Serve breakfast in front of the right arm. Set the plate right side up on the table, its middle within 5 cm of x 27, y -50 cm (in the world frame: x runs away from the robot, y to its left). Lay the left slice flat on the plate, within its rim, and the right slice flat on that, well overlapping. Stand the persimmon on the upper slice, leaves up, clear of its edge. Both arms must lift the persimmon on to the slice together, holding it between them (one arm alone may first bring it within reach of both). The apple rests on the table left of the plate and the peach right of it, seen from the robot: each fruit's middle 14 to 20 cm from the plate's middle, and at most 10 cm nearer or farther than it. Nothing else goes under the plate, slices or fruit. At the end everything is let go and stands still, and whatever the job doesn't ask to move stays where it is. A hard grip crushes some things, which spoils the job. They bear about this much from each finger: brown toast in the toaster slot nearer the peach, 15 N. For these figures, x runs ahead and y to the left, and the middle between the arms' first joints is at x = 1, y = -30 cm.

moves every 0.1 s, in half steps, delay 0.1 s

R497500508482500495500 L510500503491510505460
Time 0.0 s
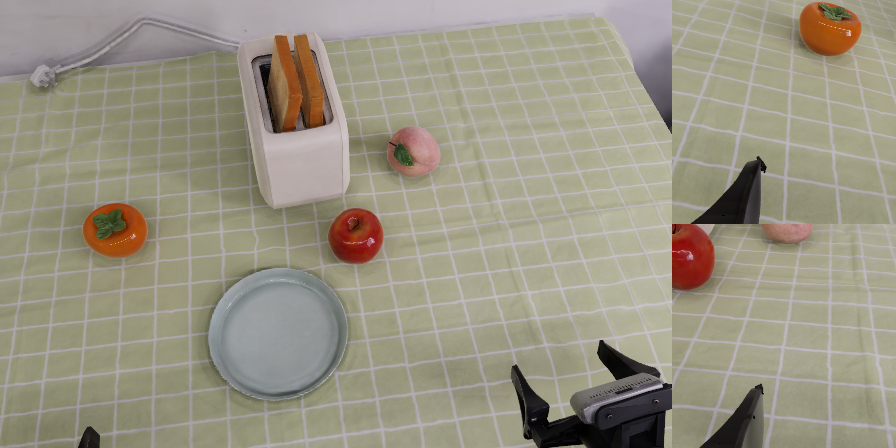C560 R561665300477540589597499526100 L422663278492540591596479518100

R494502513465498493500 L519500505484518512460
R490496527455498489500 L535498509475534520460
R486492536453498489500 L545496513471544530460
R483492544457496489500 L554498514470554538470
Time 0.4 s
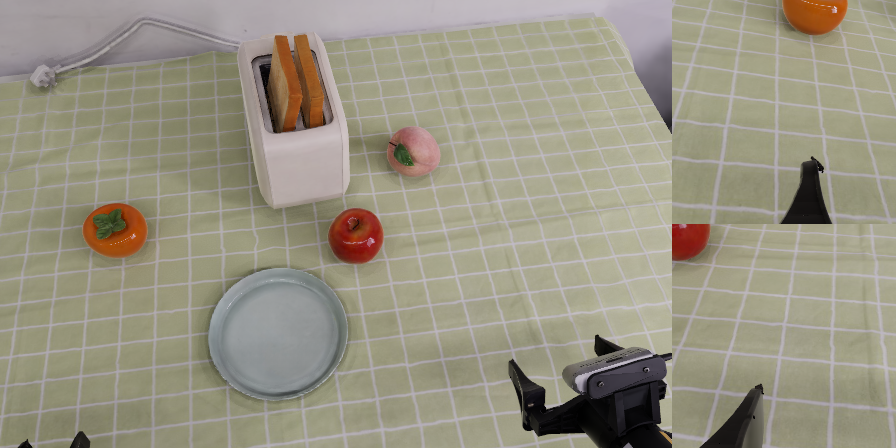C560 R561666302478557579597501526100 L425663279499549587598485509046

R481492546463496490500 L556500515471558542486
R476492563463496488500 L558500515473560543500
R472492579463494488500 L560502515477562545500
R462492604463494488500 L560502515481562546500
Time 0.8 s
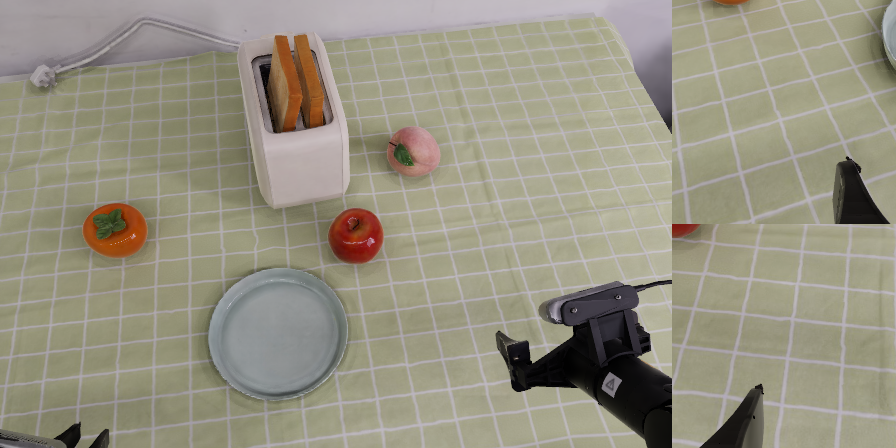C560 R557664311480574564596502527100 L435663281513564576597505478024

R455492621465494489500 L560504515483562546500
R449496636471494490500 L560506515487562547500
R446498642475496490500 L562506515489562547500
R446504644481496491500 L562510515491562547500
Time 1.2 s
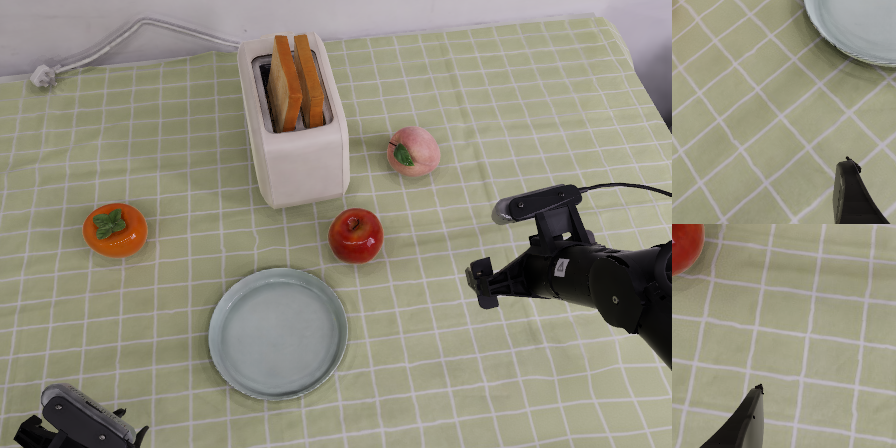C560 R550662331483586548596503529100 L445664283520575563580524446024

R446506644485496492500 L562512517491562547500
R449512640491496495500 L564516518493564547500
R449516638493498495500 L566520516495564548500
R455516623497498495500 L568524516497564548500
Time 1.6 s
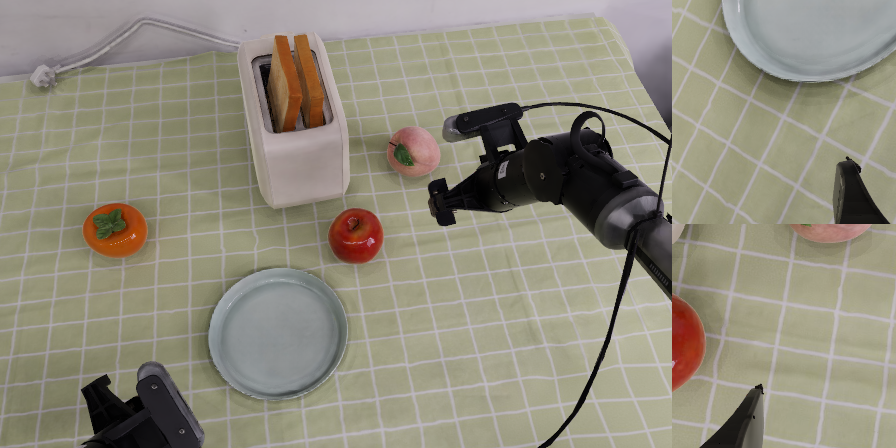C560 R541663356485590541595503530100 L455666286520583552549537421024

R459518609 L568524516499564548500
R469516584 L566526518499562546500
R476514567501500496500 L564528516499560544500
R483512544 L554534518501548535500
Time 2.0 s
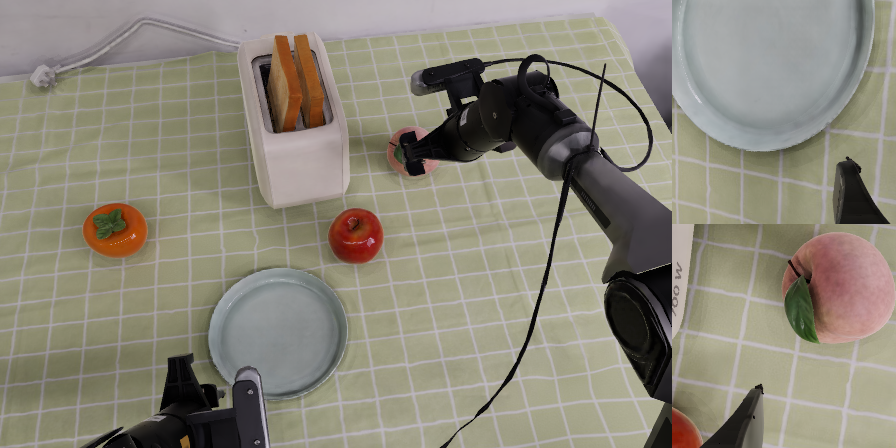C560 R534665374485590540595502530100 L466671289513589543508543410024

R487510530 L543544521502538529500
R493506517 L527544520501524518500
R497504508 L521536519503516509500
R500504502 L518520515504510501500
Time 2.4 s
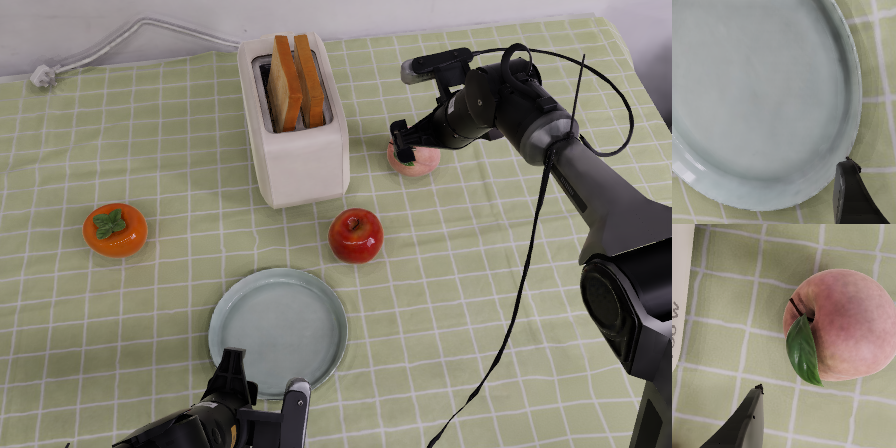C560 R532667379486590541595501530100 L471678292507591541485541410024

R500504502 L513508510
R500504502 L507504505
R500504502 L504504501
R500504502 L504504501
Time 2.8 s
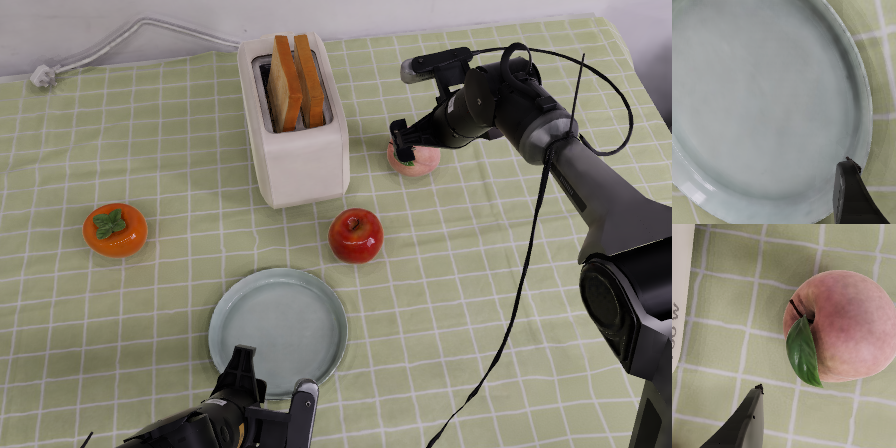C560 R532667379486590541595501530100 L473680293509590542482543411024

R500504500 L502504500
L502504500
L502504500
L502504500
L502504500
L502504500
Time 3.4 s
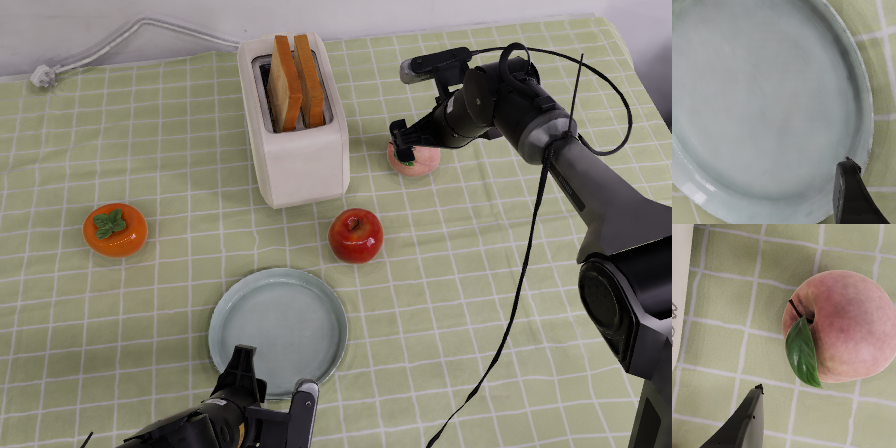C560 R532667379486590541595501530100 L473680293509590542482543412024

L502504500
hold
hold
hold
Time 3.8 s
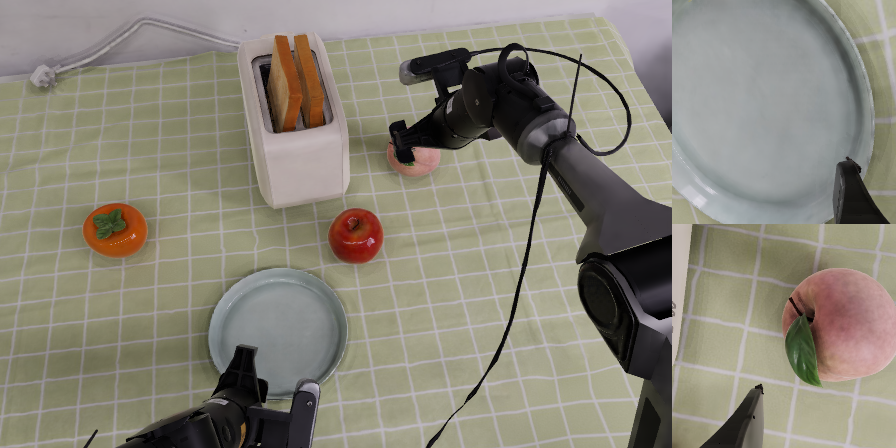C560 R532667379487591540595500530100 L473680293509590542482543412024

hold
R494516511 L502514502
R487532522 L505526505
R482560536 L507536509
R479576545 L506538511
R483574546 L504534515
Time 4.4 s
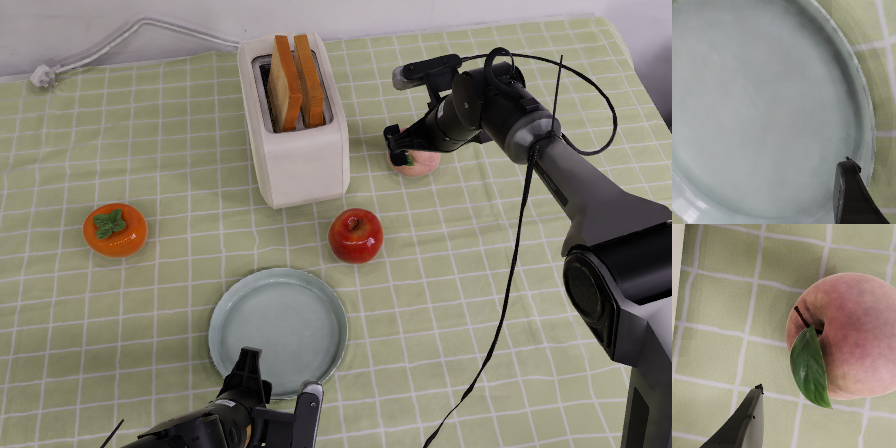C560 R531674382487591539595500530100 L474684294509591542481543411024

R486564540 L504530515
R489542531 L502522512
R492526525506500503500 L501516508
R495508518506500503463 L499508504500498500476
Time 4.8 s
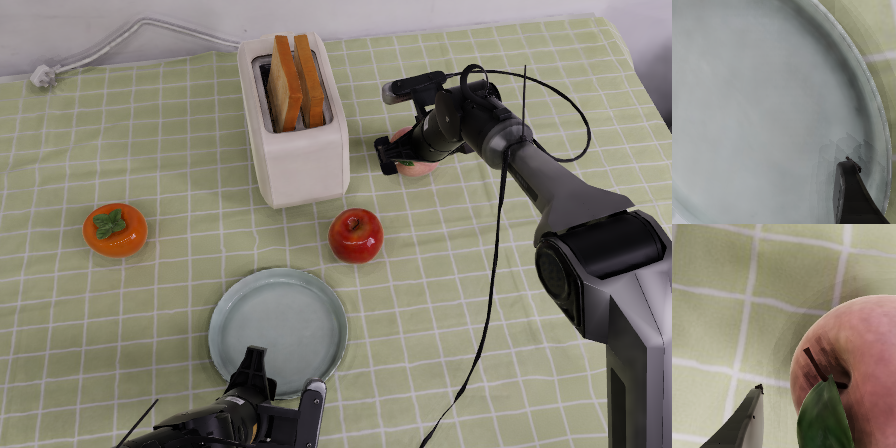C560 R529686387488592538595500530100 L475689296509590542481543412024

R496498514506500501463 L500504502500498500476
R497494510506500501477 L498502502500498502490
R497494508506500503487 L496504497
R497494508504500503488 L496504497
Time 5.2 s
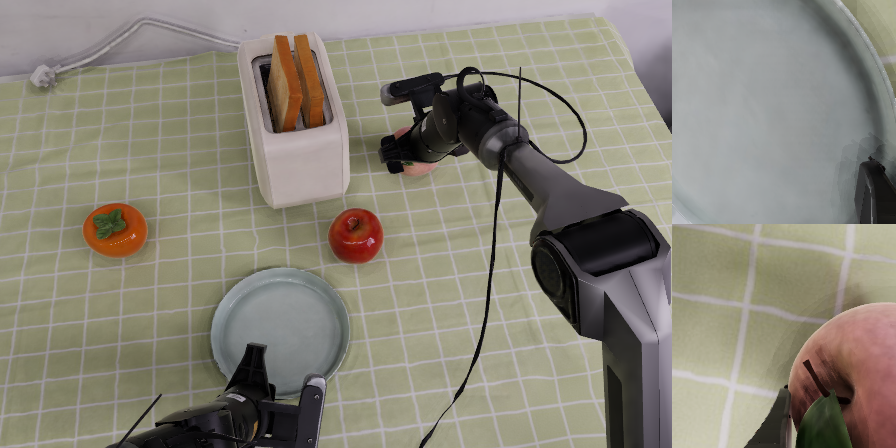C560 R529687388488591539595500530076 L475689297509590542483543412005

R497494506504500503488 L496504497
R499496506 L496504497
R502474502 L501482494
R505452497 L505458493498502502496
R517440478502504502490 L540442476500506502496
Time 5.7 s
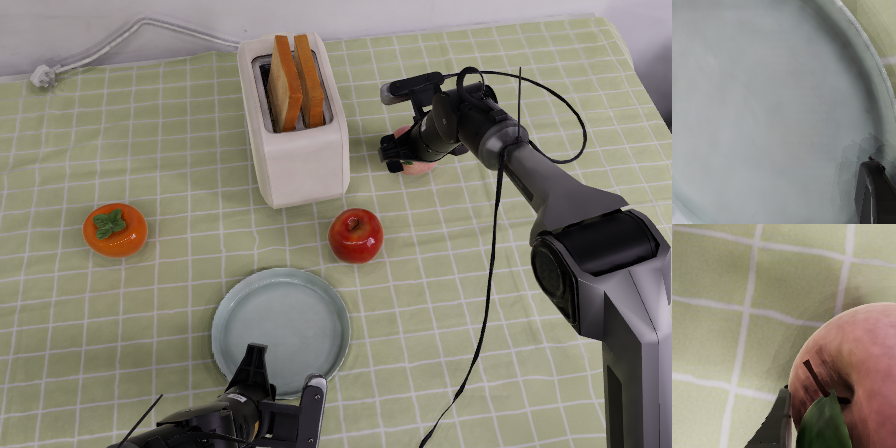C560 R528686388488591539595500530076 L475689297509590542482543411005

R532432462504508503490 L577432461500508498496
R559446434504514503490 L624442458503510494496
R582466411502520502490 L650454460503510492496
R600478398504524501490 L663474480501510494496
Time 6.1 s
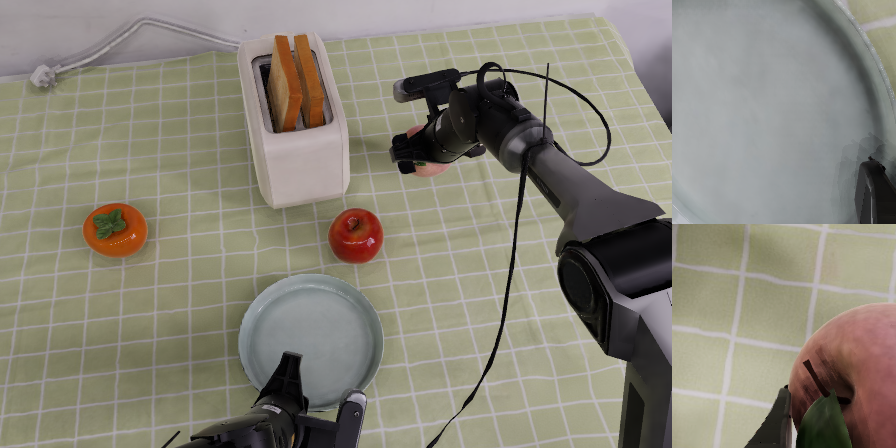C560 R534679379489592538596501526076 L488682291509591541476542413005

R607482393506526501490 L664484500499510496496
R609486391508526501490 L655492531499510496496
R608488389508526501490 L646494550501512496496
R608494387508526501490 L617504554500512498496
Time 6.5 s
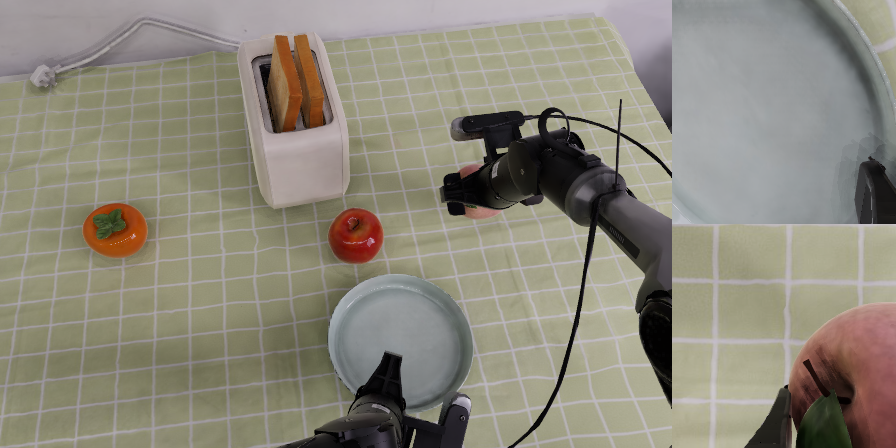C560 R551677360495592539599500513076 L514682293512591540471542414005

R608496387506526501490 L591510552500510498496
R606502389506524501490 L551522536500506498496
R604504390506524501490 L525532522
R587516406506520501490 L510524512
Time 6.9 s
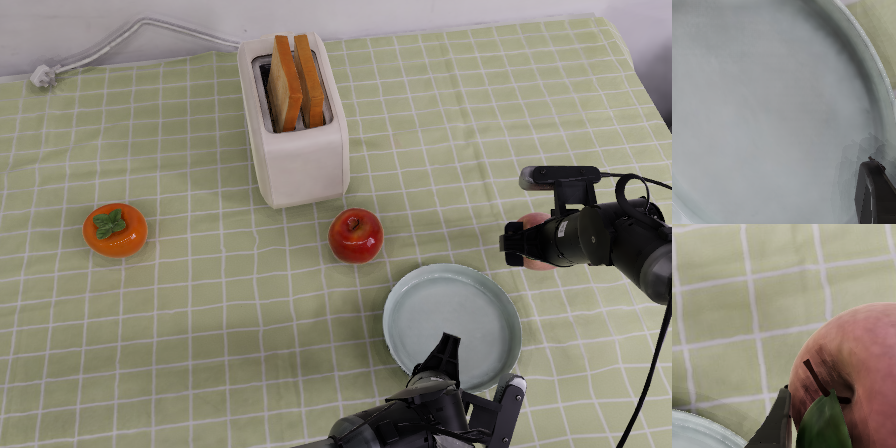C560 R569677340501592540600499498076 L528688299513591539466541415005

R573524420506518501490 L511518508503500494496
R543536454506510501490 L503512507
R521542481506506501490 L497510504
R506536501508502501490 L493508503
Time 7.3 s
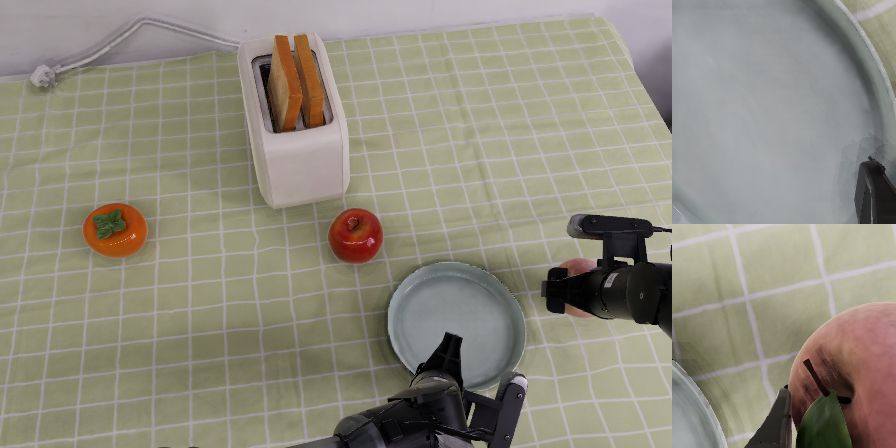C560 R579682327505592540599499490076 L530690300516590540468543416005

R503530505506502501490 L493506503
R504520503 L493506503
R504512501 L493506503
R502506498 L494508501
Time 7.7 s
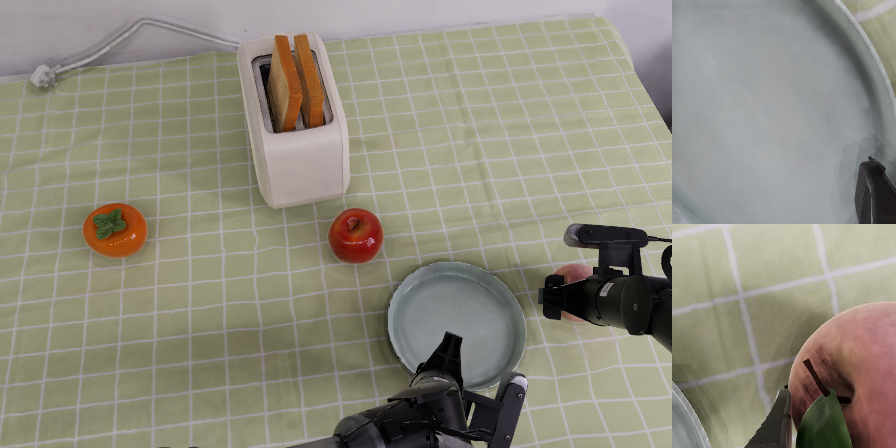C560 R580686327505591542599499490076 L530690300516590540468543416005

R502504498 L494506501
R502504498 L496506501
R502504498 L494506501
R502504498 L494506501
R502504498 L496506499
R502504498 L496506499
L496506499
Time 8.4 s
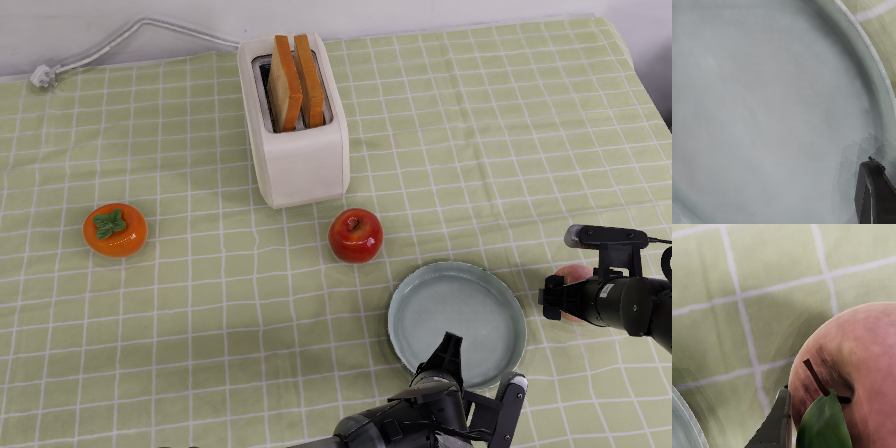C560 R580686327505591542599500489076 L530690300516590540468543416005

L494506501
L494506501
L496506501
R500502498500500500525 L496506499498500502522
R500500500500500500525 L496506499498500502522
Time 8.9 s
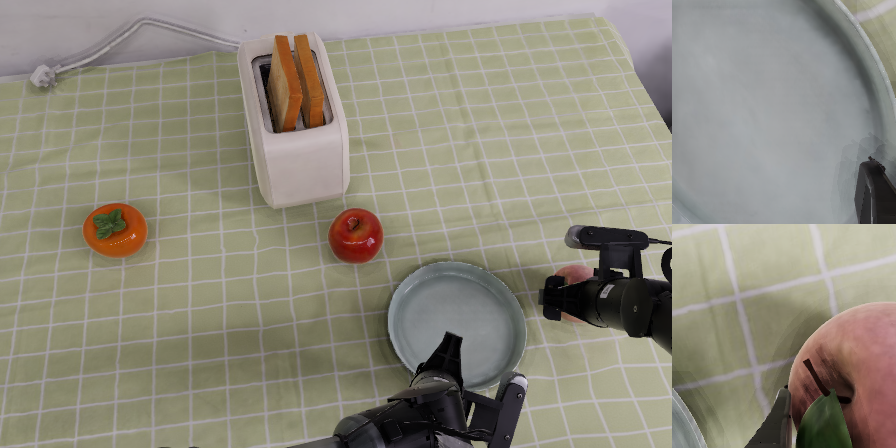C560 R580687327505590542599500489080 L530690300516590540468543416007

R500500500500500500517 L496506499500500500515
hold
L496500499
L496500499
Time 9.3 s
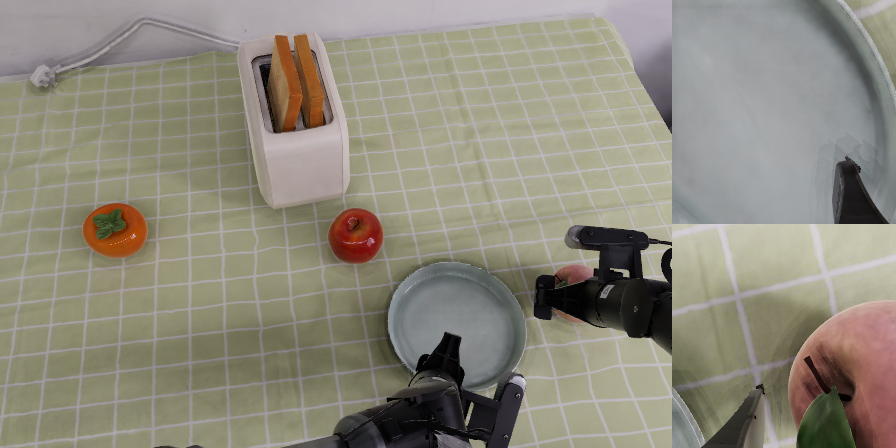C560 R580687327505590542599500489099 L530690301516590540467543416025

L496500499
R500482490 L491480491
R499464482 L489458482
R499432469 L477432489494494489500
R500406462 L474404496490488474500
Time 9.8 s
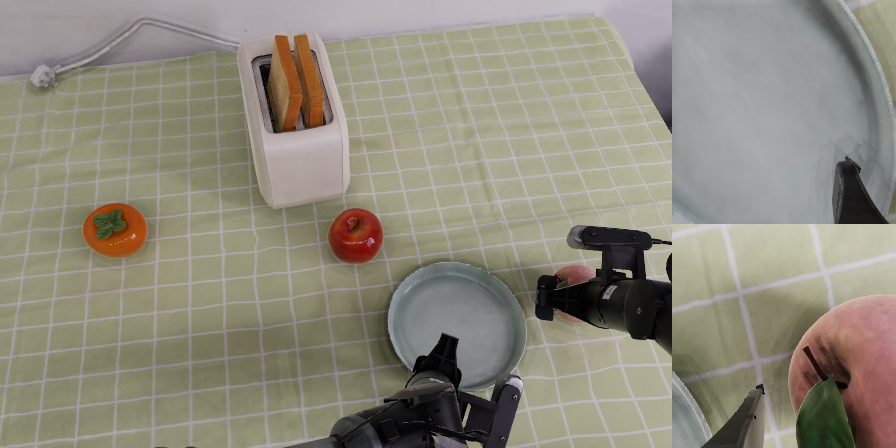C560 R580684326505590543599500489099 L528689300515590540467543416025

R514390476 L470402526487478452500
R526388490 L467410556487470437500
R532404503 L468420576493464428500
R527420508 L469422582497460427500
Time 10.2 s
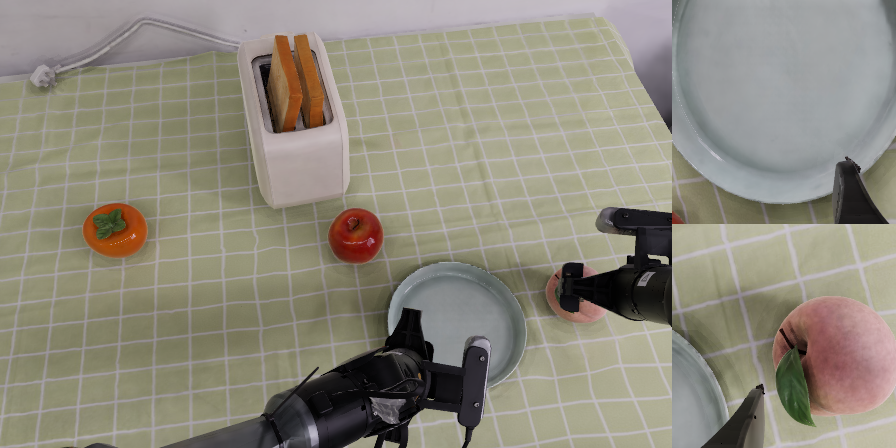C560 R582668323505590543599500488099 L521678304529589536488541410025

R519442507 L469420584505458426500
R512458504 L467416586513454429500
R504476501 L462414591520450432500
R500488498 L459414595524448437500
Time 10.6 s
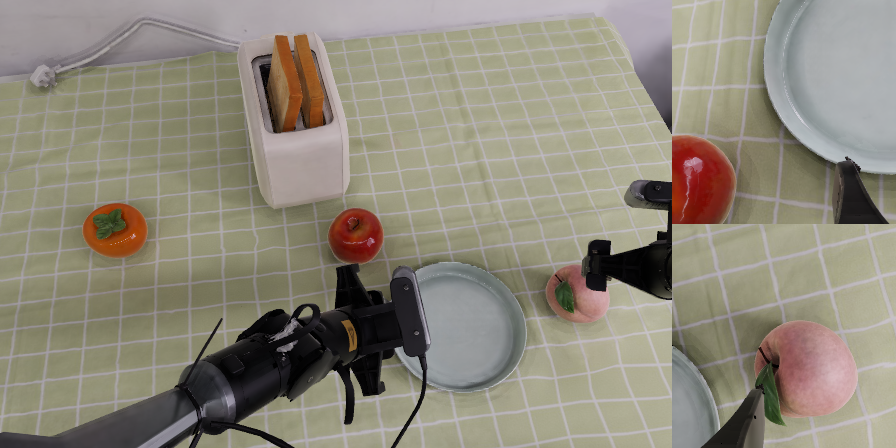C560 R586659325505590543599500489099 L514670317549574546524540411025

R498492498 L455414598529444442500
R498494498 L451414600532440446500
R498494498 L442416604537434455500
R498494500 L438422604539430459500
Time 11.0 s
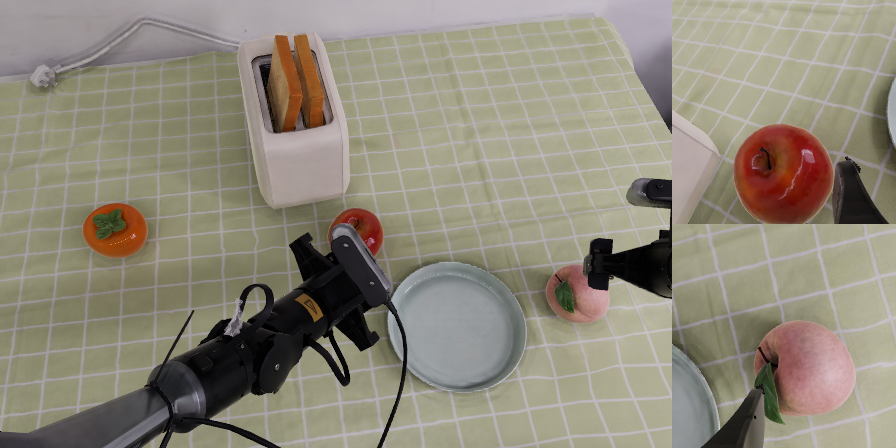C560 R586659325505590543599500489099 L508662332550552570560538429025

R498494500 L436432600539430467500
R498494500 L437436596539430471500
R498494500 L444436589538430475500
R498492500 L445436583536428477500
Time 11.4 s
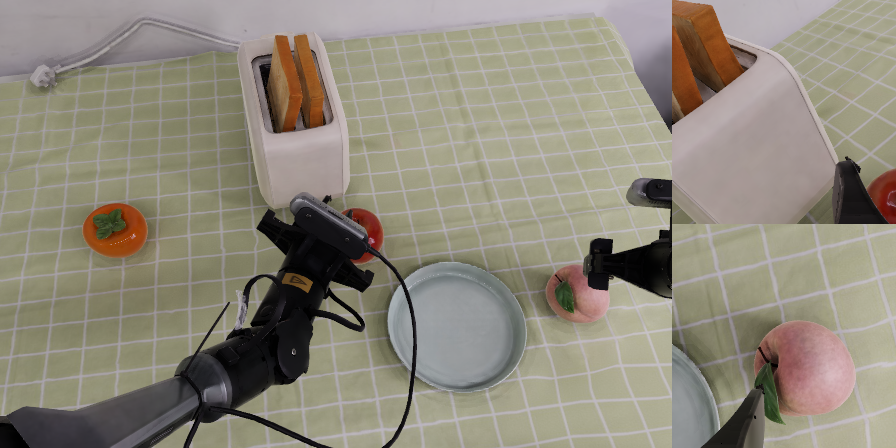C560 R586659325505590543599500489099 L498655348524529592586537465025

R498494498 L449444573532430478500
L450448563529434480500
L459456560525448482500
L462462561519458485500
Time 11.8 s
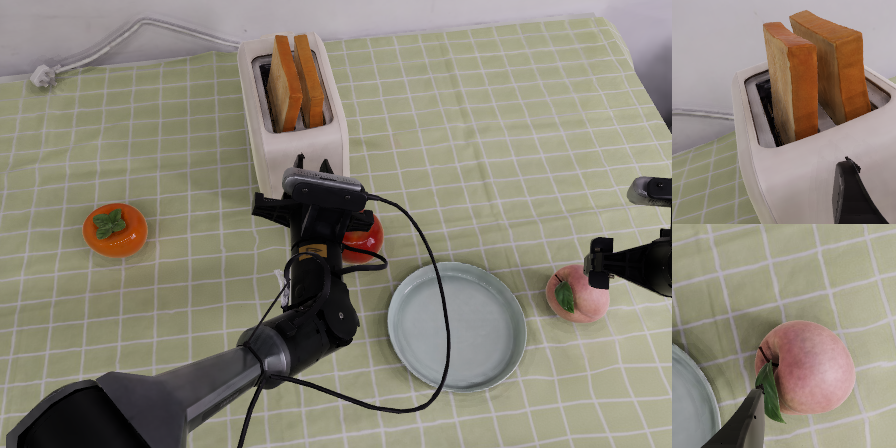C560 R586658325505590543599500489099 L490650361490513599595531505025

L472470552512474490500
L475474545507484493500
L480476525505492497500
L488476512505496497500
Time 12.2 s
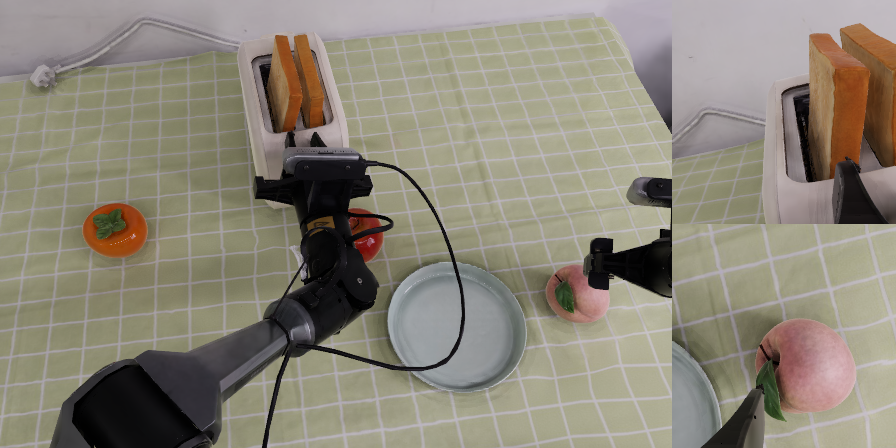C560 R586658325505591542599500489099 L487649369478508597594527519025

L493478505
L498478502505498497500
L500478502
L500476502
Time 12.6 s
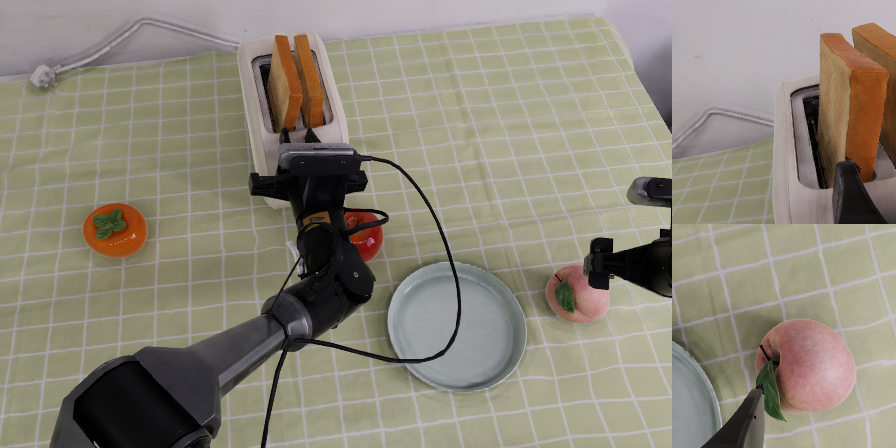C560 R586658325505591542599500489099 L486649370477508597594527520025

L498476502
L498474502505498497500
L498476500505498497500
L498476502505498497500
L498476502505498497500
L498476500505498497500
L498476500505498497500
L498476500505498497500
L498474500
L498474500
L498476500
L498476500505498497500
L498474500505498497500
L498474500505498497500
L498476500
L498476500505498497500
L498476500505498497500
L498476500
L498474500
L496478499
L498482500
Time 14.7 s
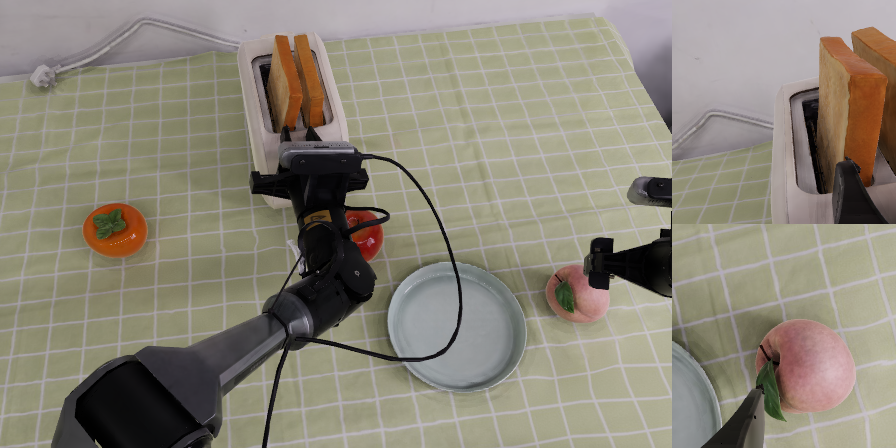C560 R586658325505590542599500489100 L486648370477507597594526521025

L498484500
L498484500
L496484499
L496486499
L498486498
L498486498
L494478513
L490468527
L490474537
L494488542
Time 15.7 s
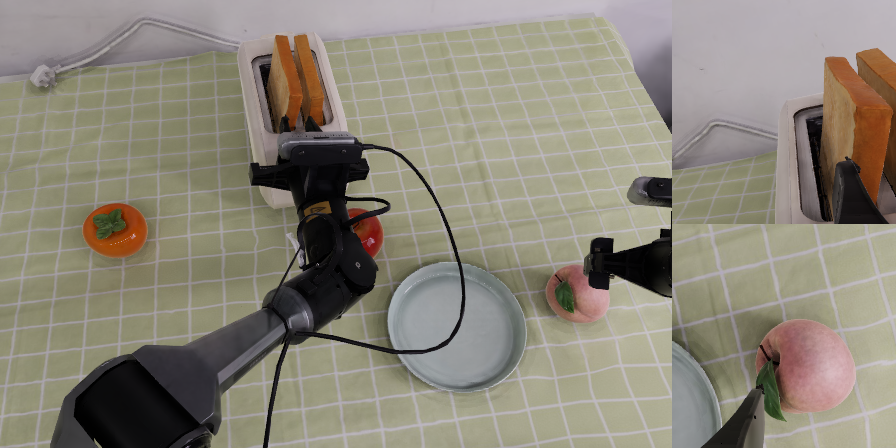C560 R586658325505590542599500489100 L486644372476505597594525522025

L498504542
L502510541496504499500
L501508536496504499500
L497506532
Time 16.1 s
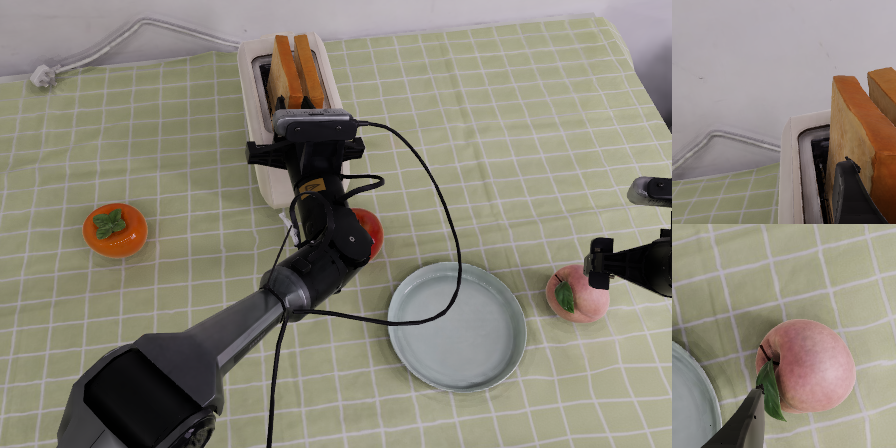C560 R586658325505590542599500489100 L484643379475505597594525523025

L499504522
L500504512
L503504507498504500494
L503504505498504500494
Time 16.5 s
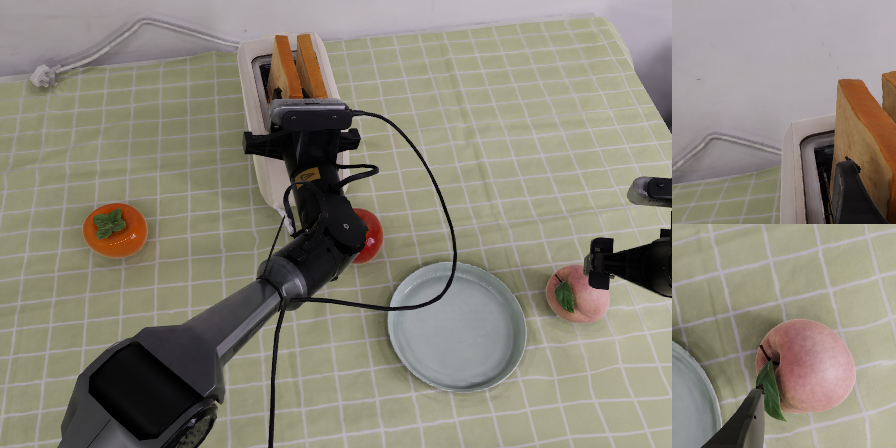C560 R586658325505590542599500489100 L483643382475506597594525523024

L504504503498504500489
L506504503498504500490
L504504503498504500492
L504502503498504500494
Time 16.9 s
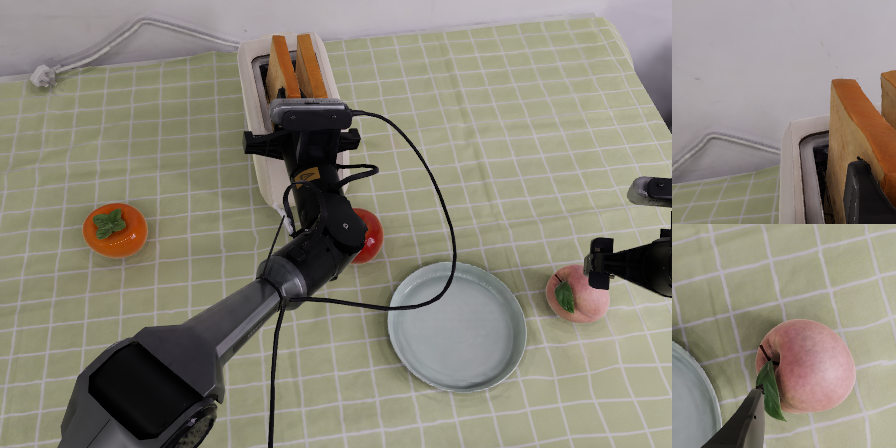C560 R586658325505590542599500489100 L483643382475506597594525522014

L504502503498502500495
L504502501498502500495
L504502503498502500495
L502502502498502500504
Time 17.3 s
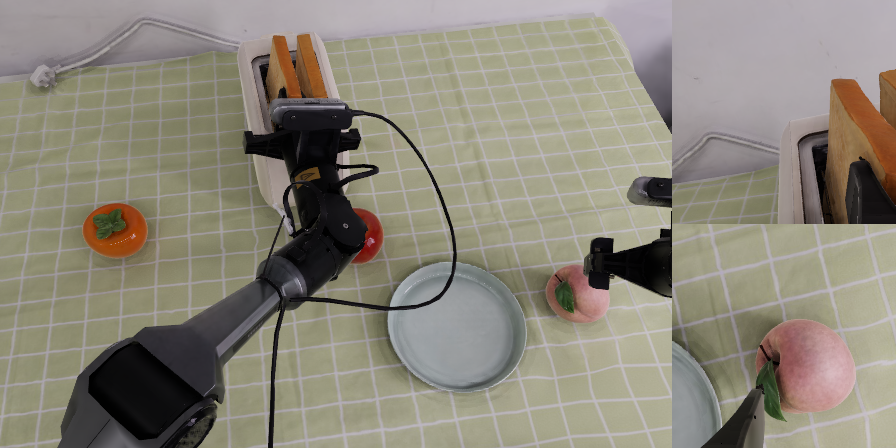C560 R586658325505590542599500489100 L484644382476506597594525522013

hold
L506480503
L508460501
L512426500
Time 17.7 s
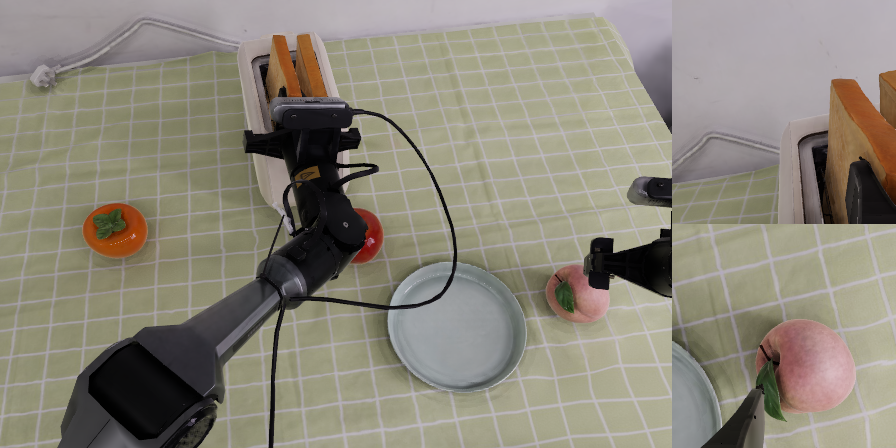C560 R586658325505590542599500489100 L484643382475507597594525522013

L514400498
L517384494
L519382493502506498500
L525408471501506504500
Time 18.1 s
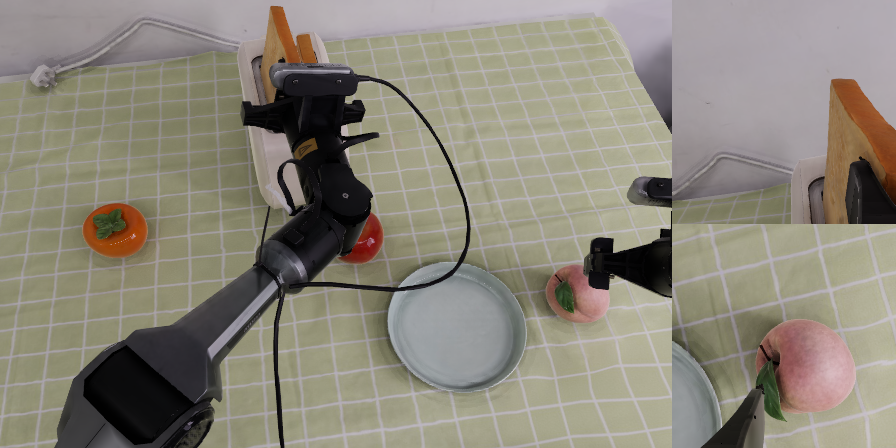C560 R586658325505590542599500489100 L484630383474507596594525524013

L530428450499506510500
L539458405497506522500
L542478369493506531500
L549498362496516542500
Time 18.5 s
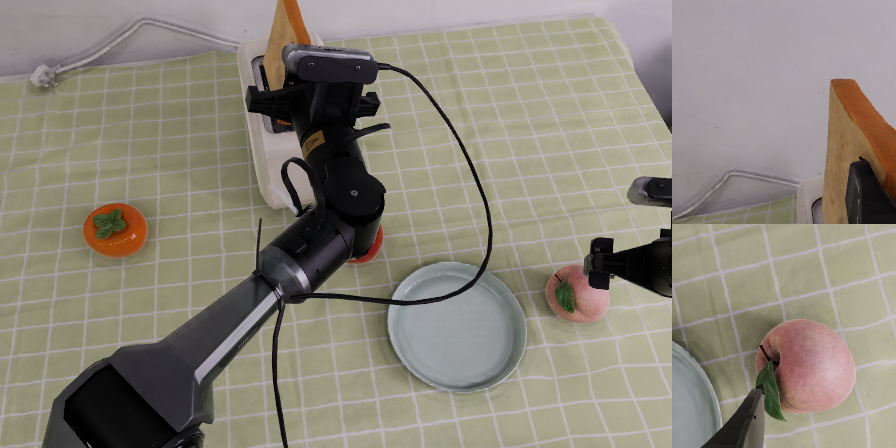C560 R586658325505590542599500489100 L489620373476507597592533520013

L556506371501524547500
L560518396504538551500
L566528413504546551500
L570538424504552551500
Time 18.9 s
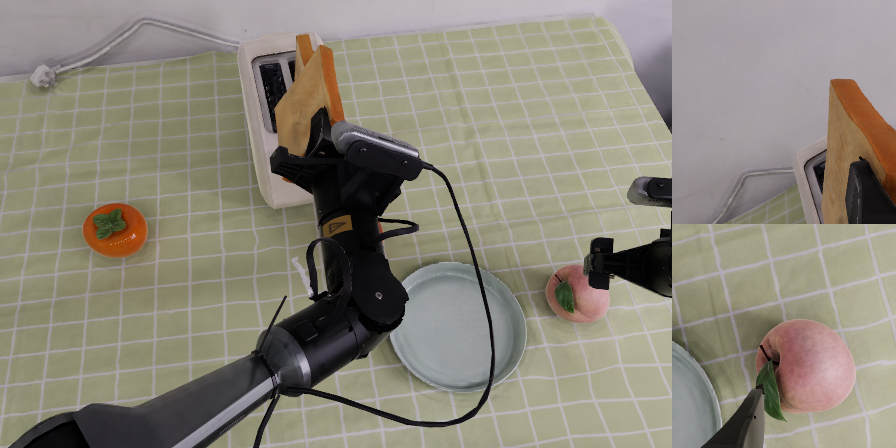C560 R586658325505590542599500489100 L497624353488505599581558507013

L578544427504556551500
L582552425504560551500
L582556423502560553500
L583562421502560553500
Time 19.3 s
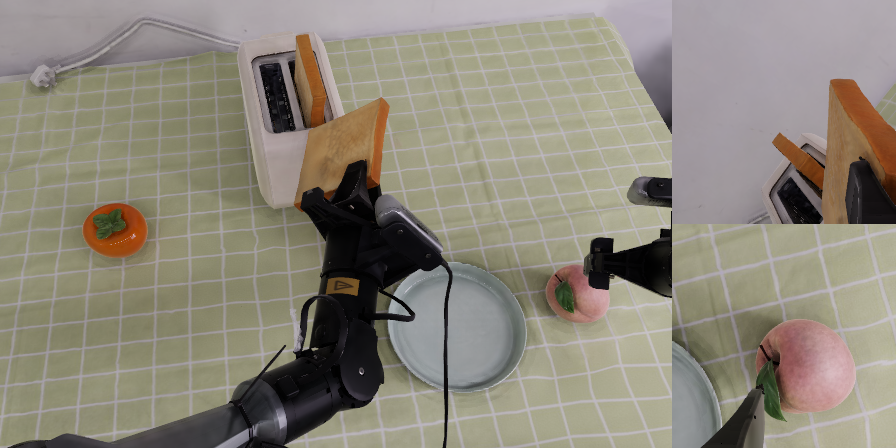C560 R586658325505590542599500489100 L508633342516505599559580487013

L581566419502558553500
L579572419502558555500
L577576417502558555500
L577582417502558555500
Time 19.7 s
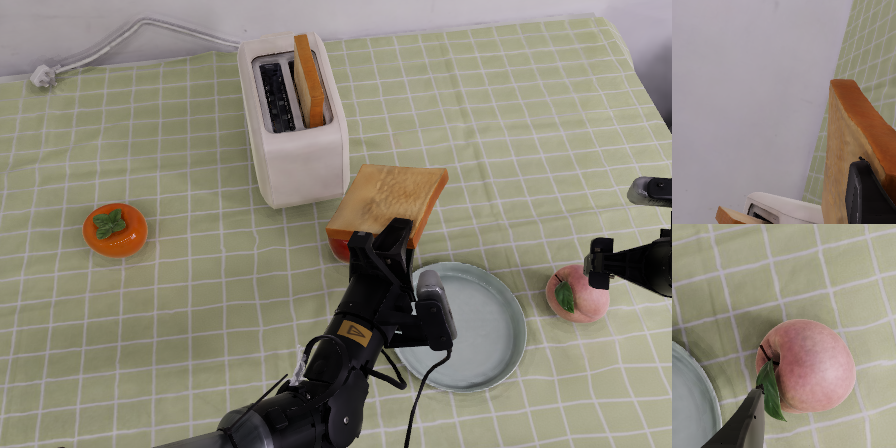C560 R586658325505590542599500489100 L520645330543514589526593473013

L575586416502558557500
L571592420502556555500
L567600421500554555500
L552598435499544544500
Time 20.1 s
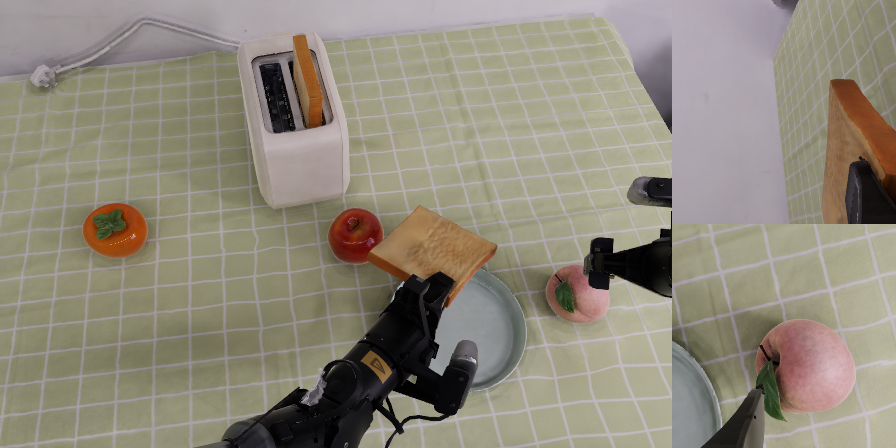C560 R586658325505590542599500489100 L531658318562529573489595471013

L542592450499534534500
L527566470499520518500
L517548482499510508500
L509524491
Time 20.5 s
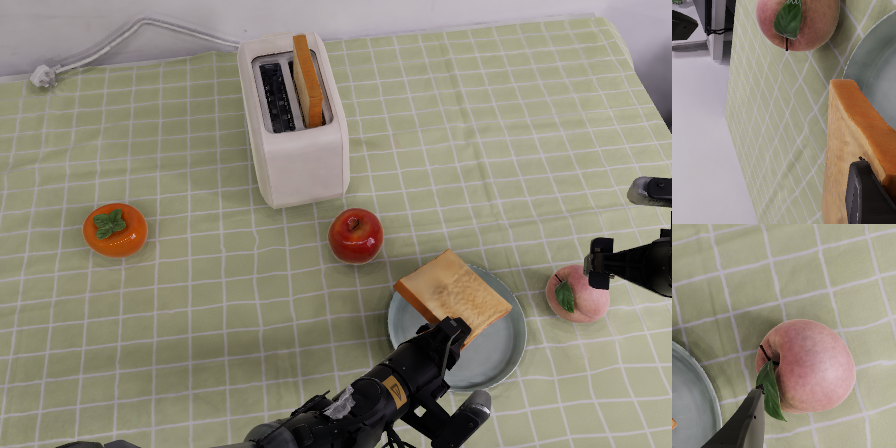C560 R586658325505590542599500489100 L536672311567542561467591474013

L507508495
L505498497
L505496497
L505496497
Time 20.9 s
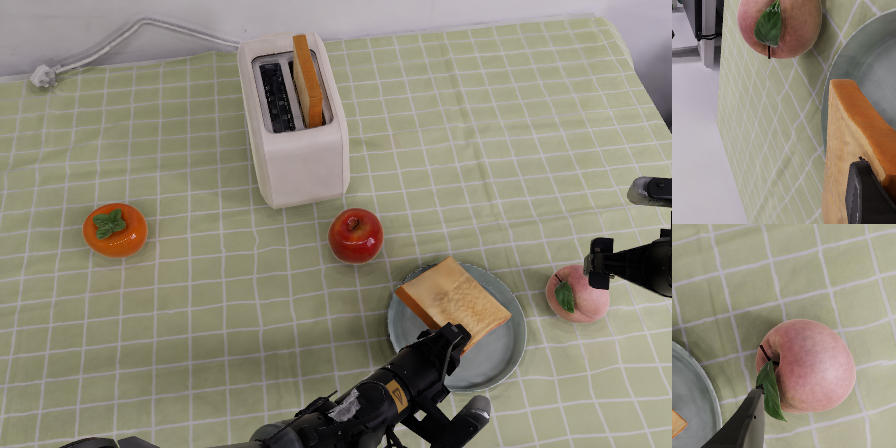C560 R586658325505590542599500489100 L537675311567543560466590474013

L505496497
L505498497
L505498497
L505498497
L503498496
L503498496
L503498496
L503498496
L503498496
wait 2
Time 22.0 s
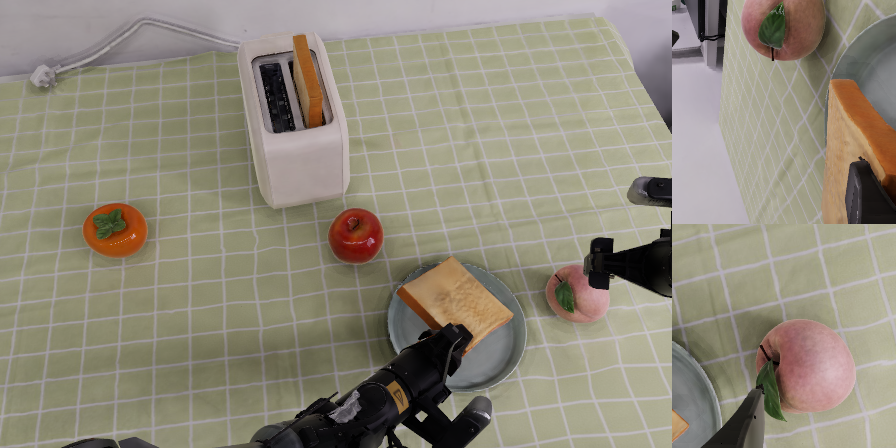C560 R586658325505590542599500489100 L537674310568542560467591474013

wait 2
L500514498500502500506
L503526496500504500500
L501534496498506500500
L499536496
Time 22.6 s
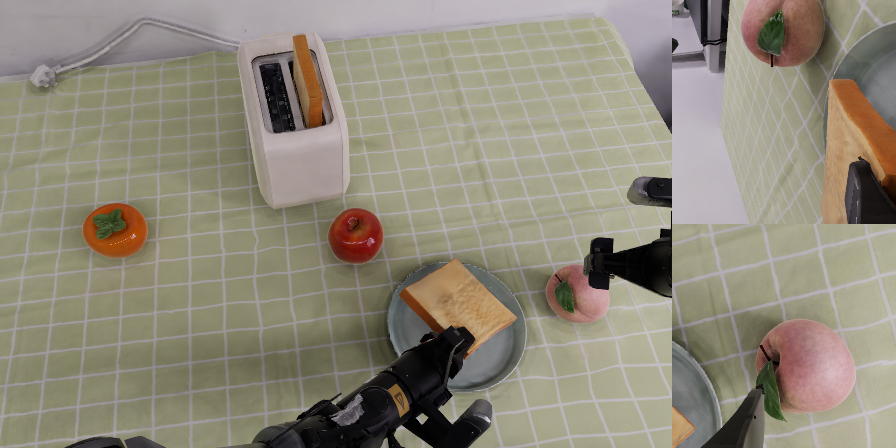C560 R586658325505590542599500489100 L538676309569541559467591475014

L498524500498502502540
L495512503500500500540
L495506507500498500534
L493504507500498500514
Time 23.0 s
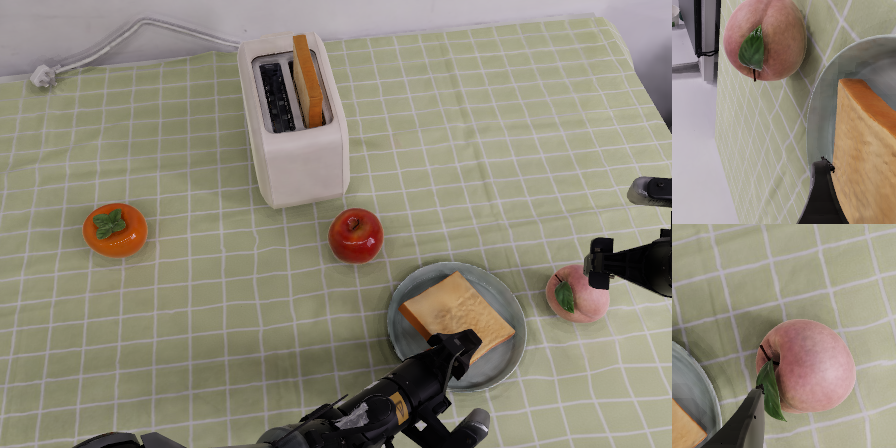C560 R586658325505590542599500489100 L539679308571541557467591475050

L493508507
L493508507
L493508507
L493506507
L493508509491500509500
L495508509481500515500
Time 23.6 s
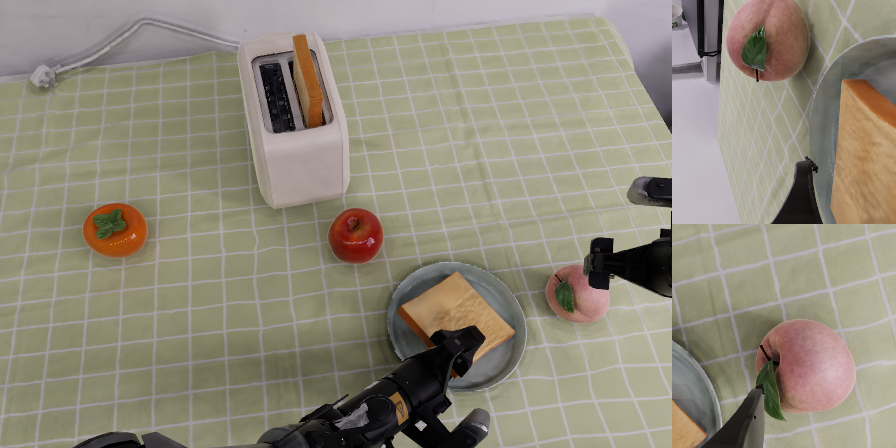C560 R586658325505590542599500489100 L539679308571541557467591476059

L495508509472502524500
L497502510468502527500
L478498497472502522500
L462496482481502519500
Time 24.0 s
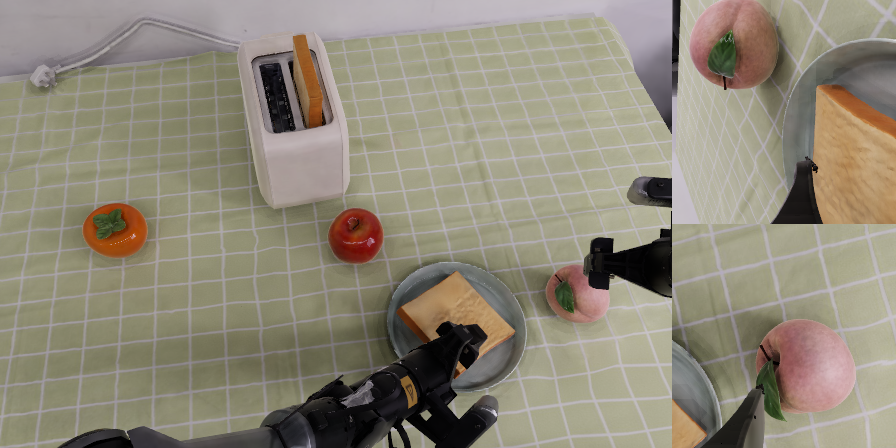C560 R586658325505590542599500489100 L539680308566556549456583465059

L442486469488500512500
L431478461493500509500
L432466492489482490500
L440456525488464474500
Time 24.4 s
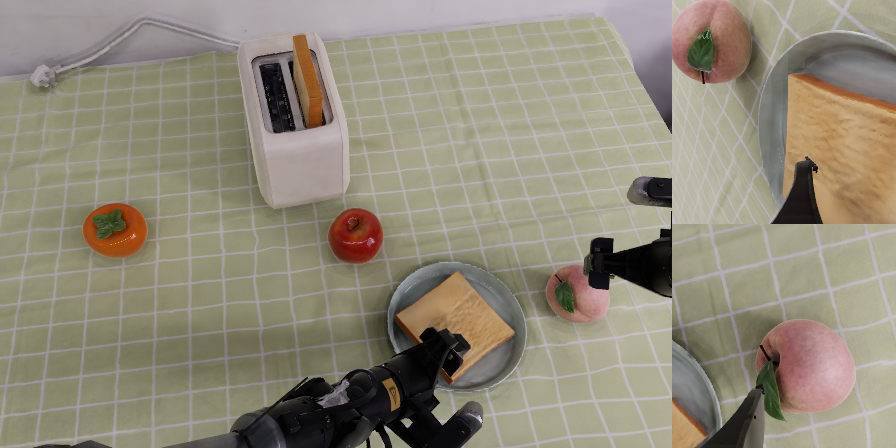C560 R586658325505590542599500489100 L531677304564562546452578461059

L449450557486448459495
L452446576487440454495
L453446582487438450492
L451446584490438448492
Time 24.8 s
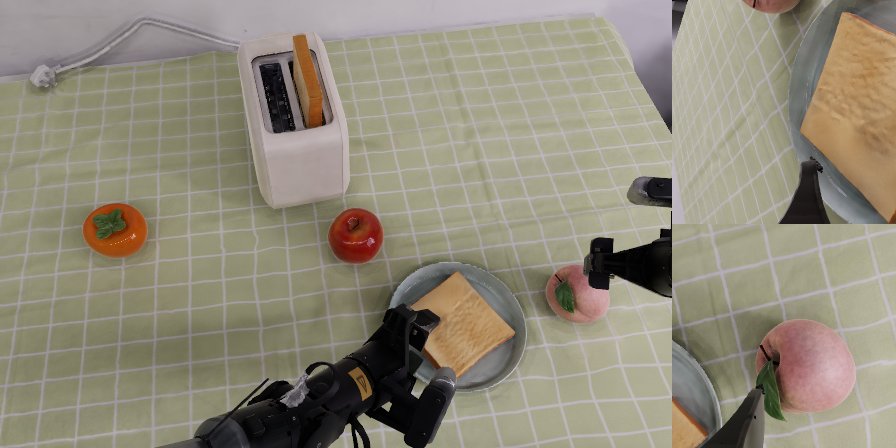C560 R586658325505590542599500489100 L524670311562553558479582447054

L449448583492440446492
L449450583492440446492
L449454585494440445492
L449458585496440445492
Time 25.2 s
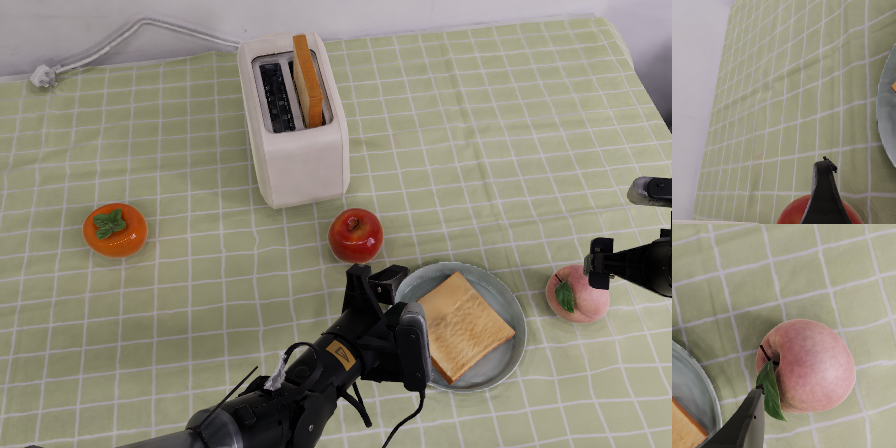C560 R586658325505590542599500489100 L518661323554538575521580444042

L448460587498440445492
L448462587500440445492
L449464585502442444493
L447466585504442444500
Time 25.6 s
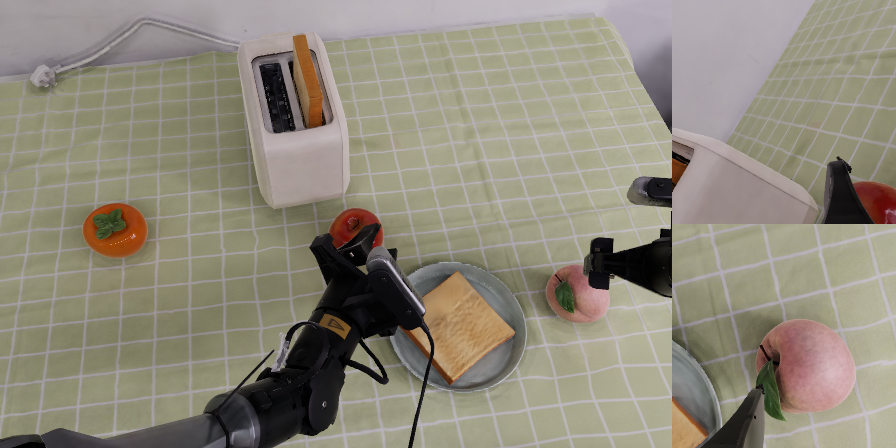C560 R586658325505590542599500489100 L511655336536524590560568458031

L447470583506444444500
L447472581509444443500
L448476577513444443500
L447478573515446444500
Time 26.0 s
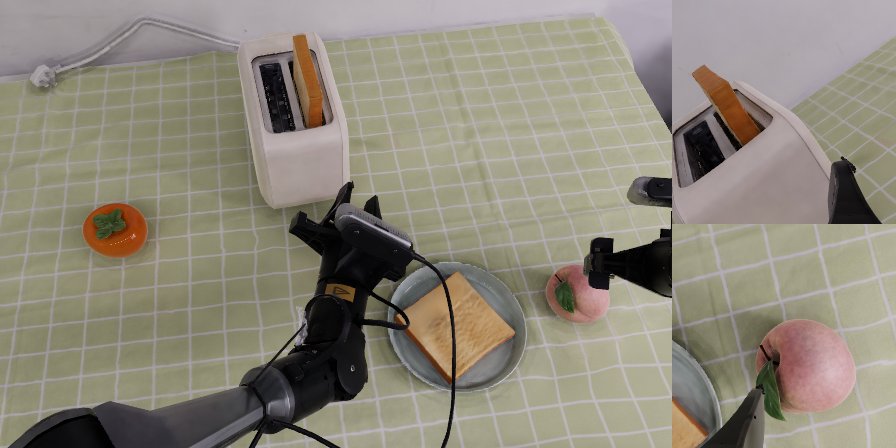C560 R586658325505590542599500489100 L505649349513511599587546483028

L449482567514450446500
L452486562516454448500
L456490564512464459500
L460494567511472467500
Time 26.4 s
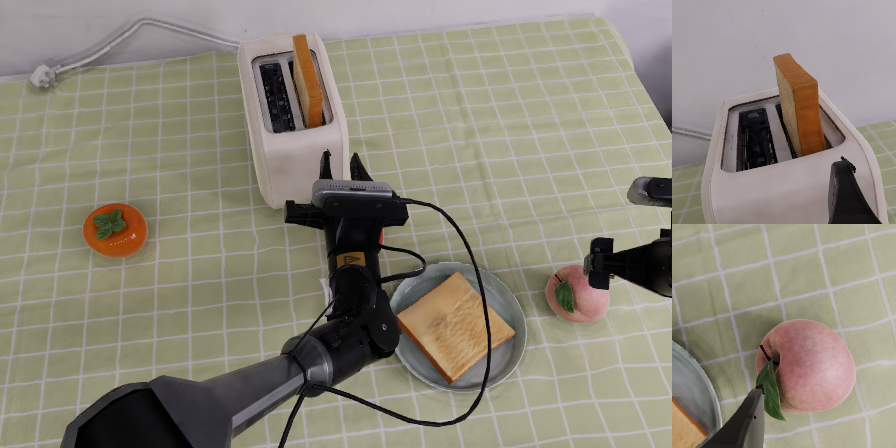C560 R586658325505590542599500489100 L499646360488501599598519512028

L469498560505482481500
L474500551501490490500
L483504532
L491506519
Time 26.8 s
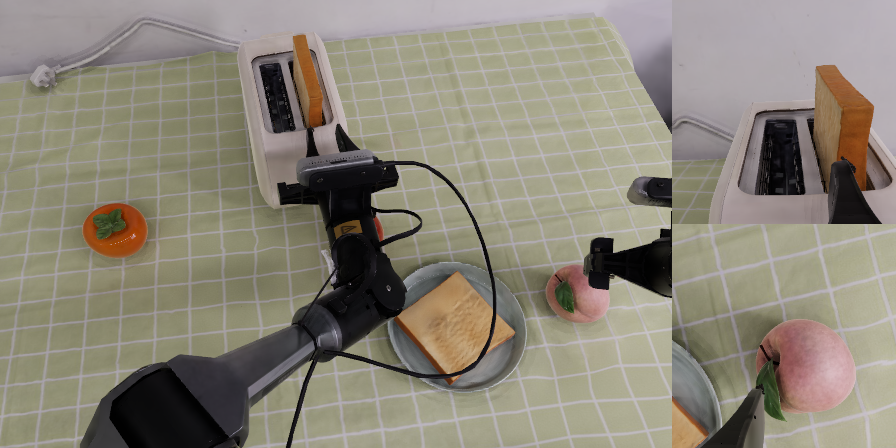C560 R586658325505590542599500489100 L494645368477498597597507523028

L499508510
L501508508
L501508506
L501508506
L501508508
L501508506
L501508508
L501508508
L501508506
L499508506
L499508506
L501508506
L501508506
L501508506
L499508506
L499508506
L499508506
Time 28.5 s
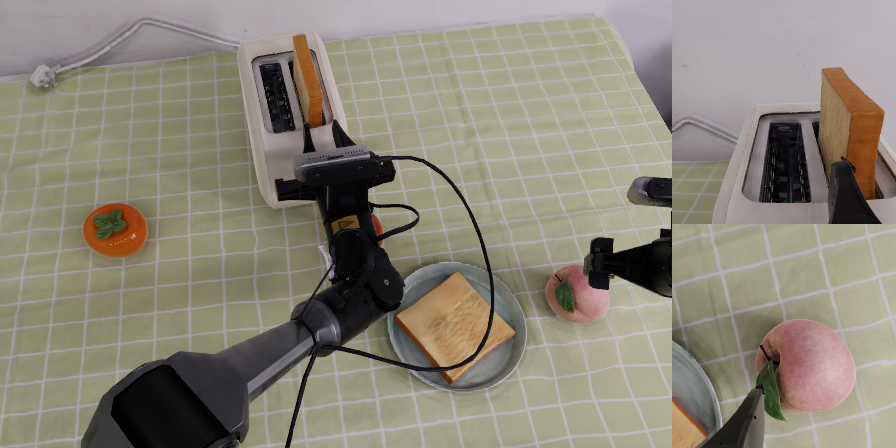C560 R586658325505590542599500489100 L494645369477498597597506523028

L499506506
L499506506
L497506522
L492506537
L491506547498502500500
L486506553
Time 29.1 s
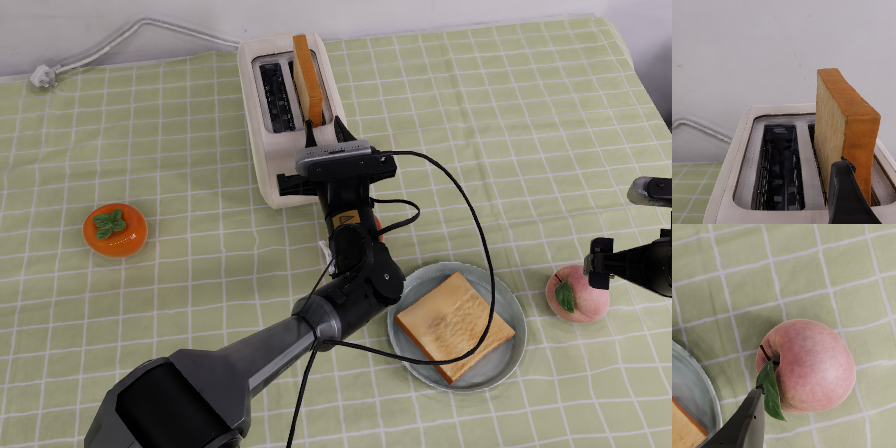C560 R586658325505590542599500489100 L494645372477498597597506523028

L488504551
L491502549
L492502541
L493502535
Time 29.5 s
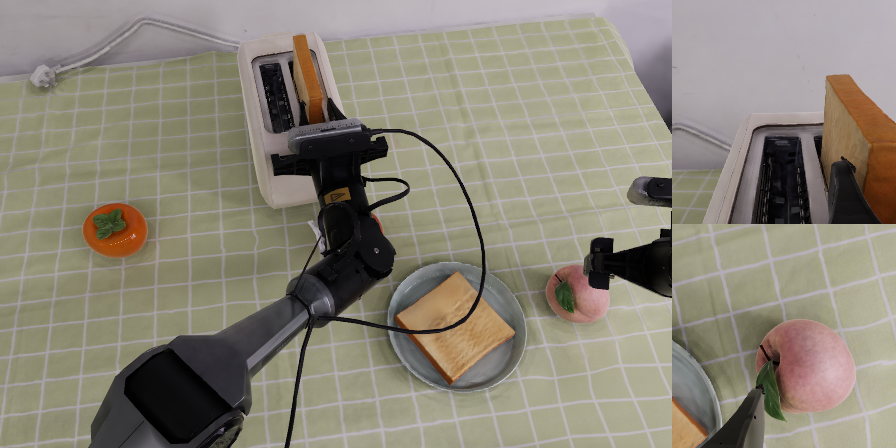C560 R586658325505590542599500489100 L492645380477498597597505523028

L496504524496502499495
L498504514496502499495
L499504508498502500495
L499504506498502500495
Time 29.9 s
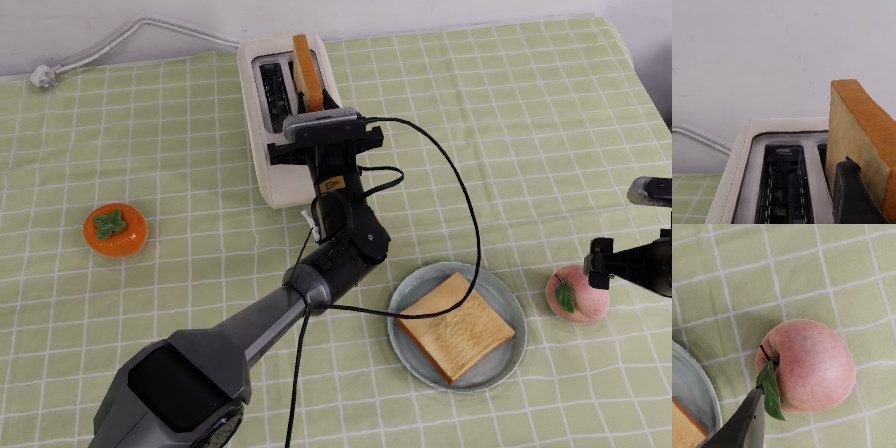C560 R586658325505590542599500489100 L491645383477499597597505523024

L499504506498502500495
L499504506498502502495
L499504506498502502495
L499504506498502502495
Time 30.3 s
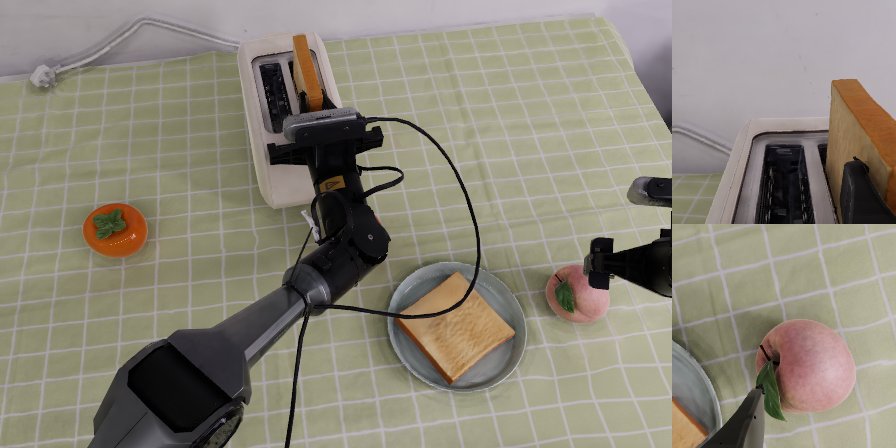C560 R586658325505590542599500489100 L491645383477499597597505523017

L501504506498502500495
L501504506
L501504504
L501504504498502502507
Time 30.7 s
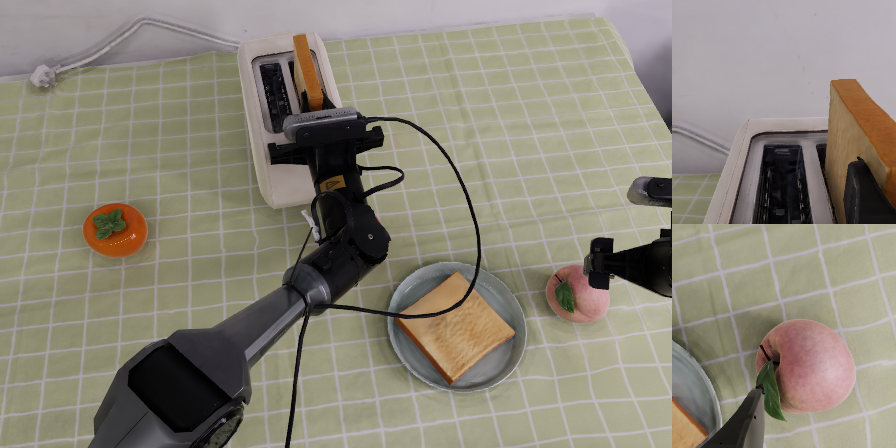C560 R586658325505590542599500489100 L491645383477499597597505523014

L501504504
L501504504
L501504504
L502484500
L500462498
L501432496
L499402494
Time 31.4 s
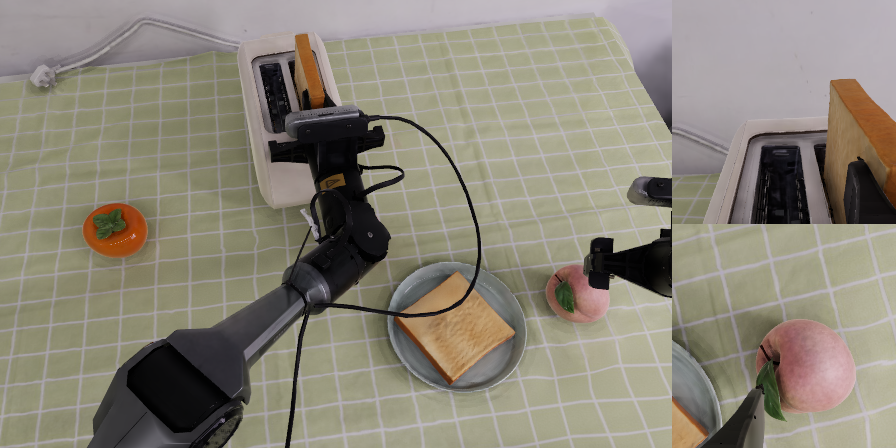C560 R586658325505590542599500489100 L491644383478500598597507522014

L499380494
L501376492
L506394487502504502500
L515414480501508506500
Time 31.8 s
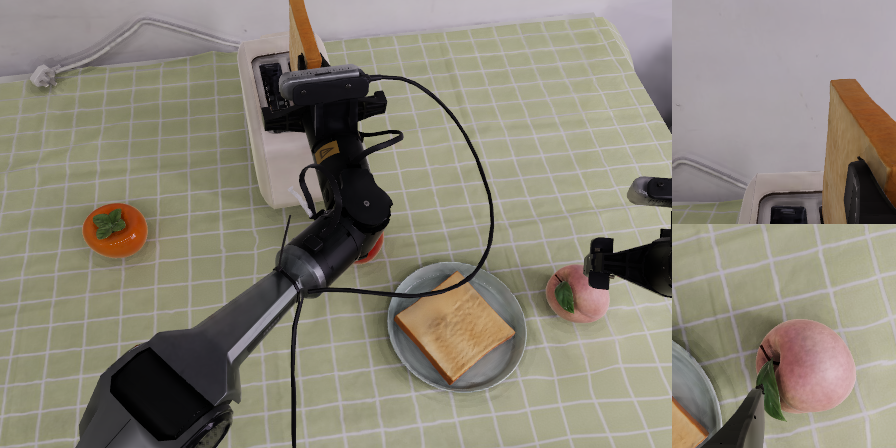C560 R586658325505590542599500489100 L490628383477500597597507523014

L530452460505516521500
L543480444507526531500
L556506425510534544500
L565516417511540550500
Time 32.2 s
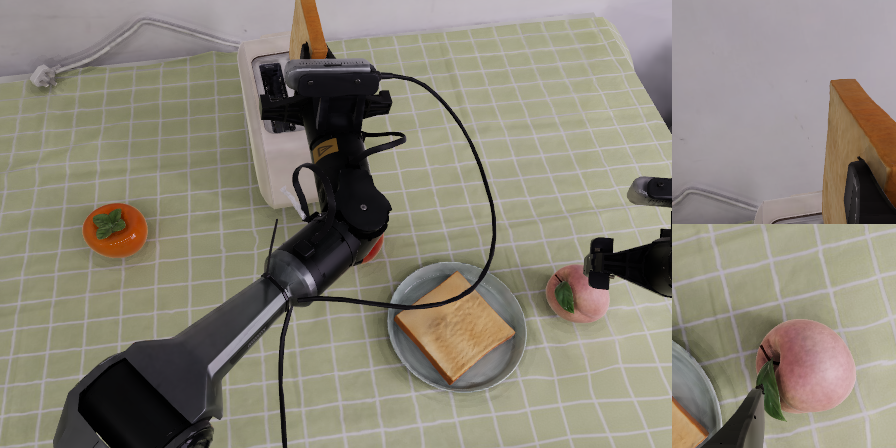C560 R586658325505590542599500489100 L493622377485497599597520516014

L571520407514544555500
L571520402514546557500
L572524398516548557500
L570530397514548557500
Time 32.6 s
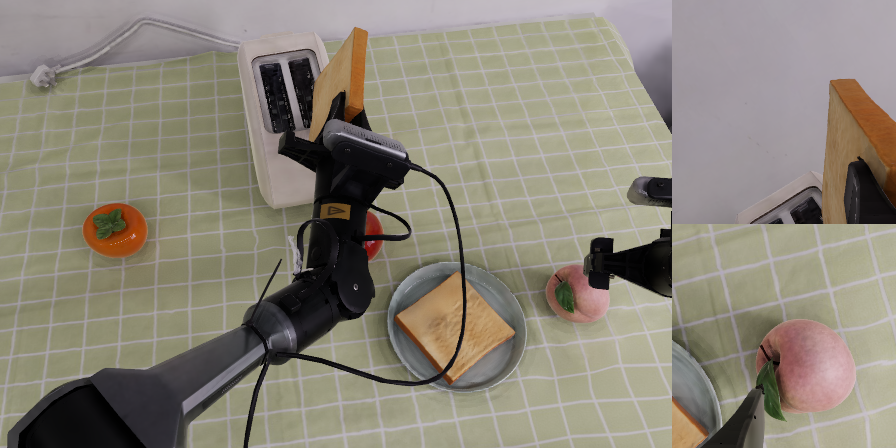C560 R586658325505590542599500489100 L503629363511492599587550495014

L570536397513548559500
L570542397513548559500
L568548395515548559500
L568552395515546561500
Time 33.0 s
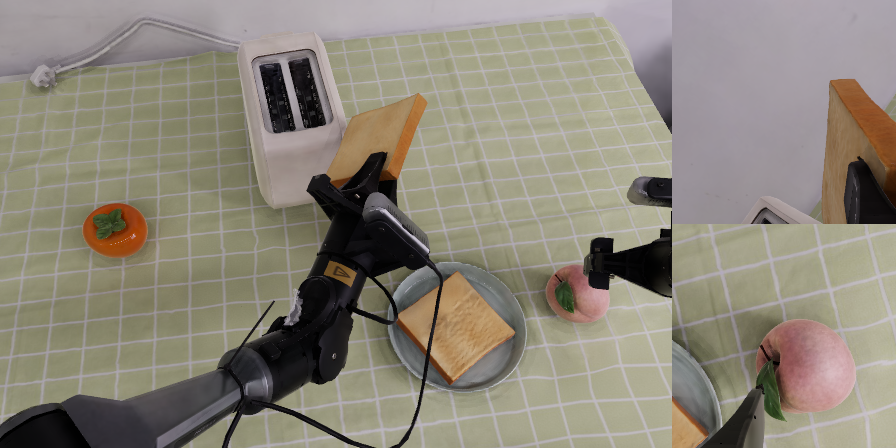C560 R586658325505590542599500489100 L514637347539496592561576477014

L566558395515546561500
L566562395515546561500
L564568394513546561500
L564572394513546561500
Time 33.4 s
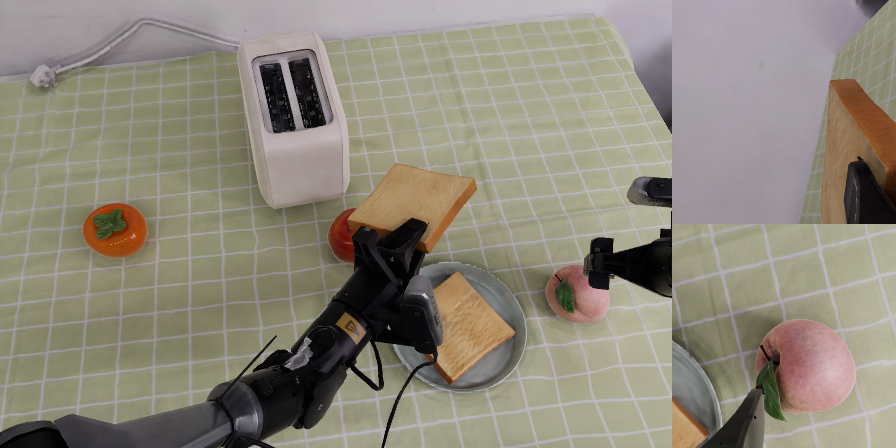C560 R586658325505590542599500489100 L524649331561509579524593471014

L560574398513544559500
L557574403514544557500
L544572422512534544500
L533576440507526533500
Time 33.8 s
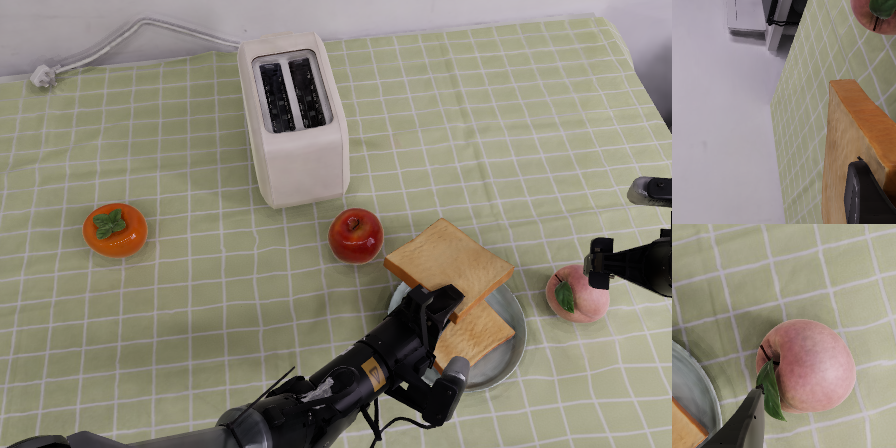C560 R586658325505590542599500489100 L534661315573526563486596476014

L520564465503514519500
L509552481502508510500
L504530488501504504500
L503510492
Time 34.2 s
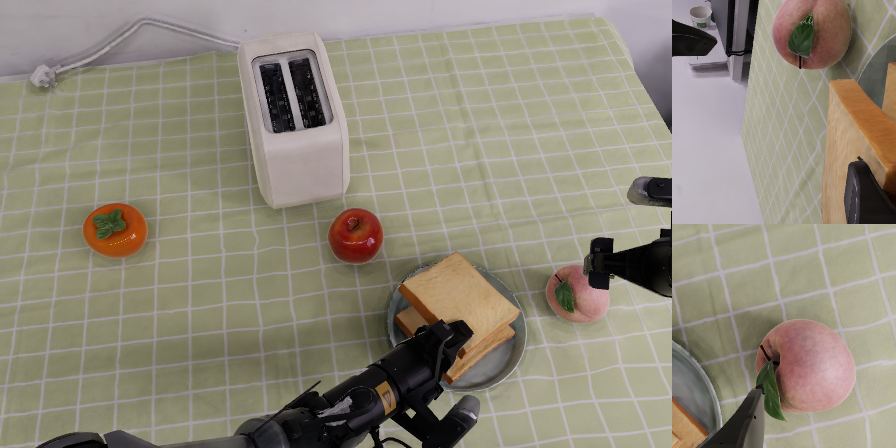C560 R586658325505590542599500489100 L536671310574535557473594478014

L505498495
L505494495
L505494495
L505494495
L505494495
L505494495
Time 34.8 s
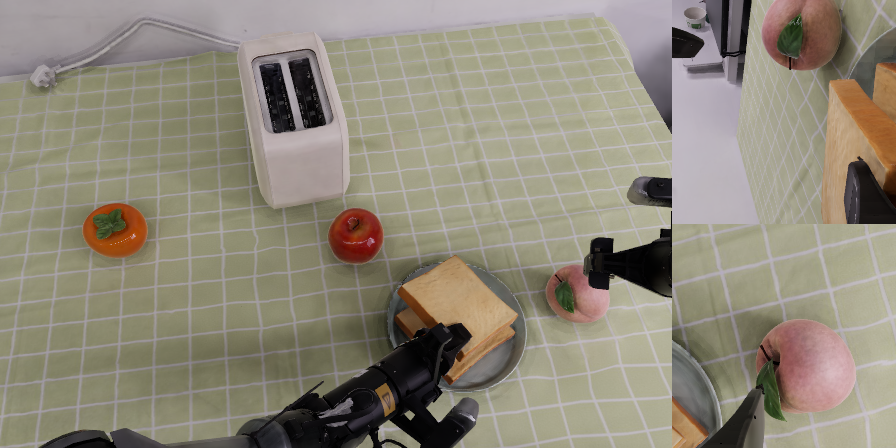C560 R586658325505590542599500489100 L536672310574535557472593478014

L503496496
hold
hold
hold
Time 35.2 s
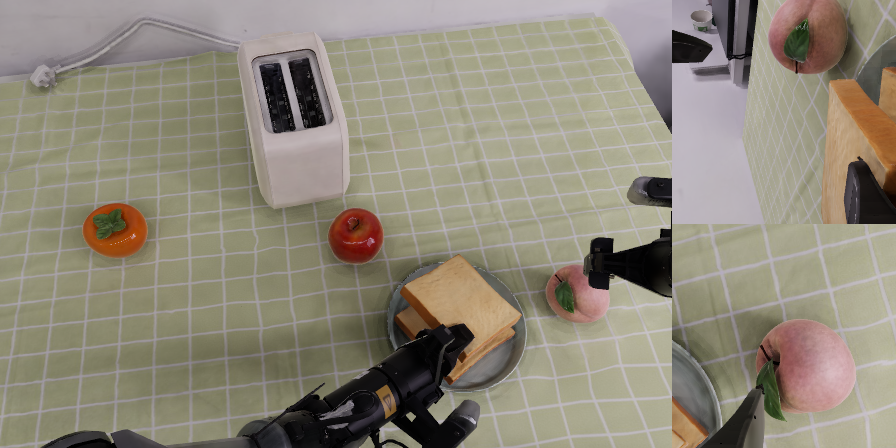C560 R586658325505590542599500489100 L537672310575534557473594479014

hold
L502514500
L502528502
L502534502
L502532502
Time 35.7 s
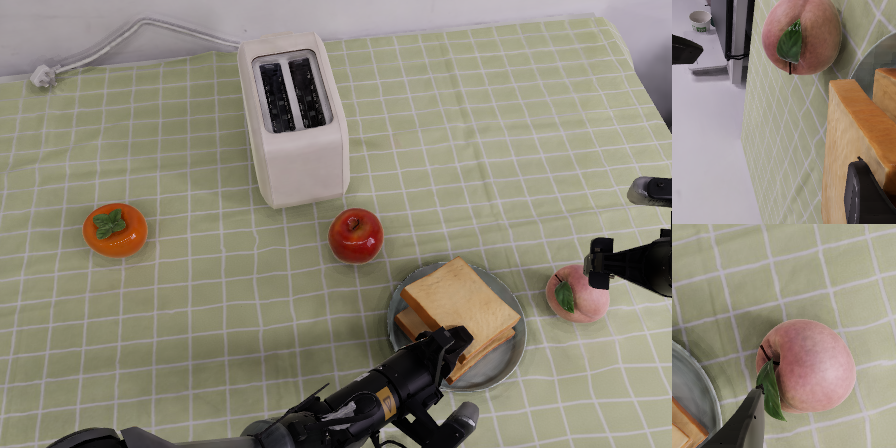C560 R586658325505590542599500489100 L537674310575534557473594480014

L500518502498500498540
L500506502498500498540
L497500504498500498528
L497500504498498500508
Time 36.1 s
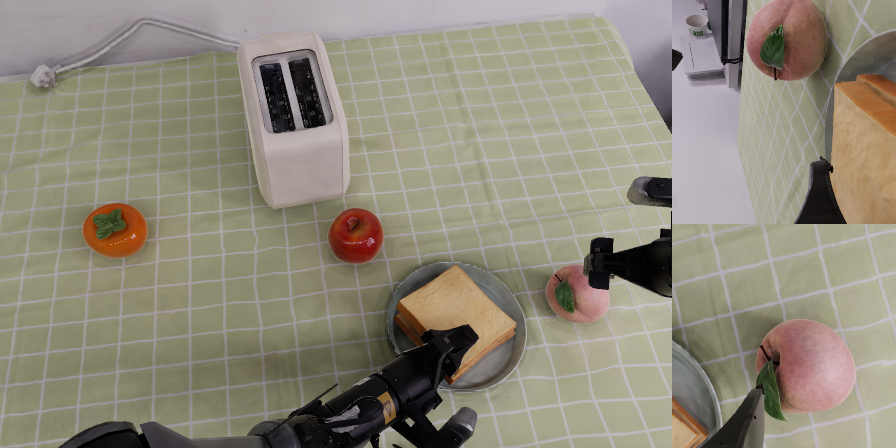C560 R586658325505590542599500489100 L538677309576534556472594481050

L497500506
L495502505
L497502506
L497502506491498507500
L499502508485500516500
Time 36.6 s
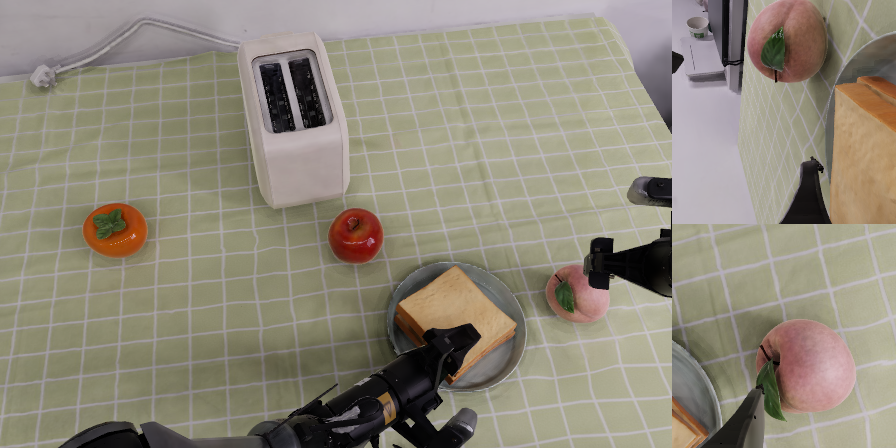C560 R586658325505590542599500489100 L538677309576534556472594481054

L501502508476500527500
L500496510471500534500
L491494505473498532500
L480496497475498531500
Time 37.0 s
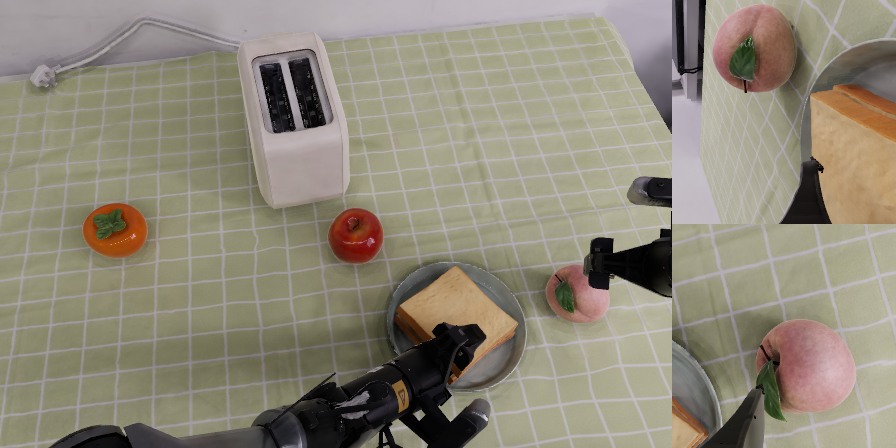C560 R586658325505590542599500489100 L539679309571550550459586471054

L462492482483498522500
L448486472486498514500
L427474475489492504500
L412470481488486498500
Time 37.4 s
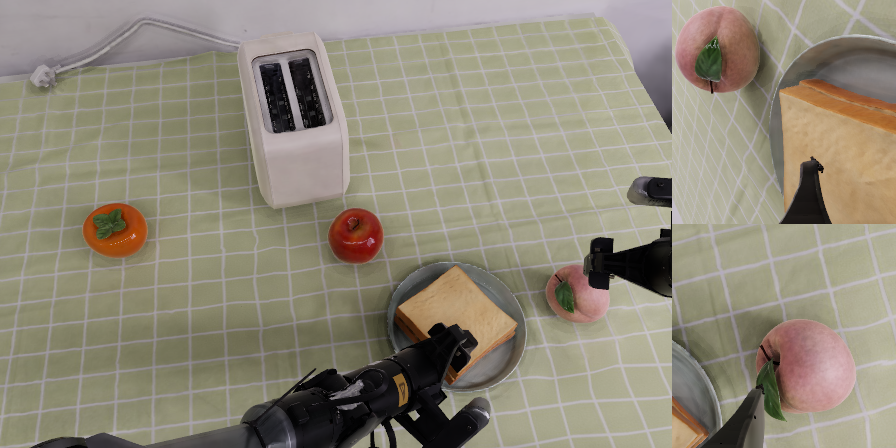C560 R586658325505590542599500489100 L534677305565562545449579464054

L381472508484468487500
L361476534477454478500
L349480552474442470540
L348478558475440464540
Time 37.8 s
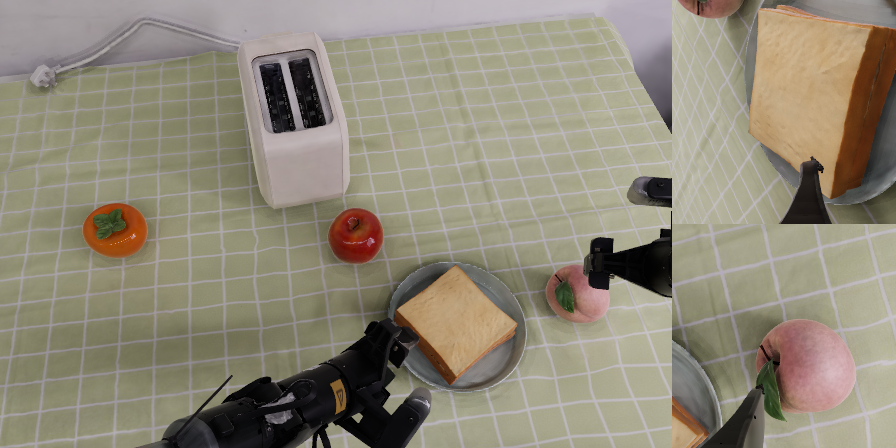C560 R586658325505590542599500489100 L515673306560563550462577449061

L348480556475438462531
L350482554476438460512
L354484553478438458500
L357486551478438456500
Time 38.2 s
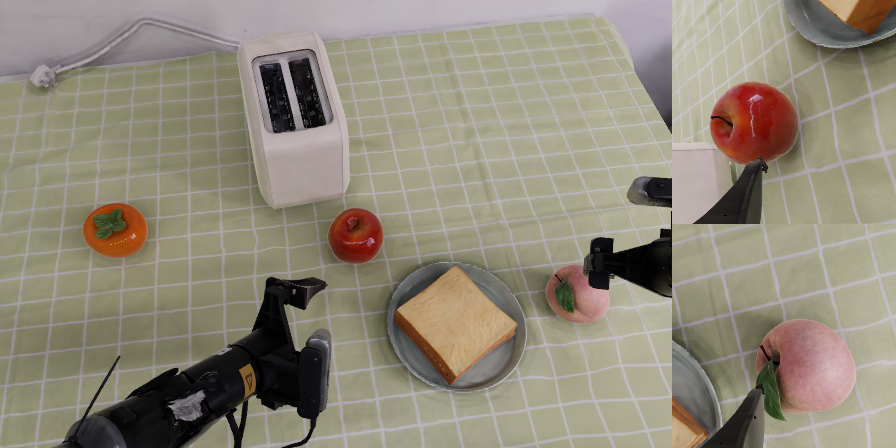C560 R586658325505590542599500489100 L489671315552559562498573432099

L359488550479440454500
L361490548479440454500
L364494546479440452500
L364496546481440453500
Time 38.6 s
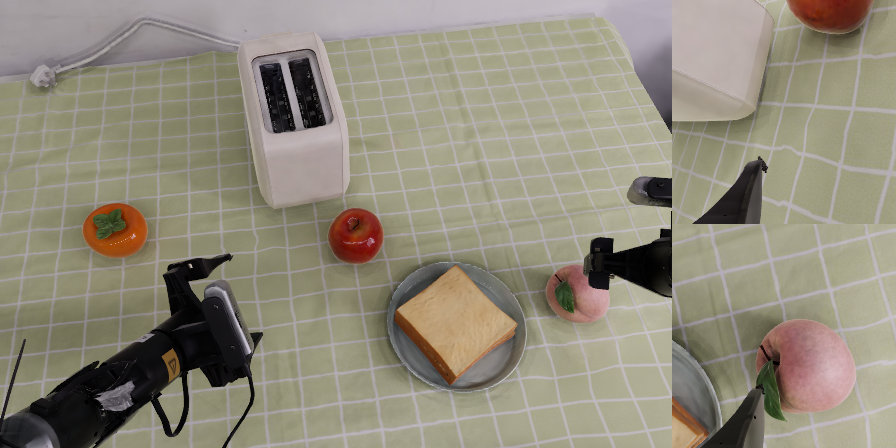C560 R586658325505590542599500489100 L466670324543555571538561430099

L362498546481442451500
L362502544481444451500
L362508544479446448500
L364506546481450449500
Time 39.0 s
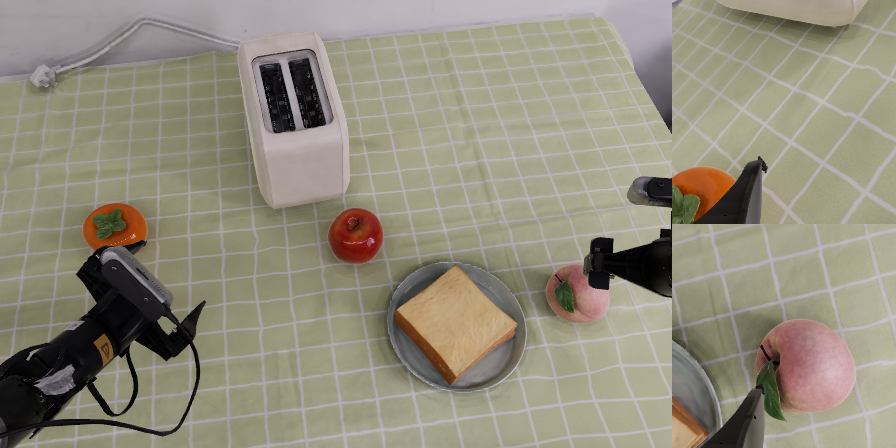C560 R586658325505590542599500489100 L443670331532553578573539444099

L374504546485456451500
L387506542488462456500
L410506531491470464500
L427504525492476473500
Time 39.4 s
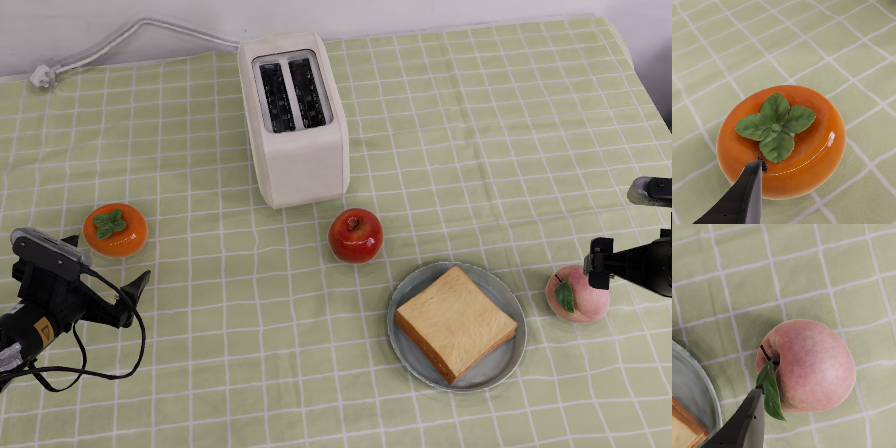C560 R586658325505590542599500489100 L424672337527552581591513462099

L447502518495484481500
L459502516496488485500
L472500510499492492500
L483500508499494496500
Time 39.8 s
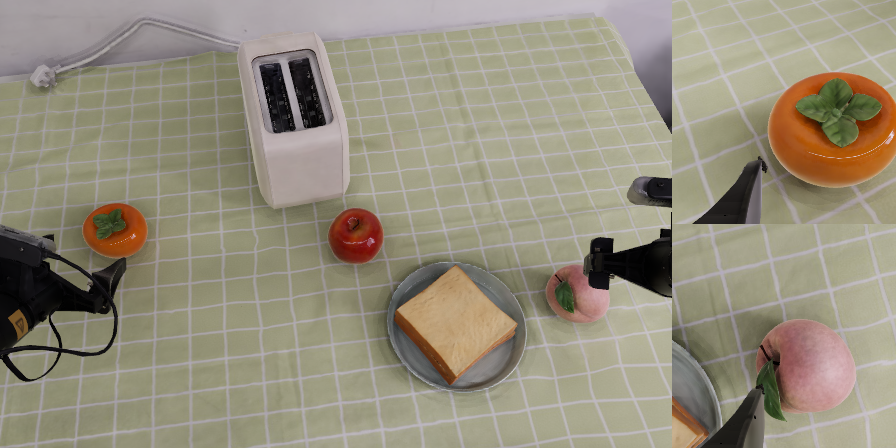C560 R586658325505590542599500489100 L416673340526552582595502469099

L487498506
L489498504
L489498504
L487498504
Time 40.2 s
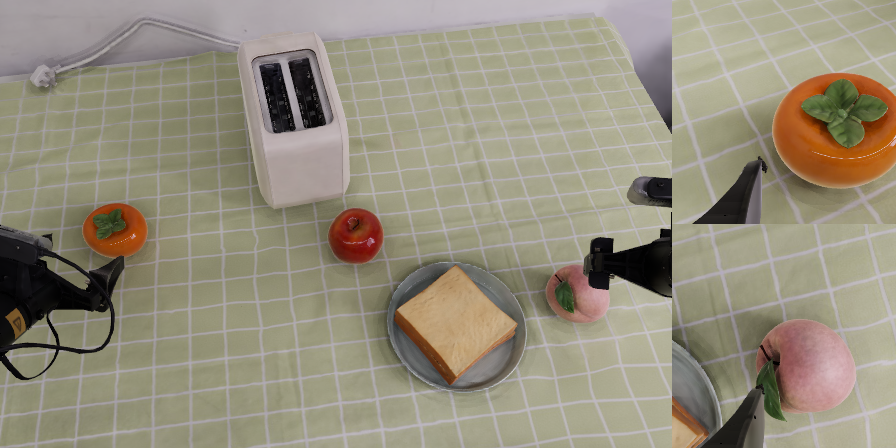C560 R586658325505590542599500489100 L416672340526552582595500469099

L487498504
L489498504
L487498504
L487498504
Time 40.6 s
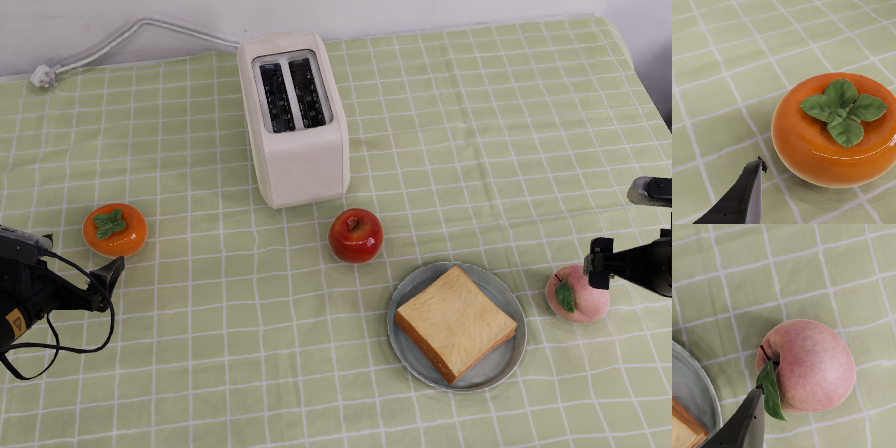C560 R586658325505590542599500489100 L416672340526552582595500469099

L487498504
L487498504
L487498504
L489500504
L491500503
L494502501
L496502499
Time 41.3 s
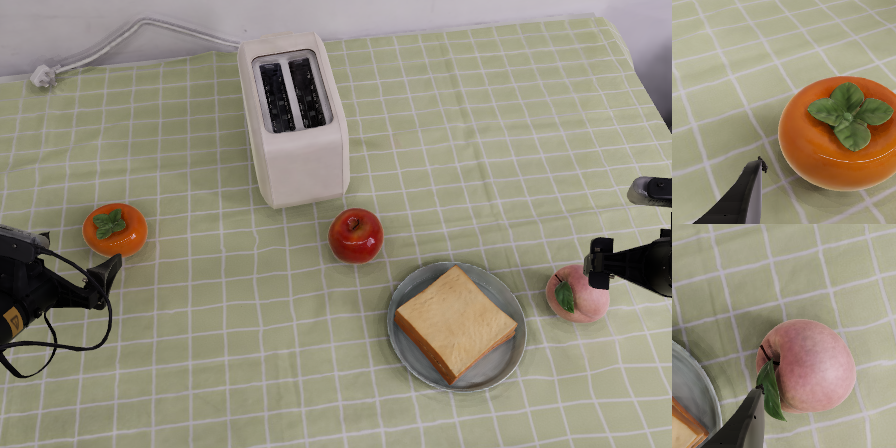C560 R586658325505590542599500489100 L415672341525551582595500470099

L496502499
L496502499
L496502499
L496502499
L496502499
L496502499
L496502499
L496502499
L506516515
L514528530
L522546554
L530556569
L528554569
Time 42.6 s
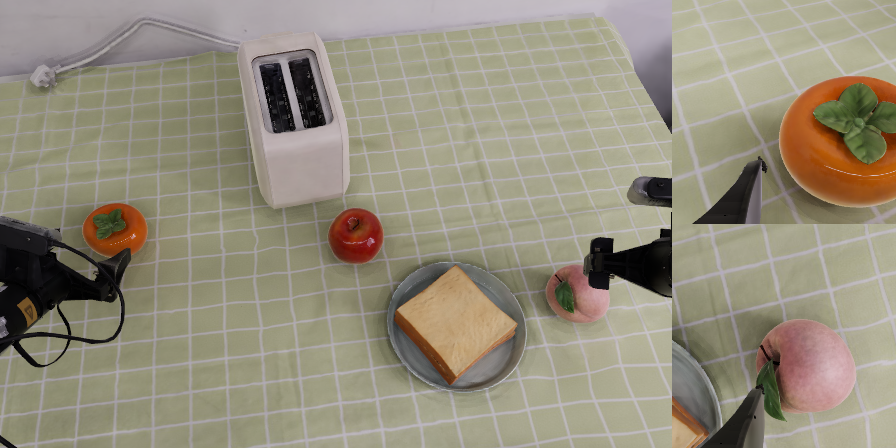C560 R586658325505590542599500489100 L417677346525552582596499471099

L523548562
L515532547
L511522534
L508512517502500500494
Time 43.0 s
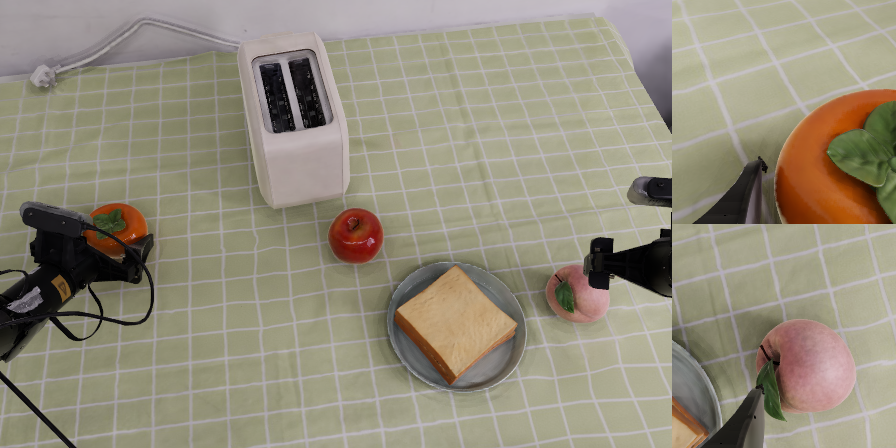C560 R586658325505590542599500489100 L420685355525552582596499471099

L505506509502500500494
L506502503502500500488
L506496503502502500488
L506496503502502500488
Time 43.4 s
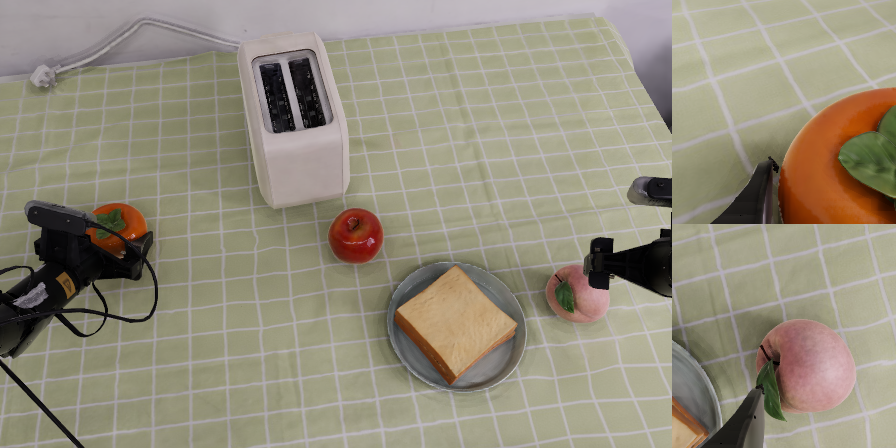C560 R586658325505590542599500489100 L420687357524552582596499472089

L508496503502502500488
L508496503502502500488
L508496503502502502494
L508496503502502502494
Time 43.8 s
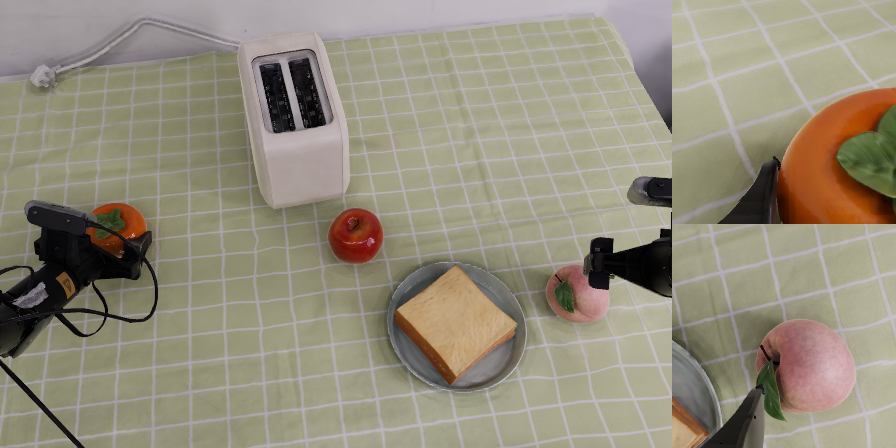C560 R586658325505590542599500489100 L420687357524552582596499472086

L510474500502504500494
L512452498502504500504
L546438475502516500500
L578434451502528502500
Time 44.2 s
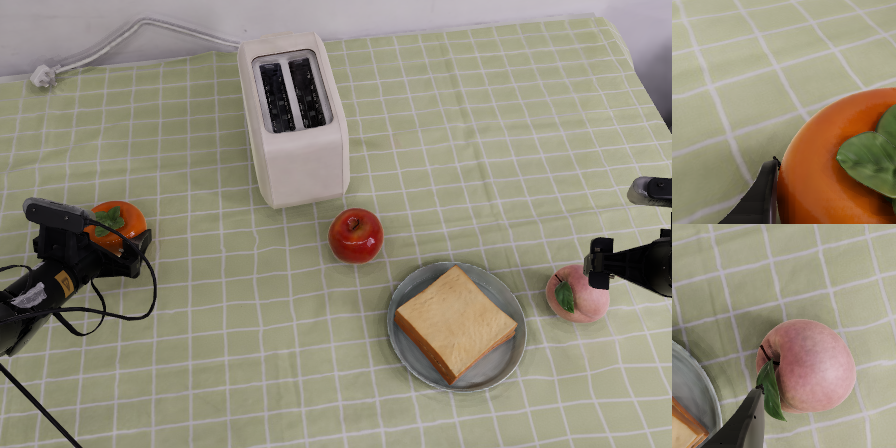C560 R586658325505590542599500489100 L421683356525552582596499471086

L614456426502540502500
L635476409500548502500
L644486402500552500500
L646488401502554498500
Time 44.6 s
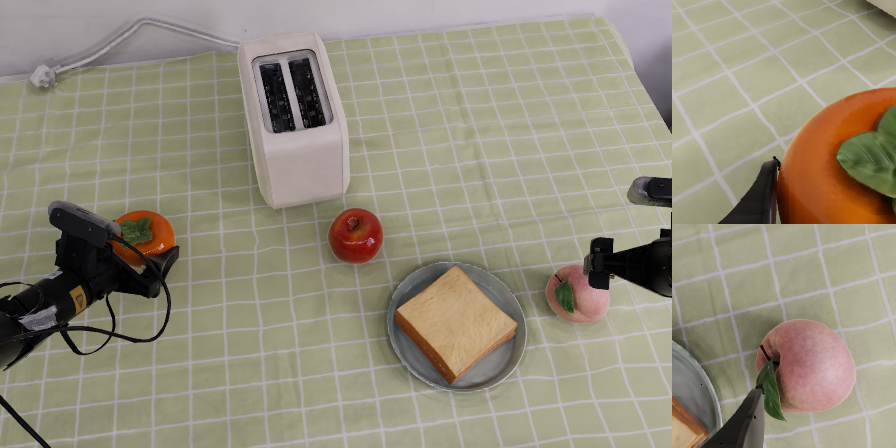C560 R586658325505590542599500489100 L437677345540553575588500453086

L646490401502554498500
L644492400504554499500
R477502494502488500494 L643494398504554499500
R453504489504476499494 L643496398504556499500
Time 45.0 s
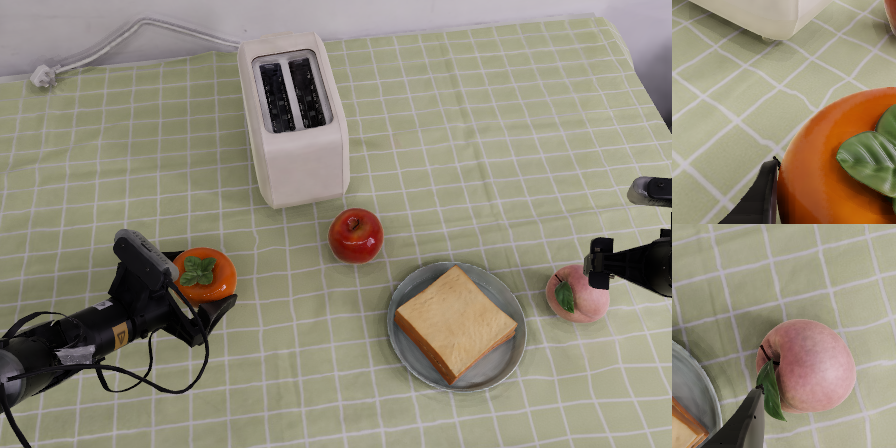C560 R586658325505590543599500489099 L460677330560553560571499430086

R416508479506456499488 L639500400504554499500
R389512473510442498488 L637502399504552499500
R373516471510432500488 L616512412504546499500
R367518468510428500488 L598524424502538498500
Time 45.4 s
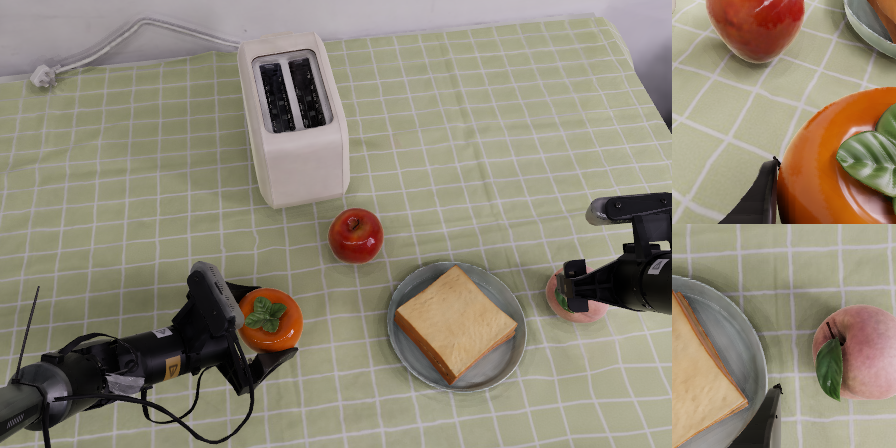C560 R572659321494589545599499514083 L482677315575552541548500412086

R367522468506426499488 L560540452500522498500
R367526468504424499488 L530546474500512498500
R368530466502424498488 L510540487
R366534464498424498489 L505530493
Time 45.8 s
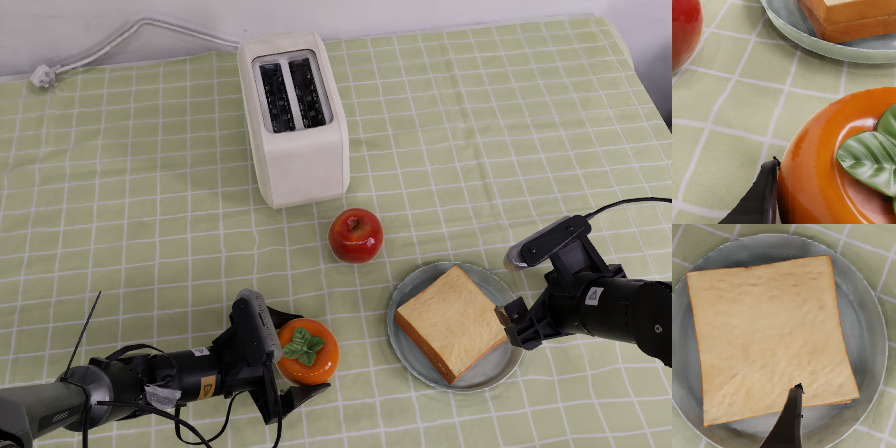C560 R551661316475587542584497554066 L491684308579553531537500407086

R364542463494424497493 L505514493500502498514
R360548461493424495500 L505504495500500498510
R356550462495426495500 L505500493500500498505
R352552463495428495500 L505500493
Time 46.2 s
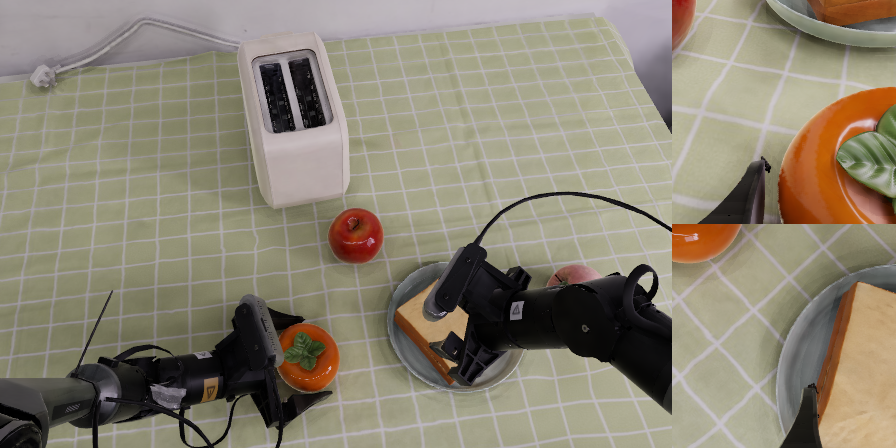C560 R529668309462589525552499585057 L491687308579553531536500407096

R371564470497442495500 L482504483
R392574476498454498500 L461506474
R429580487500472498500 L440508467500502498494
R454580495500486500500 L433506464502504498494
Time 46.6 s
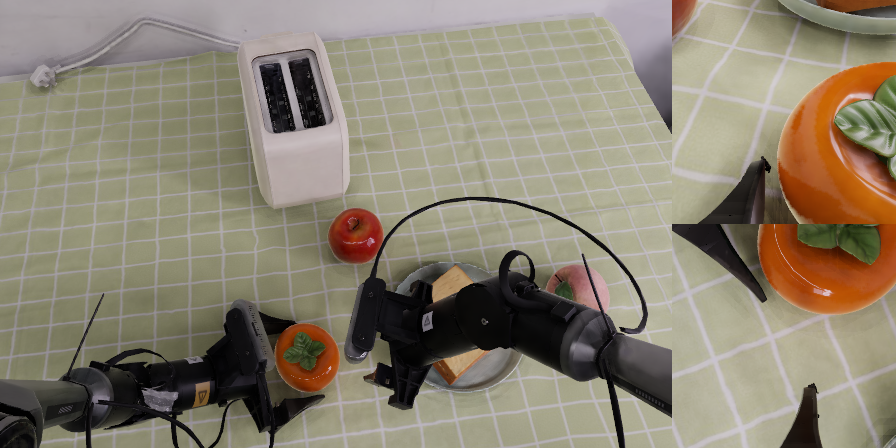C560 R509678305459591509522500598057 L487688307579553531538499407095

R474562500 L446500468504504499488
R488550500 L463496474504504499488
R497532495 L482494483504504499488
R501522494 L496492487502504498488
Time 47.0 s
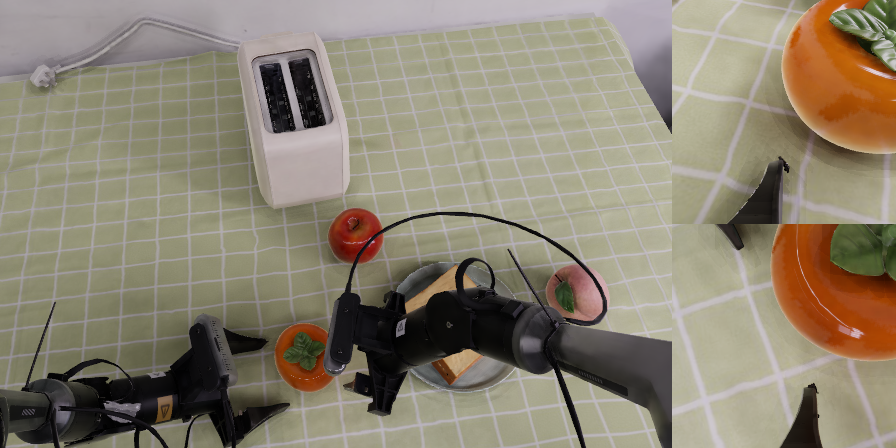C560 R504686305457590508518500598057 L478689303579553531538499407080

R501516494 L501492490502504498488
R503514494 L503492490503504496488
R503514492 L503492492503504496488
R503514492 L503492492502502498492
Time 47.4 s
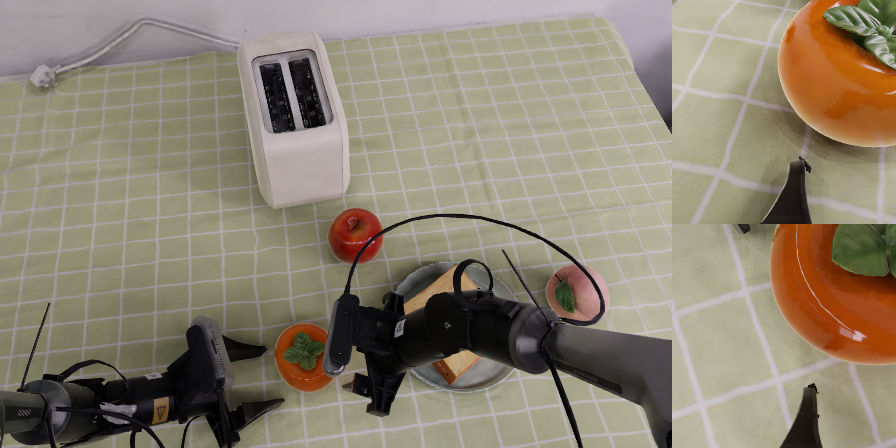C560 R504687305457590508518499598057 L478689303579553531537499407062

R503514492 L503494492
R503514492 L503496492
R503514494 L503496492
R505514493 L501496492
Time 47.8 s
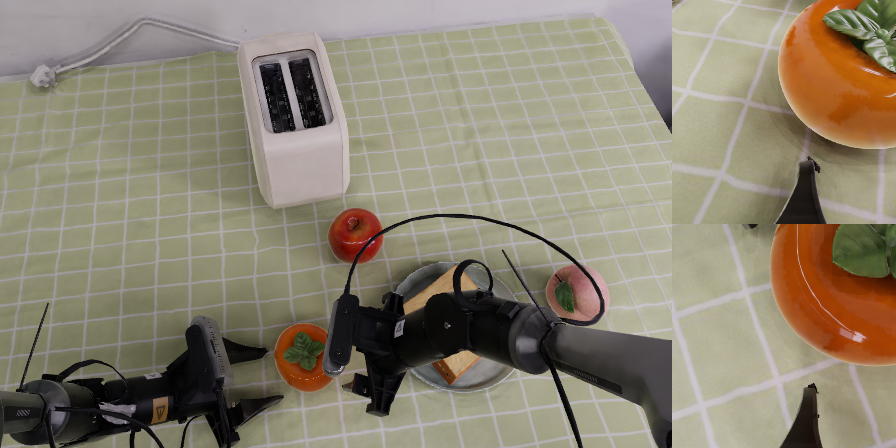C560 R504687305457590508518499598057 L478689303579552531537499407057

R503512494 L501496492
R503510494 L501496492
R503508496 L501496492
R503508496 L501496494
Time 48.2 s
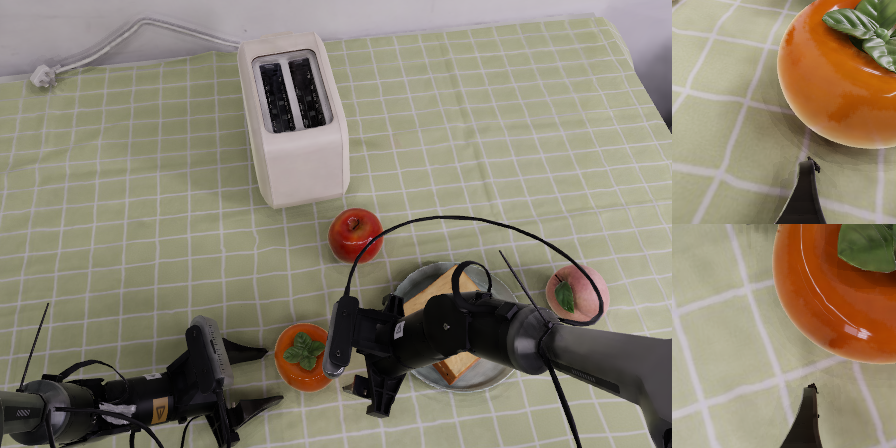C560 R504688305457590508518500598057 L477689303579552531537499407057

R503508496 L503496496
R503508496 L503496496
R503508496 L503496496
R503506496 L503496496
R500504498 L503496496
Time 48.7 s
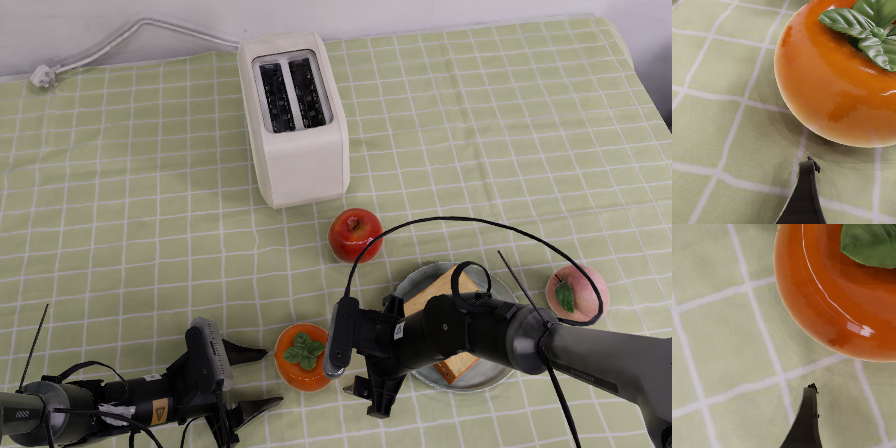C560 R504688305458590508518500598057 L477689302579552531537499407057

L503496496
L503496496
hold
hold
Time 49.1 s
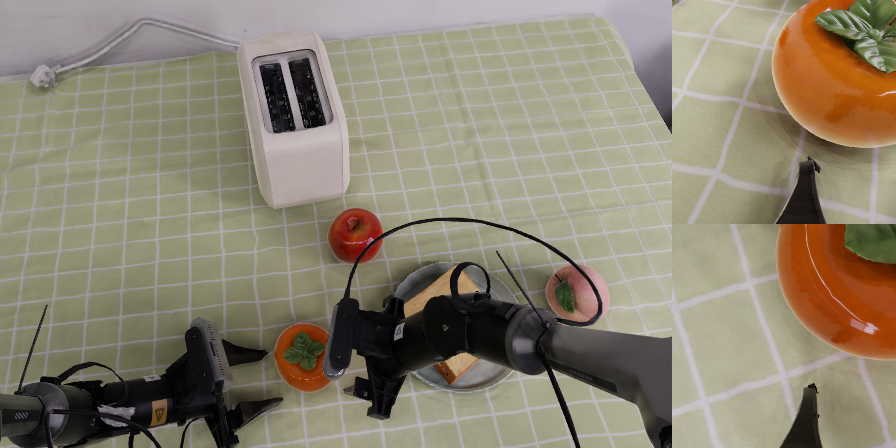C560 R504689304458590508518500598057 L477689302579552531536500407057

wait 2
R492500501 L510498503
R482500501 L517498509
R473498502 L522498513
R469494507 L521500519
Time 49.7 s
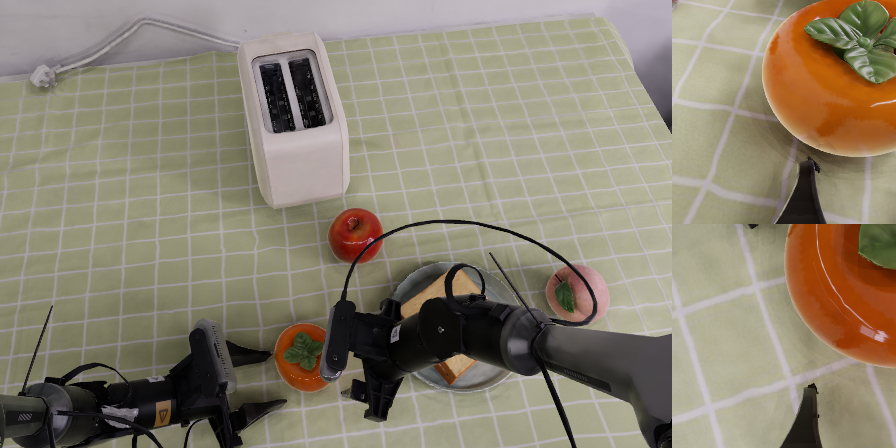C560 R503689304458591507518501598057 L479688302580552530535500406057

R473494508 L517502519
R476496509 L513506518
R491476507 L512490516
R497454508 L514470512
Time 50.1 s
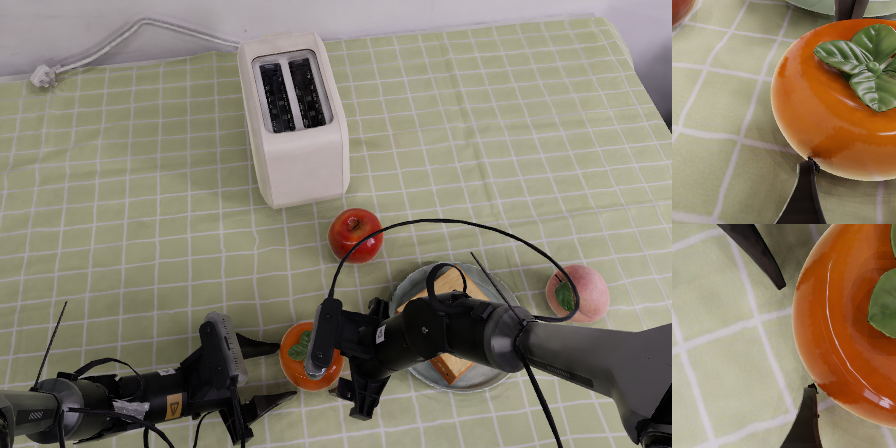C560 R500690304459591507520502598057 L482687304580551531536501407057

R511430508 L525446510
R523412510504496503500 L535428509
R546416515504496503500 L558432515
R564428518504496503500 L574440517500504498500
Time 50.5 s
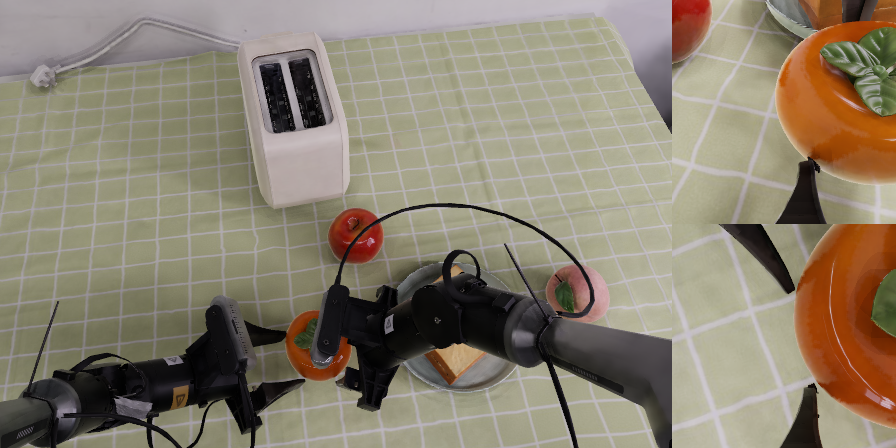C560 R503682306460591507520502598057 L486679306579552532537500407057

R581450524506496503500 L591462524
R593470526506494501500 L603480526
R600484523504494501500 L611492527
R600490521502494502500 L611502531
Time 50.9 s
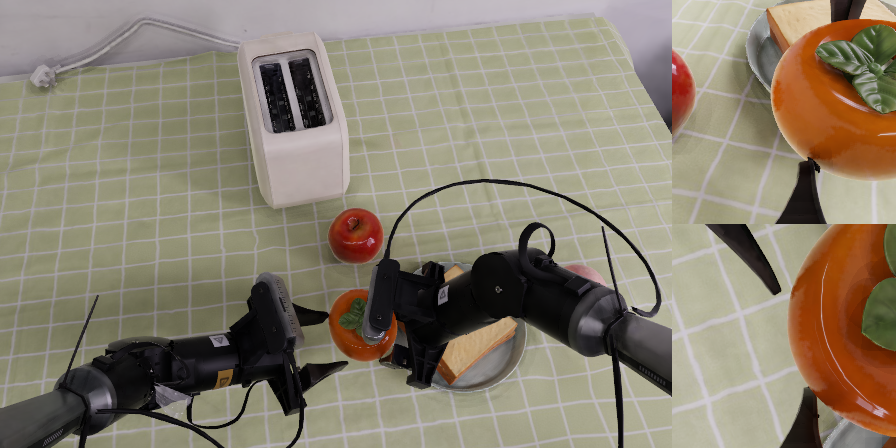C560 R517675310460591508520500598057 L500673309580551531535501406057

R600492519502494502500 L611502531
R598492519502494502500 L611504531
R596492519 L609504529
R593492516500494502500 L605504528
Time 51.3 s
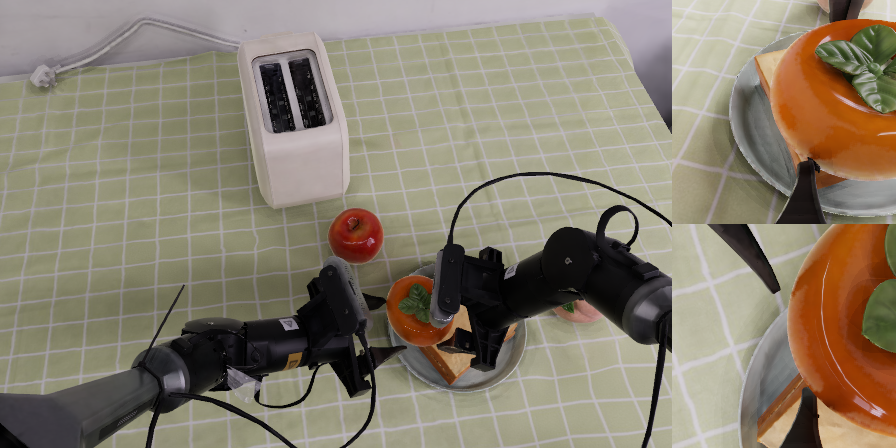C560 R535676315460591509520499598057 L518673314580551530535501406057

R566506508499494504500 L578518522
R538520502499494504500 L552532516
R513526496497496504500 L525538510
R501526494 L515534506
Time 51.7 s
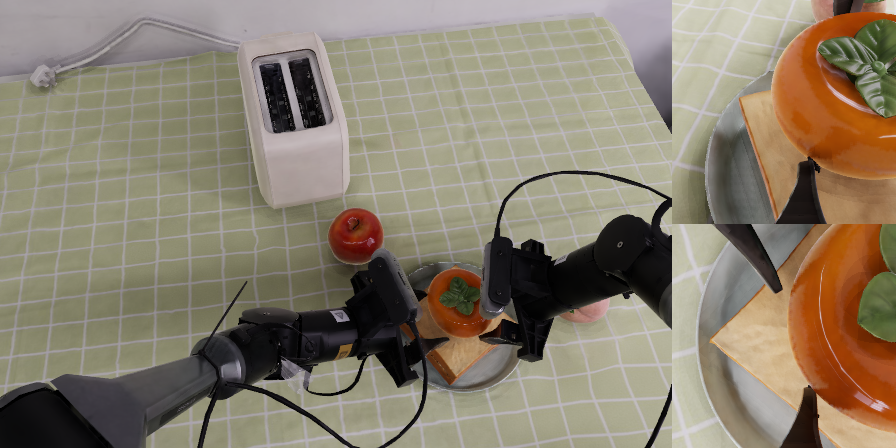C560 R546677318460591509519499598057 L529676317580552530535499406057

R497516495 L509518505
R496506497 L507506505
R509500495 L496498501
R519496493 L484494498
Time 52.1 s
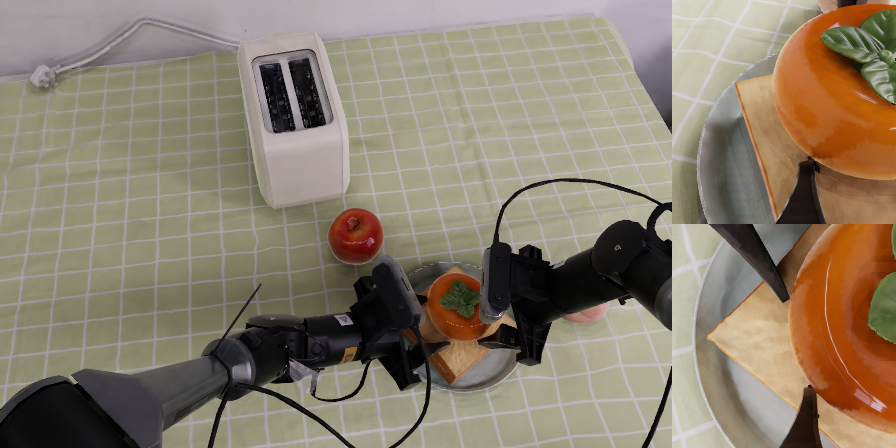C560 R546680317459591508518499598057 L530679317580552530536500407057

R532486489 L473478492
R539476486 L463462492
R535470483 L462454496
R533466485 L466456497
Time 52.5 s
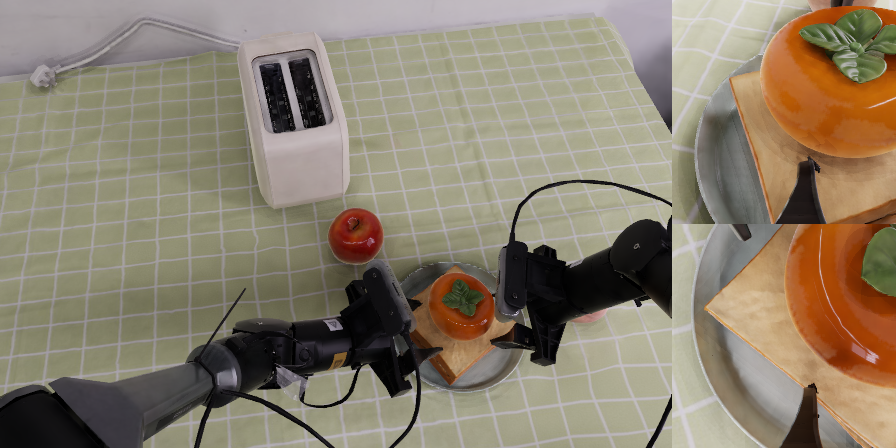C560 R551679317458590508520500598057 L526676314580552530535500406057

R526470490 L476468498
R520476491 L482478501
R511484494 L487488504
R507488495 L491494505
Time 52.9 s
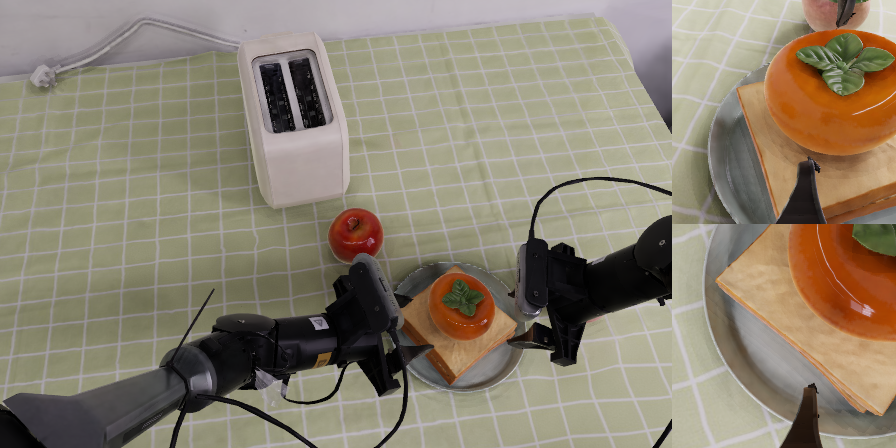C560 R554676316458590508520501598057 L523671313580551530535500406057

R505488495 L493498507
R505490495 L493500507
R505490497 L495498507
R505490497 L495498507
R505490497 L495498507
R503490494 L495498507
R503490494 L495498507
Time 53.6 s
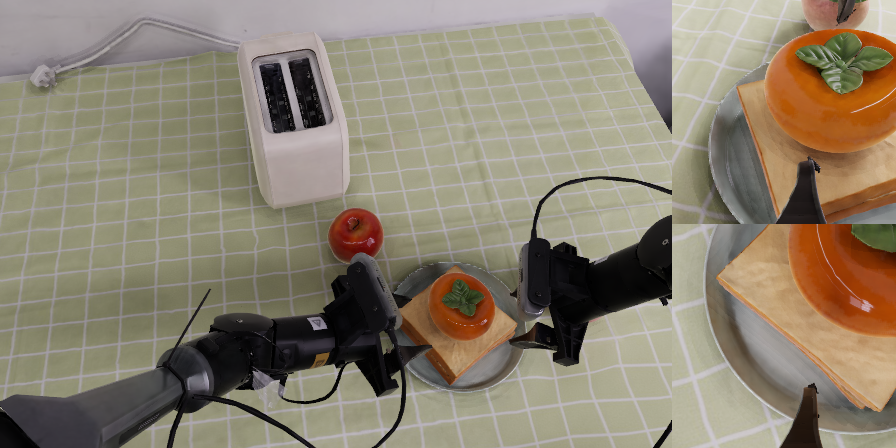C560 R555675316458590508520501598057 L523671313580552530535500406057

R503492496 L495498507
R502494498 L495498507
R502494498 L497498506
R502494498 L497498504
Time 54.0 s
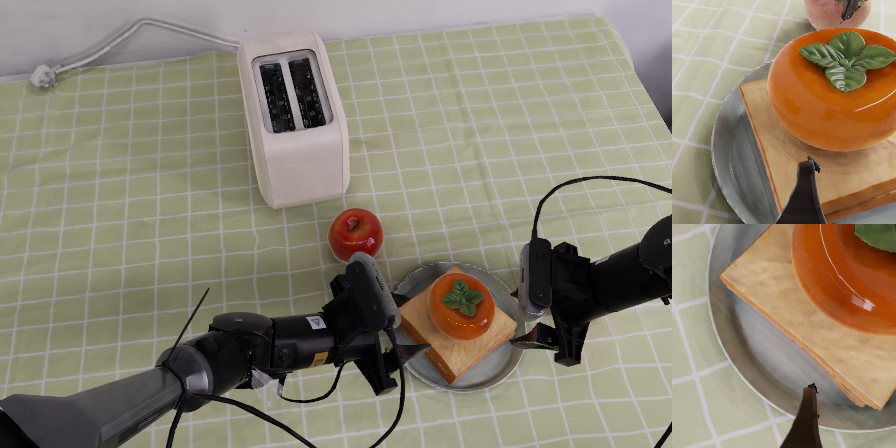C560 R555675316458590508519501598057 L522671313580552530535500406057

R503494496 L499498504
R503494496 L499498504
R503494496
R503494496
R503494496
R500496498
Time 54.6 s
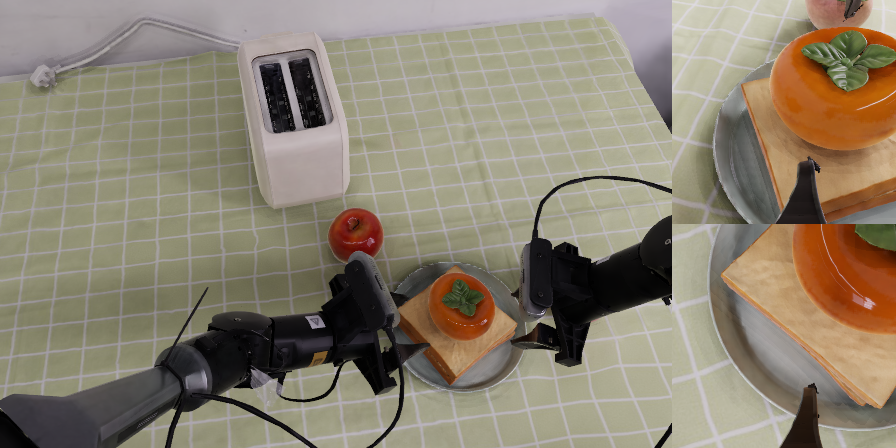C560 R555674315458590508519501598057 L522671313580552530535500406057

hold
hold
hold
R504486501500508500500 L488490514503490496500
R508476499500518500500 L476484525505480495500
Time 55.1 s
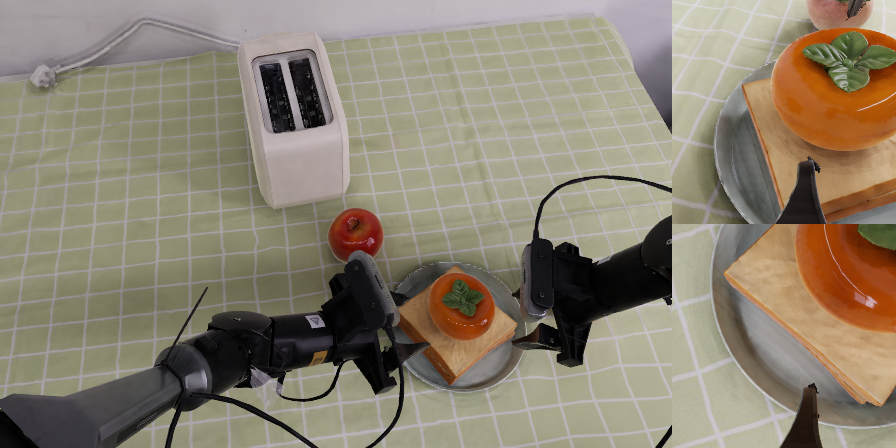C560 R555674315458590508518500598057 L522670314580552530535500406057

R514458500500534500540 L455480544505466495540
R518448499500544500540 L439482558505454495540
R518448499500544500530 L427490568502448498529
R516454498500540502511 L421496571502448500510
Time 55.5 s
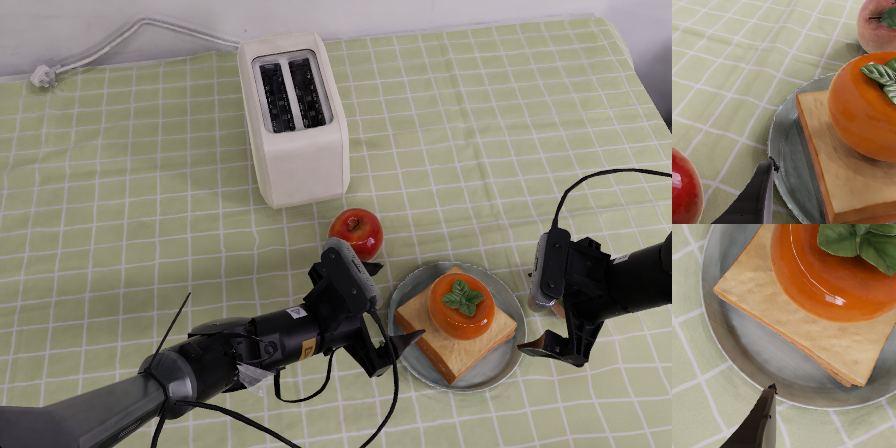C560 R557667315460591516534499594093 L516666321576547546551501414093

R510468500498530502500 L421508569497448504500
R508480501498522502500 L421516565495450505500
R504490501498514500500 L431524554491458505500
R504496501500508500500 L440526548489464504500
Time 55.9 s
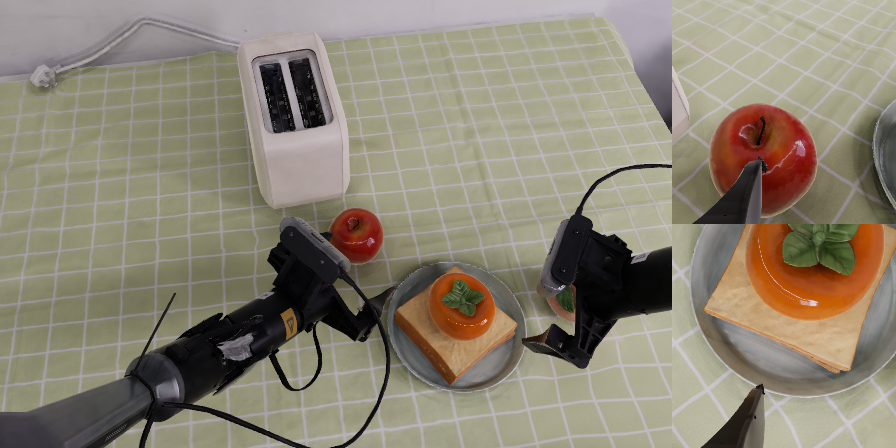C560 R559662315463590521548499588099 L504665332560547565573501432099

L458526534491474505500
L472524524491482505500
L484522512493490503500
L491518503495496503500
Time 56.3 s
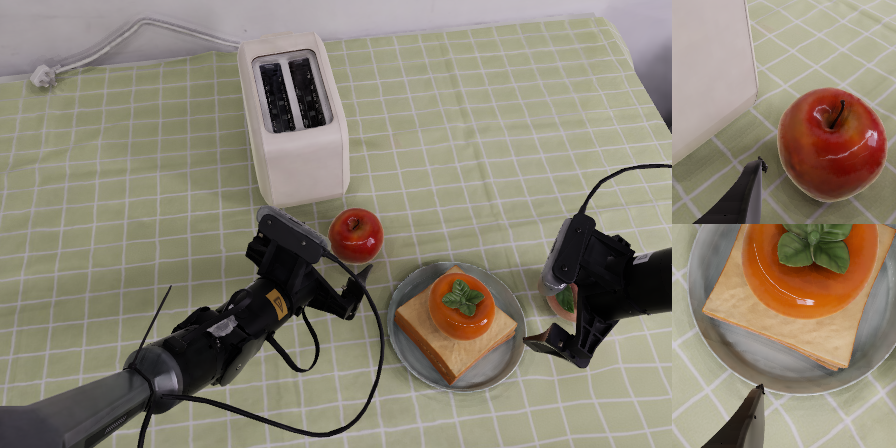C560 R559661315464590522549499587099 L498667338550549571582500443099

L496516499
L498516500
L498516500
L498516500
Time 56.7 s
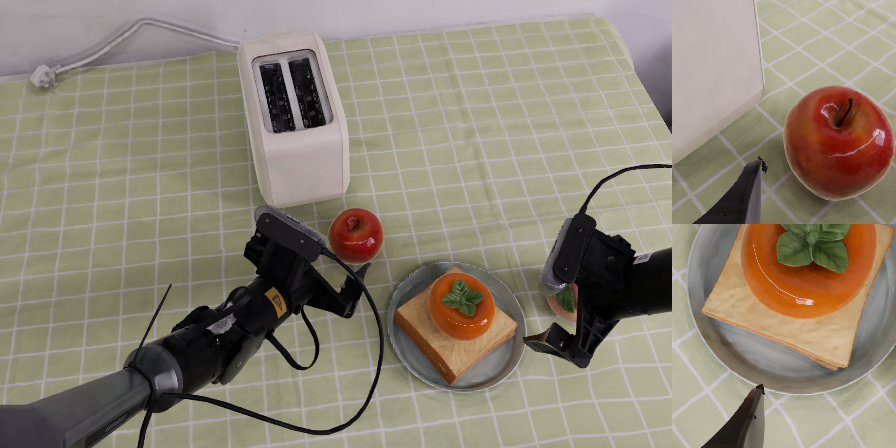C560 R559661315464590522550499587099 L497667338549550572583500444099

L498514500
L498514500
L498514500
L498514500
L498514500
L498512498
L498508500
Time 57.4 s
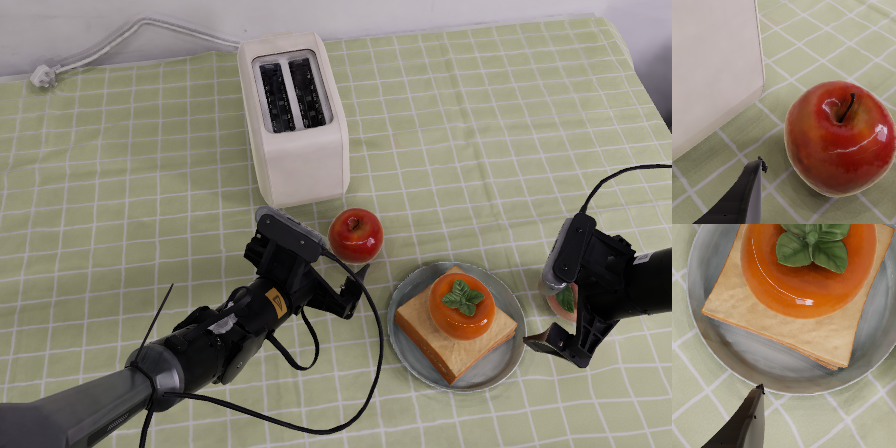C560 R559661315464590522550499587099 L497668338548551571583500444099

hold
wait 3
L510514512
L518526527
L532544545
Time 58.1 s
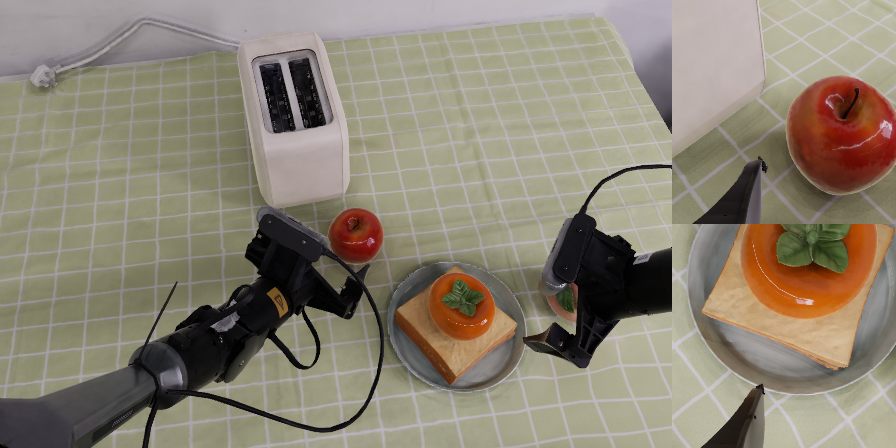C560 R559661315464591522550499587099 L498670339548552571583500444099

L542552559
L542548559
L538538554
L528522541
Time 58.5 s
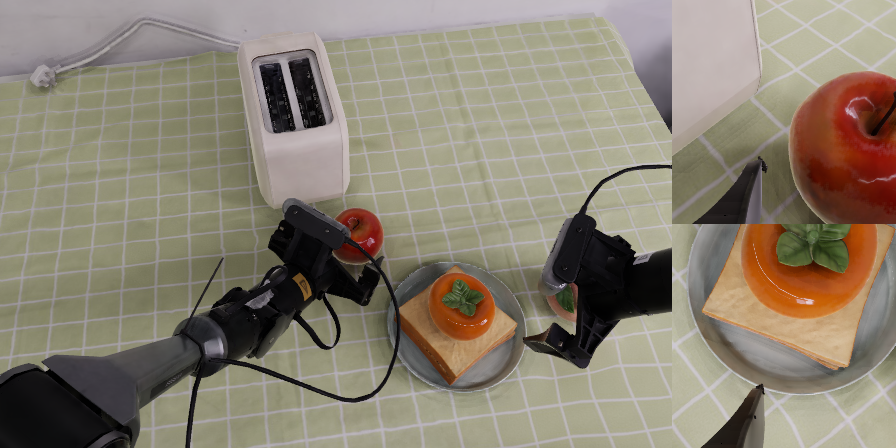C560 R559661315464591522550499587099 L503681348547554570583500444099

L520512529505500497500
L512502516505500497494
L507494509505500497494
L503490505505500497488
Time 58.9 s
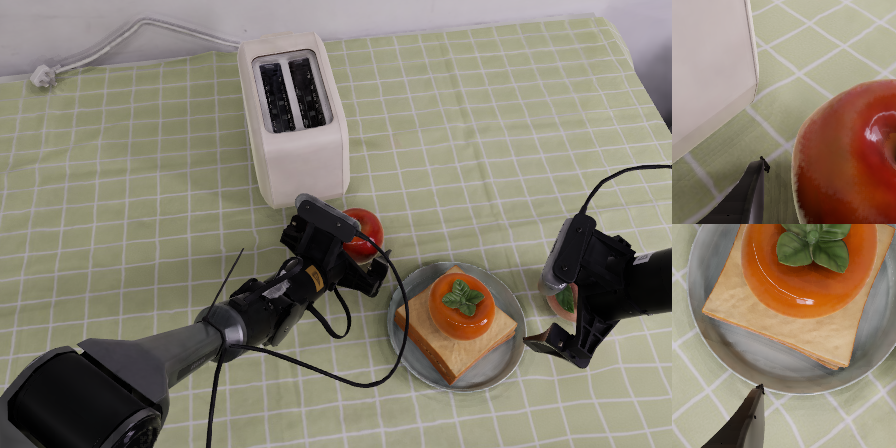C560 R559661315464591522550499587099 L506685352547554570583500444096

L503488505505500497488
L503488505505500497488
L503488505505500497488
L503488505505500497488
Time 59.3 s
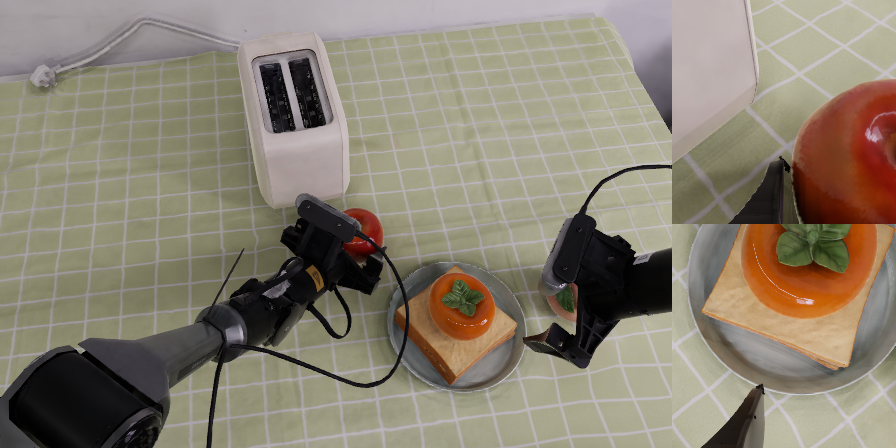C560 R559661315464591522550499587099 L506685352547553570583500444079

L503488505505500497488
L503490505503500496488
L502494502502500498488
L502496500502500498488
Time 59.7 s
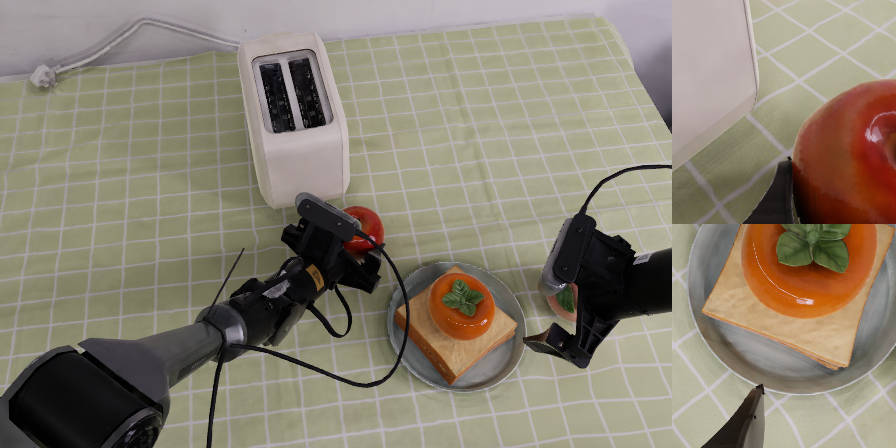C560 R559661315464591522550499587100 L506684352548552571583500444073

L502496500500500500494
L502498500500500500494
L499480496500500500494
L497460491500500500504
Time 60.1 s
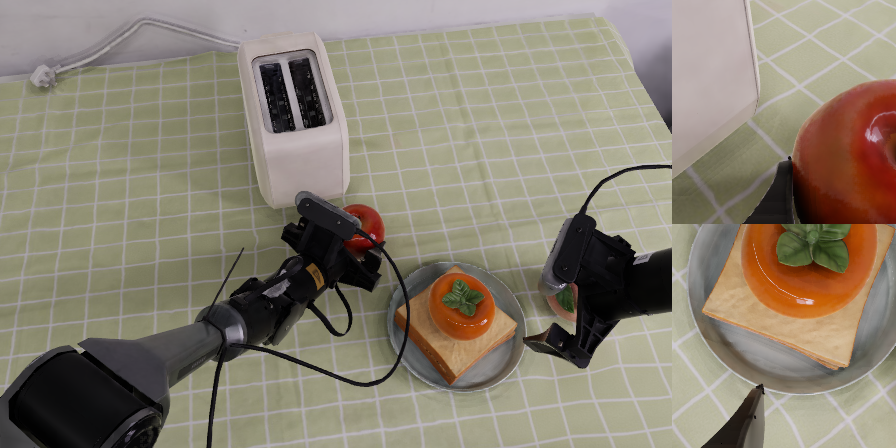C560 R559661315464591522550499587100 L507683353548551571583500444073

L491444464500502500500
L483436439498506502500
L473458397498510502500
L470480364495514503500
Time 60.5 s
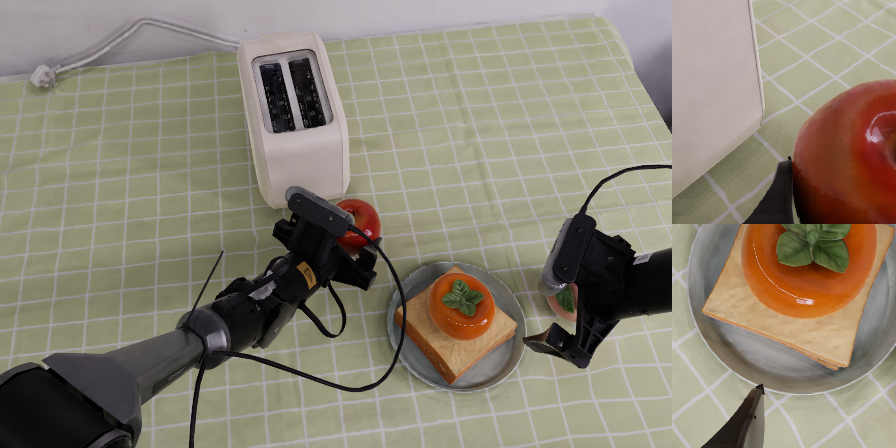C560 R559661315464591522550499587100 L504674348549550572583500444073

L470504350498516502500
L473510354500516500500
L479522382502514500500
L484532405502510500500
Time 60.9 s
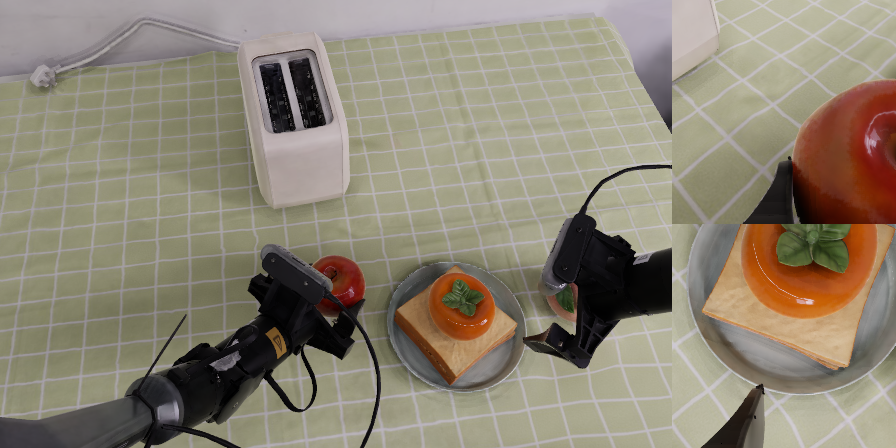C560 R559661315464591522550499587100 L498675325553553567578500438073

L492538444502506498500
L498540471
L502534488
L501532490
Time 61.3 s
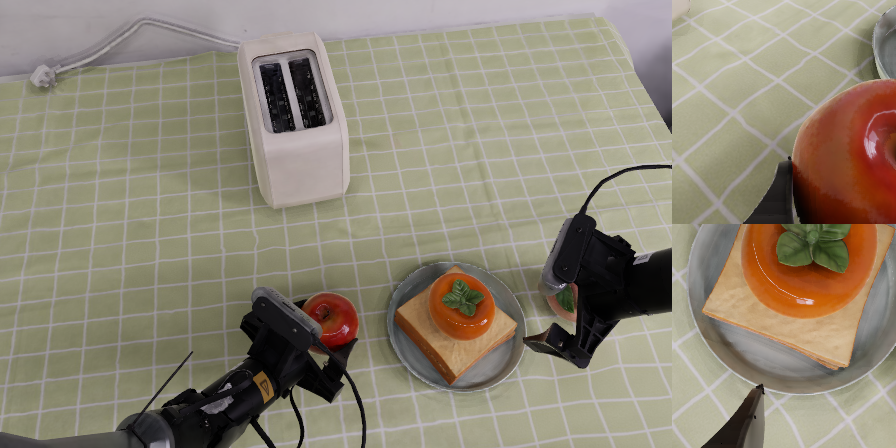C560 R559661315464591522550499587100 L496680317555551566577500436073

L501522490
L501514490
L501510490498502502527
L501508490498502502527
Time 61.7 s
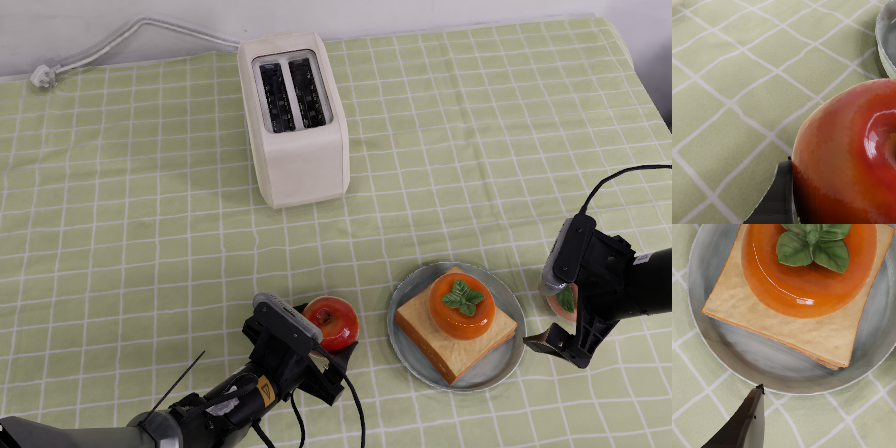C560 R559661315464591522550499587100 L497683317555550566577500436078

L500508490498502502517
L500508490
L500508490
L500508490
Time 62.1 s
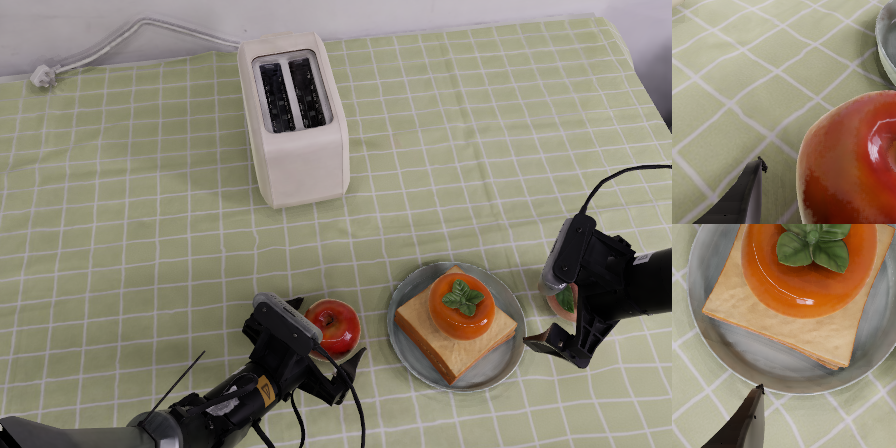C560 R559661315464591522550499587100 L497683317555550566577500436099

L501508490
L487496476
L474482460
L458454443
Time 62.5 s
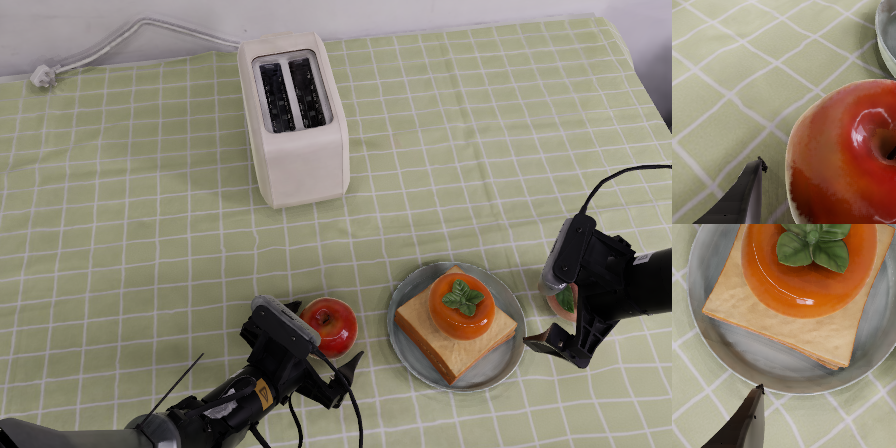C560 R559661315464591522550499587100 L495683315555551566577500436099

L451432436
L456428441
L465432450
L475452464
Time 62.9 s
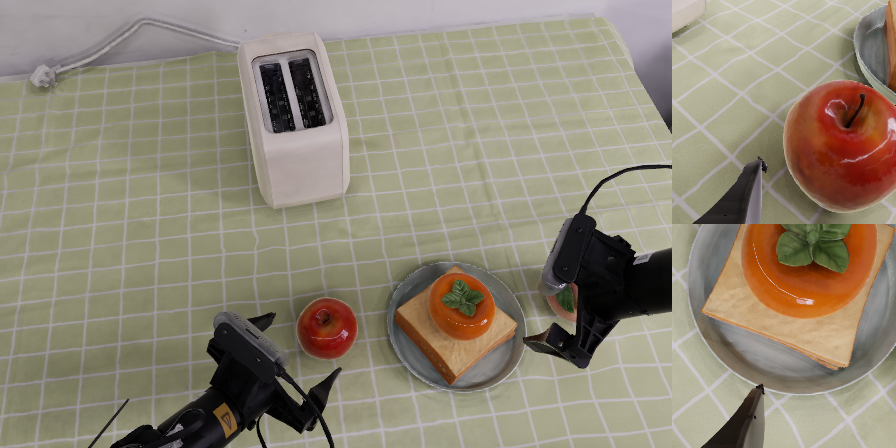C560 R559661315464591522550499587100 L488671307556549567577500436099

L482470473495502503500
L491490480495502503500
L494500487
L497504491
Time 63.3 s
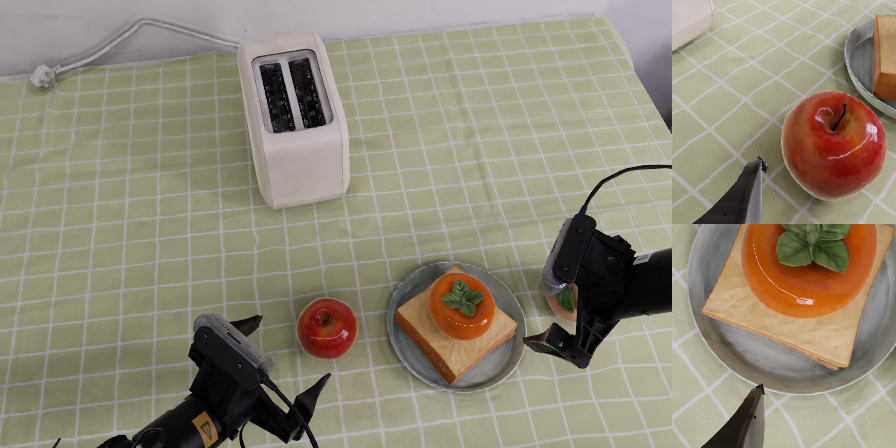C560 R559661315464591522550499587100 L486665304556550566577500436099

L499504492
L499504494
L499504494
L499504494
L499504494
L499504494
L499502494
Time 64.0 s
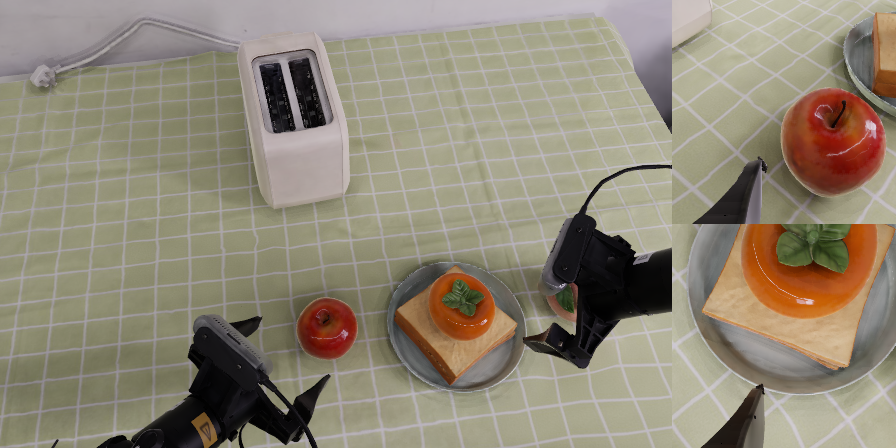C560 R559661315464591522550499587100 L485665303556550566576500435099

L499502496
hold
hold
hold
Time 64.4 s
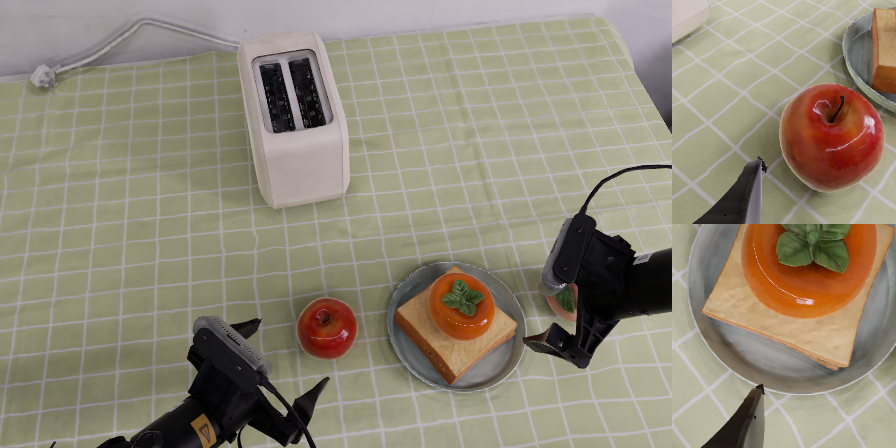C560 R559661315464591522550499587100 L485665303556551565576500435099

hold
hold
hold
hold
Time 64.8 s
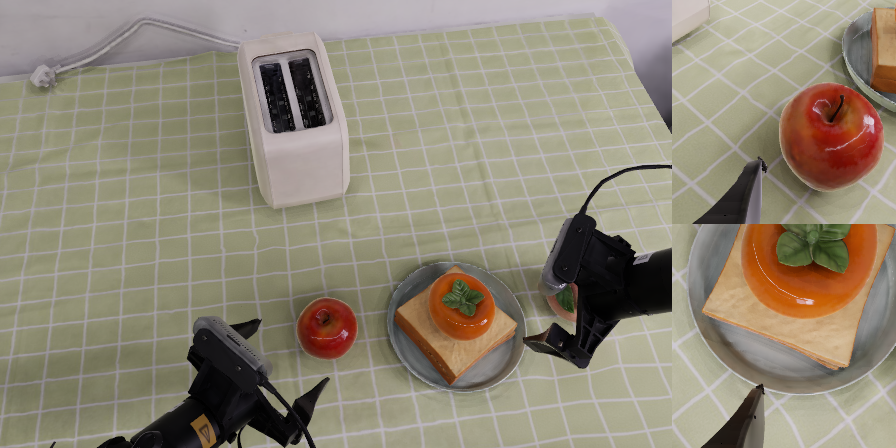C560 R559661315464591522550499587100 L485665303556551565576500435099

hold
hold
hold
hold
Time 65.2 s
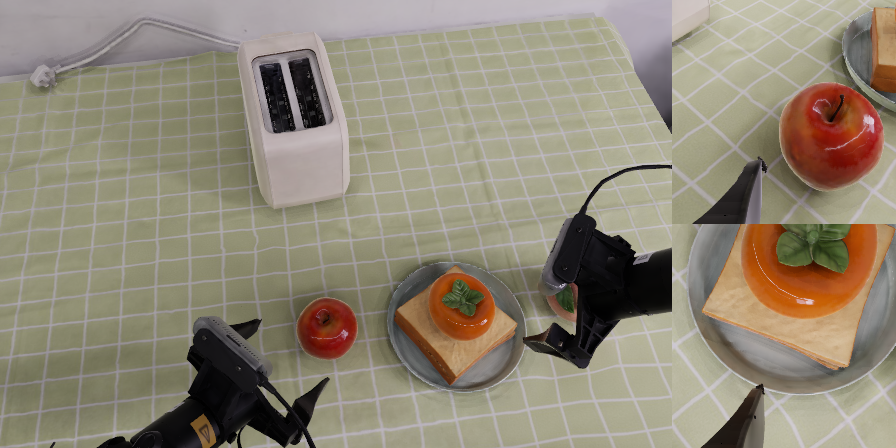C560 R559661315464591522550499587100 L485665303556551565576500435099

hold
hold
hold
hold
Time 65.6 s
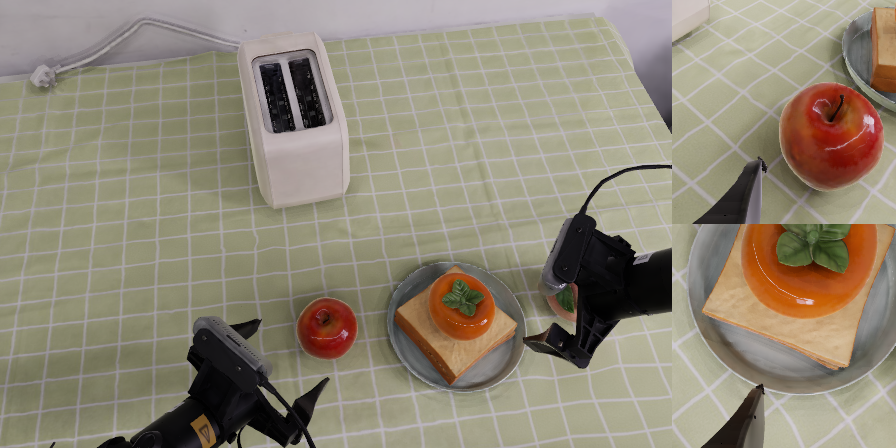C560 R559661315464591522550499587100 L485665303556551565576500435099

done
